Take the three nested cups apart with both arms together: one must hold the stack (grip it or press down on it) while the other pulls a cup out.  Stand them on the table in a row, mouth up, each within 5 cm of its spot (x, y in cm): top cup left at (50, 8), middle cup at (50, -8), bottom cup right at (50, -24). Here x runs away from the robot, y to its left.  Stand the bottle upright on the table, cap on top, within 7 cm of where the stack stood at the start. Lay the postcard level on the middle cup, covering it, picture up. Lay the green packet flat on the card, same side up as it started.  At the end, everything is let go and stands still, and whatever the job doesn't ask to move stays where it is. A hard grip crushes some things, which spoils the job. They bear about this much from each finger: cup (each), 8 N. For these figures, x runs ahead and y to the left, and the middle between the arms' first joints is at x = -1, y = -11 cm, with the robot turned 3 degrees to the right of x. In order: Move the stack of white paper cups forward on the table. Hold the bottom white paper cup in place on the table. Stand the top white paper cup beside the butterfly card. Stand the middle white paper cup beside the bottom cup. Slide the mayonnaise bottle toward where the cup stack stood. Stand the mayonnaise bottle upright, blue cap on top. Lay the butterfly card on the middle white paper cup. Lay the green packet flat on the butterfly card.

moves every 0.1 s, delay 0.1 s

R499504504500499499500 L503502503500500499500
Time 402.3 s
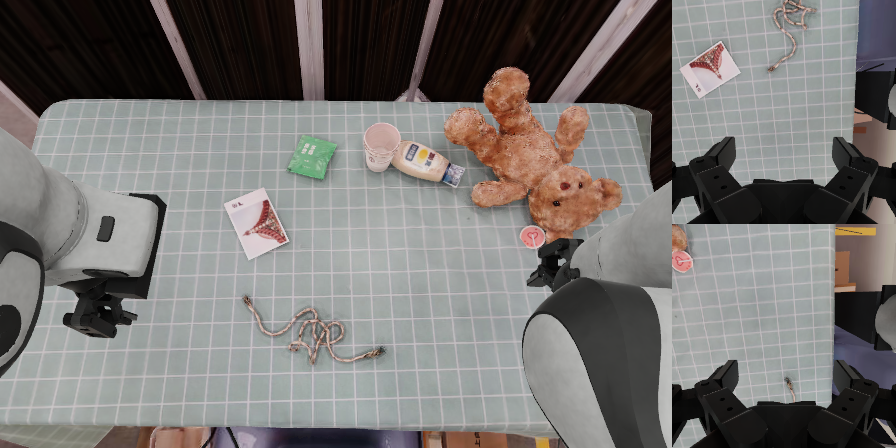C568 R565635271500600495494495400085e557547157 L441629282500600503494503400085e432548162

R499508507500498498500 L506505507500499498500
R498517515500495496500 L513510514501498495500
R497522520500493494500 L517514520501497493500
R496526524499492493500 L520516523501497492500
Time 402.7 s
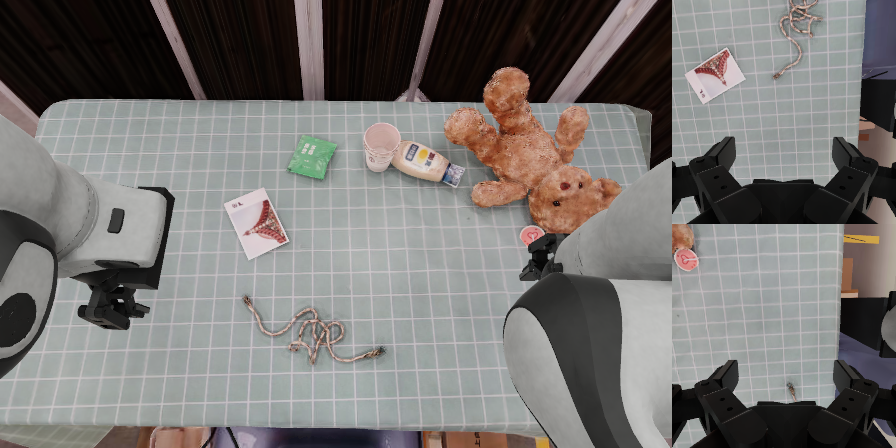C568 R564639275504600495499495400085e557545162 L444632286505600504496504400085e432546166

R496526525499493493500 L520516524500497493500
R497525526500493494500 L522515524501497492500
R497525525500492494500 L522515524501497492500
R497526524500492493500 L521516524501496492500
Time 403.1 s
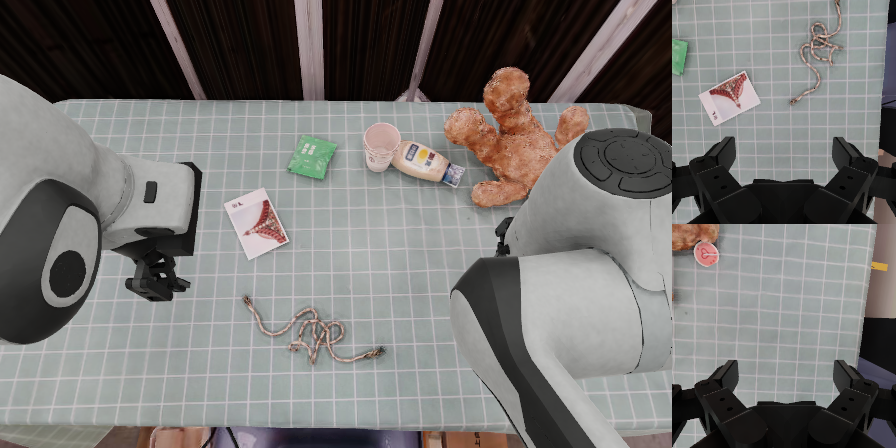C568 R563650285514599495510494401085e557541178 L453638295515599505501505400085e432542178

R496526525500493493500 L520517524501497492500
R497526526500493493500 L521516525501497492500
R498525526500493493500 L521516524501497492500
R498525526500493493500 L521515524501497492500
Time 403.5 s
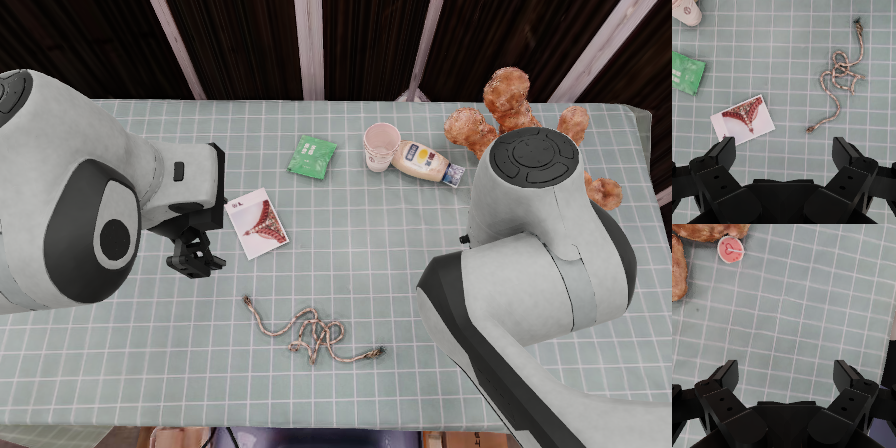C568 R561661295524597497520492402085e557540195 L462645305526596507507506400085e432540191

R497526525500492493500 L521516524501497492500
R497526525500492493500 L520516524501497492500
R497526526500493493500 L521516525501497492500
R497526526500493493500 L521516525501497492500
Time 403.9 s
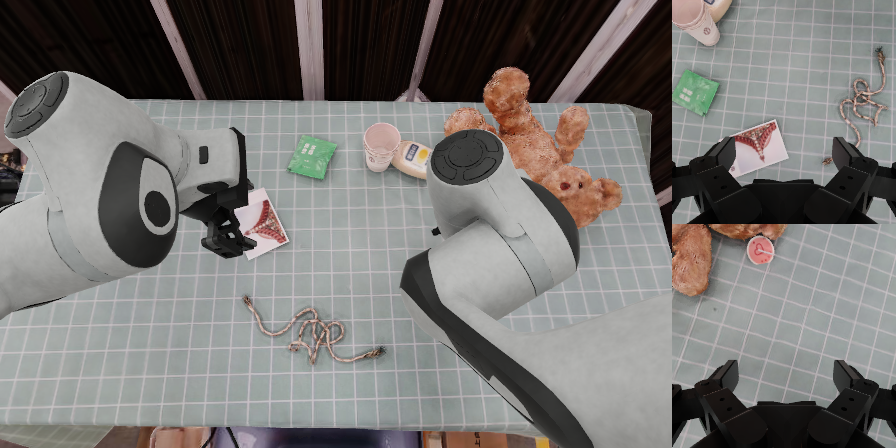C568 R560672305533594500531489405085e557542211 L470652314536593510512506401085e435540204

R497526527500492493500 L521516525501497492500
R497523523500491494500 L521516524501497492500
R497520521499490496500 L521516524502497492500
R499513514499487500500 L521516525502497492500
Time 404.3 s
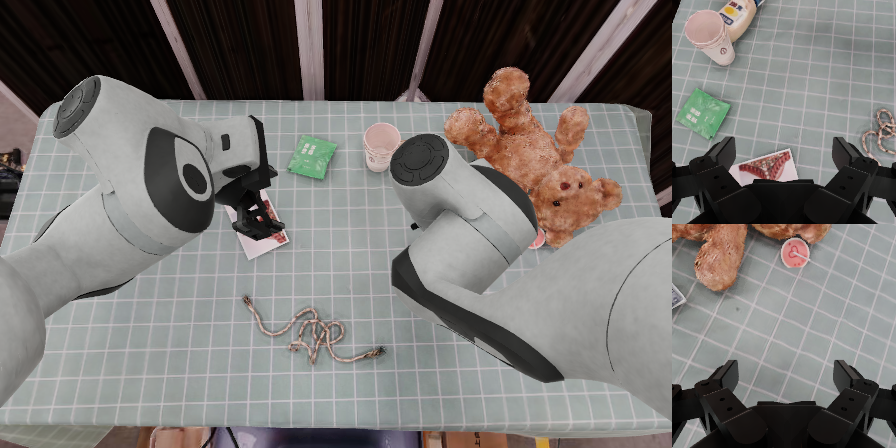C568 R558682314541591503541485410085e558547226 L479659323546588512517505402085e439542217

R500508510498484502500 L521516525501497492500
R501504504498482504500 L521516525501497492500
R501503503498482505500 L521515525502497492500
R500503502497482506500 L521516524502497492500
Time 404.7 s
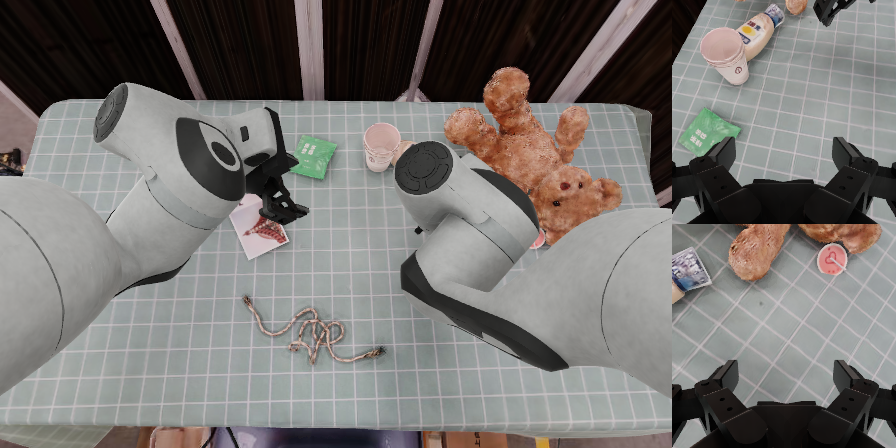C568 R558685318536593510562484423085e559549229 L488665333554582516522504403085e444546229

R501503502497482505500 L521516525501497492500
R499503502497482505500 L520516526501497492500
R499503502497482505500 L521515526501497491500
R500503501497483505500 L520515523502497492500
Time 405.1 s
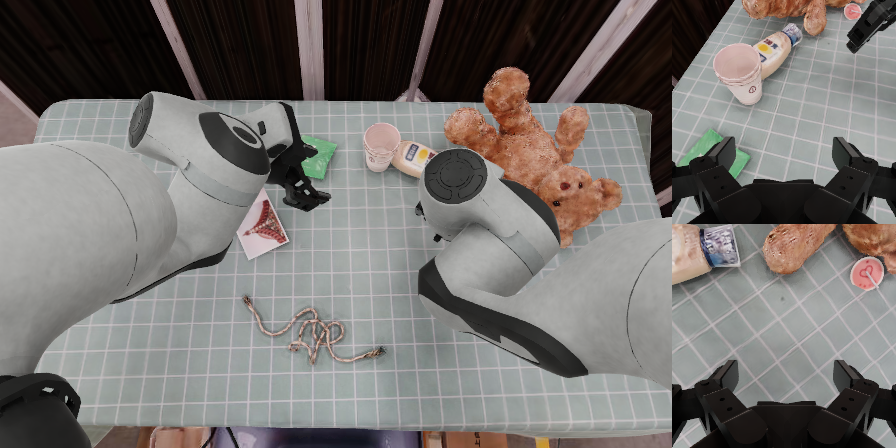C568 R558686320526595515581486444085e561548228 L497672342562576519527502404085e448552240

R500503502498485505500 L518514520502497493500
R499503501498489504500 L513510515501498495500
R499503501498490503500 L510507513501498496500
R499502502498491503500 L508505512501498496500
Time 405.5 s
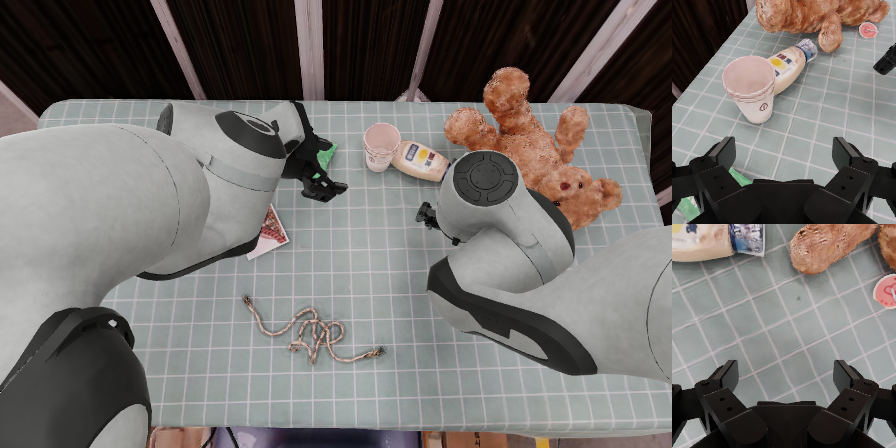C568 R558687320518597517592490462085e564548228 L503677349568570523531501405085e450558248

R499502501499492503500 L508506510501499497500
R500502500499494502500 L507506508500499498500
R499502500499495502500 L505504507500499498500
R498501501499496501500 L503502505
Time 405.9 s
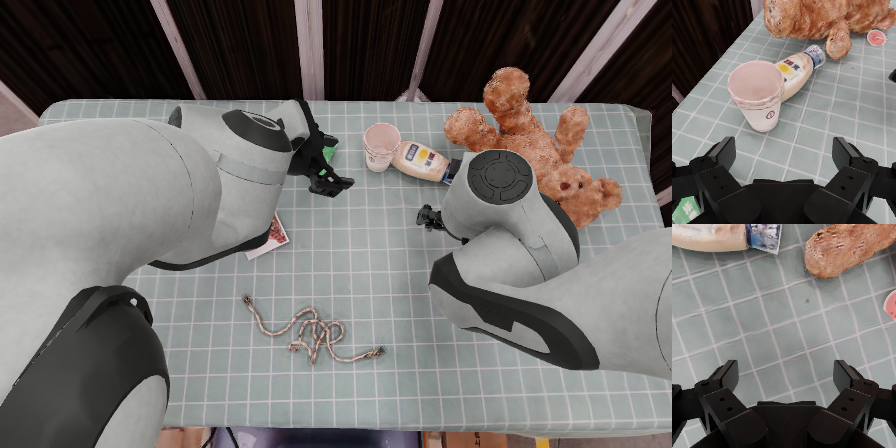C568 R558688321513598517596492472085e565549229 L506679353570567524533500405085e451561252

R499502502499494502500 L503503504500500498500
R500502502498490503500 L504503505
R500503502498489504500 L505504506501499498500
R501502501499492503500 L504503505
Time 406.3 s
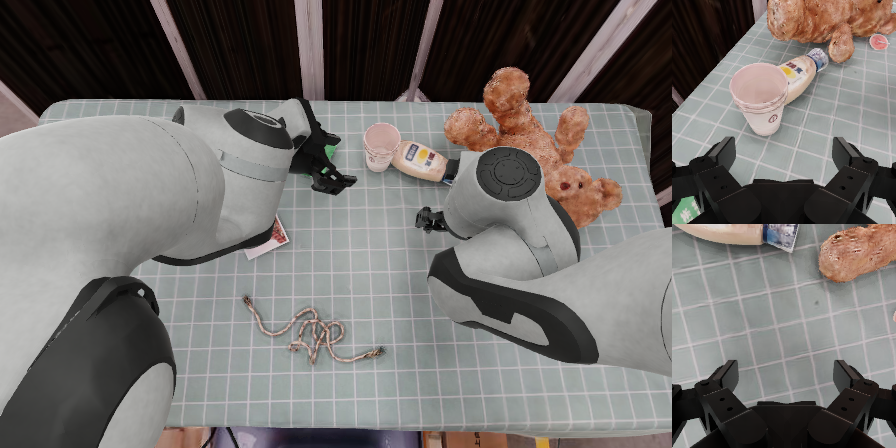C568 R557688321508598516598495483085e566549229 L508680354571566525533500406085e451562253

R498501500499497501500 L502501502
R498501499
hold
hold
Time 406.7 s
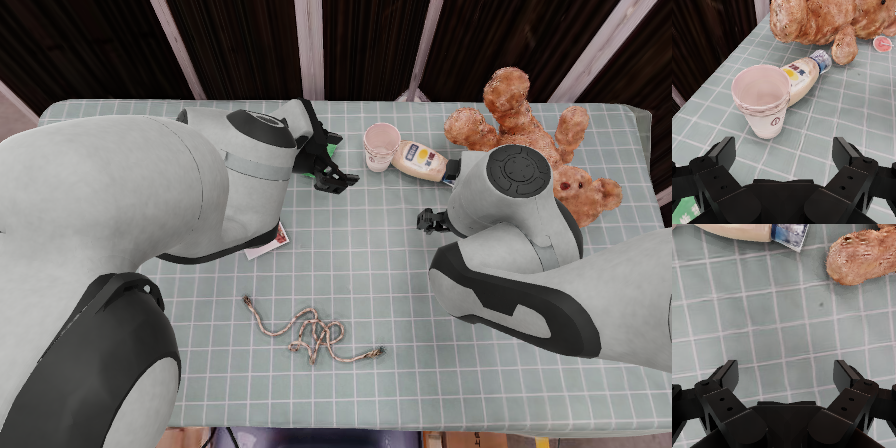C568 R557689321506599515599496487085e568549230 L508681355572565526534500406085e451563254

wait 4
R500501502499492502500 L503503505
R499503502498484505500 L506506509
R500503503499482507491 L512512518
R500503502500483507491 L515515522
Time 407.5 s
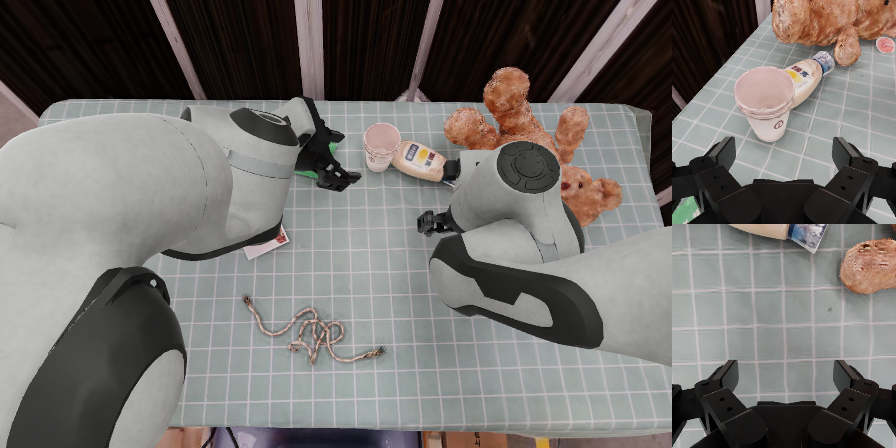C568 R557689322500599514600500502083e570550230 L510682357572565526534500406085e452566256

R496501500504484508494 L519516523
R494500498507486509500 L519517519
R496500496510487510500 L521519514
R495501495511487510500 L522520511
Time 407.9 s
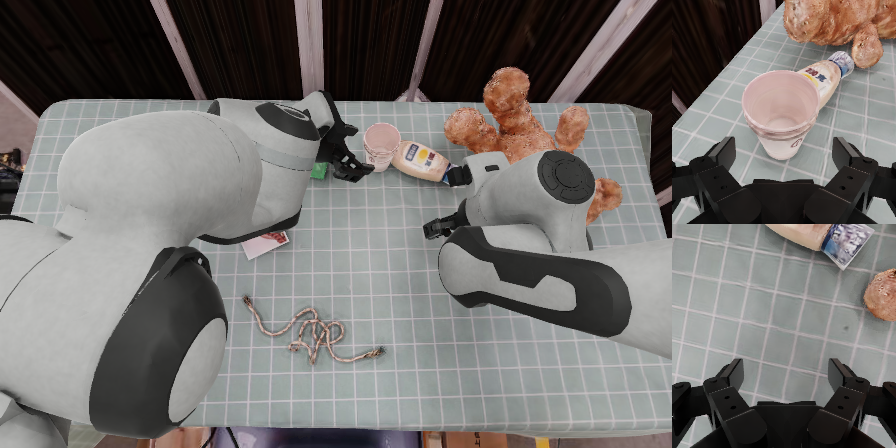C568 R556690322486597519596509525076e579552230 L518689365572565526534500406085e456574262

R494499497511487511500 L518516508
R495499496511487511500 L512511506
R495498496511487511500 L504504503500500499478
R495499496511487511500 L501502501500500499478
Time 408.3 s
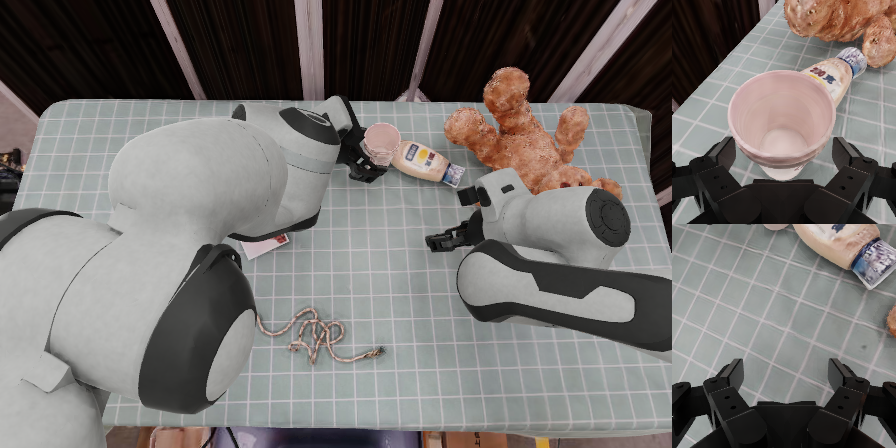C568 R554690321467590529588517545076e596558227 L524694368572565526534500406083e459581266

R494499496511487511500 L500500500500500500482
R495498497511487511500 L501500500500500500491
R495497496511487511500 L501494500
R495498495511487510500 L500489500
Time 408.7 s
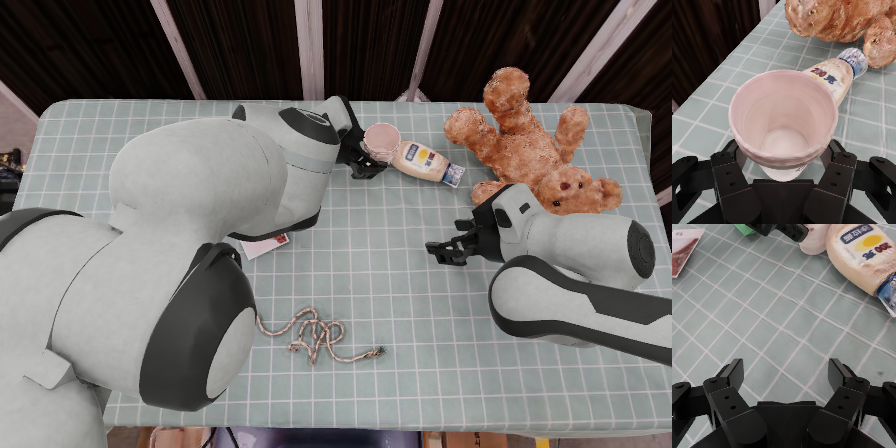C568 R552690320448578535575521563076e618572220 L524694368572564526534500406063e459581266

R496498497510487509500 L500478500
R496498498509489508500 L499475498
R497497499507492507500 L499478498
R498498499505494505500 L499485498
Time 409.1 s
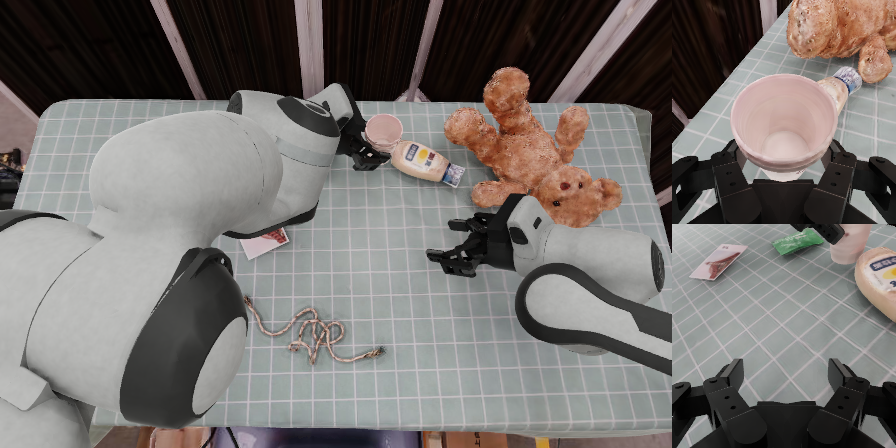C568 R550689318433566535560520577076e632589211 L524686368572564526534500406062e458577263

R498499498504495503500 L500490498
R499498500503496503500 L500489499
R499498499503496502500 L499490498
R500498498503496502500 L499492498
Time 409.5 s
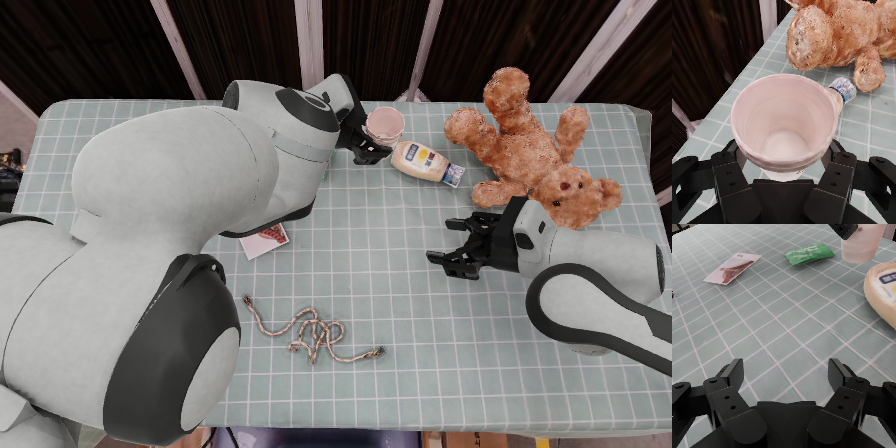C568 R549689318428560534554518582076e636597208 L524681368572564526534500406062e458574261

R500499499502497502500 L499494498
R499499499502498502500 L500493499
R499499500503498502500 L500493499
R500499499502498501500 L500495499
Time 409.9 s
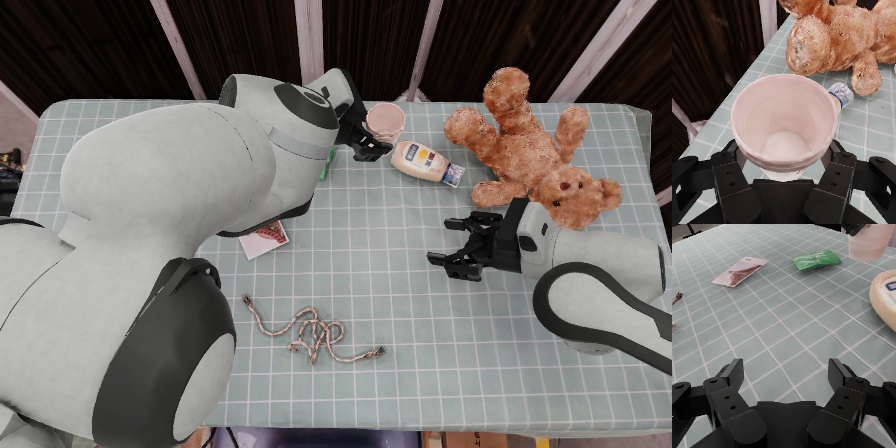C568 R549689318425557533550517585076e638602205 L524678368572564526534500406062e457572260

L499498499
hold
hold
hold
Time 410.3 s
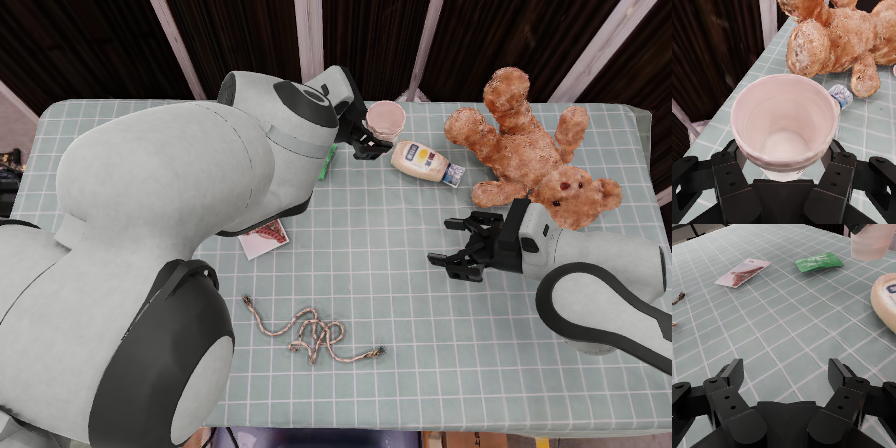C568 R549689317424556533549517585076e638603205 L524677368572564526534500406062e457572260

hold
hold
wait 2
R498499498505495504500 L501500495
R496499497509489509500 L502500490
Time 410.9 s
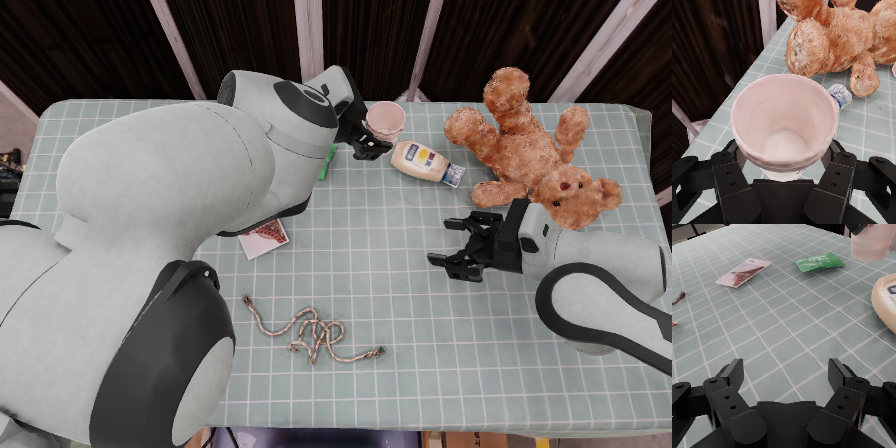C568 R549688317424556532548515586076e639606204 L524677368572564526534500406062e457571259

R497500496511487513500 L503500480
R500501497511487512500 L504500473
R497500497510487509500 L504500467500501500500
R495498499509487509500e499520505 L504499466
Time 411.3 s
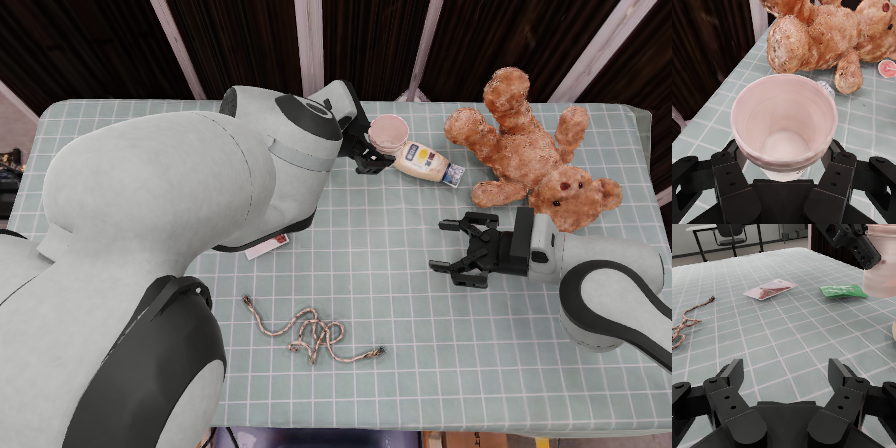C568 R547688315411539525530507595076e641623197 L525677359572565525533499406062e457567256

R497499500507491507500e499507509 L504499468
R499500500505494505500 L504500467
R498500500502498502500 L505503467
Re500494505 L504505468501501500500
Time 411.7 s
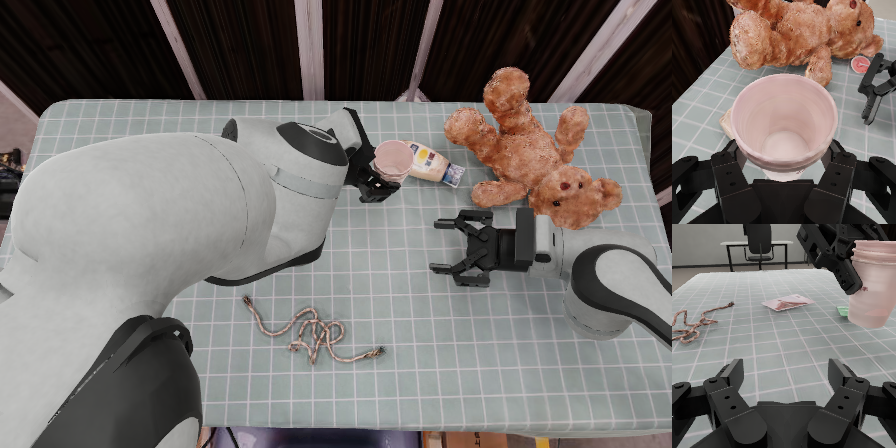C568 R546688314406530517518500598076e641628199 L527677345572565524532499405062e456561250

Re500489506 L504510470
L504514471
L504516472
L504517471
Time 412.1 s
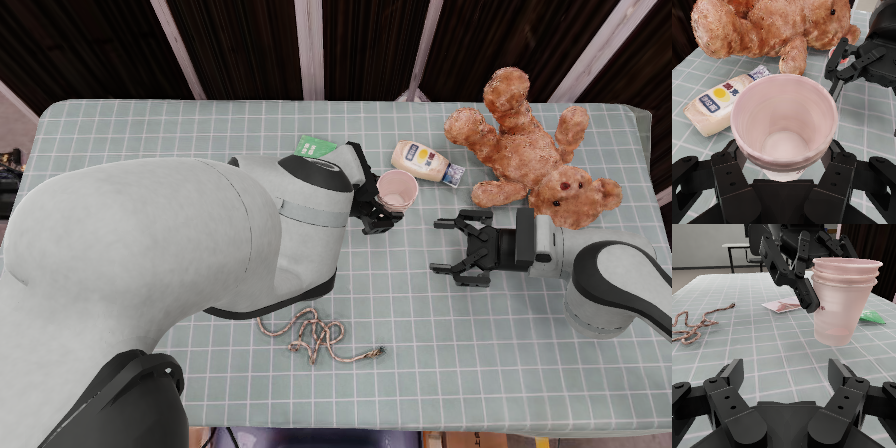C568 R546688314406529517518500598076e641625200 L528682332573565523531499405062e456558246

R501502500 L504516473
Re500491503 L504517474501501500500
Re500490504 L503517479
L503518484
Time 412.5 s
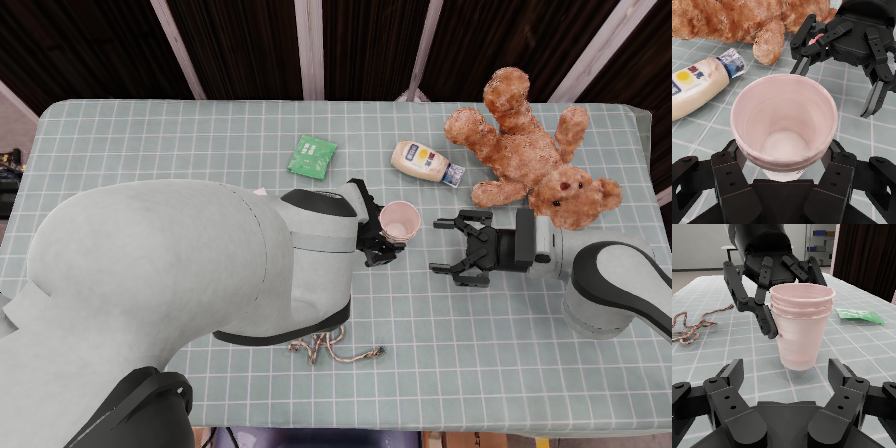C568 R546688315406529517518500598076e641626200 L530689321573565523530499405062e458558246

L502515492
L502511496
L501506500
L500505501
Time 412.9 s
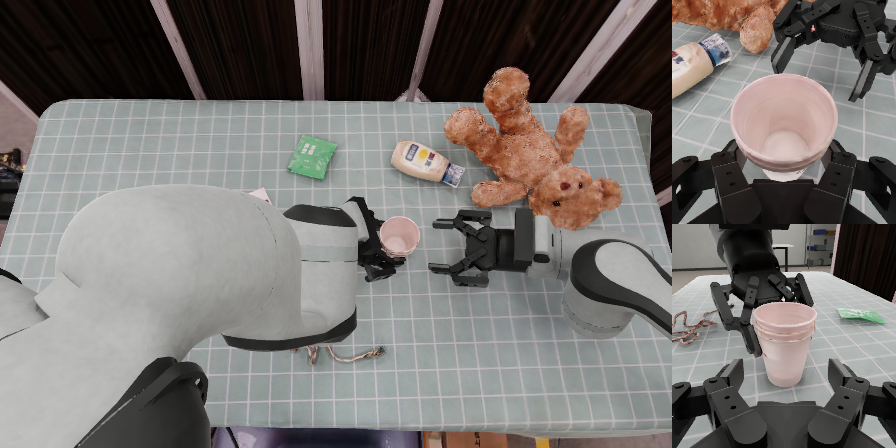C568 R546688315406529517518500598076e641624201 L530694317573565522530499405062e459560247

L500504501500500500522
L501502502500500500522
L501500502501500500519
L501501501500500500510
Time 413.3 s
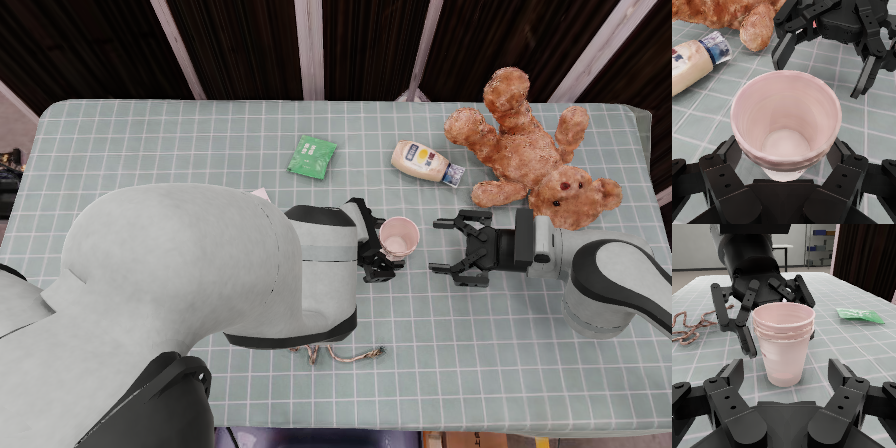C568 R546688315406529517518500598076e641624201 L530695317573565523530500405079e459560248

L499496500501500497500
L498490499502500494500
L494480498504499489500
L492476497505499487500
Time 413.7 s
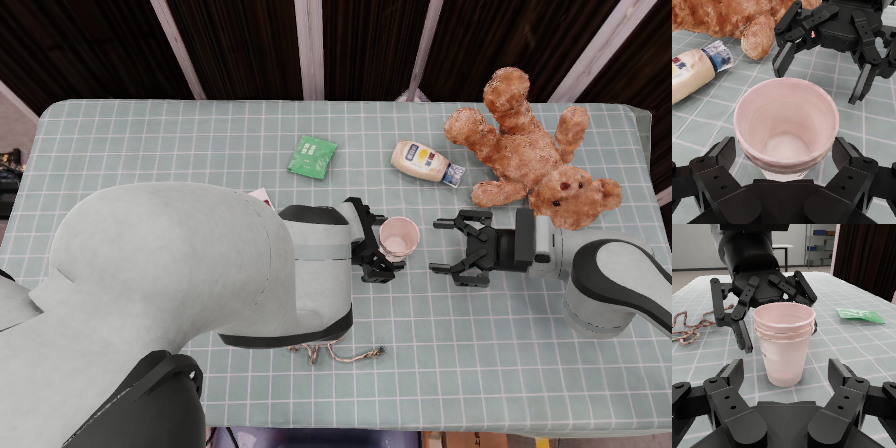C568 R546688315406529517518500598076e641624201 L530692317577560524530499405085e457559247

L494482498504500490500
L495487498503500493500
L499487499503500494500
L497486498503500493500
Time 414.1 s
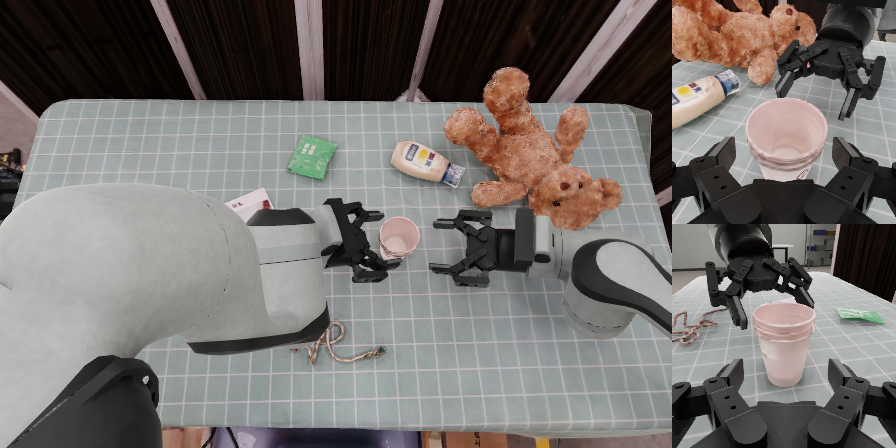C568 R546688315406529517518500598076e641624201 L528685317584547526530499405085e453556245

L495489499502500494500
L497492500502500495500
L499495500
L499495499502500498500
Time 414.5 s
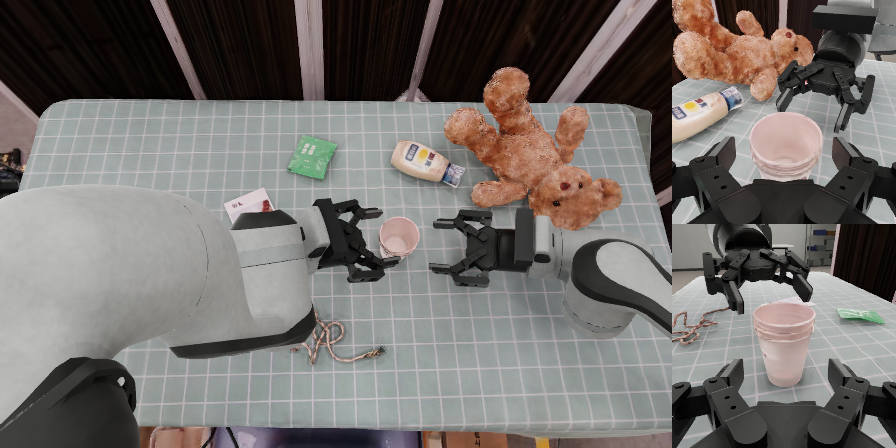C568 R546688315406529517518500598076e641624201 L527680316588540527530499405085e451555244

L498494499502500497500
L497492499502499496500
L497494500501499497500
L499496500
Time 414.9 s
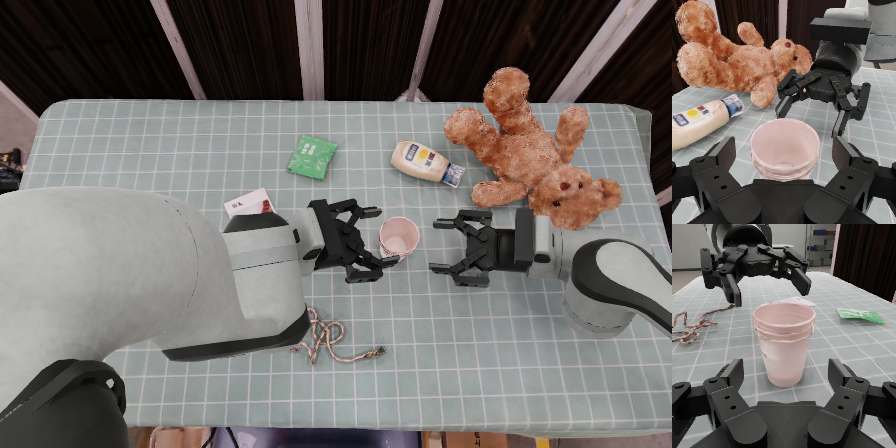C568 R546688315406529517518500598076e641624201 L526678316589536528530499405085e450554243

hold
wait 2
R495503501
R489507501
R478514503
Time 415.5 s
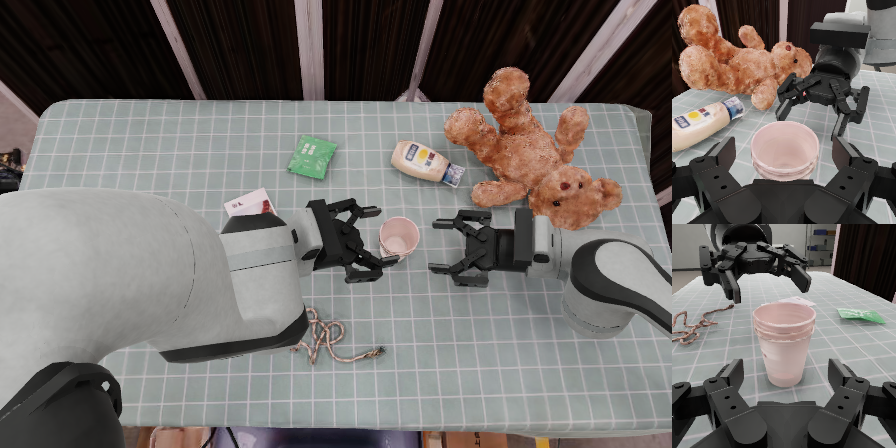C568 R545689315406529517518500598076e641625202 L526677316589535528530499405085e450554243

R472518504
R471518505
R476514505
R486507504
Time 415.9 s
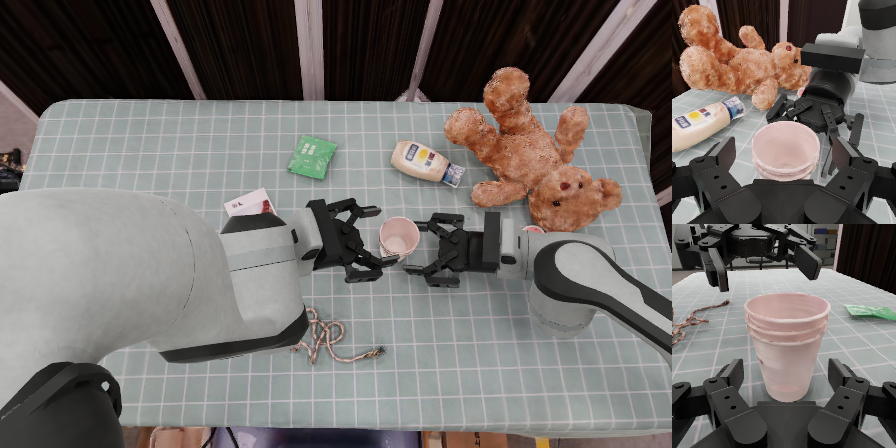C568 R534695316406529517518500598076e639629209 L526677316589535528531500405085e450554243

R489505502
R489505502
R487505502
R488505503
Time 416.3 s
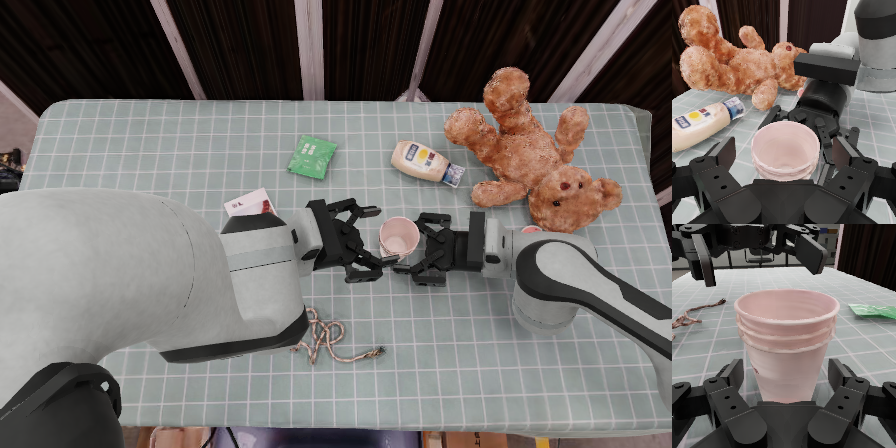C568 R529697317406529517518500598076e638631213 L526677316589535528531500405085e450554243

R494502502
R496502501e499499505
R495502501e498499505
R493503501
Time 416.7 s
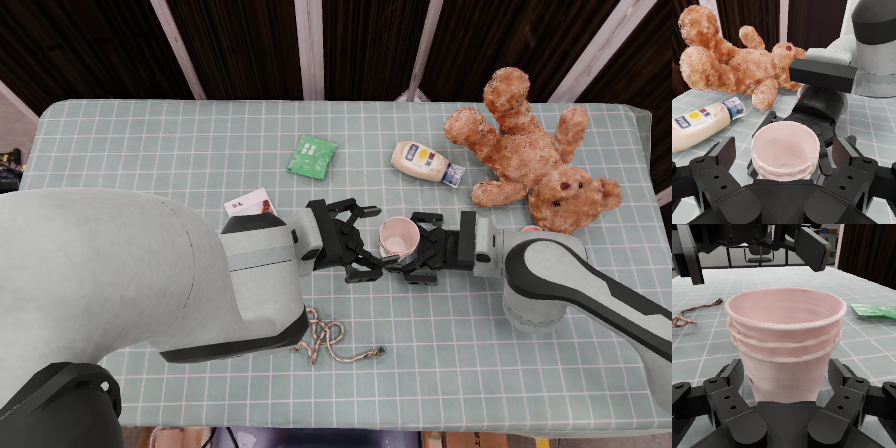C568 R526699318406529517518500598076e637632216 L526677316589535528531500405085e450554243

R493503501
R496502501500500500485
R497501501500500500485
R498500501500500500489
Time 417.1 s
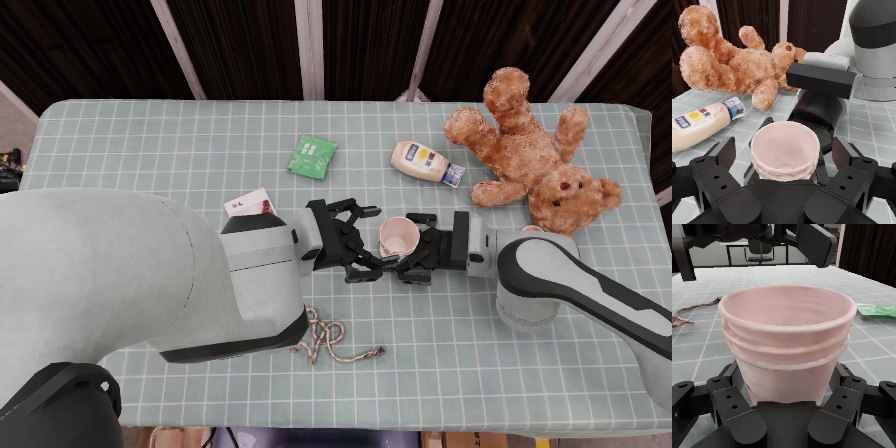C568 R524700318406529517518500598068e636631218 L526677316589535528531500405085e450554243

R498500501
R499500501500500500492
R499500500500500501492
R499500500500500501495
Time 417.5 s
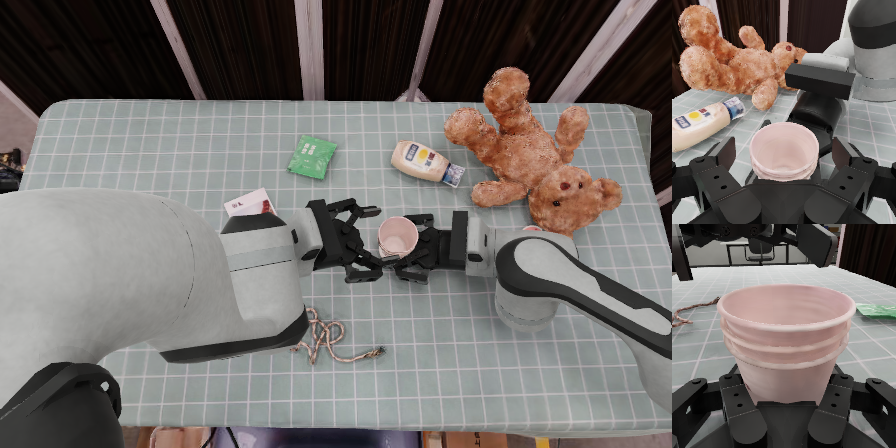C568 R523700318406530517518500598056e636632218 L526677316589535528531500405085e450554243

hold
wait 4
L504502501
L508503503
L517507506
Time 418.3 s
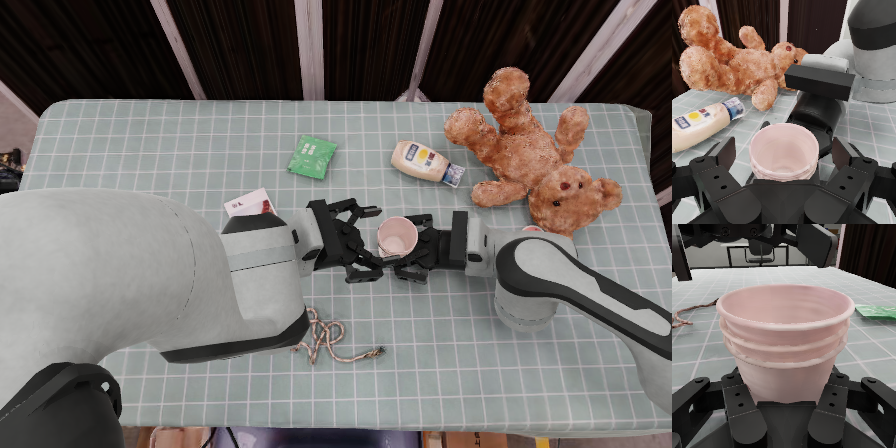C568 R523700318406529517518500598053e636632218 L527677316589535529531500405085e450554243

L522510508
L522511508
L519509508
L512505506
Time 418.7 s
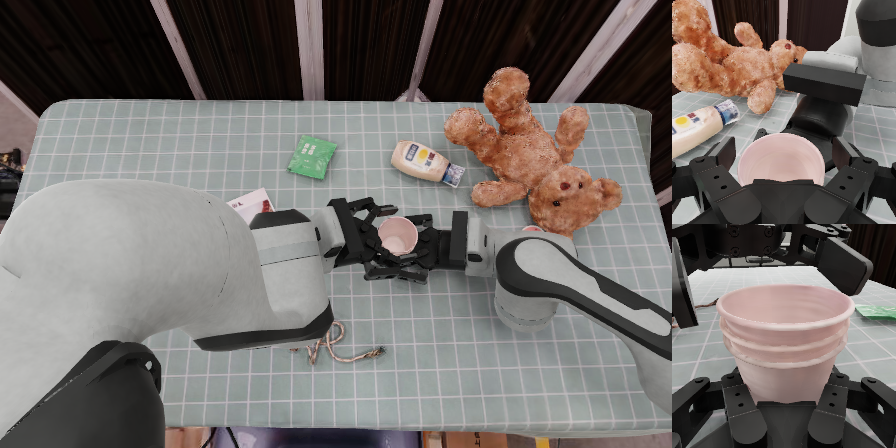C568 R523700318406529517518500598053e636632218 L535681318589535528530499405085e453558247

L509504504
L506503502500500500486
L505503503500500500486
L503503502500500500490
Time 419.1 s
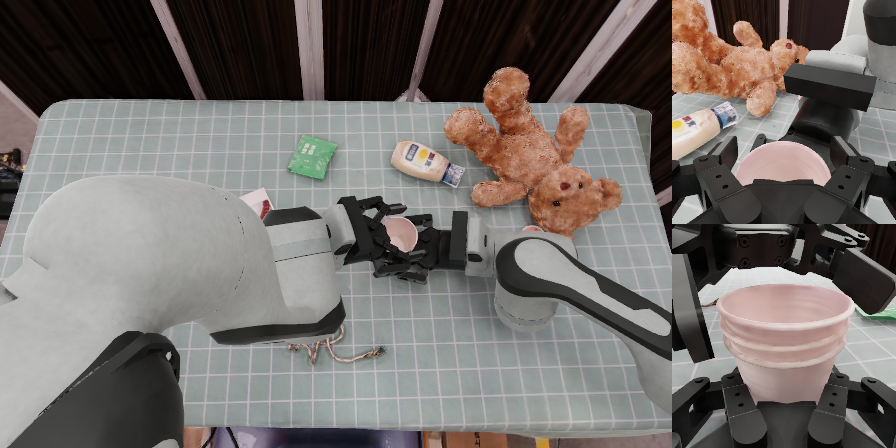C568 R523700318406529517518500598053e636632218 L538682319589535529531499405076e455560249

L501502501
L501501500500500500494
L501501500500500500494
hold
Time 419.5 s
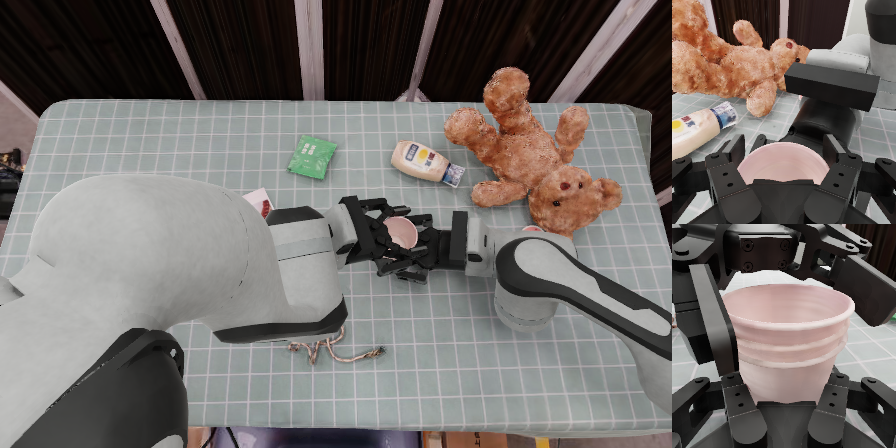C568 R523700318406529517518500598053e636632218 L539682320589535529531499405067e455560249

hold
L500498501
L500495501
L500487500
L500481499
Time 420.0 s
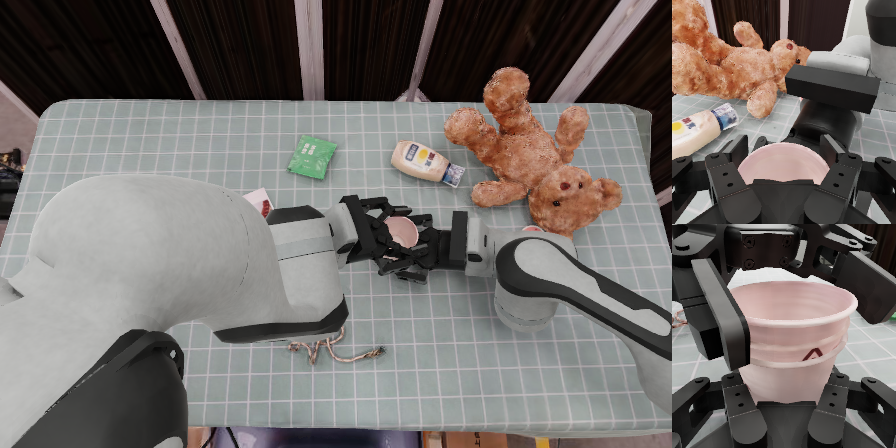C568 R523700318406529517518500598053e636632218 L539681320589535529531500405065e455559248

L500471498
L499466498
L499461498
L499459498
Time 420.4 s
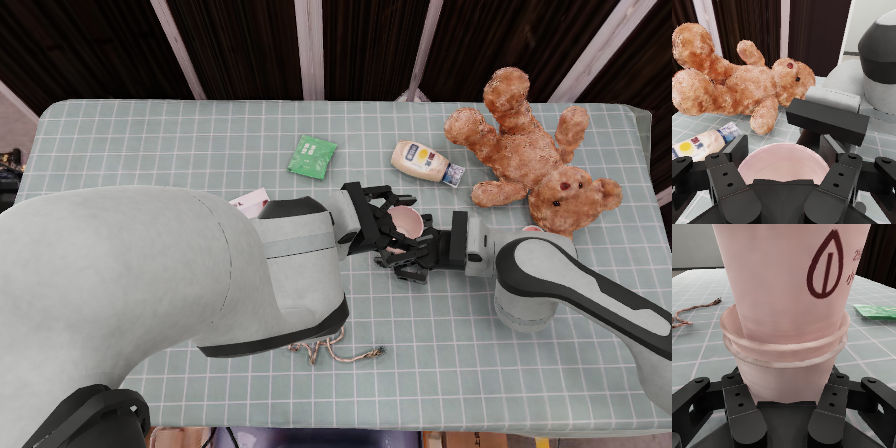C568 R523700318406529517518500598053e636632218 L539669320589534529531500405065e453554241

L500477498
L499494498
L499506498
hold
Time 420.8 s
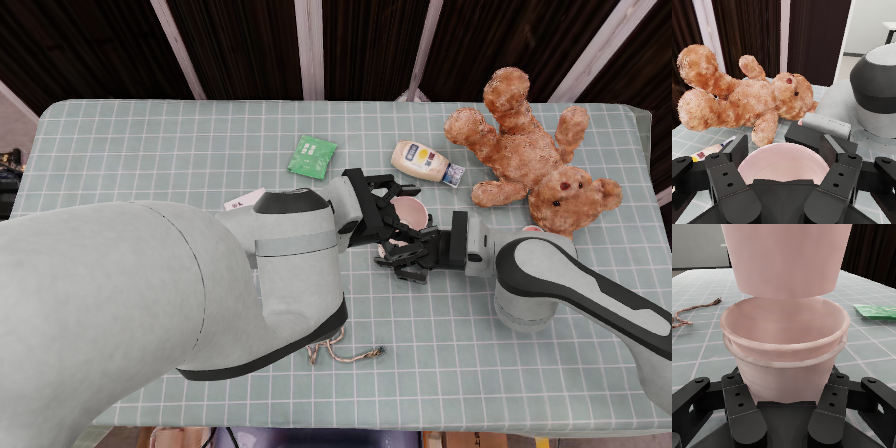C568 R523700318406529517518500598053e636632218 L539661320589535529531499405065e451550235

L500497501
hold
hold
hold
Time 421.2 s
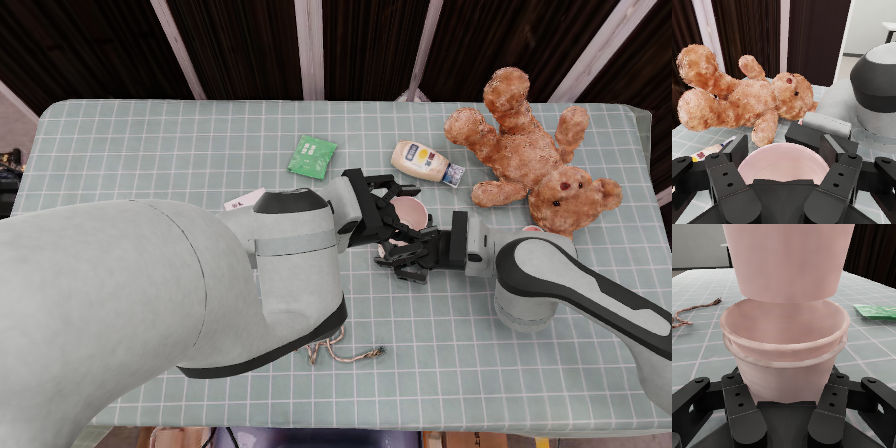C568 R523700318406529517518500598053e636632218 L539661320589535529531500405065e451550235

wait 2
L495500500
L490500500
L479499500
L473499500
L468500499
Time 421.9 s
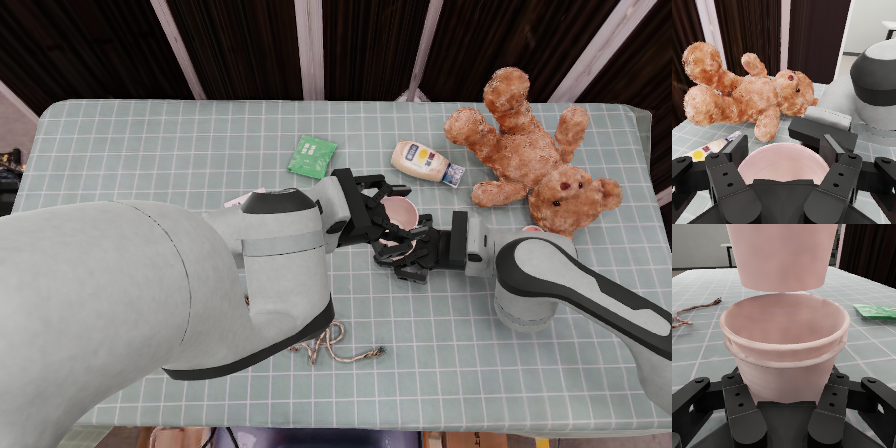C568 R523700318406529517518500598053e636632218 L533661320589535529531500405065e450549234

L467501499
L467503499
L467504500
L469507500
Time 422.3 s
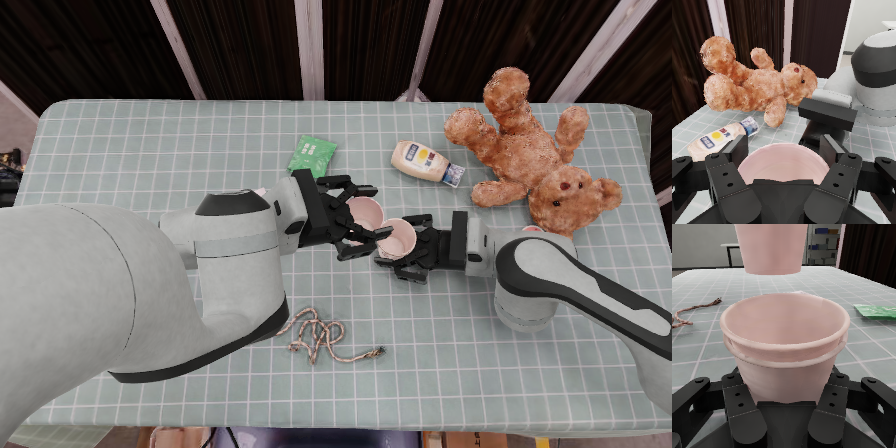C568 R523700318406529517518500598053e636632218 L520662320589535529531499405065e445547233

L469509499
L469510499
L468510500
L468510501
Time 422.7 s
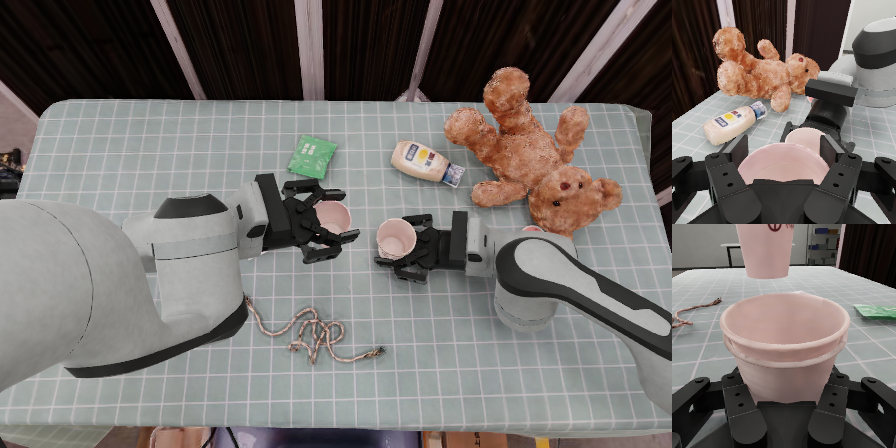C568 R523700318406529517518500598053e636632218 L506665320589535529531499405065e442548234

L468510500
L469510499
L469510500
L469510500
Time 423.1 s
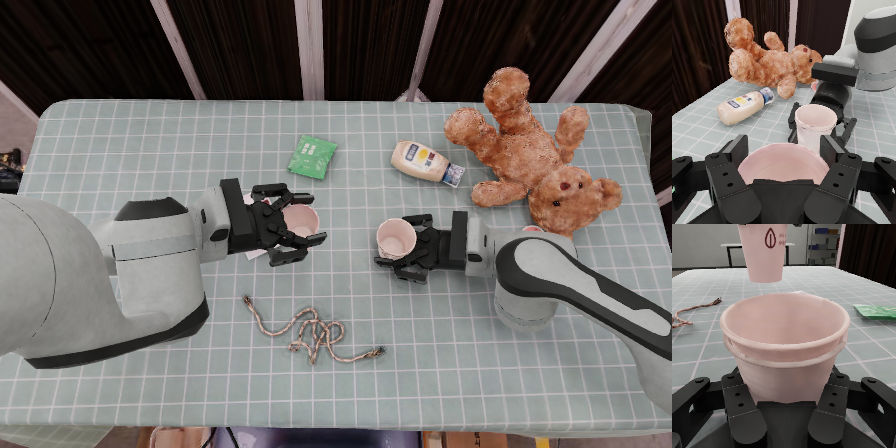C568 R523700318406529517518500598053e636632218 L493670320589535529531499405065e438549236

L468511500
L468510501
L468510501
L469510501
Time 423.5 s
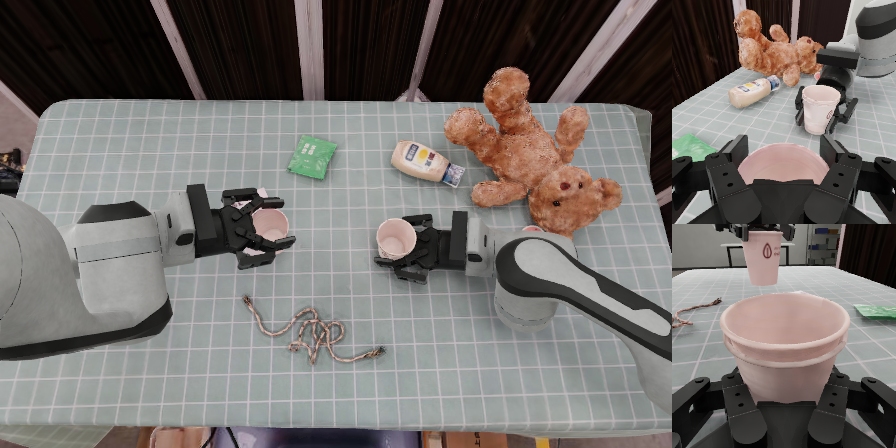C568 R523700318406529517518500598053e636632218 L480674320589535529531499405065e434550240

L469510500
L469510501
L468510501
L470510501
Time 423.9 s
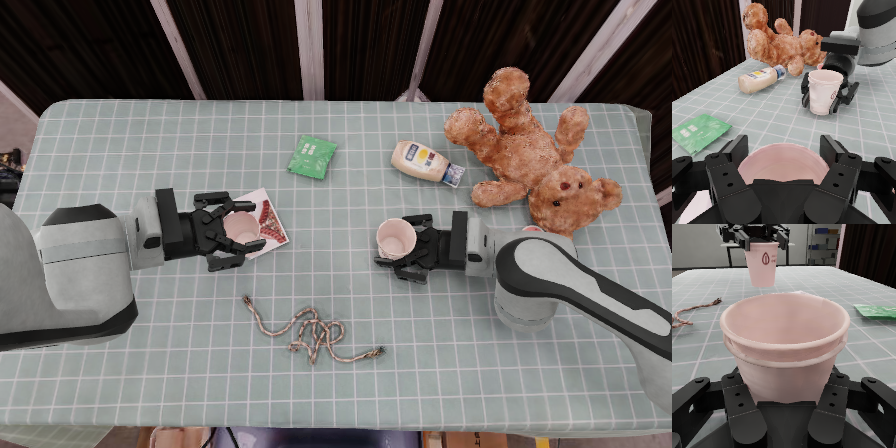C568 R523700318406529517518500598053e636632218 L467678320589535529531499405065e429553244

L475509501
L482507501
L487508501
L489508501
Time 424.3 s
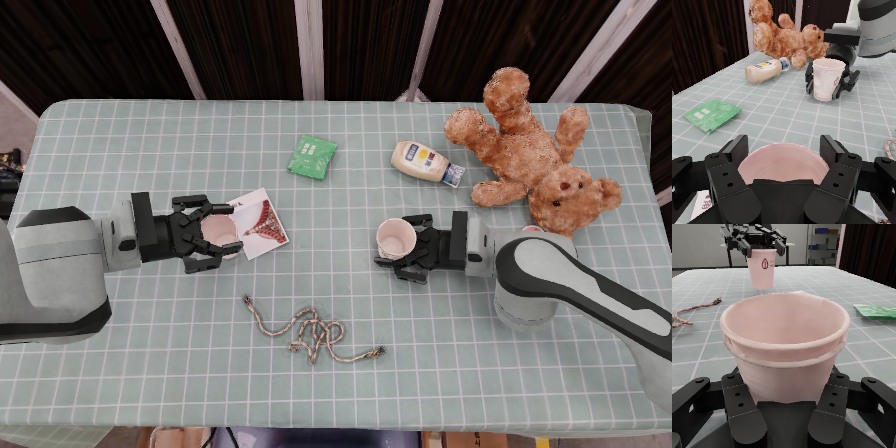C568 R523700318406529517518500598053e636632218 L457681320589535529531499405065e426556247

L491508501
L492506501
L495504501
L496505501
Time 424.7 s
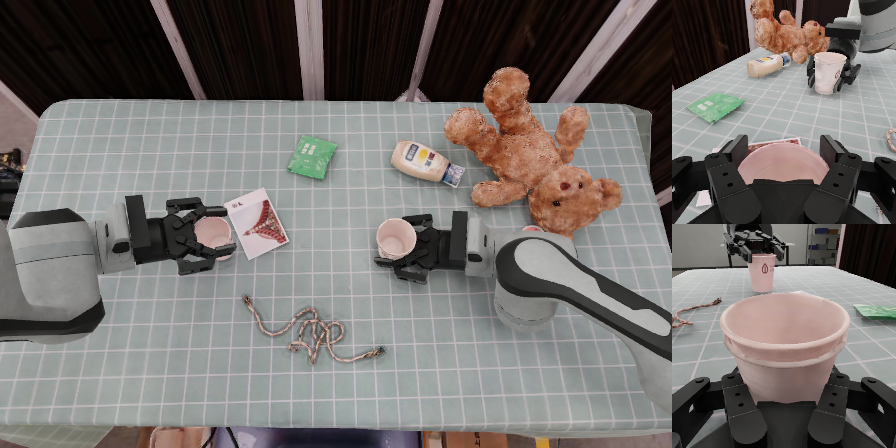C568 R523700318406529517518500598053e636632218 L454684321589535528531499405065e424558249

L497506501
L497506501
L497505501
L498504501
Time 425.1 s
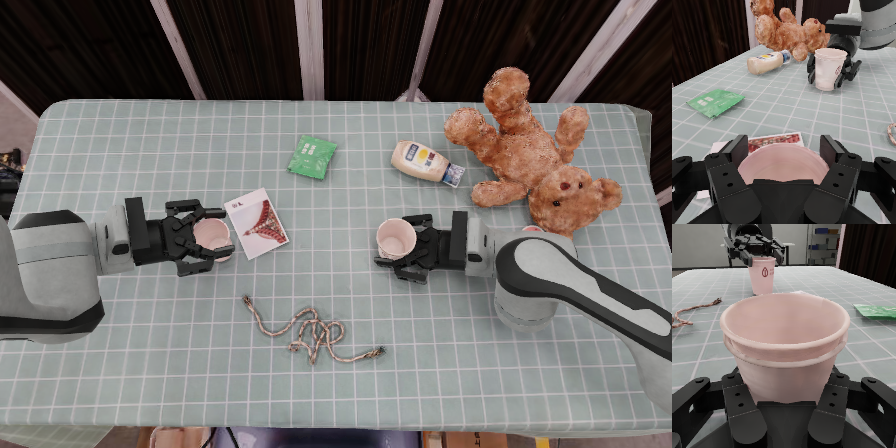C568 R523700318406529517518500598053e636632218 L453686321589535528531499405065e424559251

L499503501501501500520
L500502501501500500520
L499501501501500500517
L500501501501500499508
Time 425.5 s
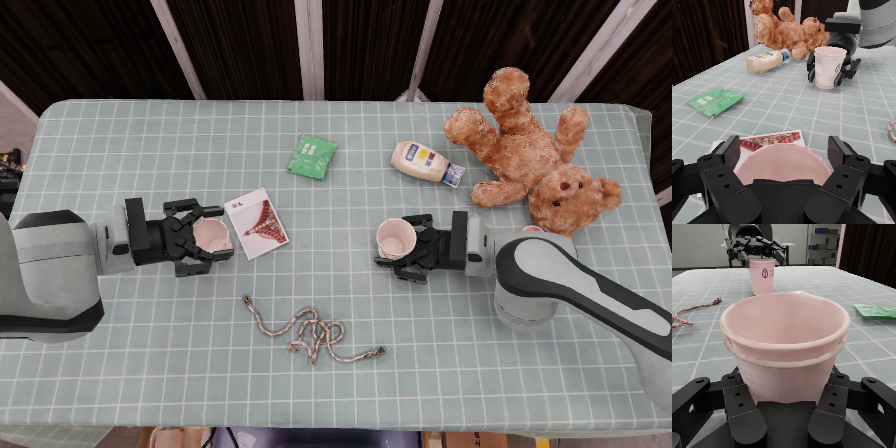C568 R523700318406529517518500598053e636632218 L453687321589535528530499405081e423560251

hold
hold
hold
hold
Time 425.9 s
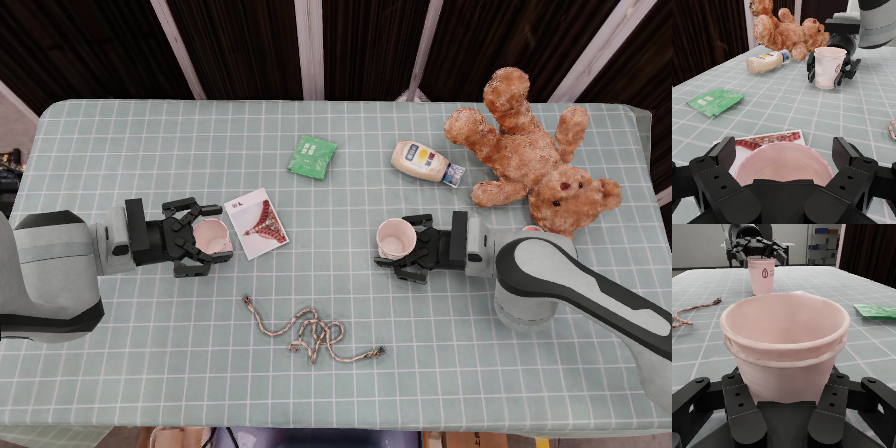C568 R523700318406529517518500598053e636632218 L452687321590534528530500405085e423560252

hold
L500493500
L500487500
L504478499
L509475497
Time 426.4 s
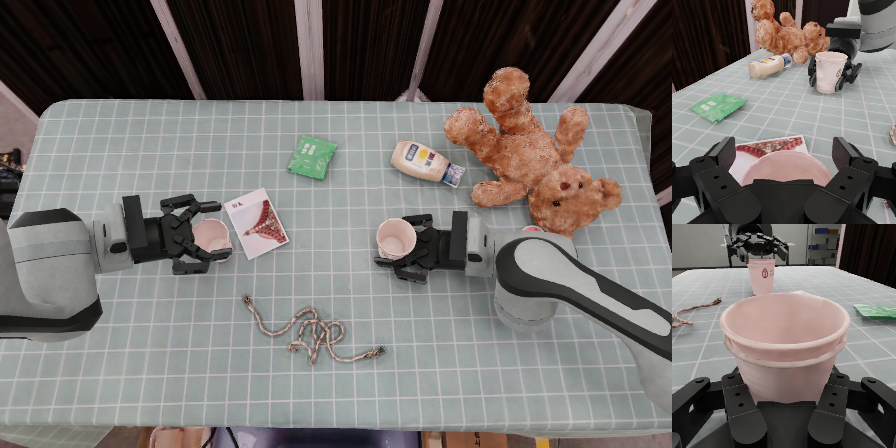C568 R523700318406529517518500598053e636632218 L453683321590533529530500405085e424558250

L519483497
L527492497
L533501498
L534502498
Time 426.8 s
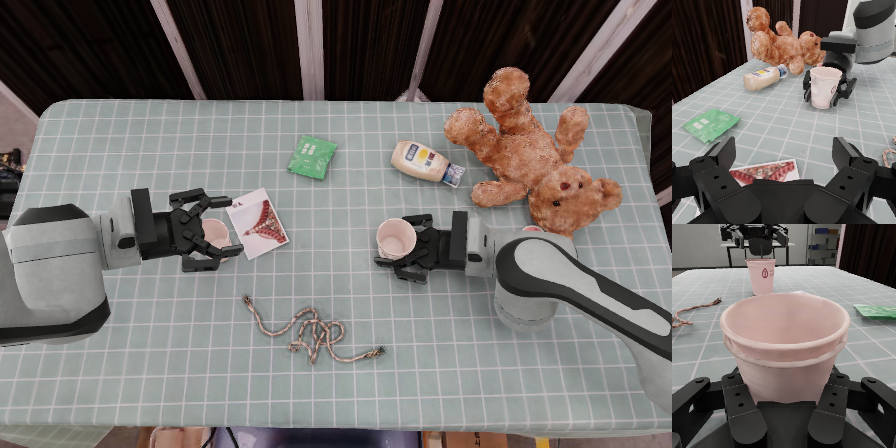C568 R523700318406529517518500598053e636632218 L461677320590534528530500405085e427554244

L533501498
L533501498
L533501498
L533502498
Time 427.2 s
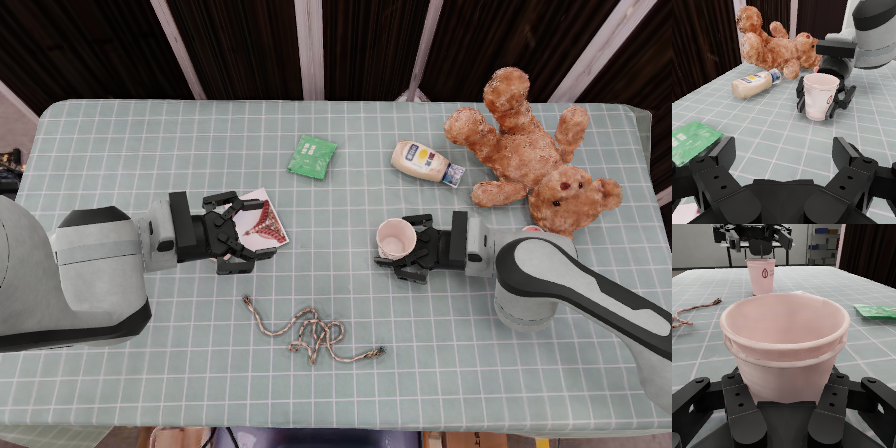C568 R523700318406529517518500598053e636632218 L475678319590534528530500405085e432553244

L533501498
L533501498
L533501498
L533502498
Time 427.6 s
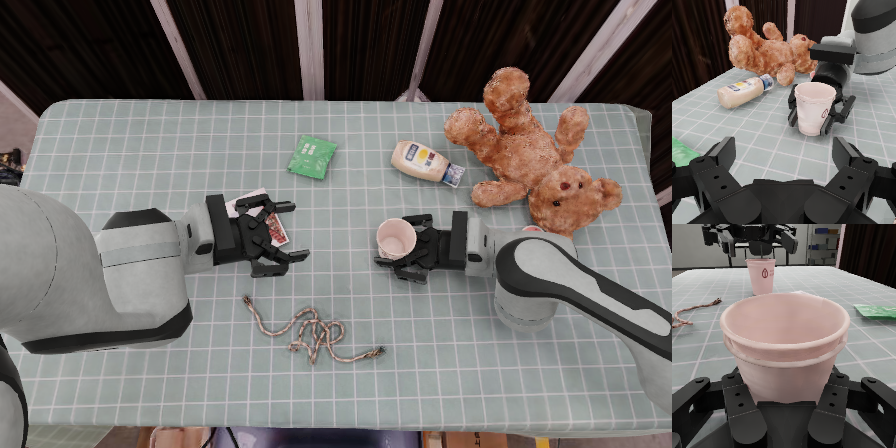C568 R523700318406529517518500598053e636632218 L489678318590534528530500405085e436553243

L533502498
L533502499
L533502500
L533502500
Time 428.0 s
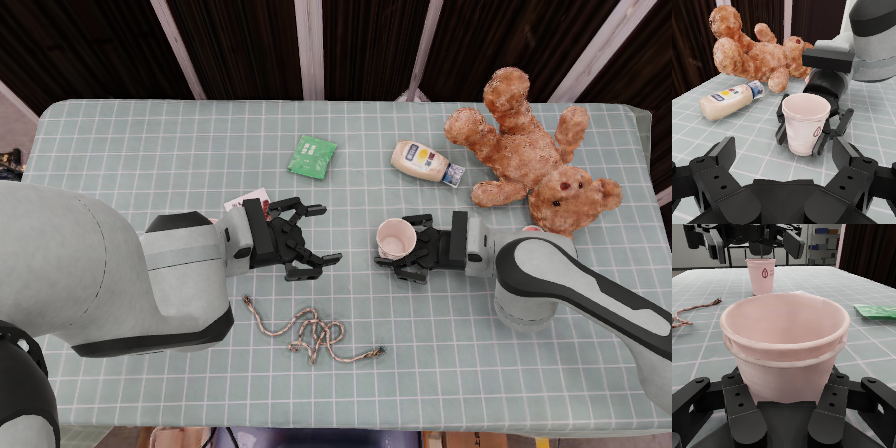C568 R523700318406529517518500598053e636632218 L503678317590534528530500405085e441553243

L532503499
L528503499
L520502500
L515501501
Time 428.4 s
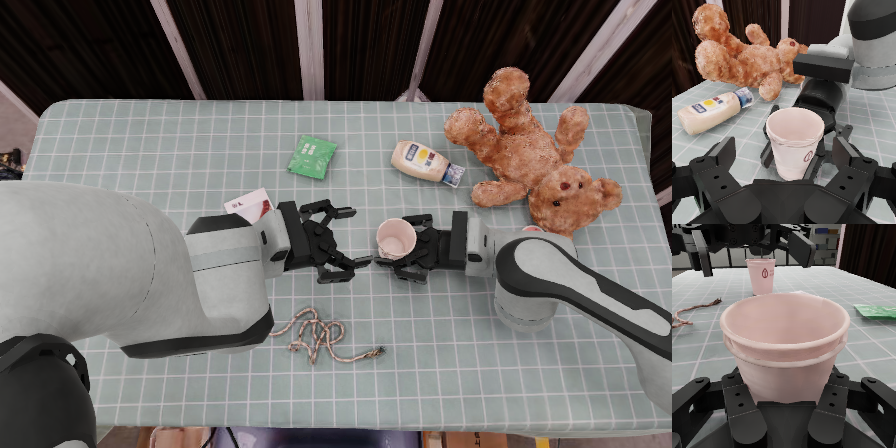C568 R523700318406529517518500598053e636632218 L516679316590534528530500405085e445554244

L513501500
L513502500
L510502500
L507501500
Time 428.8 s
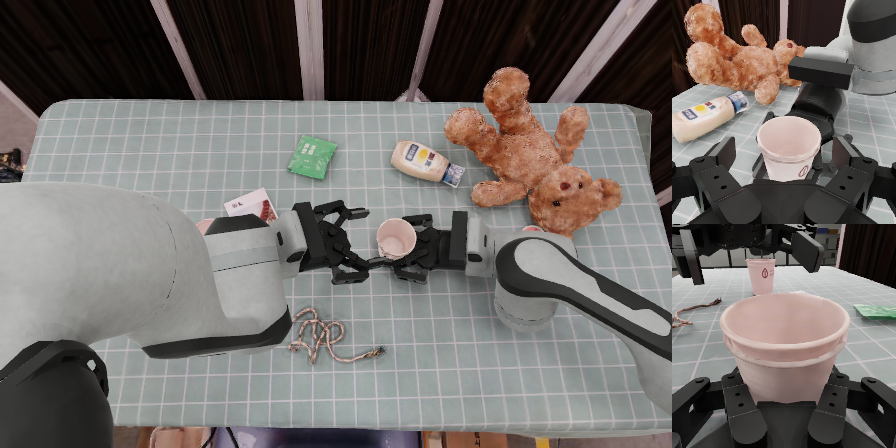C568 R523700318406529517518500598053e636632218 L521679316590534528530500405085e447554244

L505501500
L507501500
L507501500
L508501500
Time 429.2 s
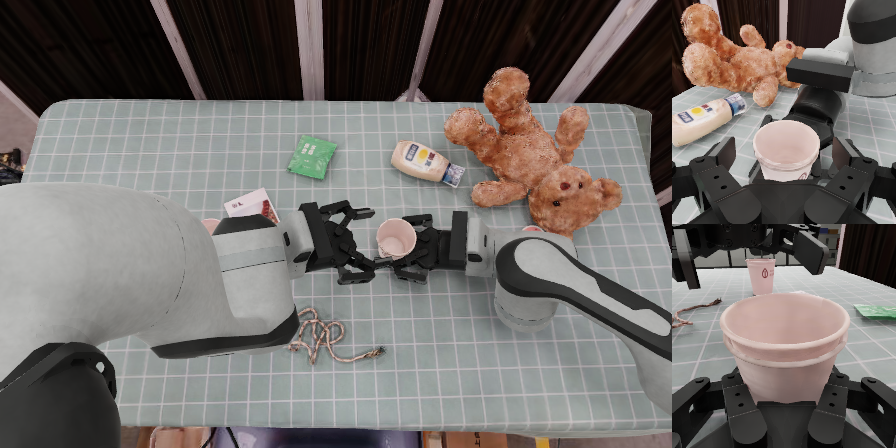C568 R523700318406529517518500598053e636632218 L524679316590534528530500405085e448555245

L505501500
L502501501
hold
hold
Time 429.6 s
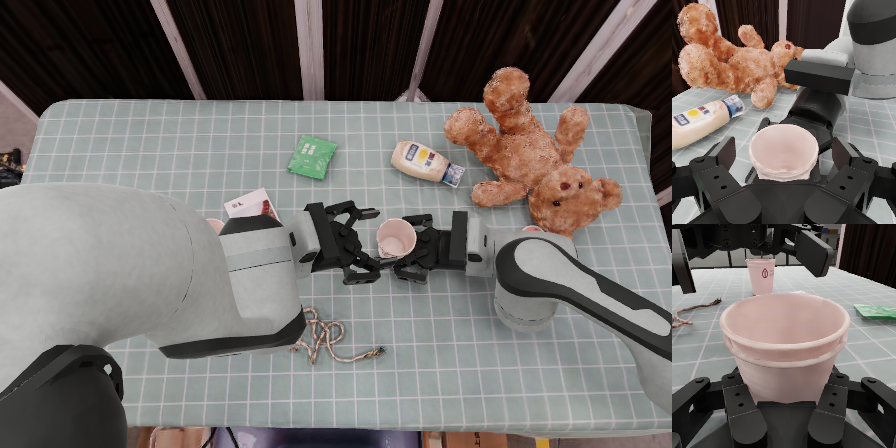C568 R523700318406529517518500598053e636632218 L525679316590534528530500405085e449555245

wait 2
L504502501
L509504503
L517508505
L522509507
L522509508
L520508508
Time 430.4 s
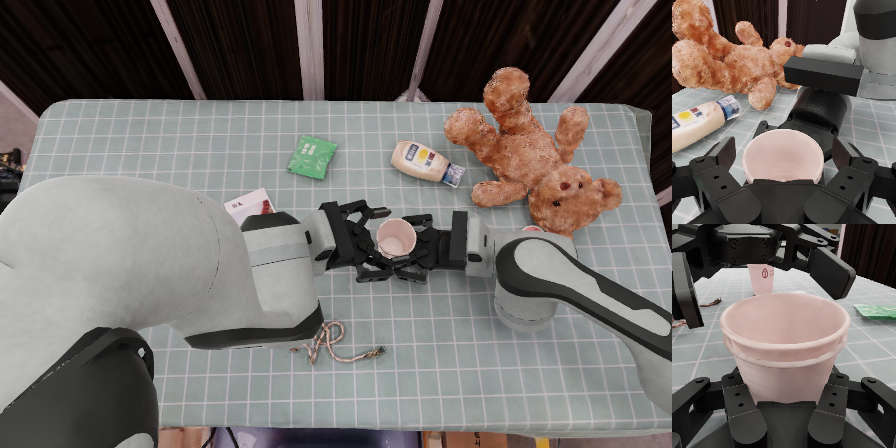C568 R523700318406529517518500598053e636632218 L532682318590534528530500405085e452558248

L513505505
L509504503
L505501501500500501486
L504501501500500501486
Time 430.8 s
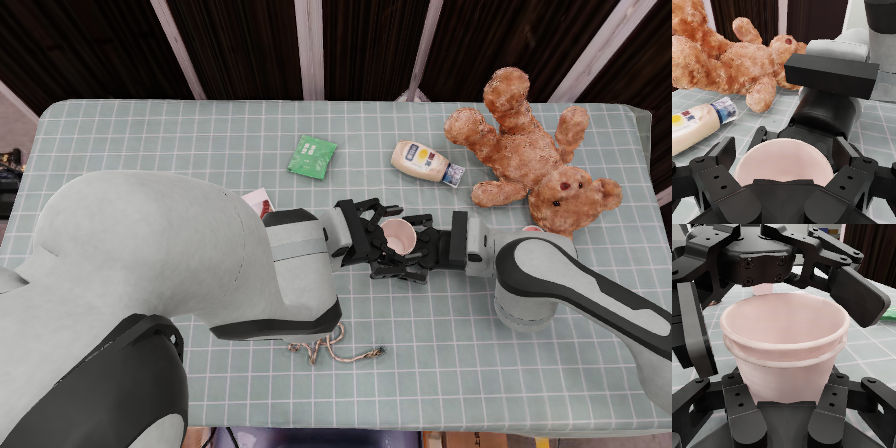C568 R523700318406529517518500598053e636632218 L537685320590534528530500405083e454561251

L504500501499500500490
L502500500
L501500500500500500494
L500500500500500500494
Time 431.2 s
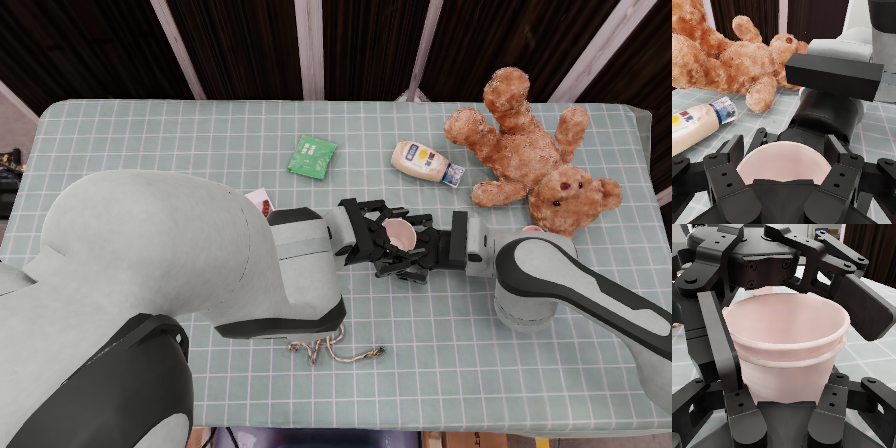C568 R523700318406529517518500598053e636632218 L538685320589535528530500405070e455562251

hold
hold
L500497500
L501494500
L500486500
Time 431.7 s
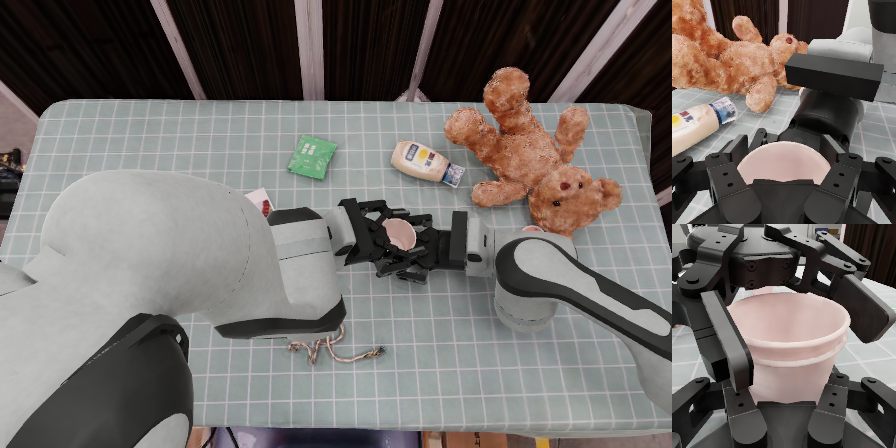C568 R523700318406529517518500598053e636632218 L538684320589535528530500405065e455561251

L500481499
L499472498
L500466498
L499461498
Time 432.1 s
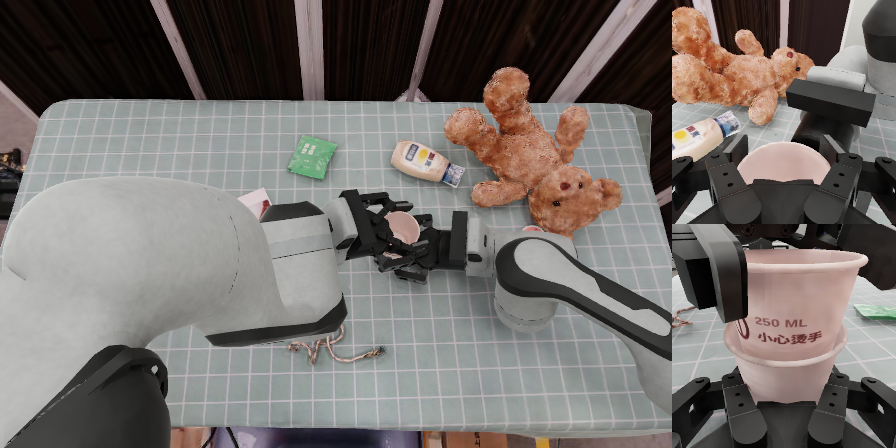C568 R523700318406529517518500598053e636632218 L539675320589534529531500405065e454557245

L499459498
L499477497
L499494498
L500506498
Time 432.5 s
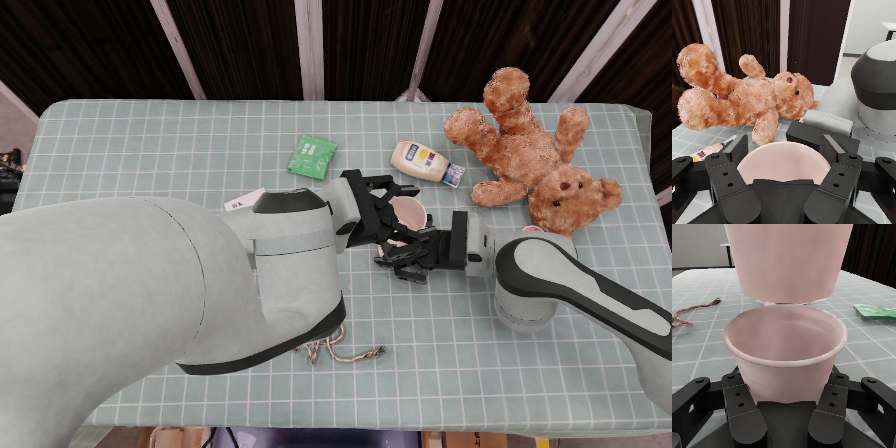C568 R523700318406529517518500598053e636632218 L538662320589535529531500405065e451550236

L500502500
L500498501
hold
hold
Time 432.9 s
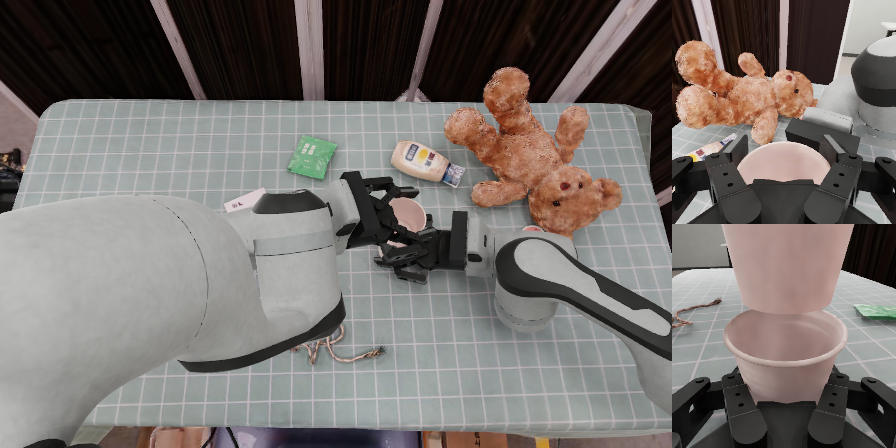C568 R523700318406529517518500598053e636632218 L538663320589534528530500405065e451551237

hold
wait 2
L495500500
L490500500
L478499500
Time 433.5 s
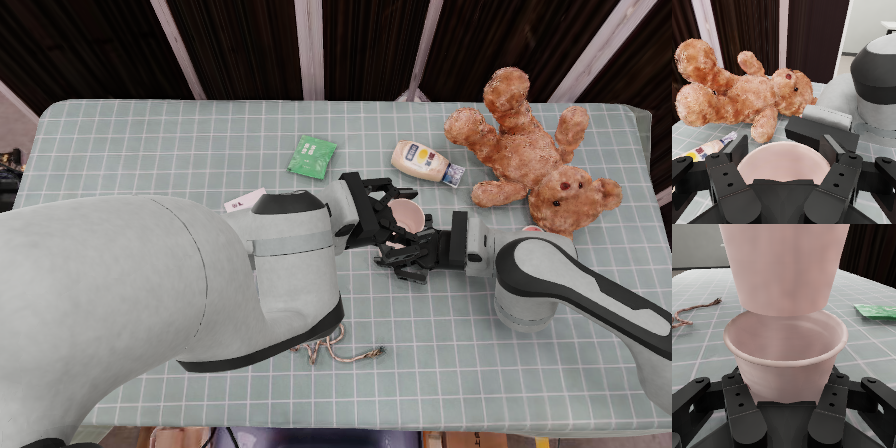C568 R523700318406529517518500598053e636632218 L537664320589535528530500405065e451551237

L470499499
L466500498
L467502498
L471510498
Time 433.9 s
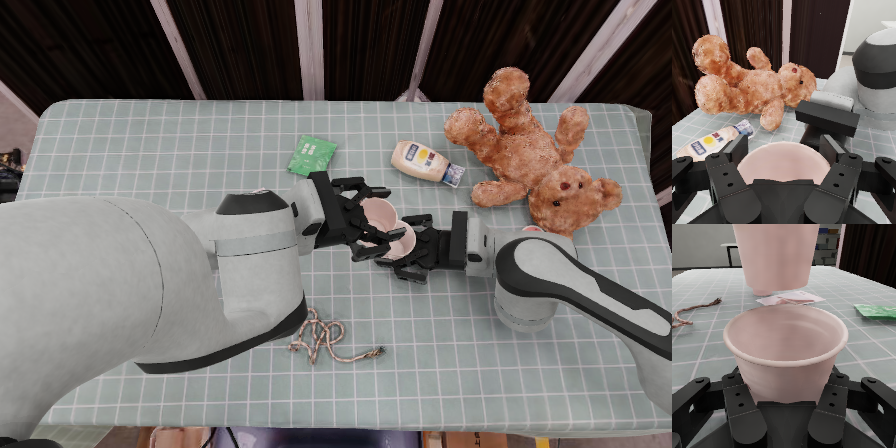C568 R523700318406529517518500598053e636632218 L525664320589535528530500405065e447549236

L473516499
L476523499
L478526500
L479525500
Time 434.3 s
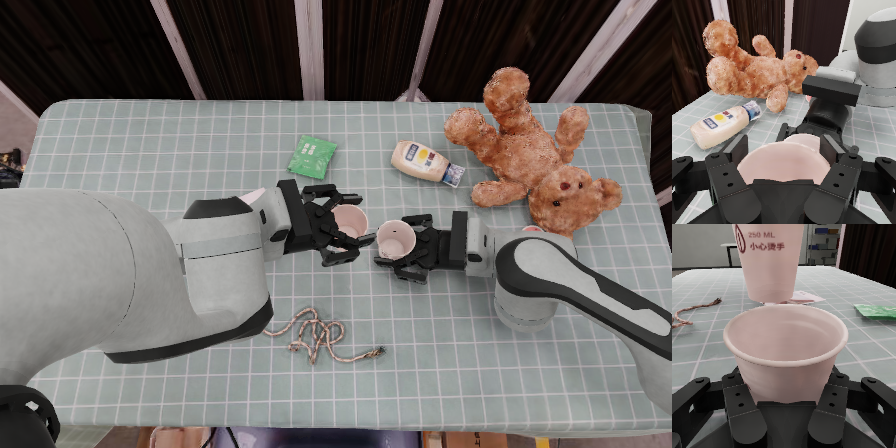C568 R523700318406529517518500598053e636632218 L514671320589535528530499405065e444551239

L482522500
L487515501
L491513501
L493512500
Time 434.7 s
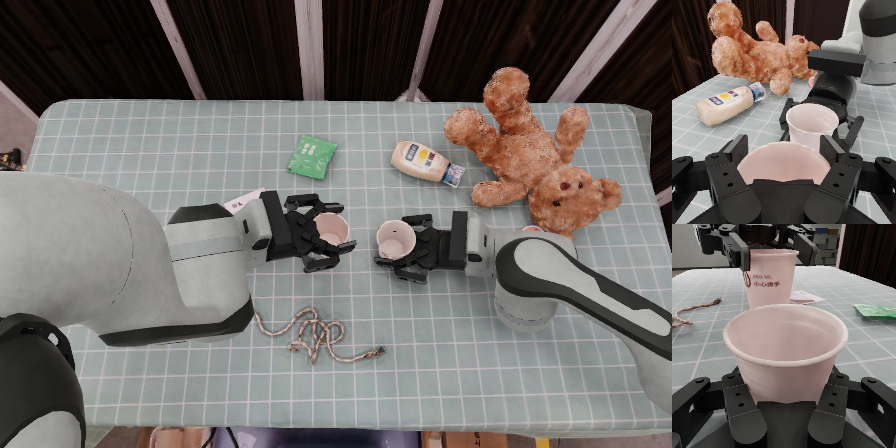C568 R523700318406529517518500598053e636632218 L507680320589535528530499405065e443554245

L493511500
L494509500
L496506501
L497506501
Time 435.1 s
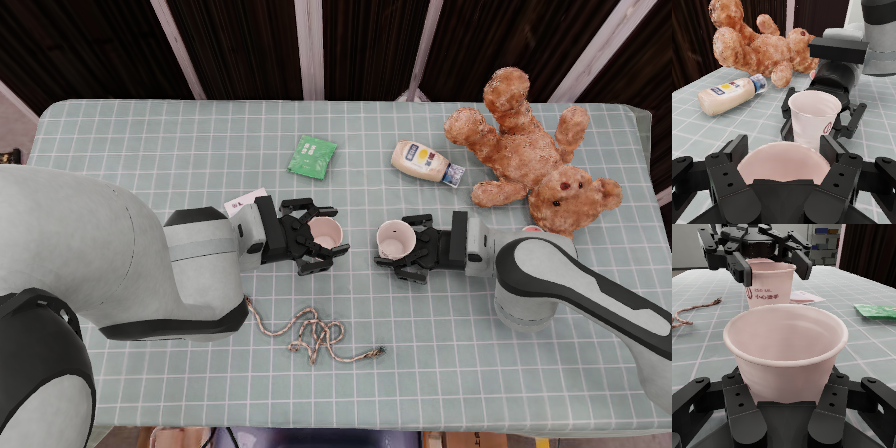C568 R523700318406529517518500598053e636632218 L505684320589535528530499405065e442557248

L497506501
L497506500
L498505500
L499505500
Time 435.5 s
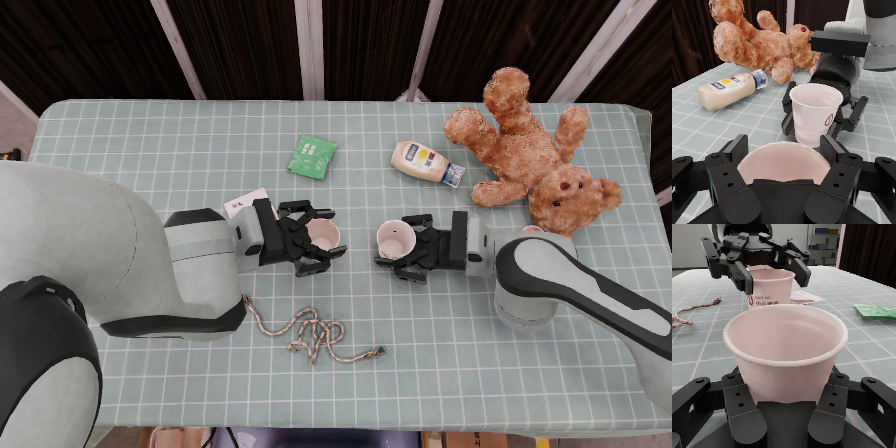C568 R523700318406529517518500598053e636632218 L504686320589535528530499405065e442558250

R500500500500500500532 L500503501501500500520
R500500500500500500532 L500502501501500500520
R500500500500500500528 L500500501500500500517
R500500500500500500519 L500500501500500500508
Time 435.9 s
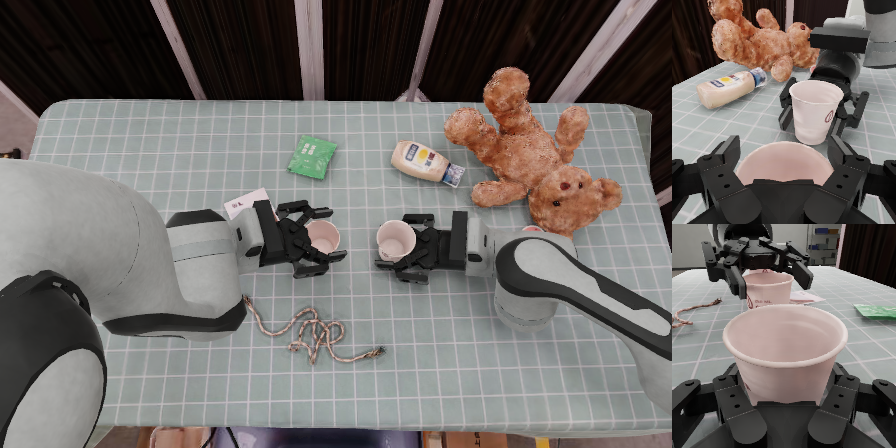C568 R523700318406529517518500598070e636632218 L504687320590535528530500405081e442559251

R500500500500500500511
hold
hold
hold
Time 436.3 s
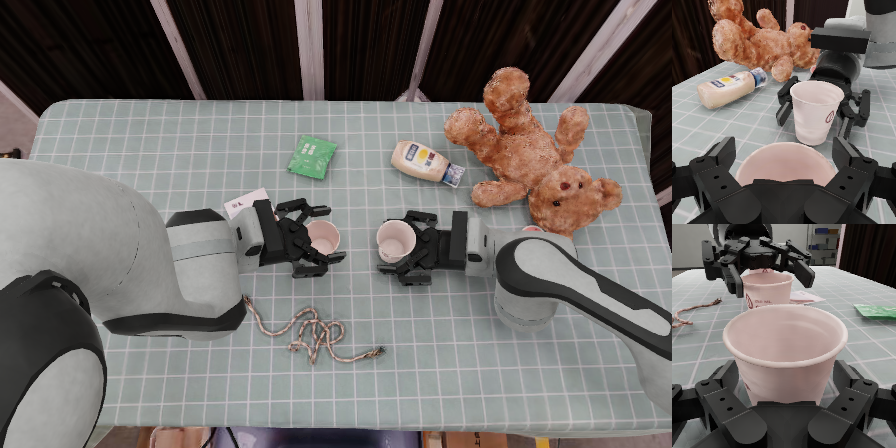C568 R523700318406529517518500598085e636632218 L504687320590535528530499405085e442558251

R506496499 L500494500
R511492498 L500488500
R523483496 L498476500
R530477493 L496470500499499501500
R531473496499501497500 L489477504498499503500
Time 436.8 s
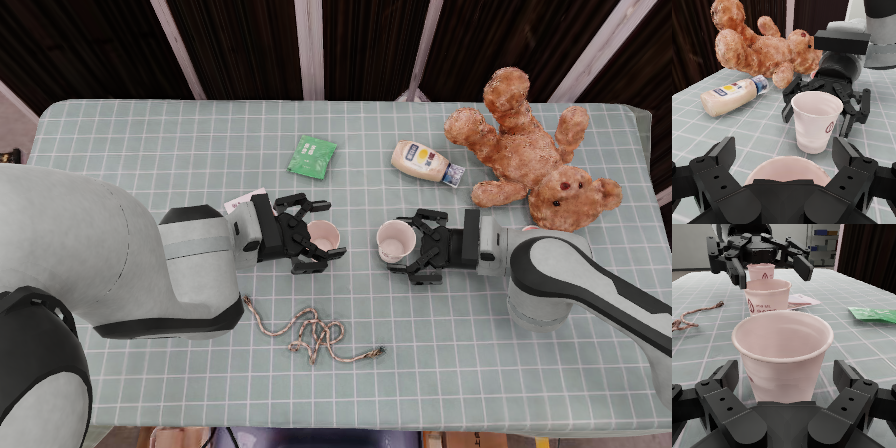C568 R529695318406528517518500598085e638629214 L503681321590535528530500405085e442556247

R526474500498501495500 L484487508498499505500
R512484502499500496500 L488497506498499504500
R503484510497500492500 L484501509498498505500
R502482518496503488500 L479505512497498507500
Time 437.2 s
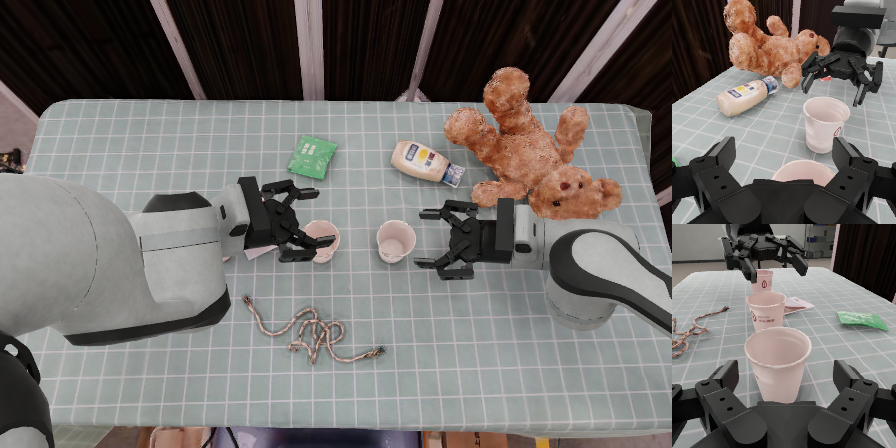C568 R539686318407534518519501598085e639617209 L498676324587540529532500405085e440552242

R500474526495503482500 L472506517496498508460
R496473527495502482500 L474505516496498507460
R498487517496502489500 L484505509497499505460
R500491519496503489500 L484504510497499505460
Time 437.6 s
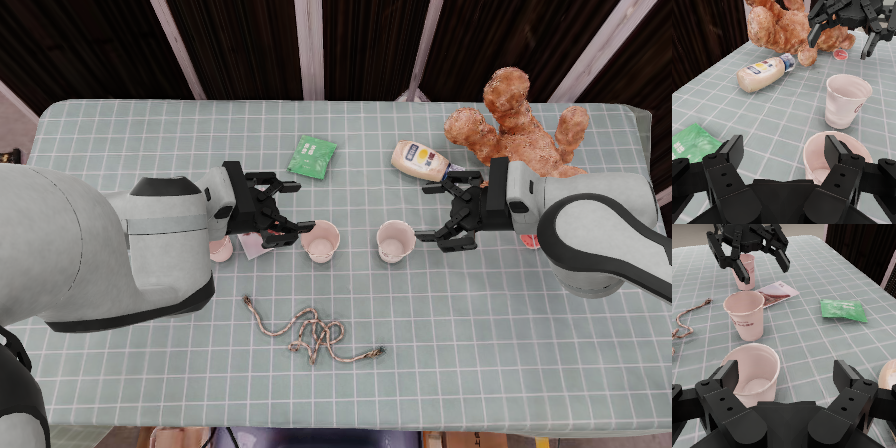C568 R538676327418554518523503597085e633597218 L488679330581550530535499406067e439552242

R502489521496503486500 L478506513496498507460
R499486529495503480500 L470507518496497509460
R493488532494503480500 L473506517496498508460
R497497530494504482500 L474507516496498508466
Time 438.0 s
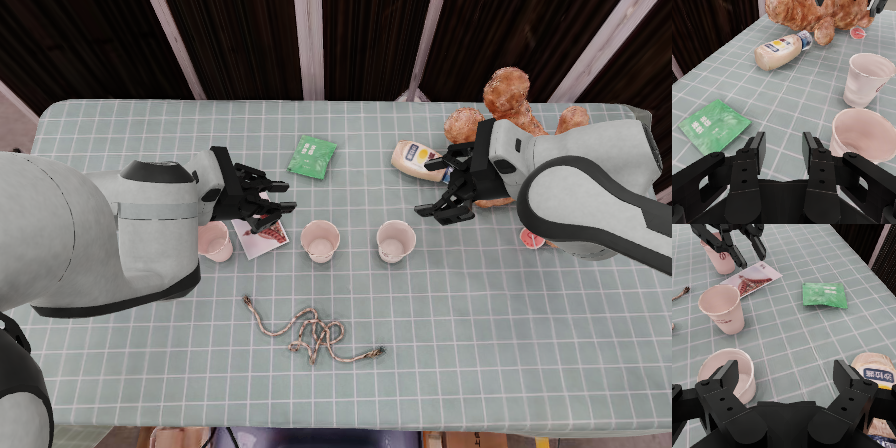C568 R538670337432571517528504596085e621581226 L478681336574560530538499407029e439553244

R502500528495504482500 L473507517496498508476
R501498528495503481500 L472507517496498508485
R497496529494503481500 L473507517496498508495
R498501531494503482500 L473507517496497508500
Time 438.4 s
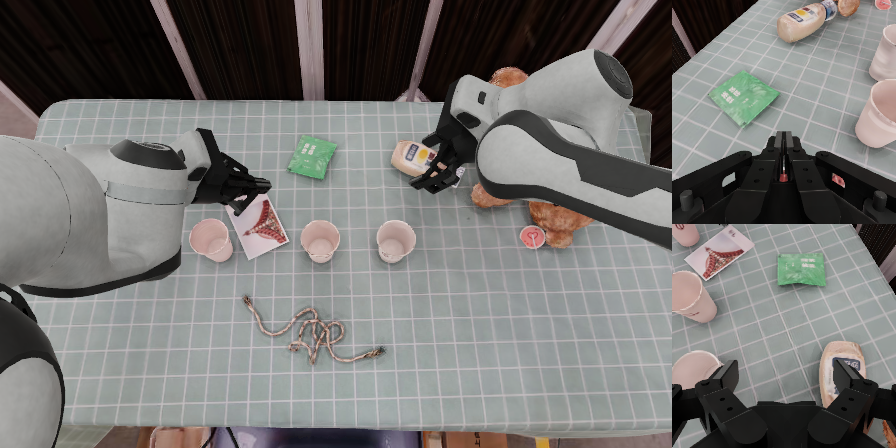C568 R538669348453587513534504594085e603569237 L467684343566570528541499409001e438555247

R502507531495503482500 L474507517496497508500
R502512529495503482500 L476506515497498508500
R499512526496503484500 L480505512497499506499
R498509521497502488500 L487503508498499504499
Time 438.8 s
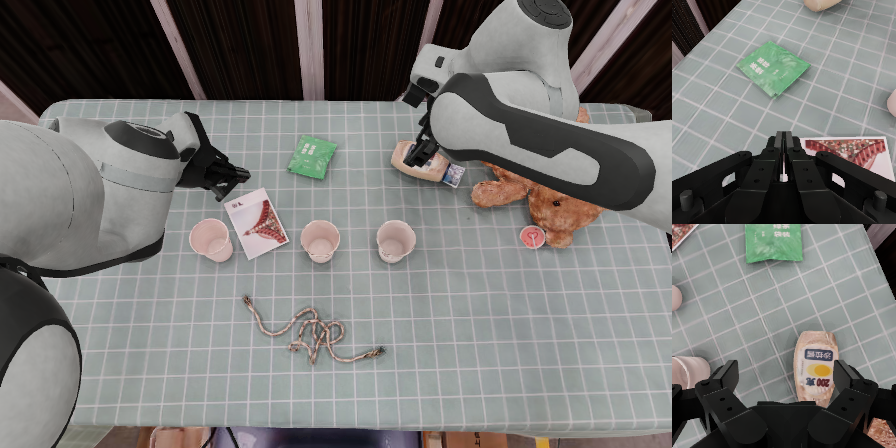C568 R538672359477597506539503592085e588570248 L456687350556578527544500410001e438558250

R501508517498502491500 L492502505498499503499
R503506513498502492500 L496501503
R500504512499501493500 L497501502
R497503510499501494500 L497501502
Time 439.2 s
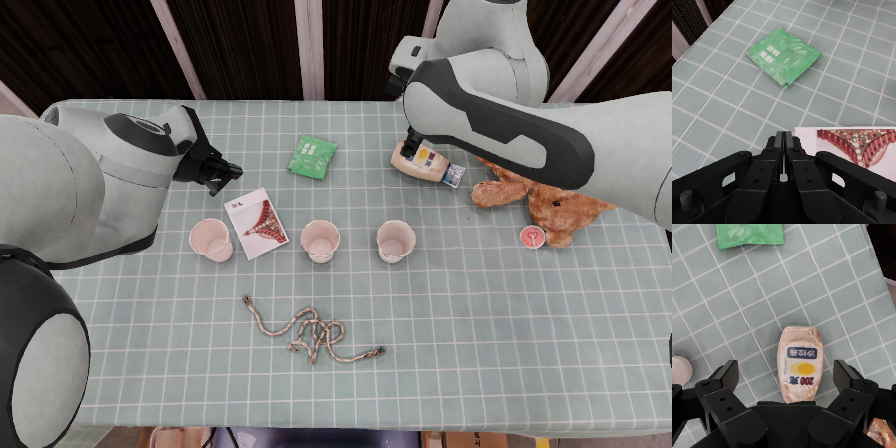C568 R538675365489599503541502591085e581575255 L453688352553580526545500410001e438559252

R499503509499501495500 L497500502499499501499
R501502508500500496500 L498500502
R500502508500500497500
R499501507499501496500
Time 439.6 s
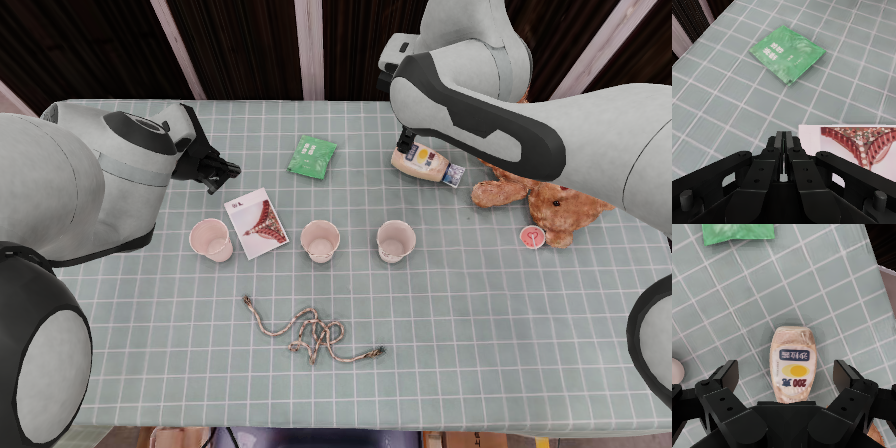C568 R538677368495600501542501591085e577578259 L452688353552581526545500411001e438559252

R498502508499501495500
R498501507500500497500
R499500503
R502498501
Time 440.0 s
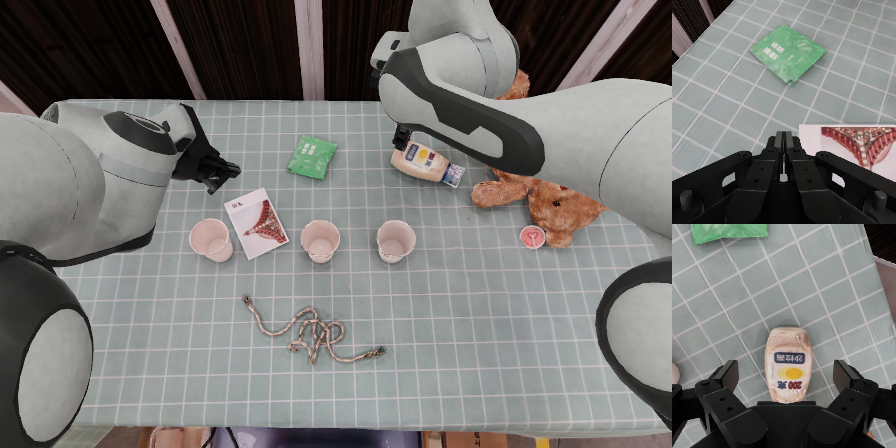C568 R538678370500600499543501590085e574580261 L452688353552581526545499411001e438559252

R500498501
R497498500
R498498500
hold
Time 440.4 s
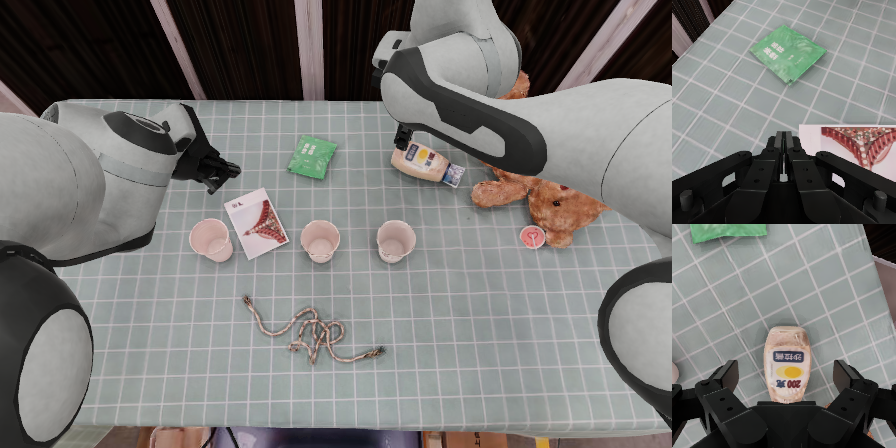C568 R538678370499600499543501590085e574580261 L452688353552581526545499411001e438559252

hold
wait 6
R501506500
R502511500
R504522500
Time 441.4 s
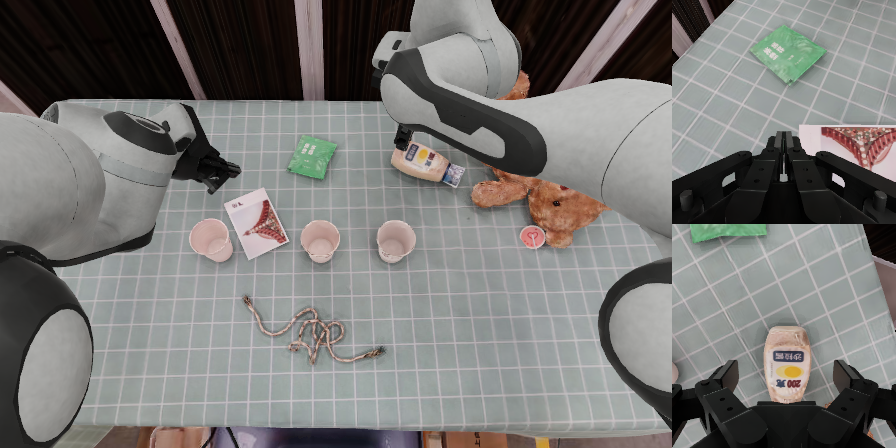C568 R538678370500600500543501590085e574581261 L452688353552581526545499411001e438559252

R505529500500501500500
R505532500
R504530501
R502527501
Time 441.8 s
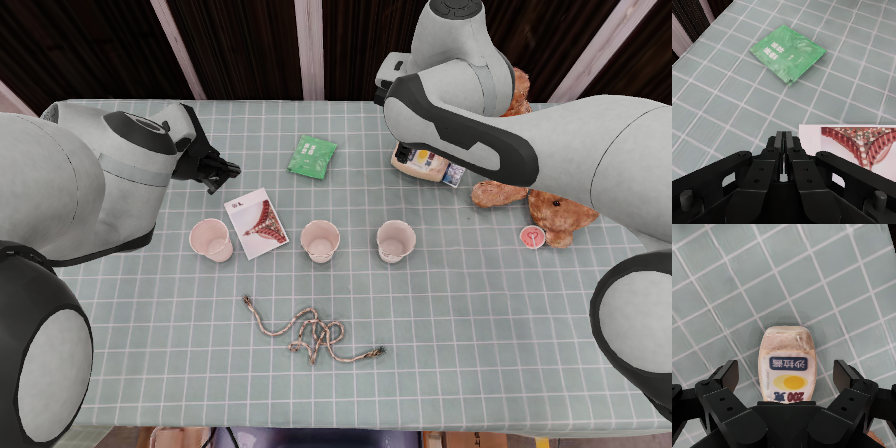C568 R540690369499600499544501590085e576585263 L452688353552581526545499411001e438559252

R500524501
R500517502
R500512502
R500510502
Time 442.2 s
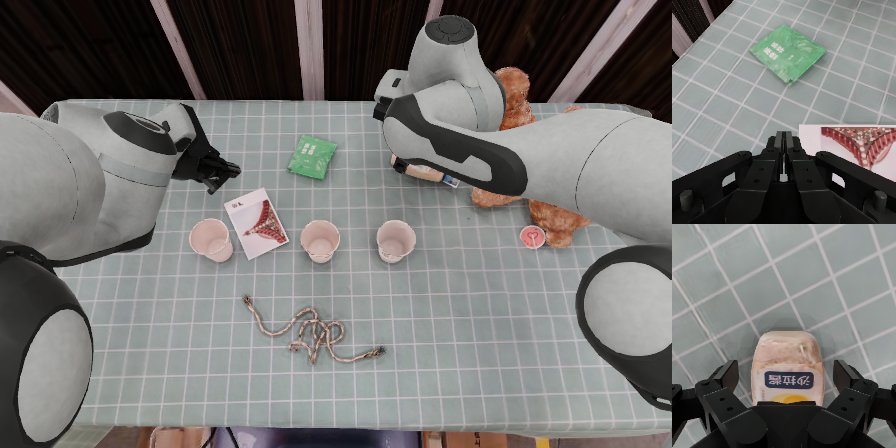C568 R541699369499600499544501590085e576589265 L452688353552581526545499411001e438559252

R499509501501500499460
R499507502501500499460
R500502501500500500464
R500501501500500500473
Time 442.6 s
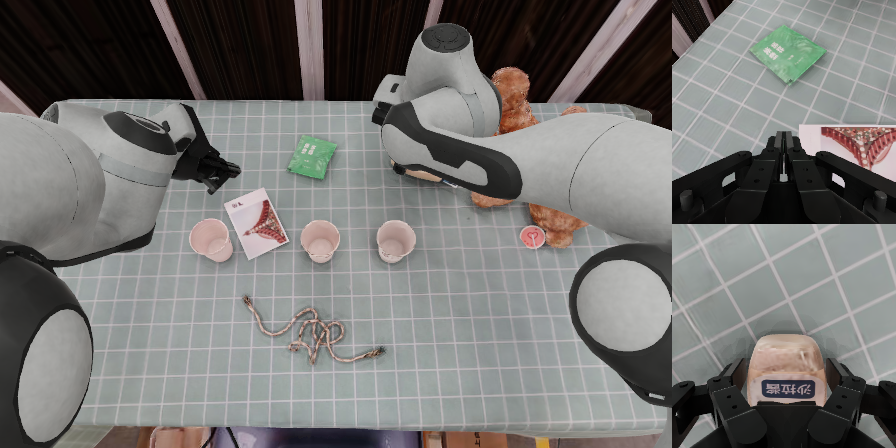C568 R541702369500600500544500590069e575590265 L452688353552581526545499411001e438559252

R501501501500500500479
R500501501500500500479
R499498501500500500480
R498495502
R494492504
R490488505
R492492503
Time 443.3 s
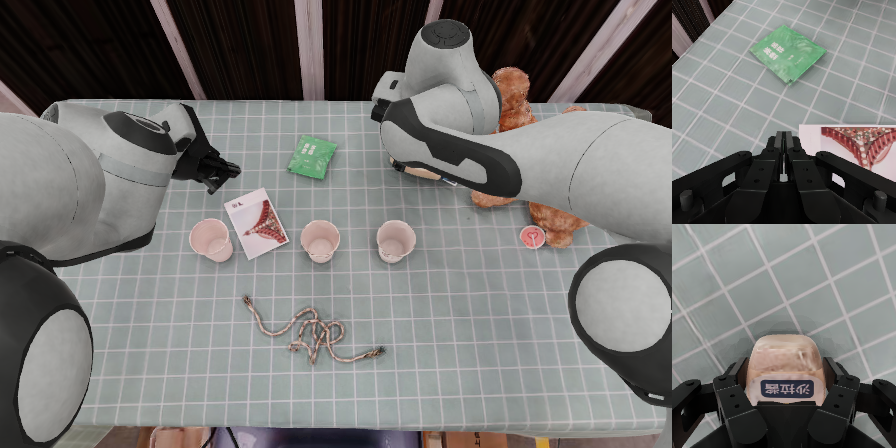C568 R539700370500600501544500590065e575590265 L452688353552581526545499411001e438559252

R497496501
hold
hold
R498499500
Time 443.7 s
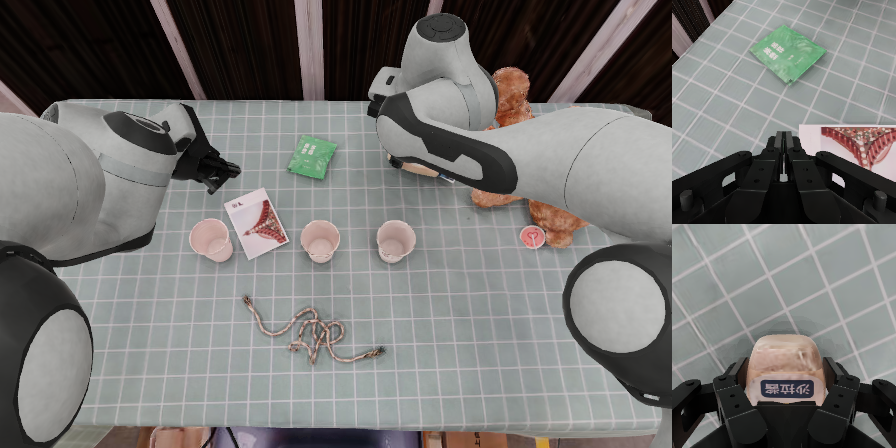C568 R538699371500600500544500590065e574590266 L452688353552581526545499411001e438559252

R498499500
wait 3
R496500497
R493500493
R485500486
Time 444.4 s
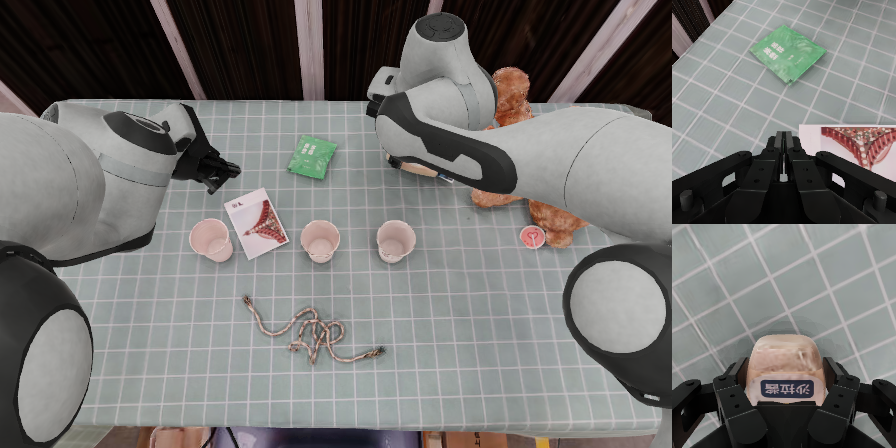C568 R537699370500600500544500590065e574590265 L452688353552581526545499411001e438559252

R480499483
R478499481
R482500484
R489500489
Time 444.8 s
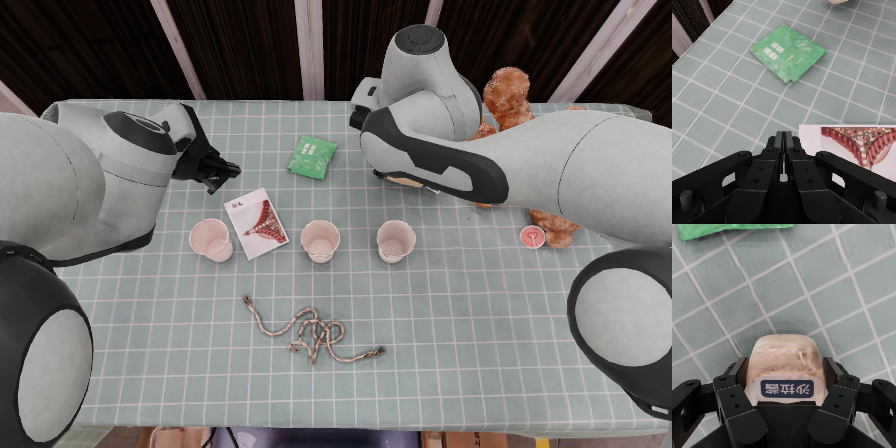C568 R529698363500600500544500590065e572586264 L452688353552581526545499411001e438559252

R492502492
R492503493500499500490
R491503492
R493502494
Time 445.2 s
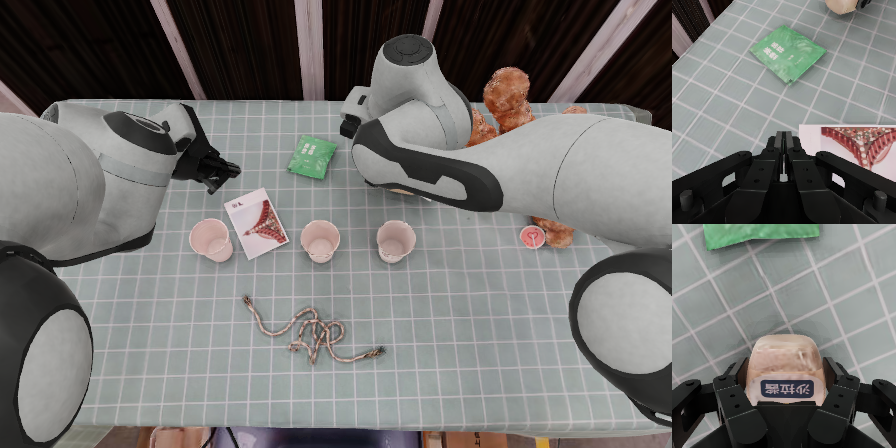C568 R525699360500600499543501590065e572584263 L452688353552581526545499411001e438559252

R497500497
R498502498
R497504497
R497504497
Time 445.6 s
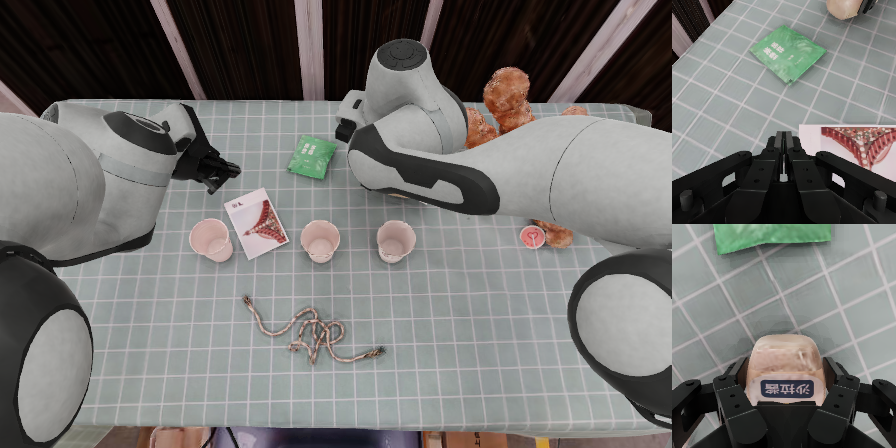C568 R524700358500600499543501590065e571584263 L452688353552581526545499411001e438559252

R498504499
R500503501
R500503502501500500520
R499503501501500500520
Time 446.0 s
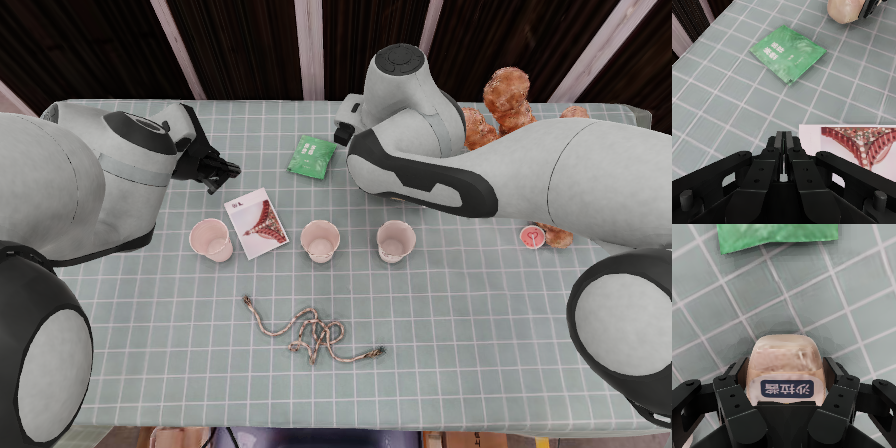C568 R523701358500600499543501590065e571584263 L452688353552581526545499411001e438559252

R499502501501500500520
R500501500500500499512
hold
hold
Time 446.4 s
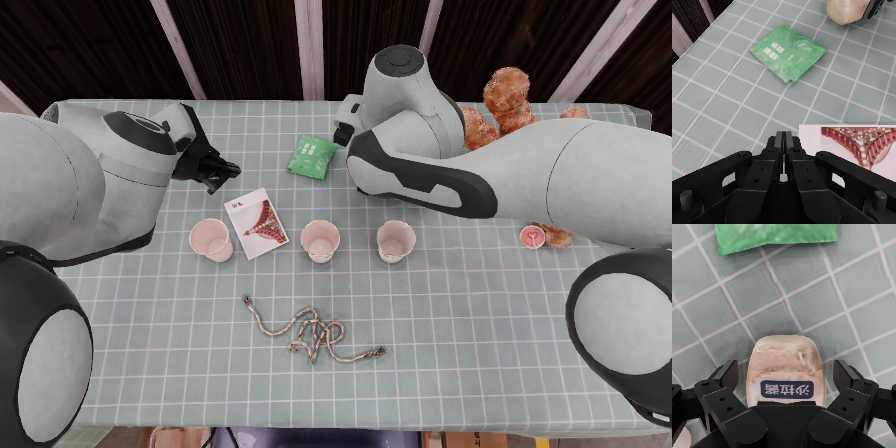C568 R523702358500600500543500590085e571584263 L452688353552581526545499411001e438559252

hold
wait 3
R502500499502500503500
R504500498503500506500
R509498495505500512500
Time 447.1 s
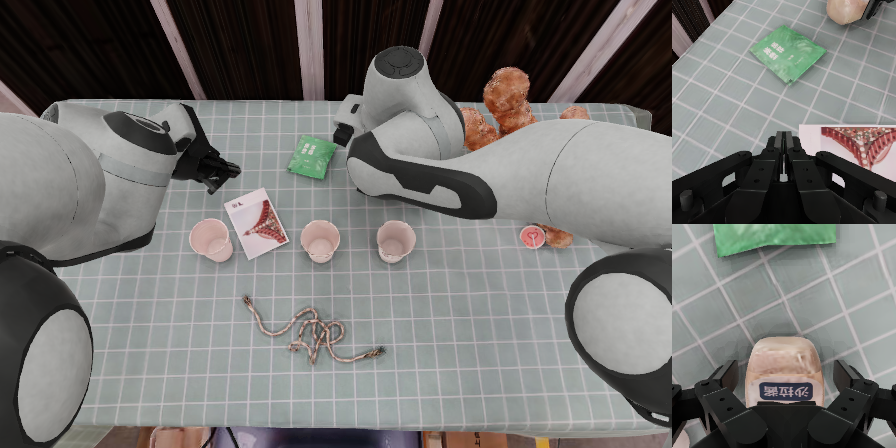C568 R523702358498600502543499590085e573584263 L452688353552581526545499411001e438559252

R512496493506499515500
R513496492507499516500
R512497491506500516500
R509497492506500516500
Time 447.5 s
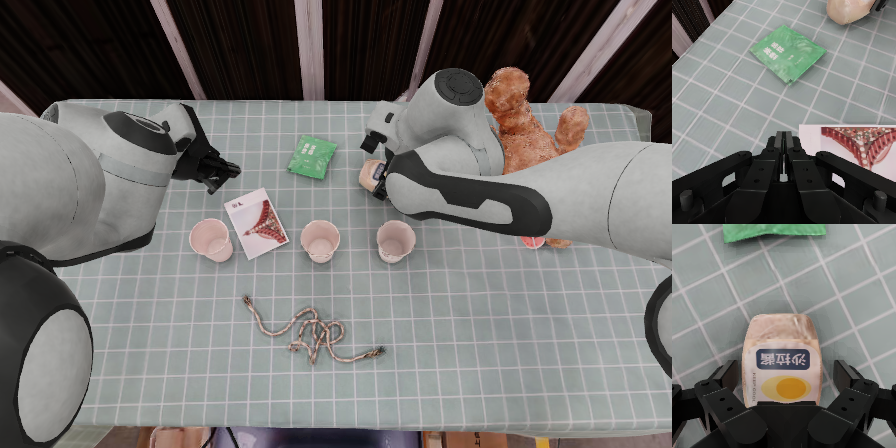C568 R528701356478597511543499590085e585582258 L452688353552581526545499411001e438559252

R510497493507499516500
R512499493507499516500
R511500493507499517500
R511501493507499517500
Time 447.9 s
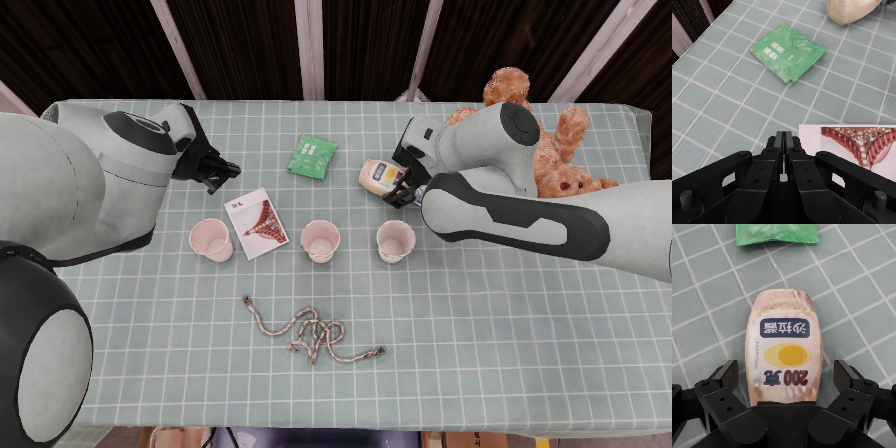C568 R533701354458588521543500590085e601587253 L452688353552581526545499411001e438559252

R510500494507500517500
R508499495505500512500
R505498497504499509500
R500497499502499504460
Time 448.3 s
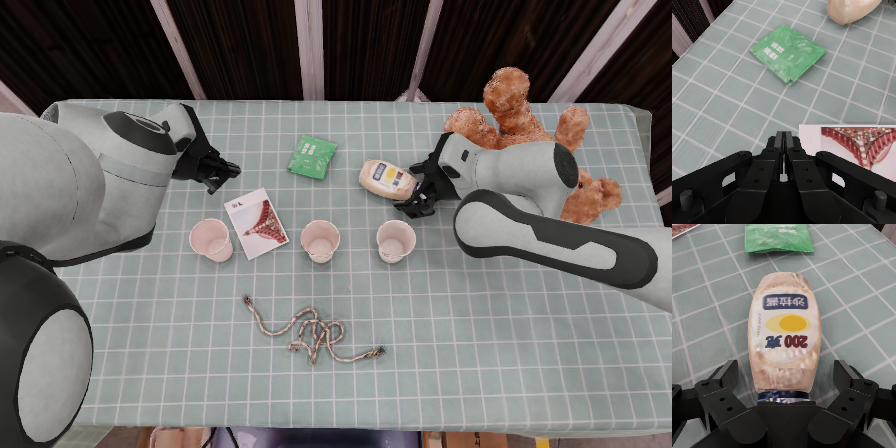C568 R537702351441576528544500590085e617599246 L452688353552581526545499411001e438559252

R498498500501500502460
R499499500500500499464
R499499501500500499473
R500499501500500500482
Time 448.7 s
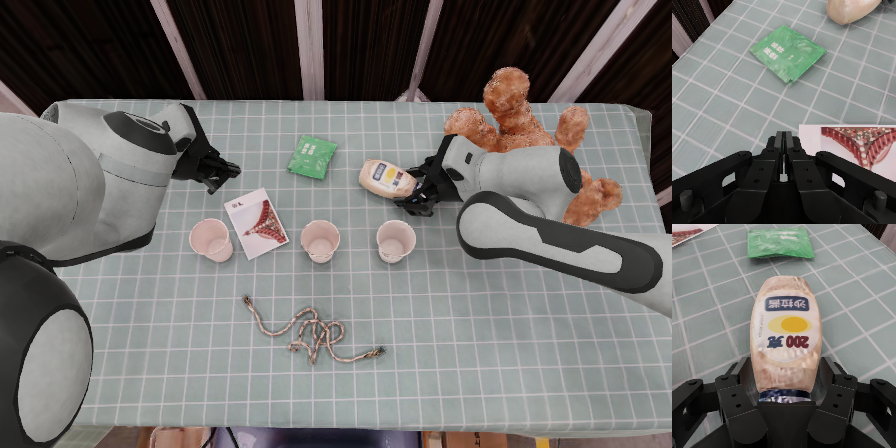C568 R537701351440574529543500590060e618601244 L452688353552581526545499411001e438559252

R501500500500500500487
R499492501500500500487
R497484502500500500487
R492468503
R489458504
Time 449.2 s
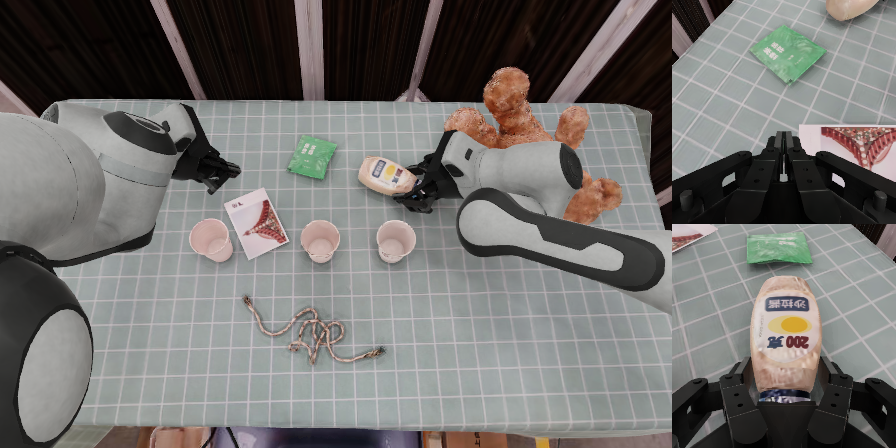C568 R536697352440574529543500590058e618599244 L452688353552581526545499411001e438559252

R493472501
R498490500
R501504498
hold
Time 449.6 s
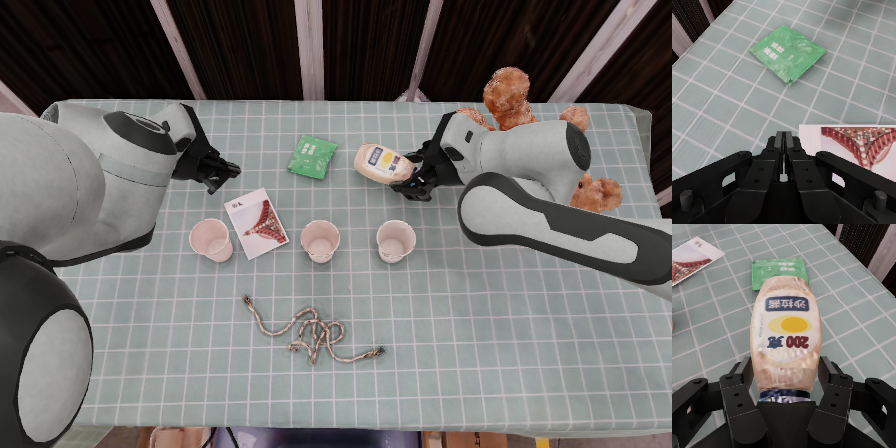C568 R534689353440575529543500590058e616593243 L452688353552581526545499411001e438559252

R499496501
R499496501
hold
hold
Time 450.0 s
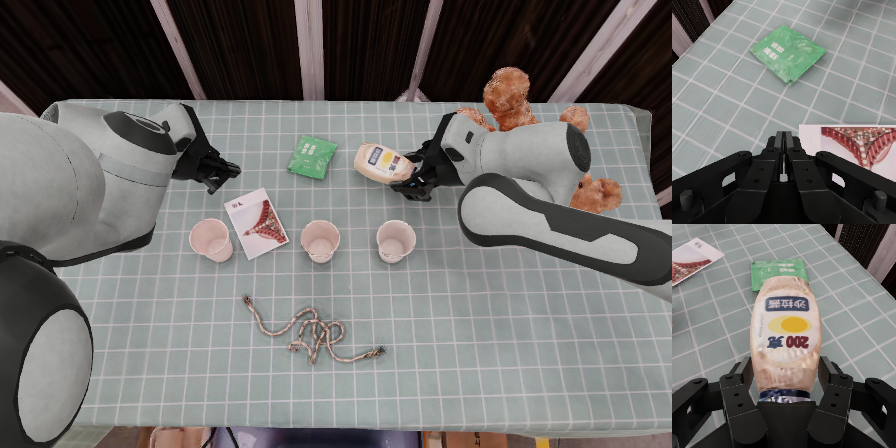C568 R534689353440574529543500590058e616593243 L452688353552581526545499411001e438559252

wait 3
R499499501500499496490
R498498502499497493490
R496497505498496487490
R496496509499495483490
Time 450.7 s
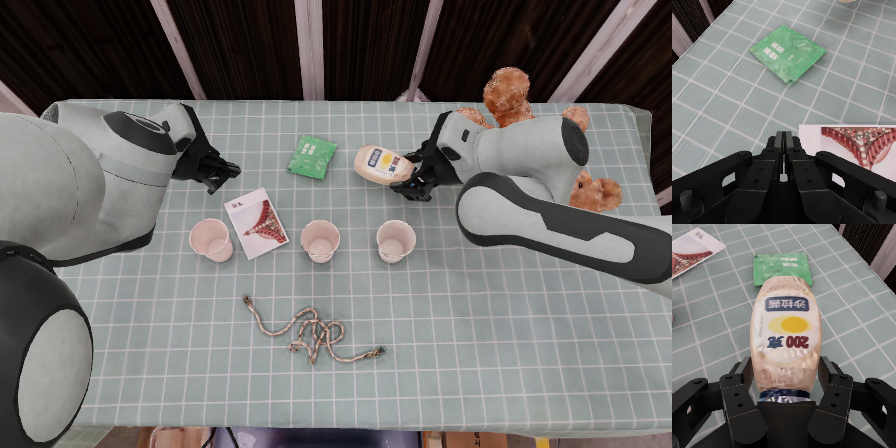C568 R533688353444578526540498592058e613589244 L452688353552581526545499411001e438559252

R497497509499495481490
R496497508498495481490
R498498508498494482490
R499497509499494482490
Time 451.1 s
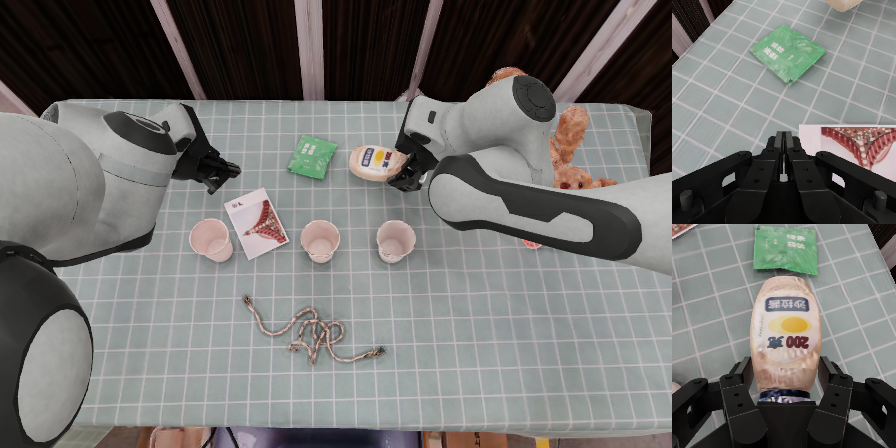C568 R532687355464591520530491595058e598578249 L452688353552581526545499411001e438559252

R498494508499495482490
R498492508499495482490
R497489509499495482490
R498490509499495482490
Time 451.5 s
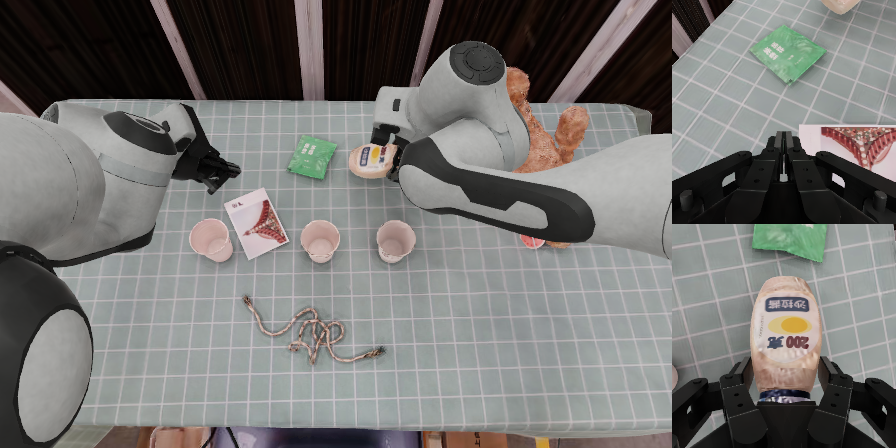C568 R530684358487598516519487597058e585573252 L452688353552581526545499411001e438559252

R499491509499494481490
R497491509499494482490
R497491509499495482490
R497492509499495482490
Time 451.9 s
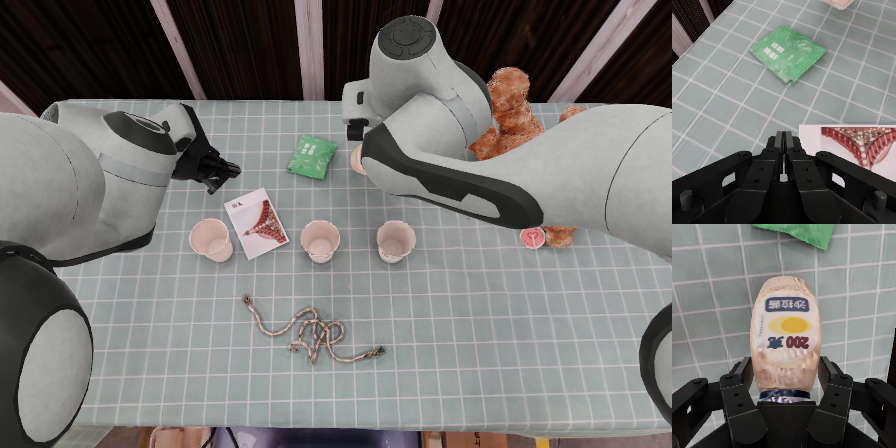C568 R529680360512598513506486599058e573572255 L452688353552581526545499411001e438559252

R498493509499494482490
R496494509499494482490
R497495509499494482490
R497495509499494482490
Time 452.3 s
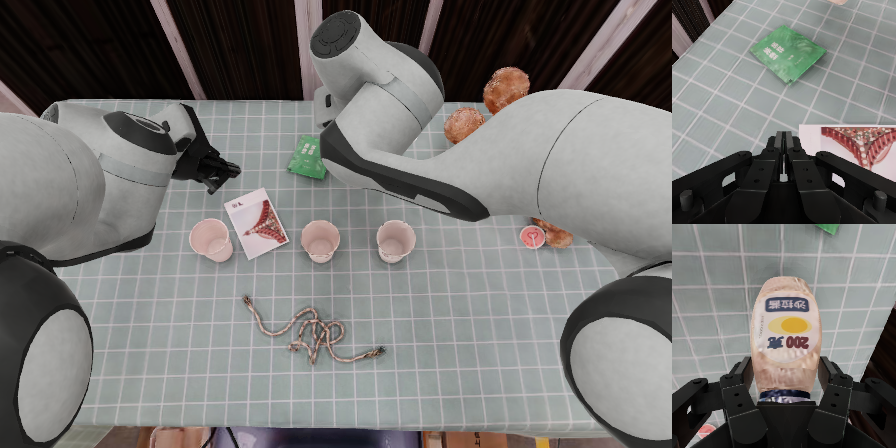C568 R528678363536592514494488599058e562575259 L452688353552581526545499411001e438559252

R497499510499494482490
R497503509499495482490
R496504509499495482490
R496501509499494482490
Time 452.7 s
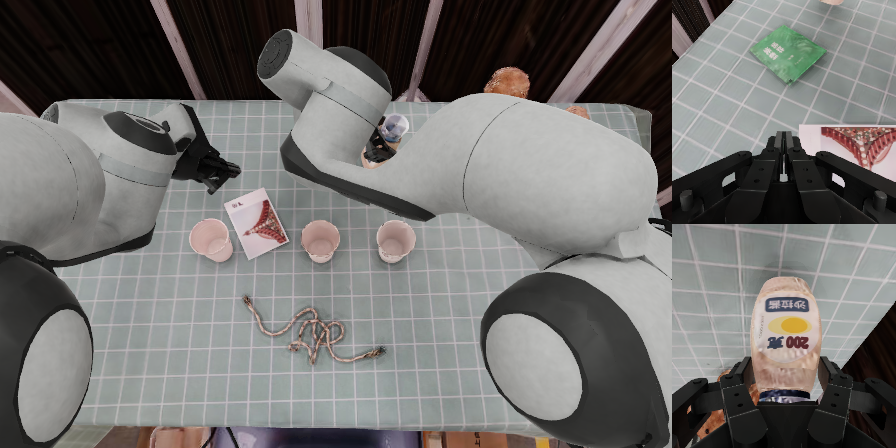C568 R527679366557580516483493598058e551582262 L452688353552581526545499411001e438559252

R497498509499495484490
R497498507499495486490
R499502505499497491490
R500504503500499496490
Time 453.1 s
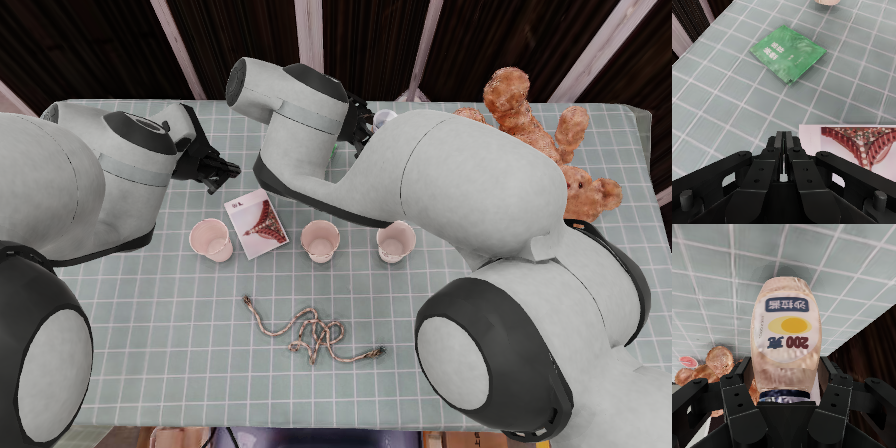C568 R526680368572567519475500597057e542589264 L452688353552581526545499411001e438559252

R501502502
R501500502
R499501501
R499501501
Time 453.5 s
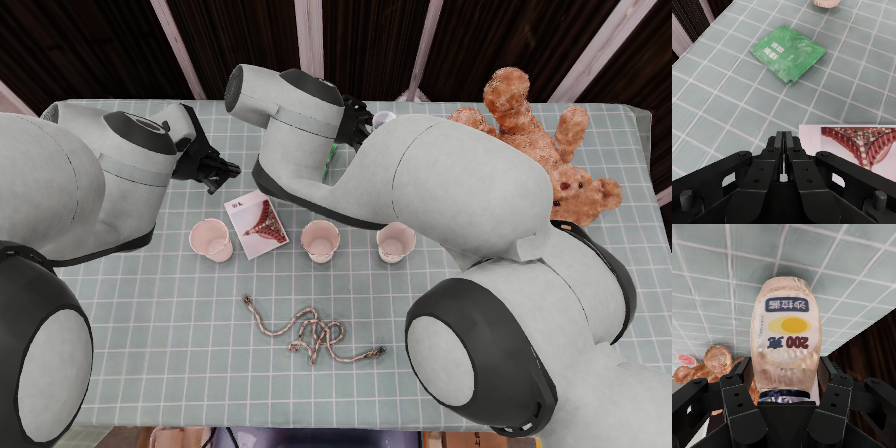C568 R526682368573566519475500597057e541591265 L452688353552581526545499411001e438559252

R499501501
R499500501
R499500501
R499501501
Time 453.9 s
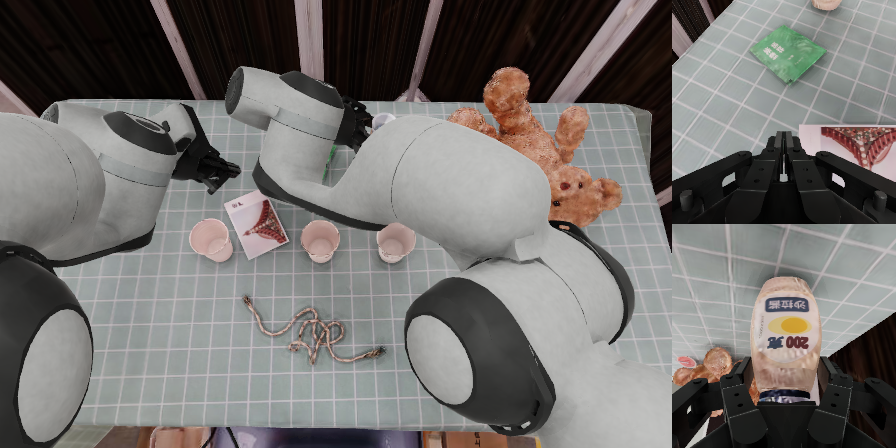C568 R526683368573566519475500597057e541592265 L452688353552581526545499411001e438559252

hold
hold
R499499502
R499499502
hold
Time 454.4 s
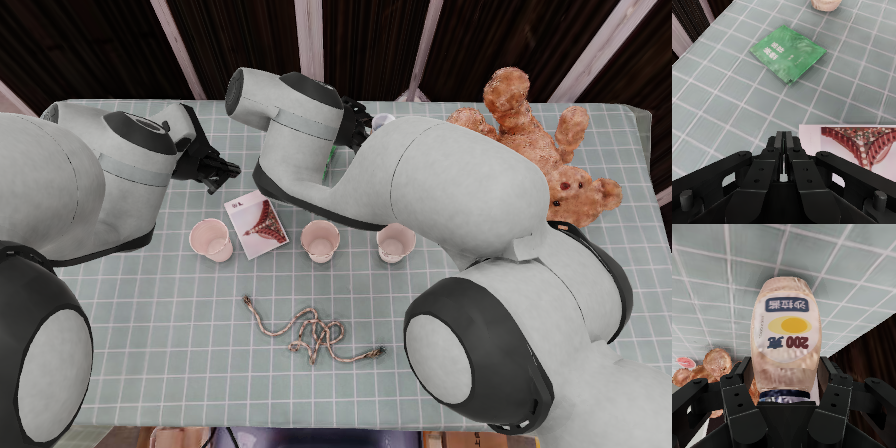C568 R526683369573566519475500597057e541592265 L452688353552581526545499411001e438559252

hold
hold
hold
R500500500500500500528
R500500500500500500528
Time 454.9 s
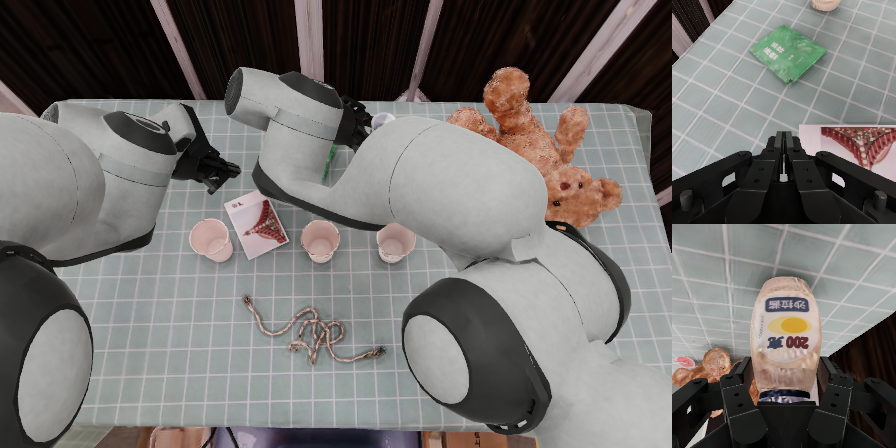C568 R526683369573566519475500597058e540593265 L452688353552581526545499411001e438559252

R500500500500500500527
R500500499500500500518
R495496497500500500509
R489491496
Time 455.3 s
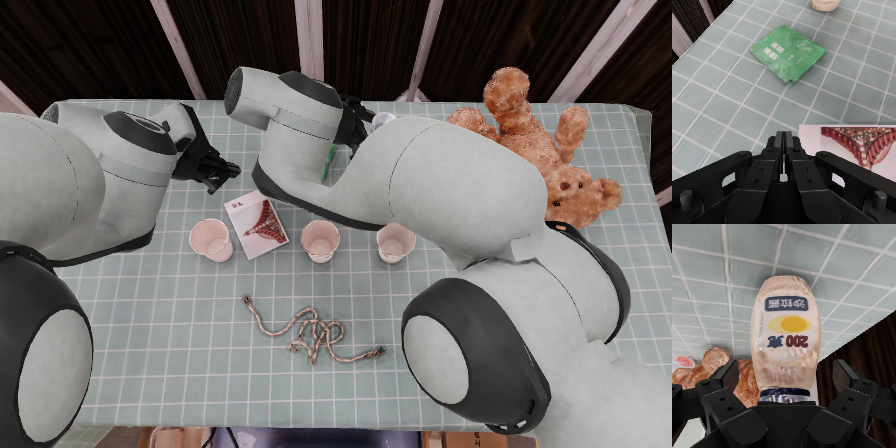C568 R526683369573565519474500597085e540592265 L452688353552581526545499411001e438559252

R480483493
R474479491499501501500
R479483492
R480488488497500505460
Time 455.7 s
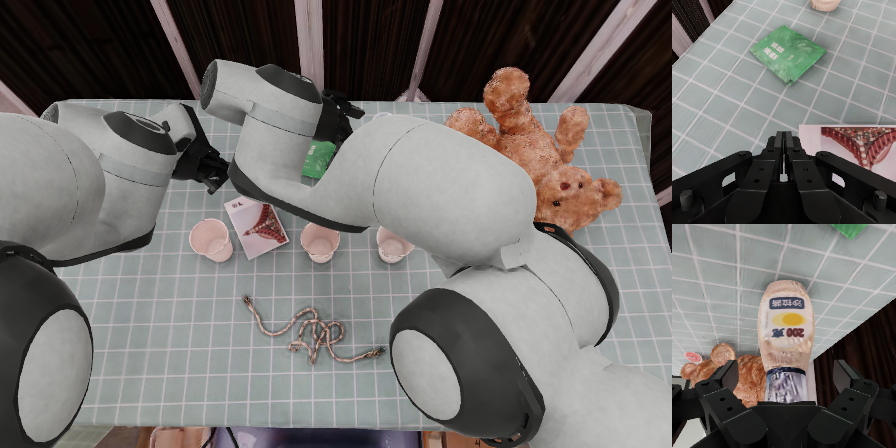C568 R517676366573566519474500597085e537590263 L452688353552581526545499411001e438559252

R478493483496499509460
R476498477495498514460
R479503474494497516460
R483512473493497517460
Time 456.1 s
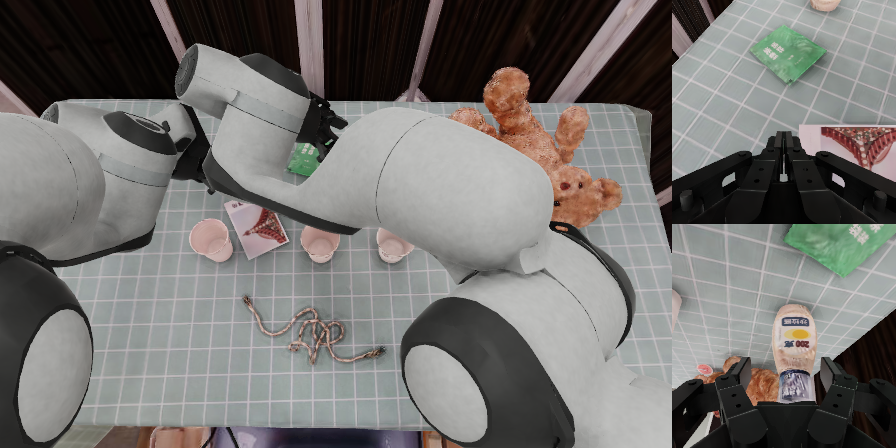C568 R507673359562576516472502596058e539585261 L452688353552581526545499411001e438559252

R484511474493498517460
R480509473494498517460
R479507472494497517465
R481509472493497517474
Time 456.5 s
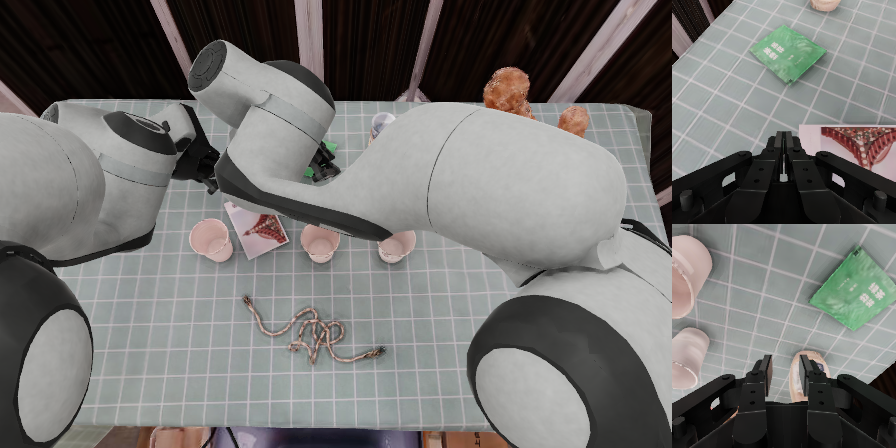C568 R499677349541590511468503595021e548577259 L452688353552581526545499411001e438559252

R482509473493498517484e520486493
R481508474493498517493e518488494
R479507472494497517500
R480506472494497517500
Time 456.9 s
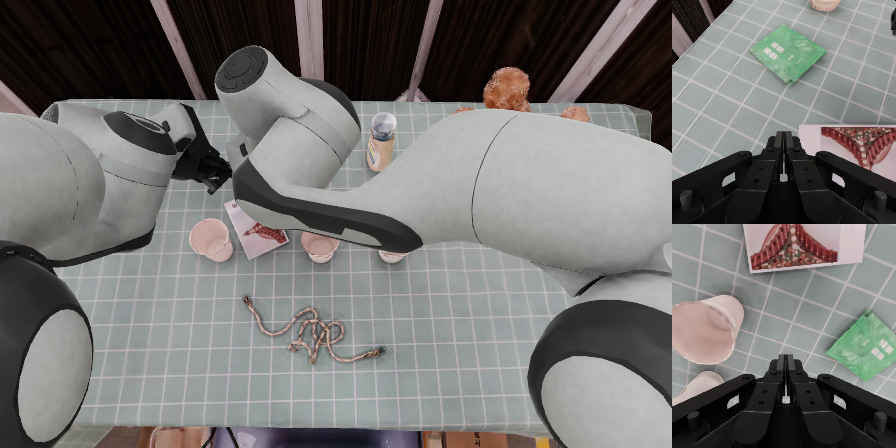C568 R490681338518598503464504593001e556573257 L452688353552581526545499411001e438559252

R481507473493498517500
R481507473493498517499
R478507473493497518499
R480507474494498517499
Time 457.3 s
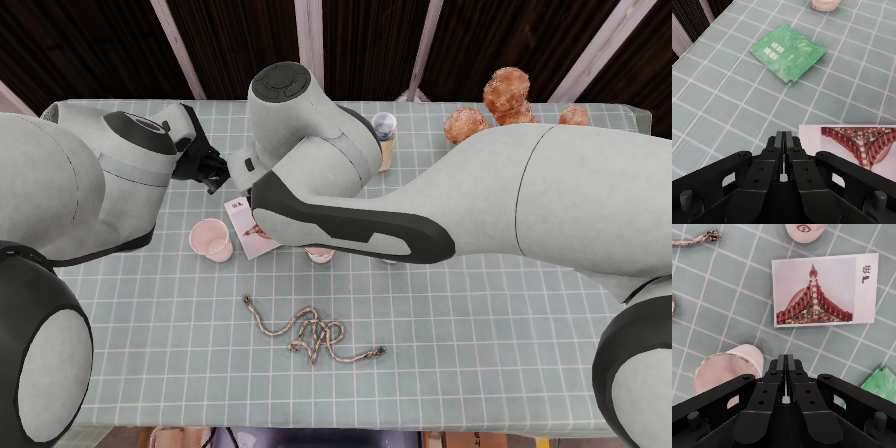C568 R481683327494600494460503591001e565572257 L452688353552581526545499411001e438559252

R484506478494498515499
R488503484496498511499
R489502487497499509499
R490501489498499507499
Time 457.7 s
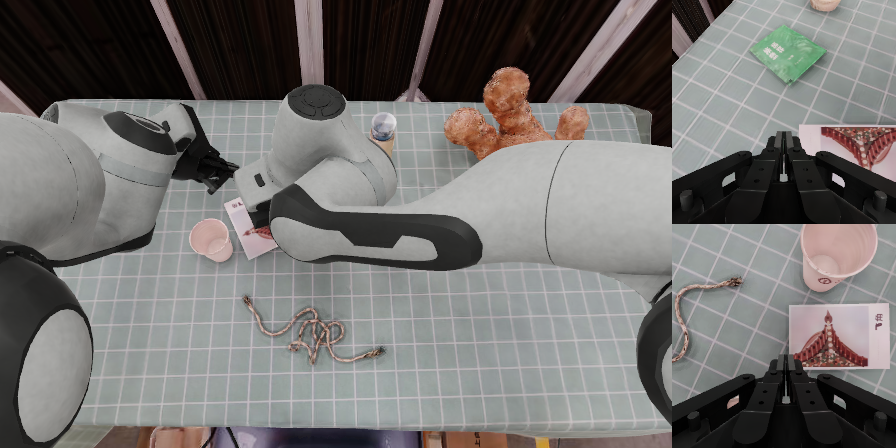C568 R475686319475596486457502590001e572576258 L452688353552581526545499411001e438559252

R491501489497499507499
R494500492498500506499
R495499494498500505499
R497500495499500503499
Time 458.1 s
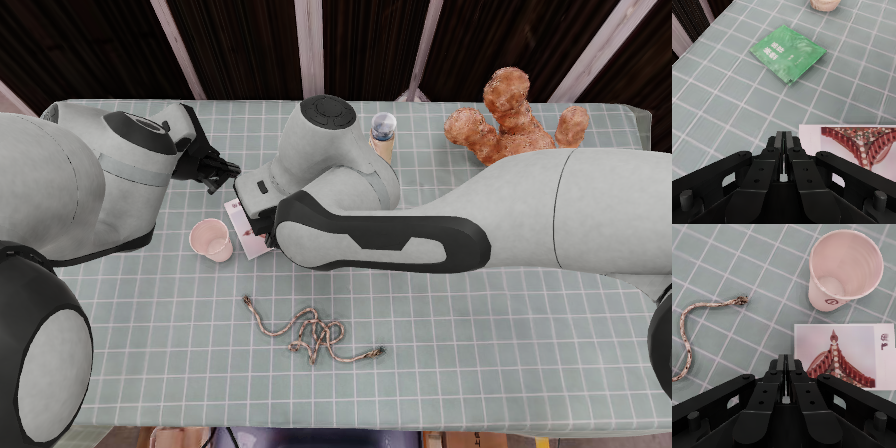C568 R472687315468593483456501590001e576578259 L452688353552581526545499411001e438559252

R495500495499499503499
R495500495499499504499
R494500493498500505499
R497499496499500503499
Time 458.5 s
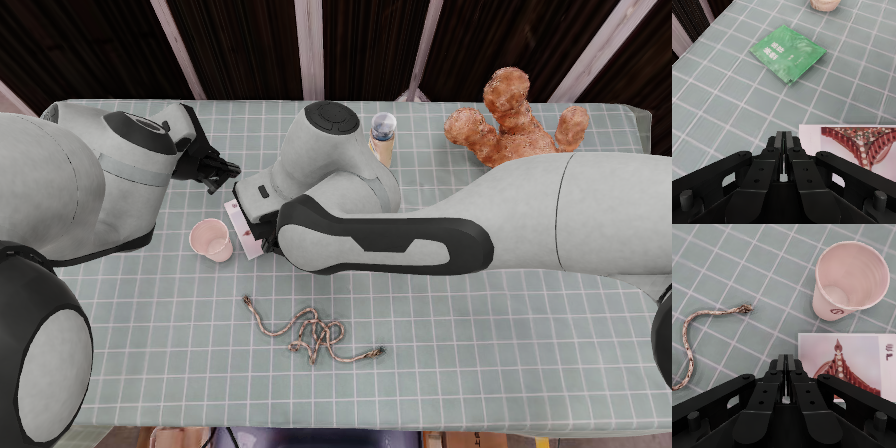C568 R470688313464591481455501589001e577580260 L452688353552581526545499411001e438559252

R499498499
R499497501
R500498501
hold
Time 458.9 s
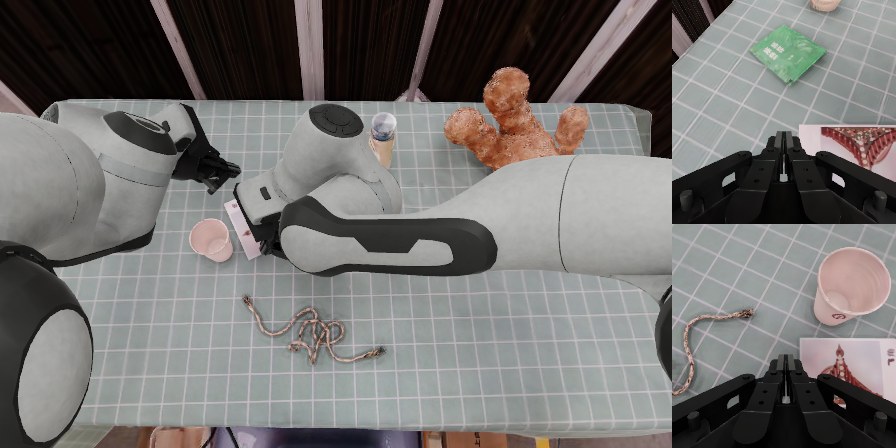C568 R470688313463591481455500589001e578581260 L452688353552581526545499411001e439559252

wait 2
R499512500 L501512498
R499522500500501500499 L501522497500501500499
R498524501 L501524498
R497519503 L501518501
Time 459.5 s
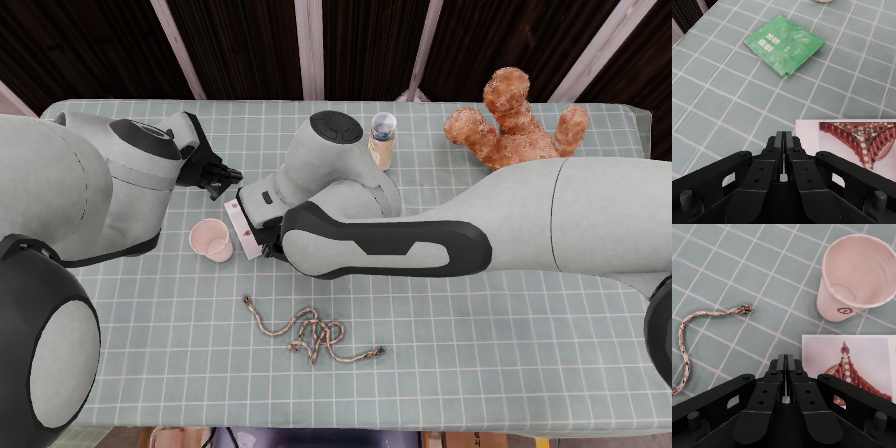C568 R470693312463591481455501589001e577583261 L452693351552581525545499411001e439561254

R498512504 L501511502
R498512503 L501513500
R498510501 L500510500
R499508502 L500506501
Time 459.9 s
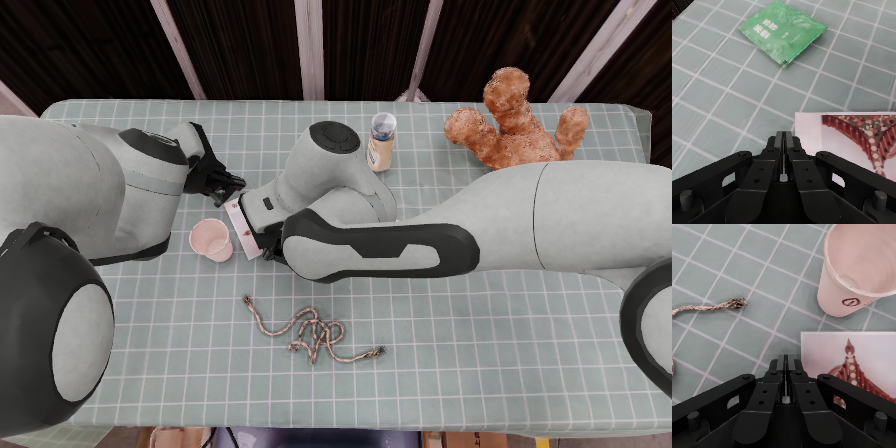C568 R470698313463591481455501590001e576586263 L452699351552581525545499410001e439564257

R499507502 L500505501
R498506502 L500505501
R498505501 L500505501
R499503501 L500503502
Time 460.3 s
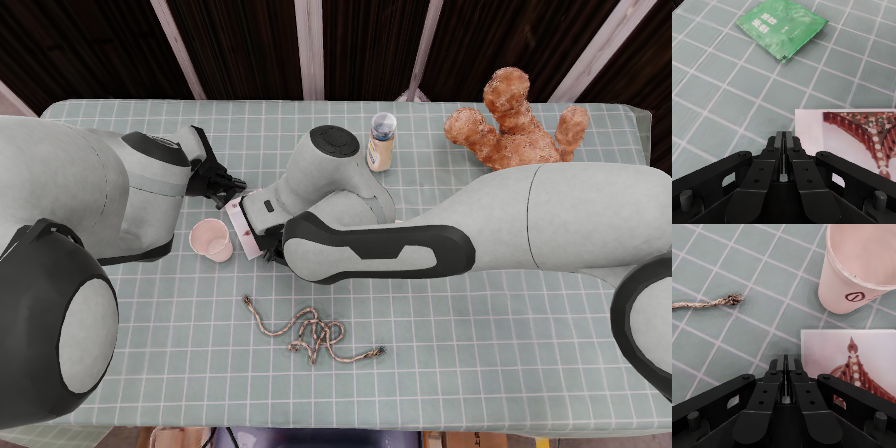C568 R469700313463591481456501590001e576587264 L452701351552581525545499410001e439565258

R499504501 L500504501
R499505501 L500504501
R499505501 L500504501
R499504501 L500503501
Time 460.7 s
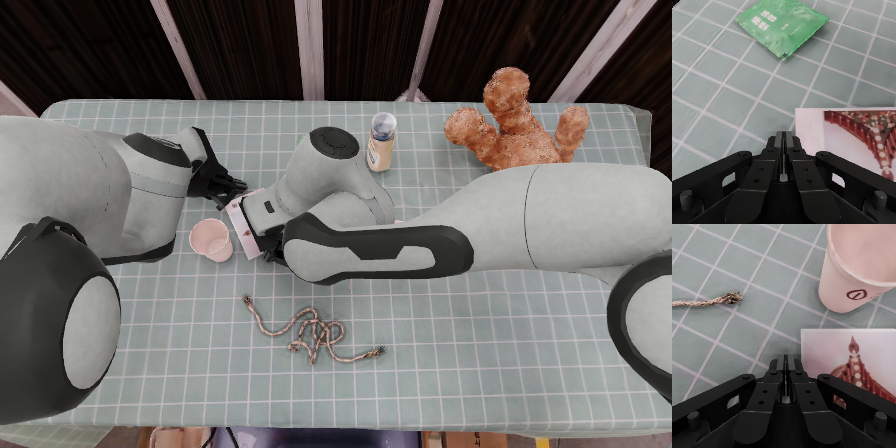C568 R469701313463591481456501590001e576588264 L452702351552581525545499410001e439566259

R499504501 L500504501
R499504501 L500504502
R499503501 L500504502
R499502501 L500504502
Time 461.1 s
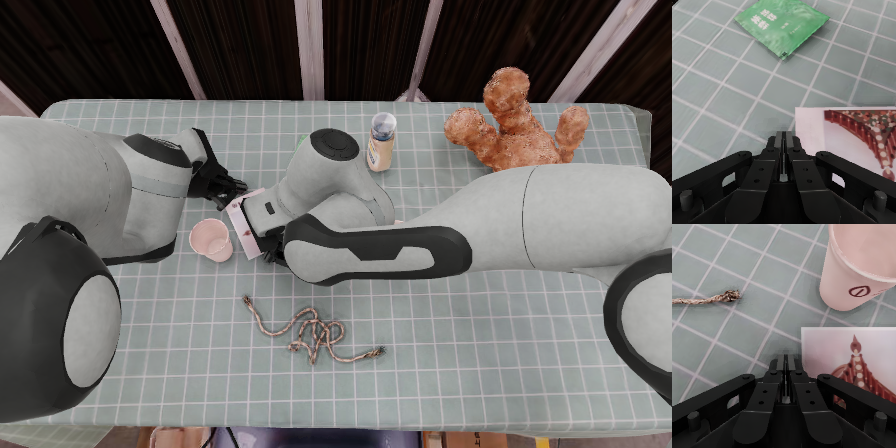C568 R470702313463591481456501590001e575589265 L452702351553581525545499411001e438566259

R499501501 L500504502
R499501501 L500504502
L500504502
L500504502
L500504502
L500504502
R499501501 L500502501
R499500502 L500500500
R498500503 L501500499
R498501504 L502501497
R498501503 L502501497
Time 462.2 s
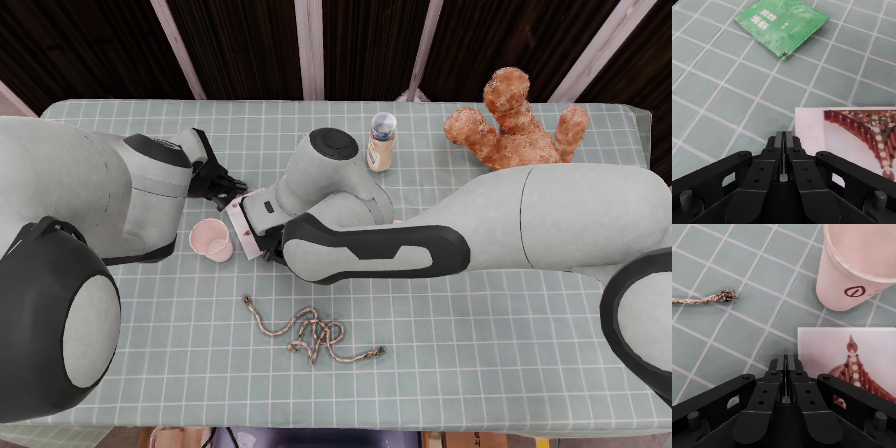C568 R469703314462591481456500590001e575589265 L453702351552581525545499411001e438566259

R498501503 L502501497
R498501503 L502501497
R498501503 L502501496
R498500504 L502501496
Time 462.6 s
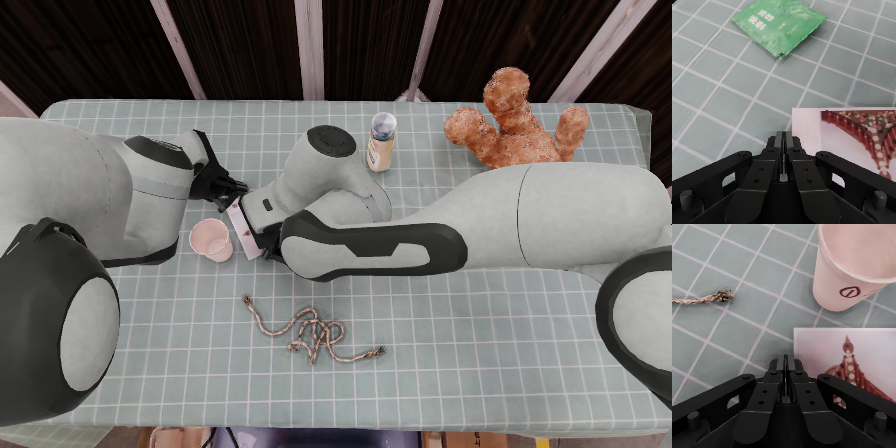C568 R469703315463591481455500589001e574589265 L453702350552581526545499411001e439566259

R497500505 L503501495
R497500506 L504500494
R496500507 L504500493
R496498507 L505498494
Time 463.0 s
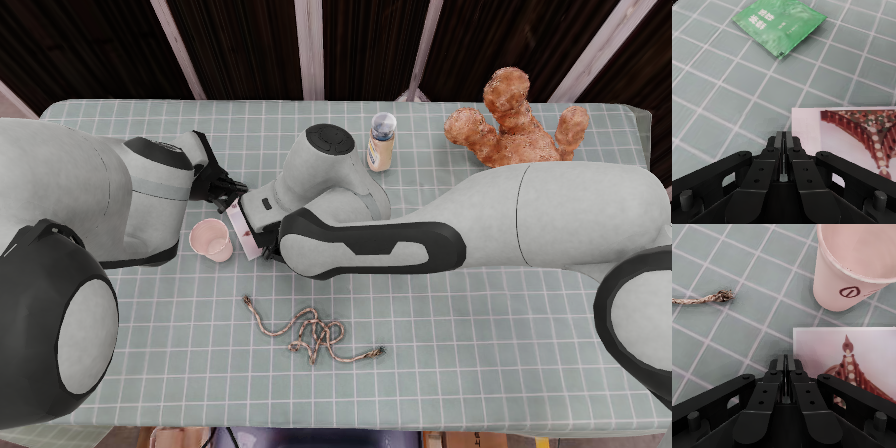C568 R469703315463591480455501589001e574590265 L453702350552581526545500411001e439565258

R496495507 L505497494
R496488507 L505491494
R497480506 L505486493
R499470506 L505478492
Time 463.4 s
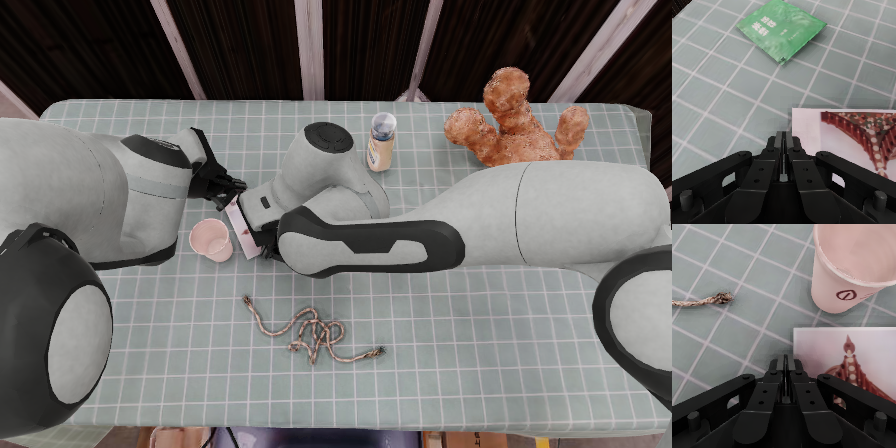C568 R468701315463591480455501589001e574589265 L453699350552581527546501411001e438563256

R500465505 L506474492
R499476505 L505485491
R499490505 L505499491
R498499505 L504508492
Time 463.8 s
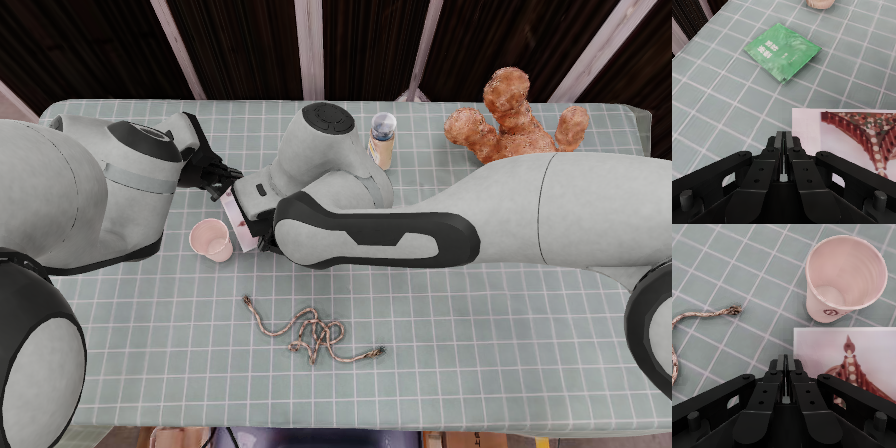C568 R468692315464591480455502589001e575584262 L453689350552581528546501411001e438559251

R497498507 L505505494
R497495507 L505501495
R497495506 L505502493
R498496506 L505503493
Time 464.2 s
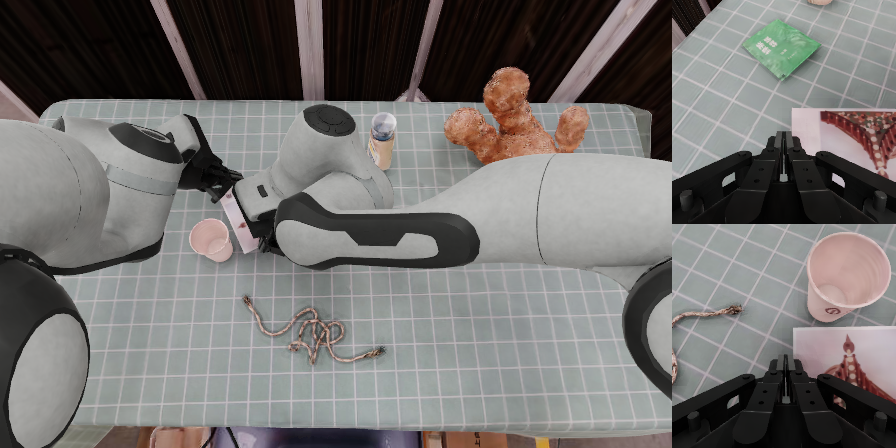C568 R468692315463591480455502589001e576584262 L453690350552581527546501411001e438559251

R498496506 L505503493
R499489505 L507496493
R501482505 L509489492
R506468502 L514476489
R511460500 L517468486
R518465497 L524473483
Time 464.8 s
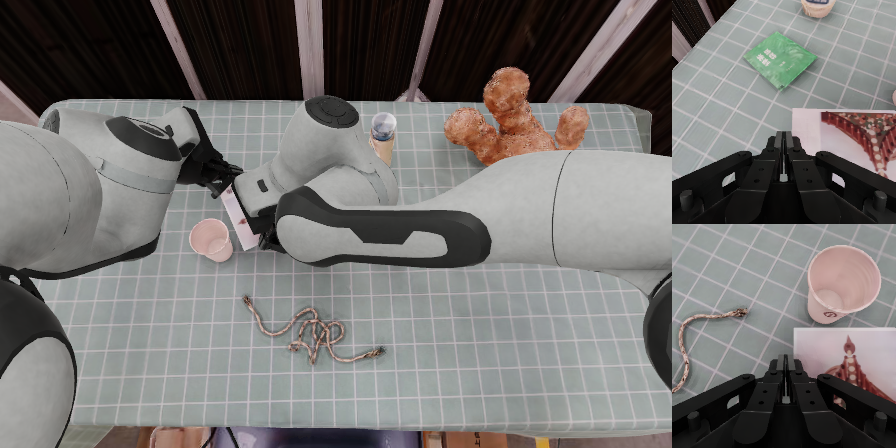C568 R470685314463591480455502589001e578581260 L455683350552581528546501411001e439556247

R523475495 L528483481
R528489492 L533498479
R529493492 L536503479
R530495491 L537503479
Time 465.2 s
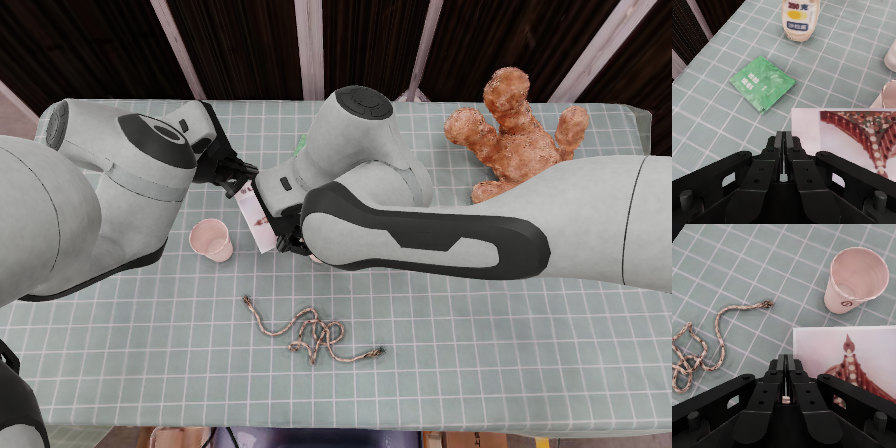C568 R480678310464591479455502589001e586574252 L465676345552581527545501411001e441551240

R529494491 L537502479
R528494492 L537502479
R528495492 L536503479
R524500493 L532508481
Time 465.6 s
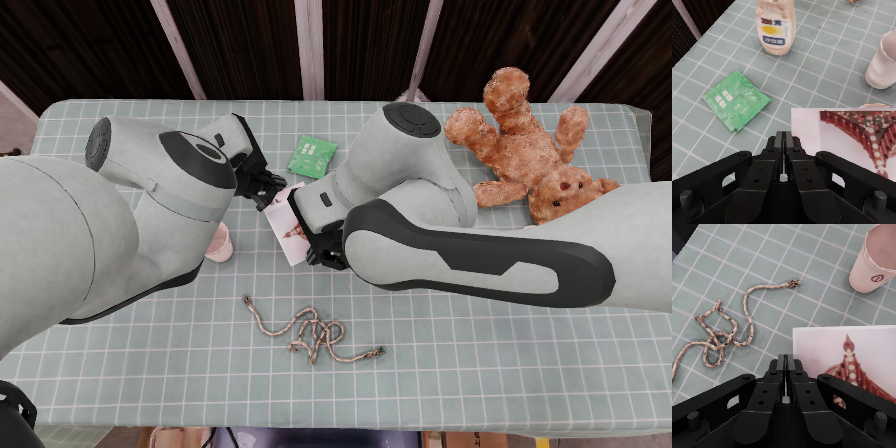C568 R494678304464591479455502589001e595570245 L478676339552581527545501411001e444549237

R519503495 L528511483
R510502500 L518510487
R504501503 L513509490
R502502504 L511508491
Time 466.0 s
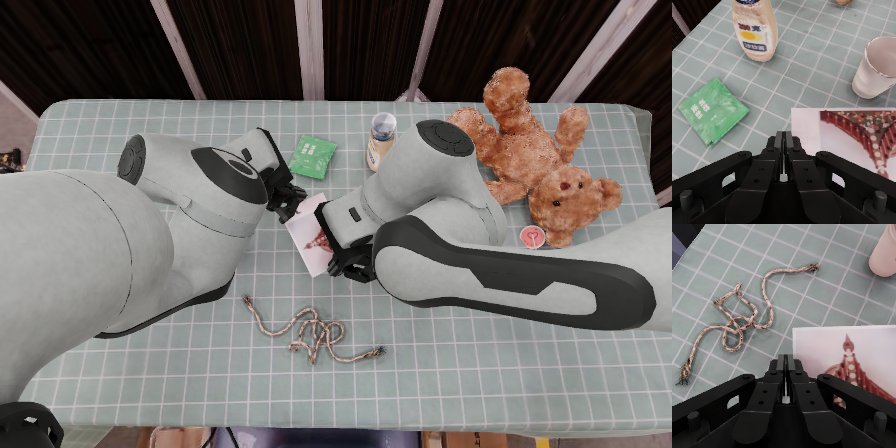C568 R501680300463591479455502589001e600569240 L485678335551581527546501411001e446550237

R501503504 L510510491
R500503505 L509510493
R497500507 L506507494
R497500506 L506506494
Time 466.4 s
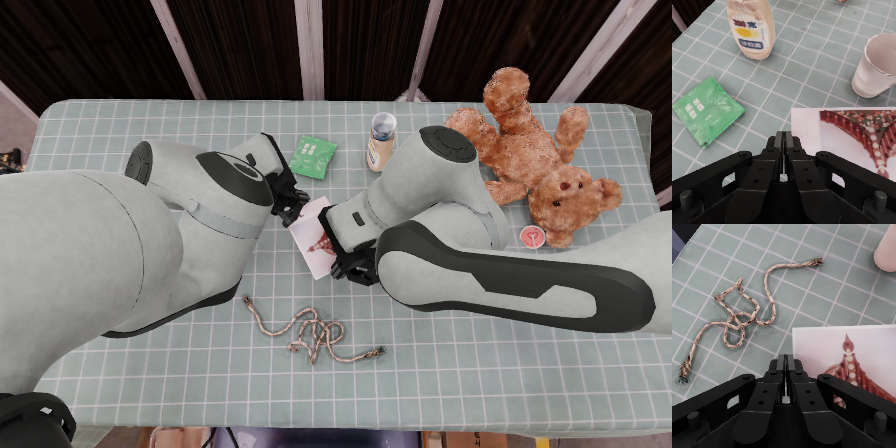C568 R503682300463591480455502589001e600569240 L486681334551581527546501411001e447550238

R498499503 L504504497
R500498500 L503503500
R501497499 L503502500
R503497496 L501502502
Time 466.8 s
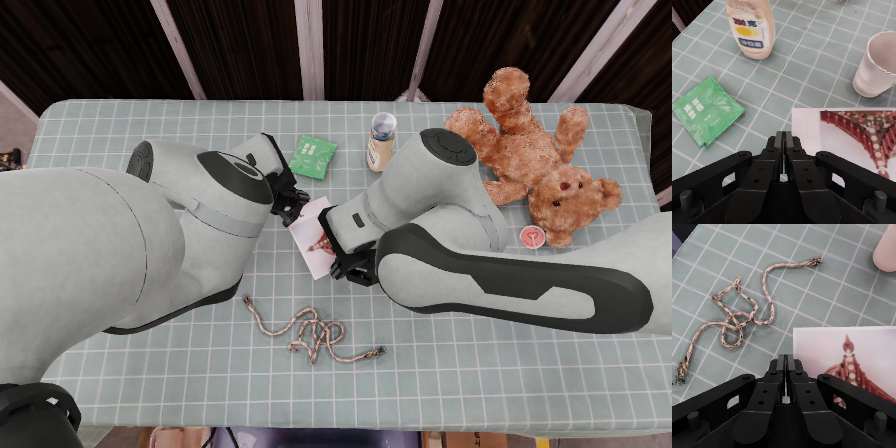C568 R502683300462591481455501589001e600569240 L487681335552581526545500411001e447551239

R504498494 L499501504
R505498492 L497501507
R505499491 L496500507
R504499495 L498500504
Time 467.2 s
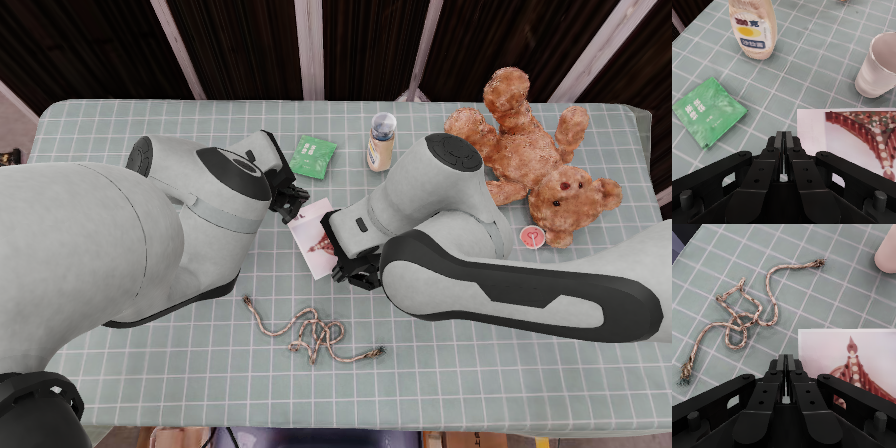C568 R503682298462591481456500590001e601569238 L486682336552581526545500411001e447551240

R502499497
R501499498
R501500498
R501500498
R501500498
R501500499
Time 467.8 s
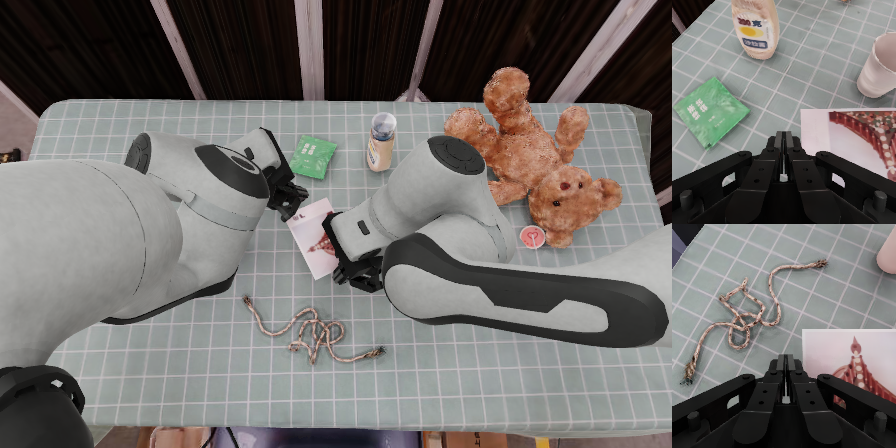C568 R503682297462591481455500590001e602568238 L486682337552581526545499411001e447552240

hold
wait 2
R502494497 L499495503
R503488495 L497491506
R508480495 L496487512499497502540
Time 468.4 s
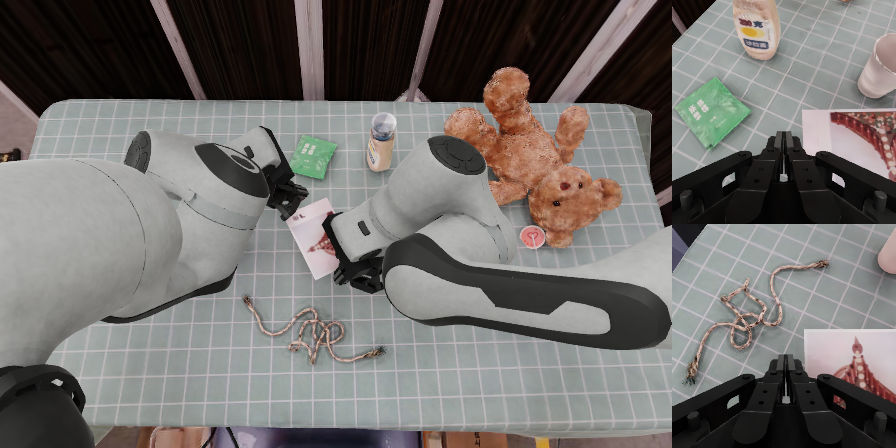C568 R504681297462591481455500590001e602567236 L486681338552581526545500411001e447552240

R512476496501500499499 L496487514497495503540
R520480503502500497499 L500495517495491506540
R525486509502500495499 L502503519493488508540
R527491514502500495499 L503511520493486510540
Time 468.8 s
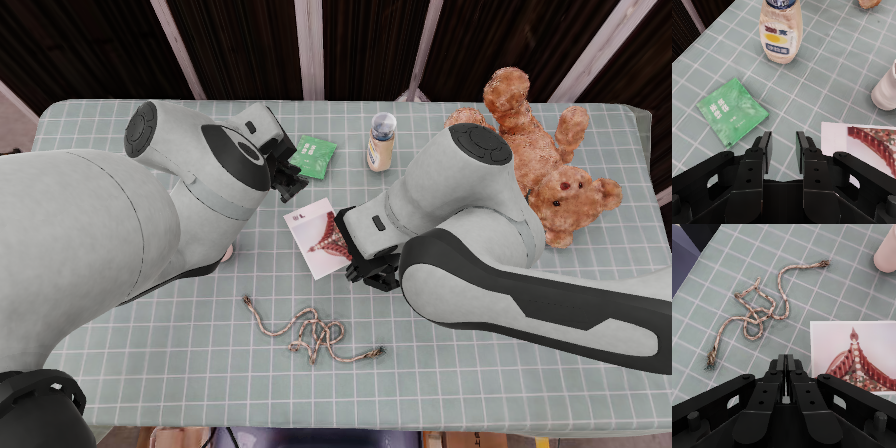C568 R510672297465592483456500590001e604563229 L485677344545585526554498416027e449552240

R526492517503499495499 L504511520492486510540
R528493518503499494499 L502509520493486510540
R528493517503500494499 L501508520492486510536
R527492518503500494499 L503508520492486509527
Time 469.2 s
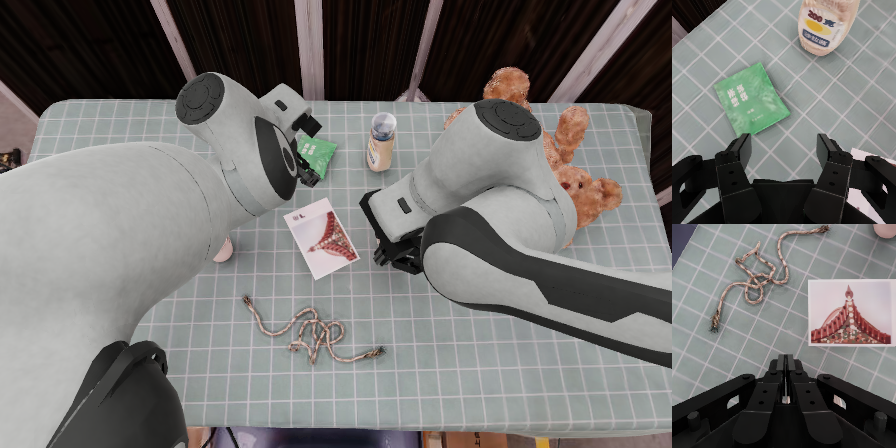C568 R522669303473595486456500590001e604561224 L486681352527593524570498429063e457557245

R528493517503500494499 L503509519492486509518
R528494517503499494499 L502509520493486509509
R526493517503499495499 L502509518493487509500
R517496511502500497499 L502505512495492506500
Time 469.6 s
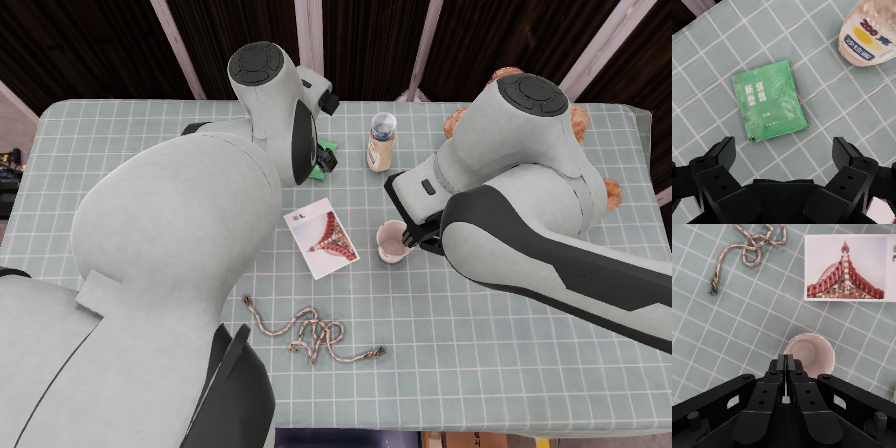C568 R533666310481598491456500590001e602558222 L488685360510598518583501445085e466565249

R514497509502500497499 L501503511496493505500
R513498508502500497499 L500504510496492505500
R515497510502500497499 L501505512495492506500
R510498507 L504504509497495503500
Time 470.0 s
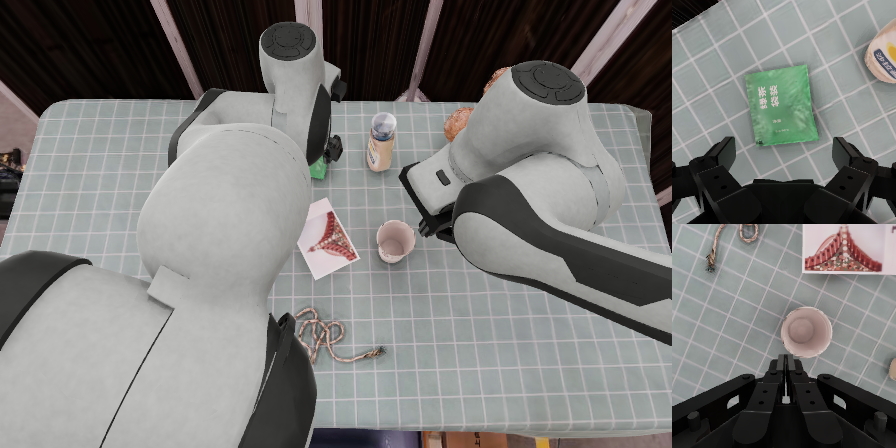C568 R540665314485599493456500590001e601557221 L488687364500599512589506455085e472571252

R506499504500499498499 L501503507497495502500
R504499503 L499503506497494503500
R504499504 L501504508497495504500
R504499504 L504503508498495503500
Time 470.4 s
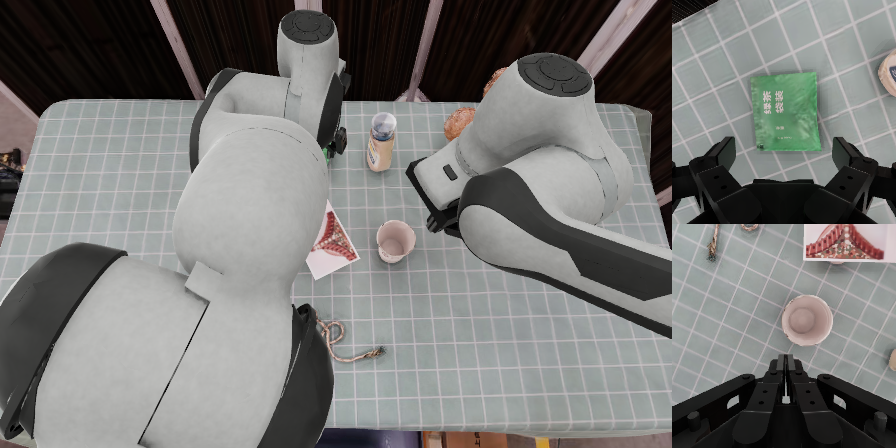C568 R542664315488599493456500590001e601557221 L488689367494600508592508462085e474577255

R503500503501500499499 L501502505498496502500
R501500502 L500502506497496502500
L501503506497496502500
L501503505498497501500
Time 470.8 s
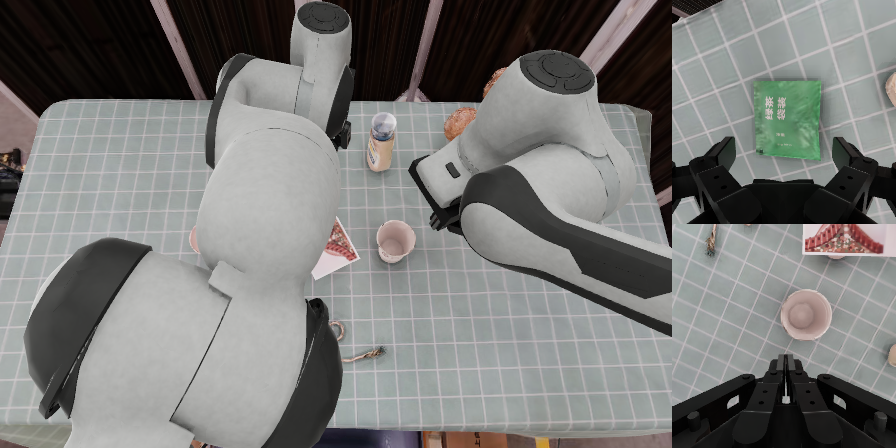C568 R543664316489599494456500590001e601557221 L489690369490599504594511467085e476582257

L500501502
hold
hold
hold
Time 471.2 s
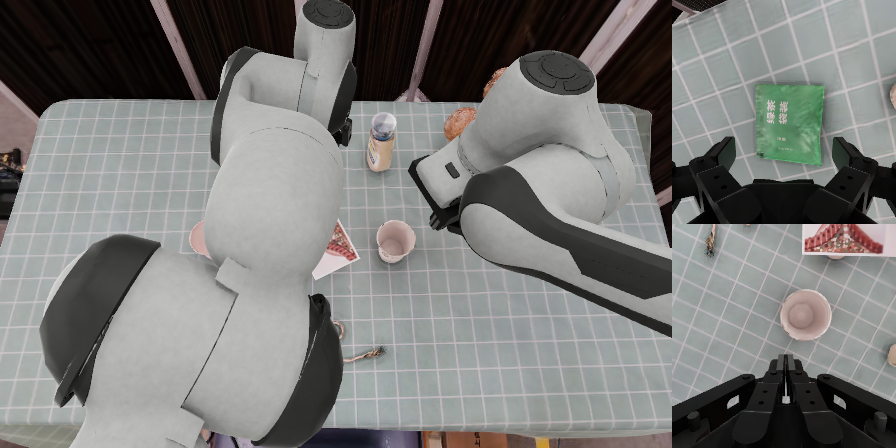C568 R543664316489599494456500590001e601557221 L489690370489599503594512469085e476585259

hold
L502513500
L503527500500501500500
L502535502
L501531503
L501517503
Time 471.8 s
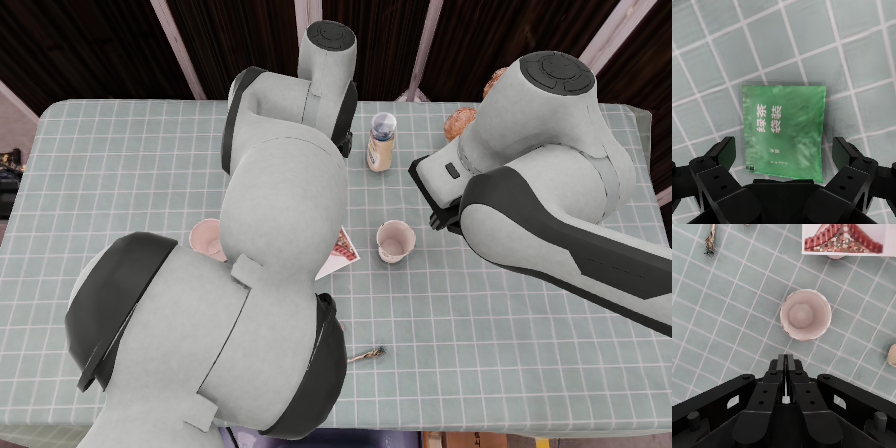C568 R544664316489599494456500590001e601557221 L490701370488599503594512468085e477589261

L500511502
L499508502
L496506503500500498500
L496503503499500496500
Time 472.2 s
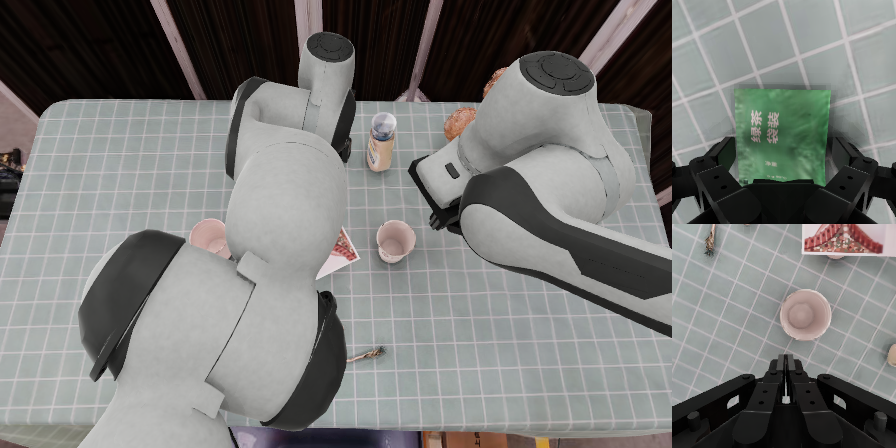C568 R543664316489599494456500590001e601557221 L489705370489599503594512469085e477592262

L497502502499500495500
L500502501499500495500
L501502500499500495500
L501502500499500495500
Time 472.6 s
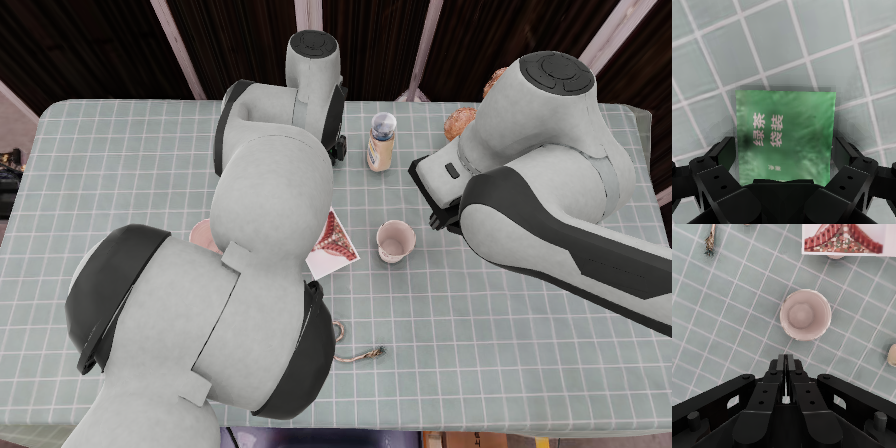C568 R543664316489599494456500590001e601557221 L488706371495600501595505469085e474592264

L500502500498500496500
L501502500499501497500
hold
L501501501500500499487
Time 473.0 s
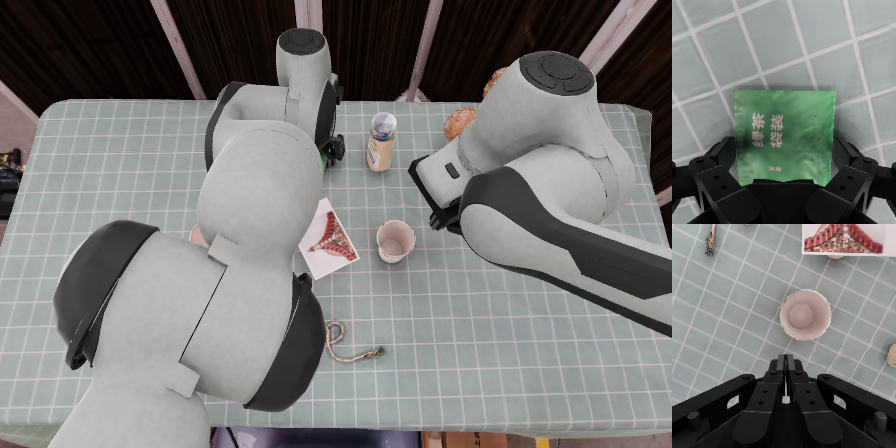C568 R543664316489599494456500590001e601557221 L488707371499600499595500468085e472592265

L500500500500500500487
L500501501500500500490
L500502500500500500493
L500497501500500500493
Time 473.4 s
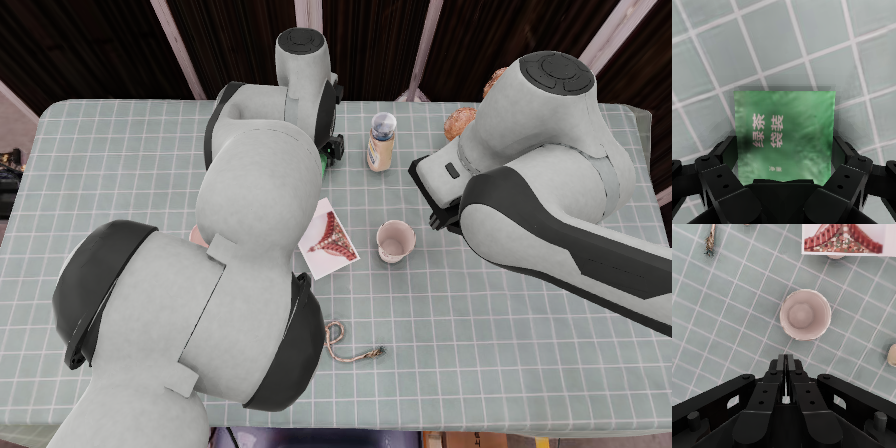C568 R543664316489599494456500590001e601557221 L488706371500600499595500468079e472591265

L500493501500500500493
L500482500
L499473499
L498467499
L499468498
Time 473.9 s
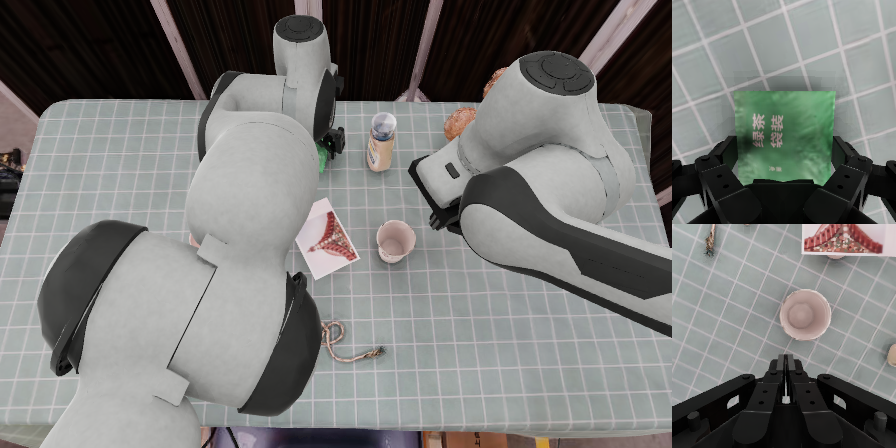C568 R543664316489599494456500590001e601557221 L489699371500600500595500468079e472588264

L499483498
L499494498
L498502499
hold
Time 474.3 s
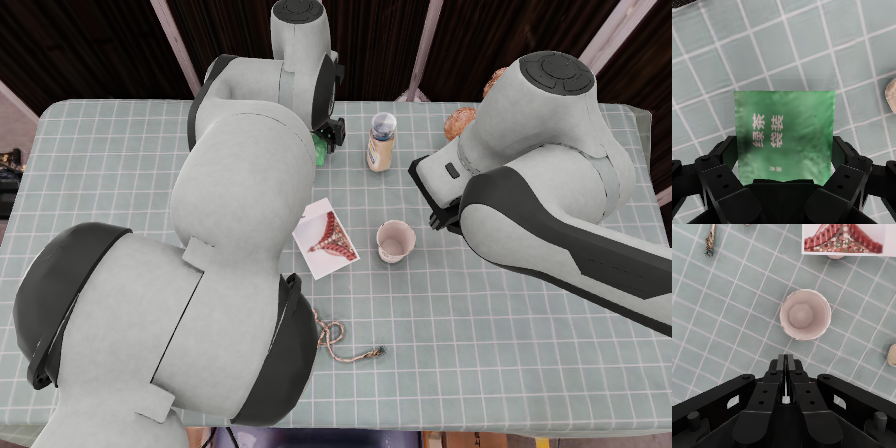C568 R543664316489599494456500590001e601557221 L488693371500600499595500468079e471584262

L500498500
L499498500
hold
hold
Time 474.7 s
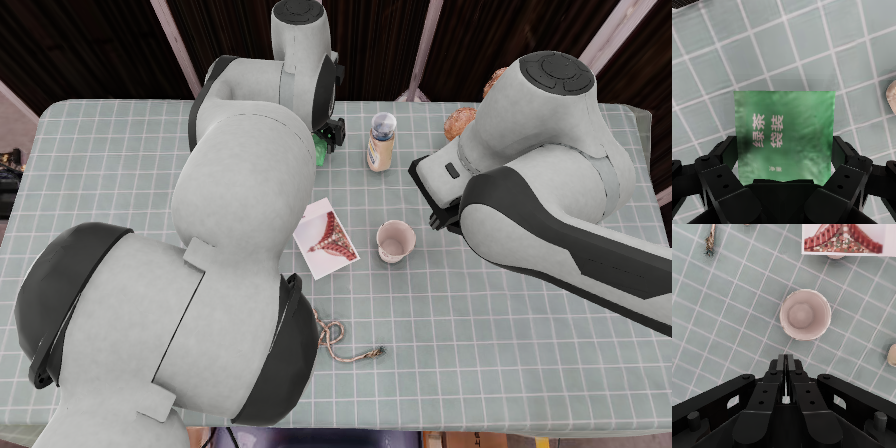C568 R543664316489599494456500590001e601557221 L488693371500600499595500468079e471584262

hold
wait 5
L501495493500498500490
L502491487500496500490
L504481472500492500490
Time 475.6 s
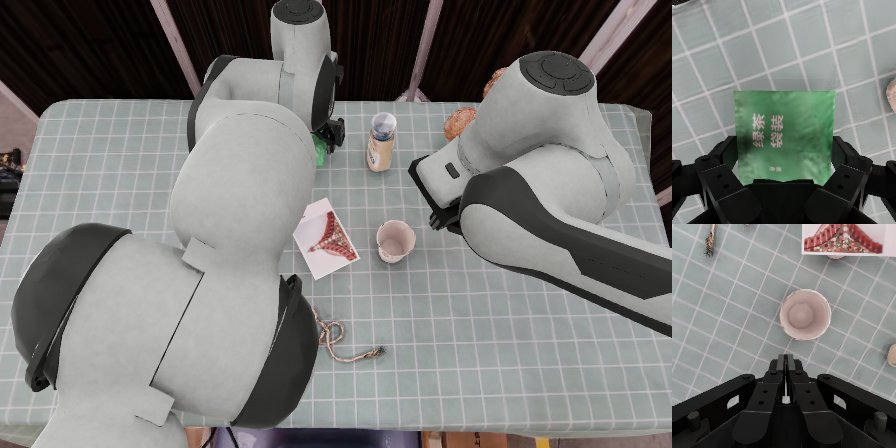C568 R543664316489599494456500590001e601557221 L488692369500600499595500470079e471582260

L505475463501489500490
L505477460501489500490
L504482464501489500490
L501491474500491500490
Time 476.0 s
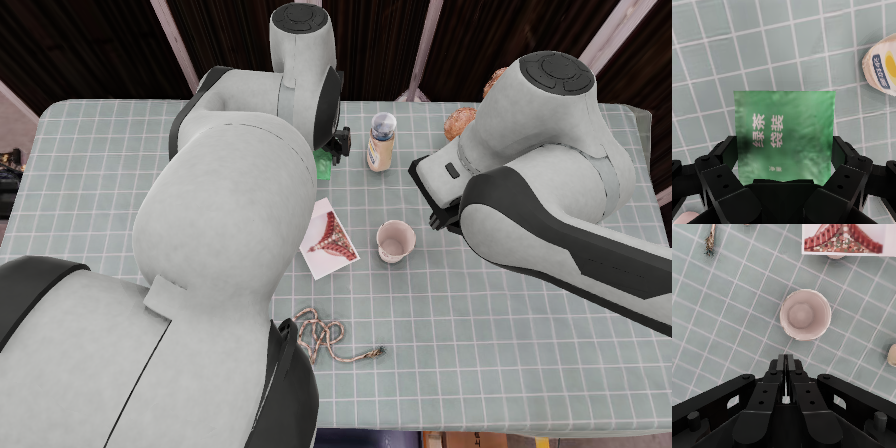C568 R543664316489599494456500590001e601557221 L491683355500600499599500485079e472569250

L502495473500488501490
L504496469500484501490
L505498465501483501490
L505499465501483500490
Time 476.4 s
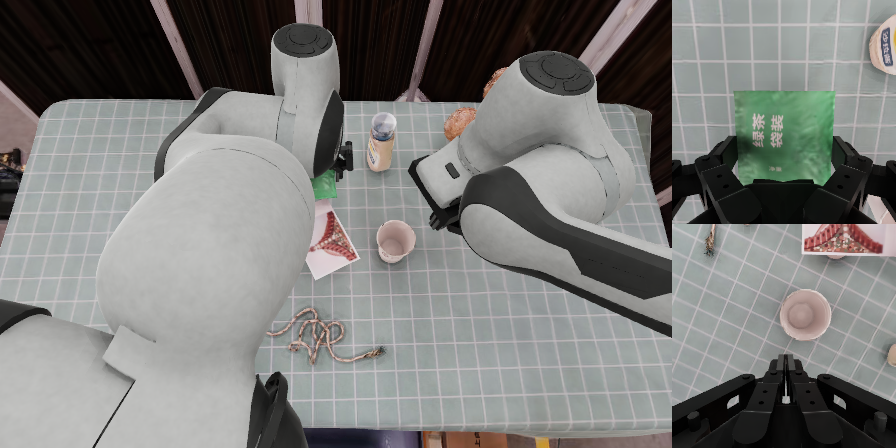C568 R543664316489599494456500590001e601557221 L492680343500600499600500505079e471561241

L502500467501483500490
L503499467501482500490
L504500469501484500490
L503501473500487500490
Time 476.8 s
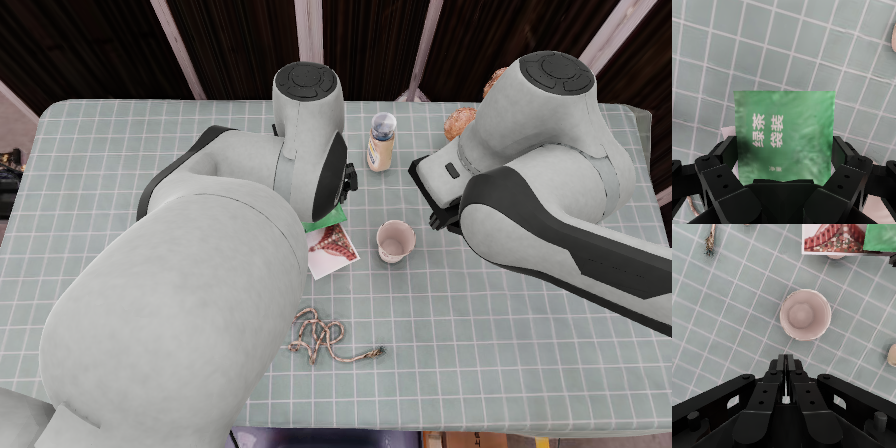C568 R543664316489599494456500590001e601557221 L493680328500600499595500531079e469555232

L502502483500491500490
L501504488501495501490
L502505490501497500490
L501506490501497500490
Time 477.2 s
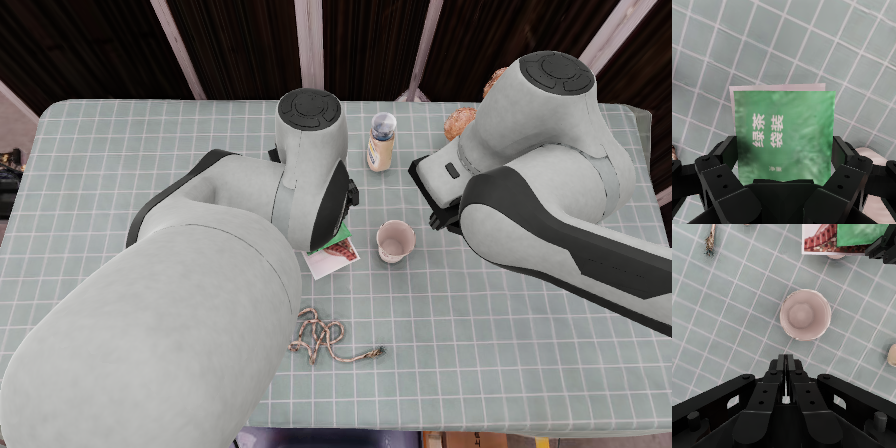C568 R543664316489599494456500590001e601557221 L494682321500600499591501542079e467552228

L501504493
L501502497
L502503497
L501504497
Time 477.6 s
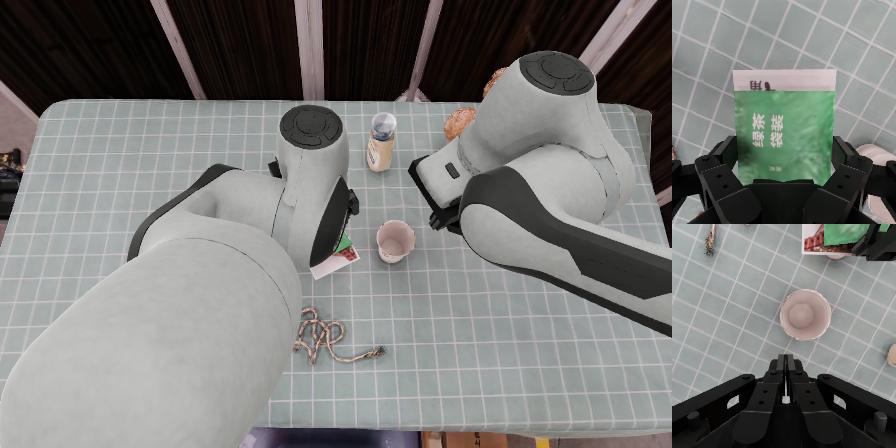C568 R543664316489599494456500590001e601557221 L494683318500600500590500544079e467551227

L501505497
L502505499
L502504501
L501504502
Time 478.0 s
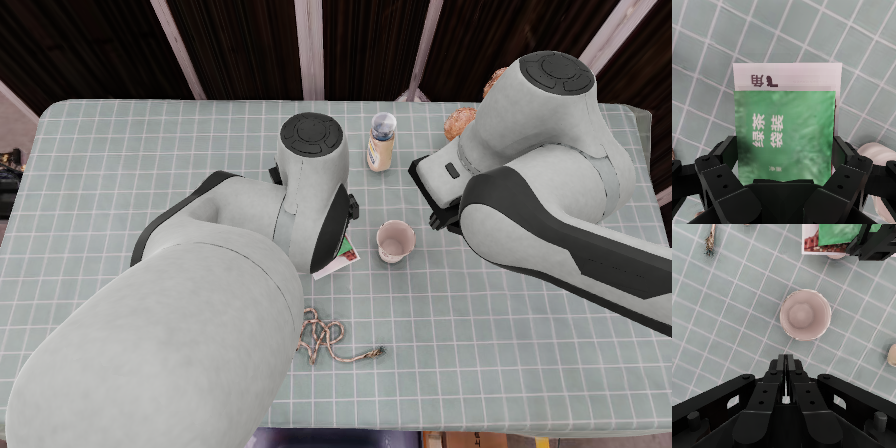C568 R543664316489599494456500590001e601557221 L494685316500600500590500544079e467551227

L501502502
L501501502500499500514
L501501502500499500506
L501501502500500500506
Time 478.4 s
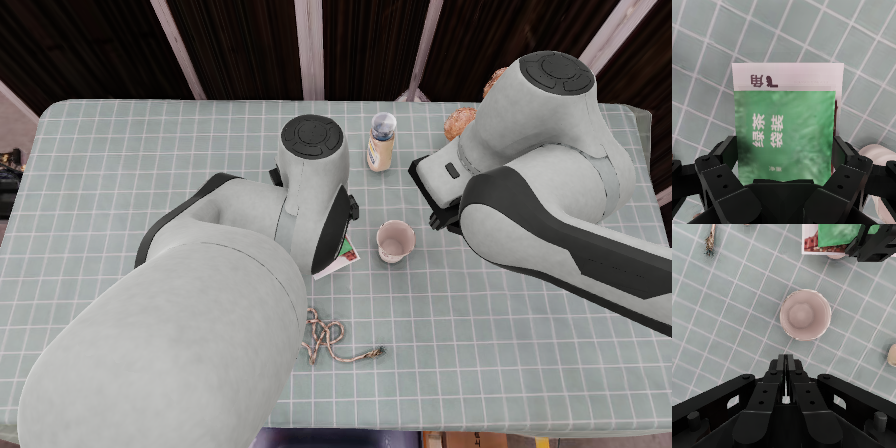C568 R543664316489599494456500590001e601557221 L494686316500600500590501544082e468552227

L501501502
hold
hold
hold
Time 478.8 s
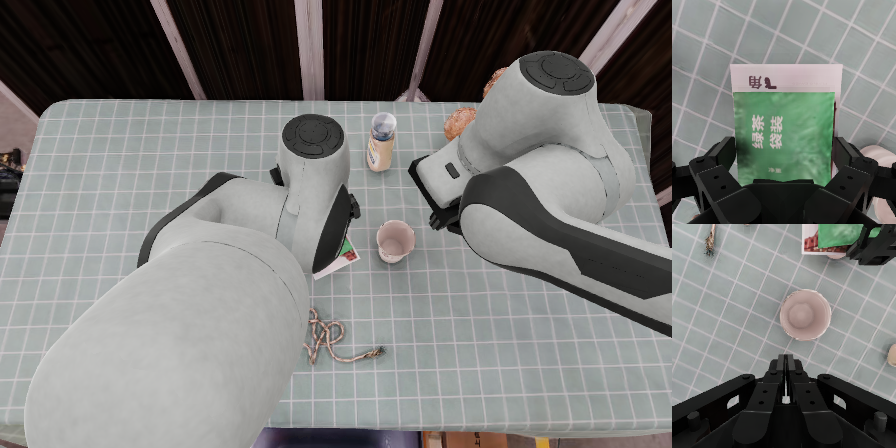C568 R543664316489599494456500590001e601557221 L494686317500600500590501544085e468552227

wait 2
L500497500
L500494500
L500488499
L499484499
L499473499
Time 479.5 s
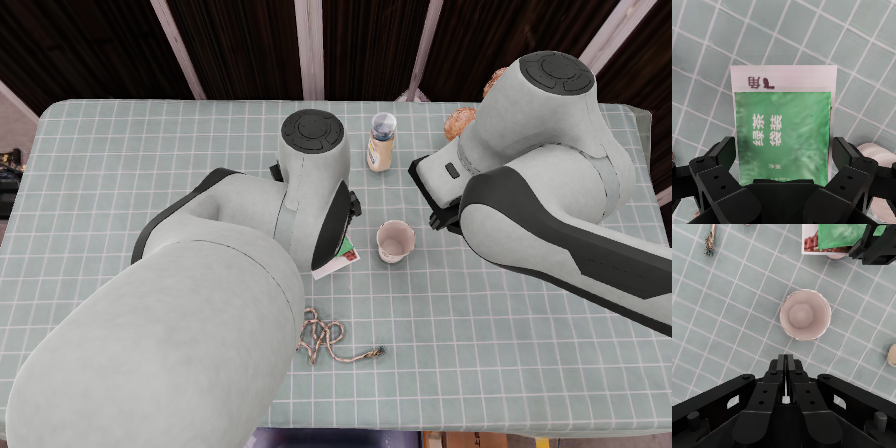C568 R543664316489599494456500590001e601557221 L495683317500600500590500544085e466551227

L498465499
L498454499
L498451498
L499459498
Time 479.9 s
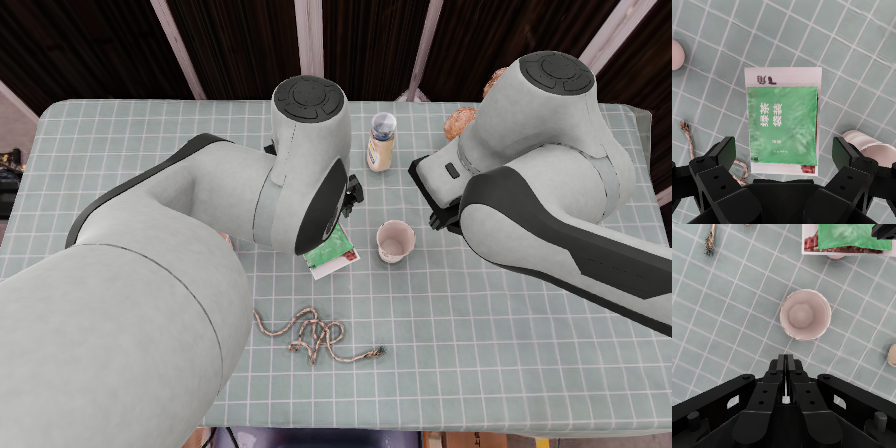C568 R543664316489599494456500590001e601557221 L495668317500600500590500544085e457546222

L499468498
L498482499
L499489499
L499496499
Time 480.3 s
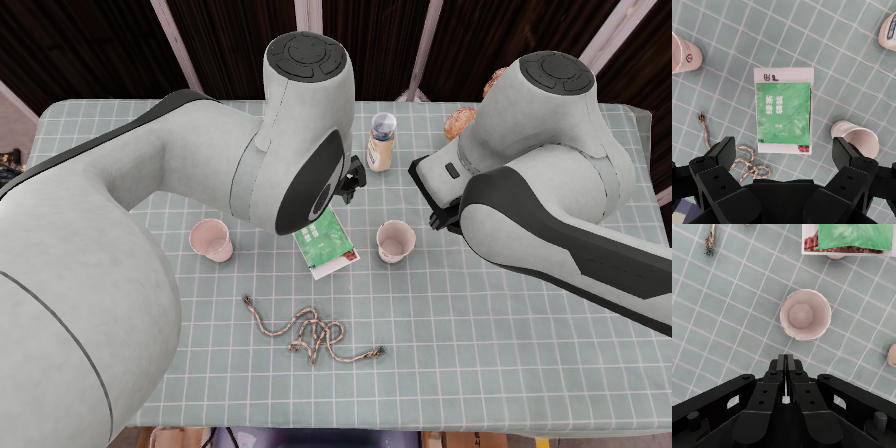C568 R543664316489599494456500590001e601557221 L495656317500600500590500544085e449543219

hold
hold
hold
hold
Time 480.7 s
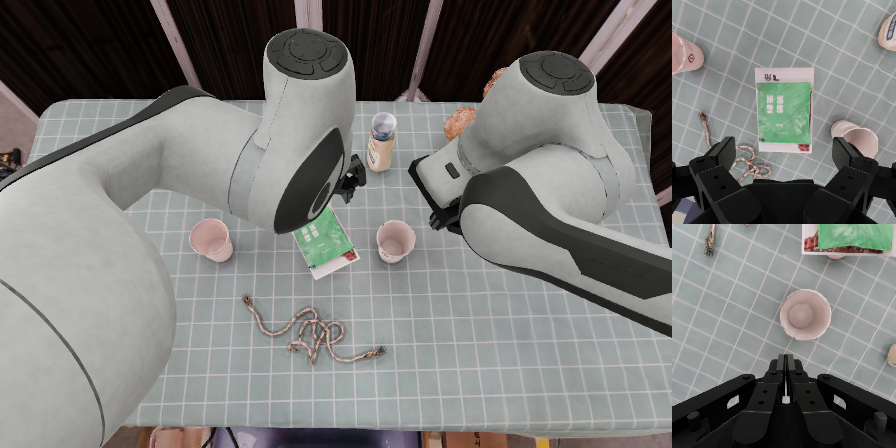C568 R543664316489599494456500590001e601557221 L495655317500600500590500544085e449543219

hold
R500500500500500500540
R500500500500500500540
R500500500500500500540
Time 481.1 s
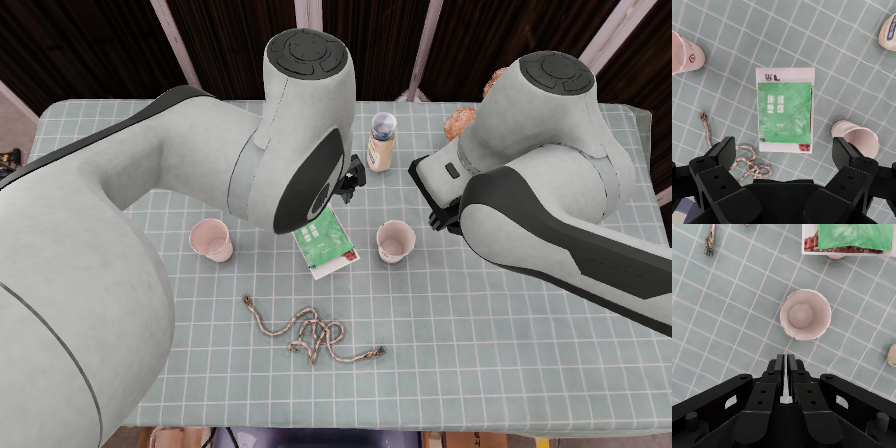C568 R543664316489599494456500590009e601557221 L495655317500600500590500544085e448543219

R500500500500500500540
R500500500500500500540
R500500500500500500540
R500500500500500500540
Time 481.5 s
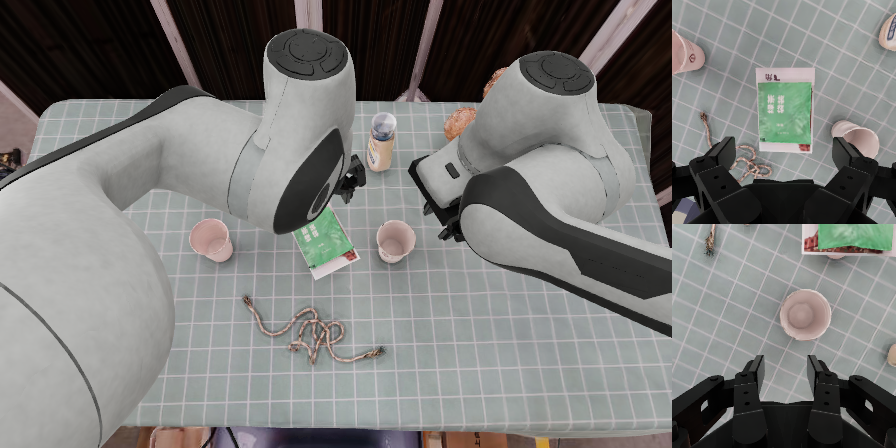C568 R543664316489599494456500590044e601557221 L495655317500600500590501544085e448543219

R500500500500500500537
R500500500500500500528
R500500500500500500519
R500500500500500500511
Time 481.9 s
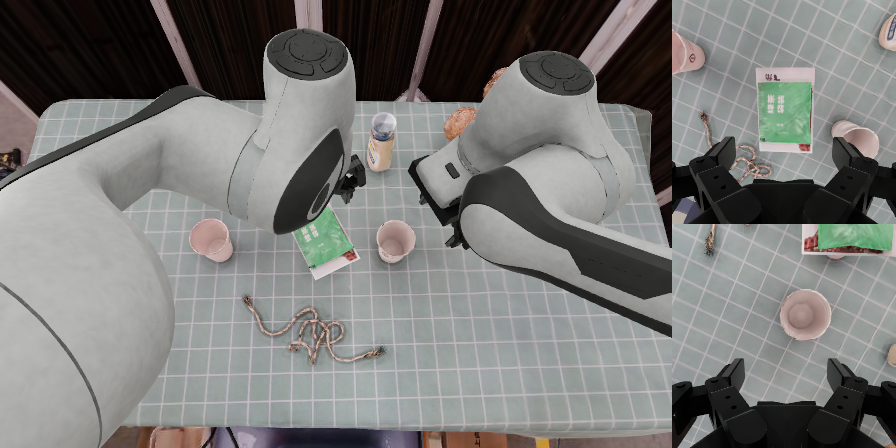C568 R543664316489599494456500590079e601557221 L495655317500600500590501544085e448543219

hold
hold
hold
hold
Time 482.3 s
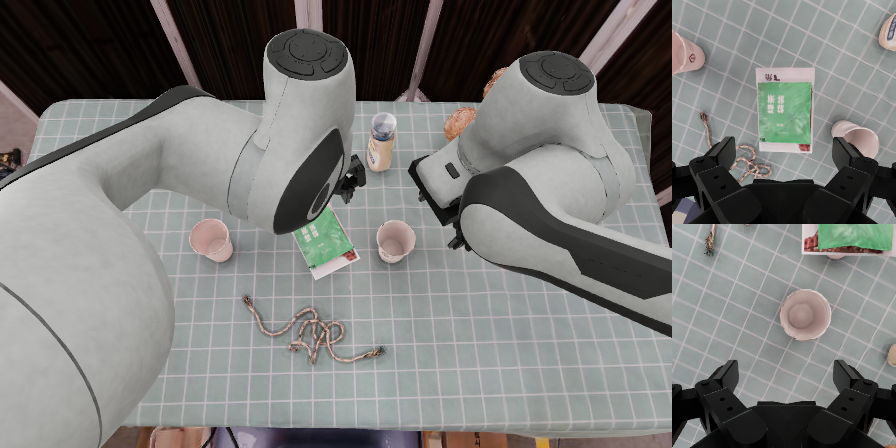C568 R543664316489599494456500590085e601557221 L495655317500600500590500544085e448543219

hold
hold
hold
hold
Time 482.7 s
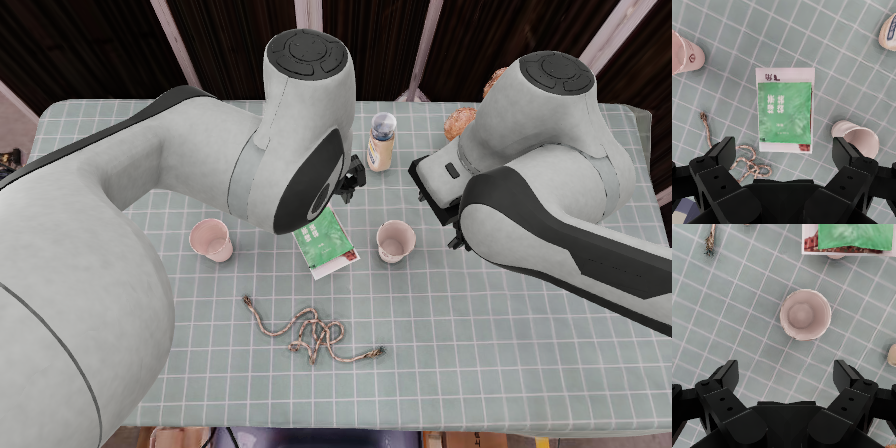C568 R543664316489599494456500590085e601557221 L495655317500600500590500544085e448543219

hold
hold
hold
hold
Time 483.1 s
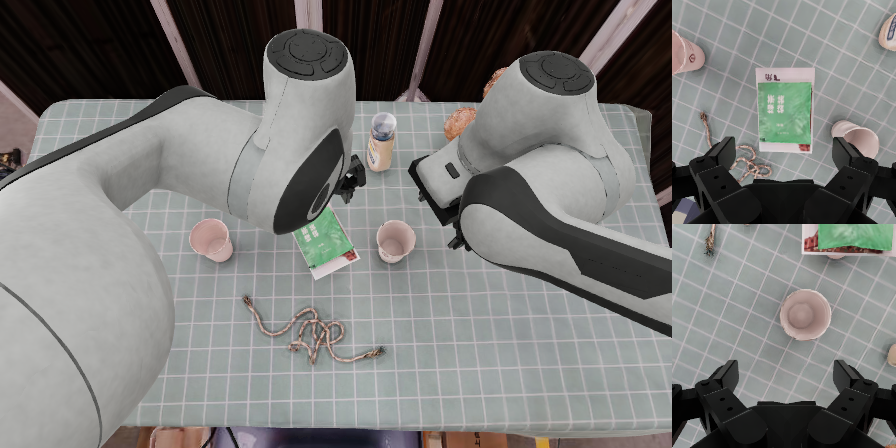C568 R543664316489599494456500590085e601557221 L495655317500600500590500544085e448543219

hold
hold
hold
hold
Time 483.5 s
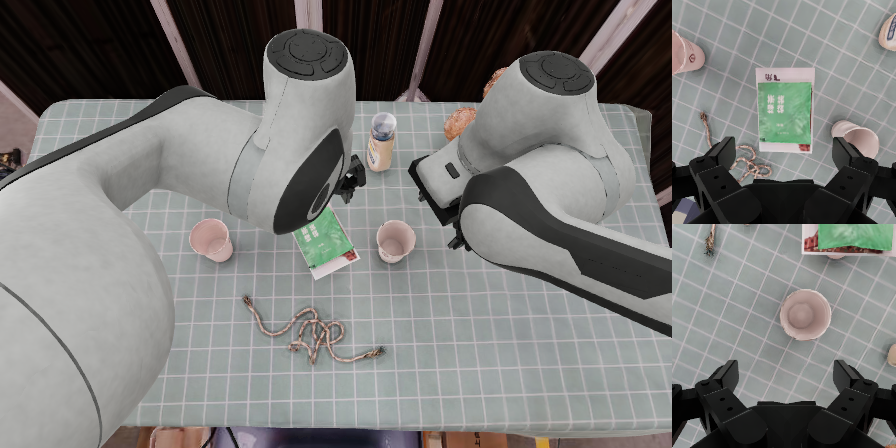C568 R543664316489599494456500590085e601557221 L495655317500600500590500544085e448543219

done
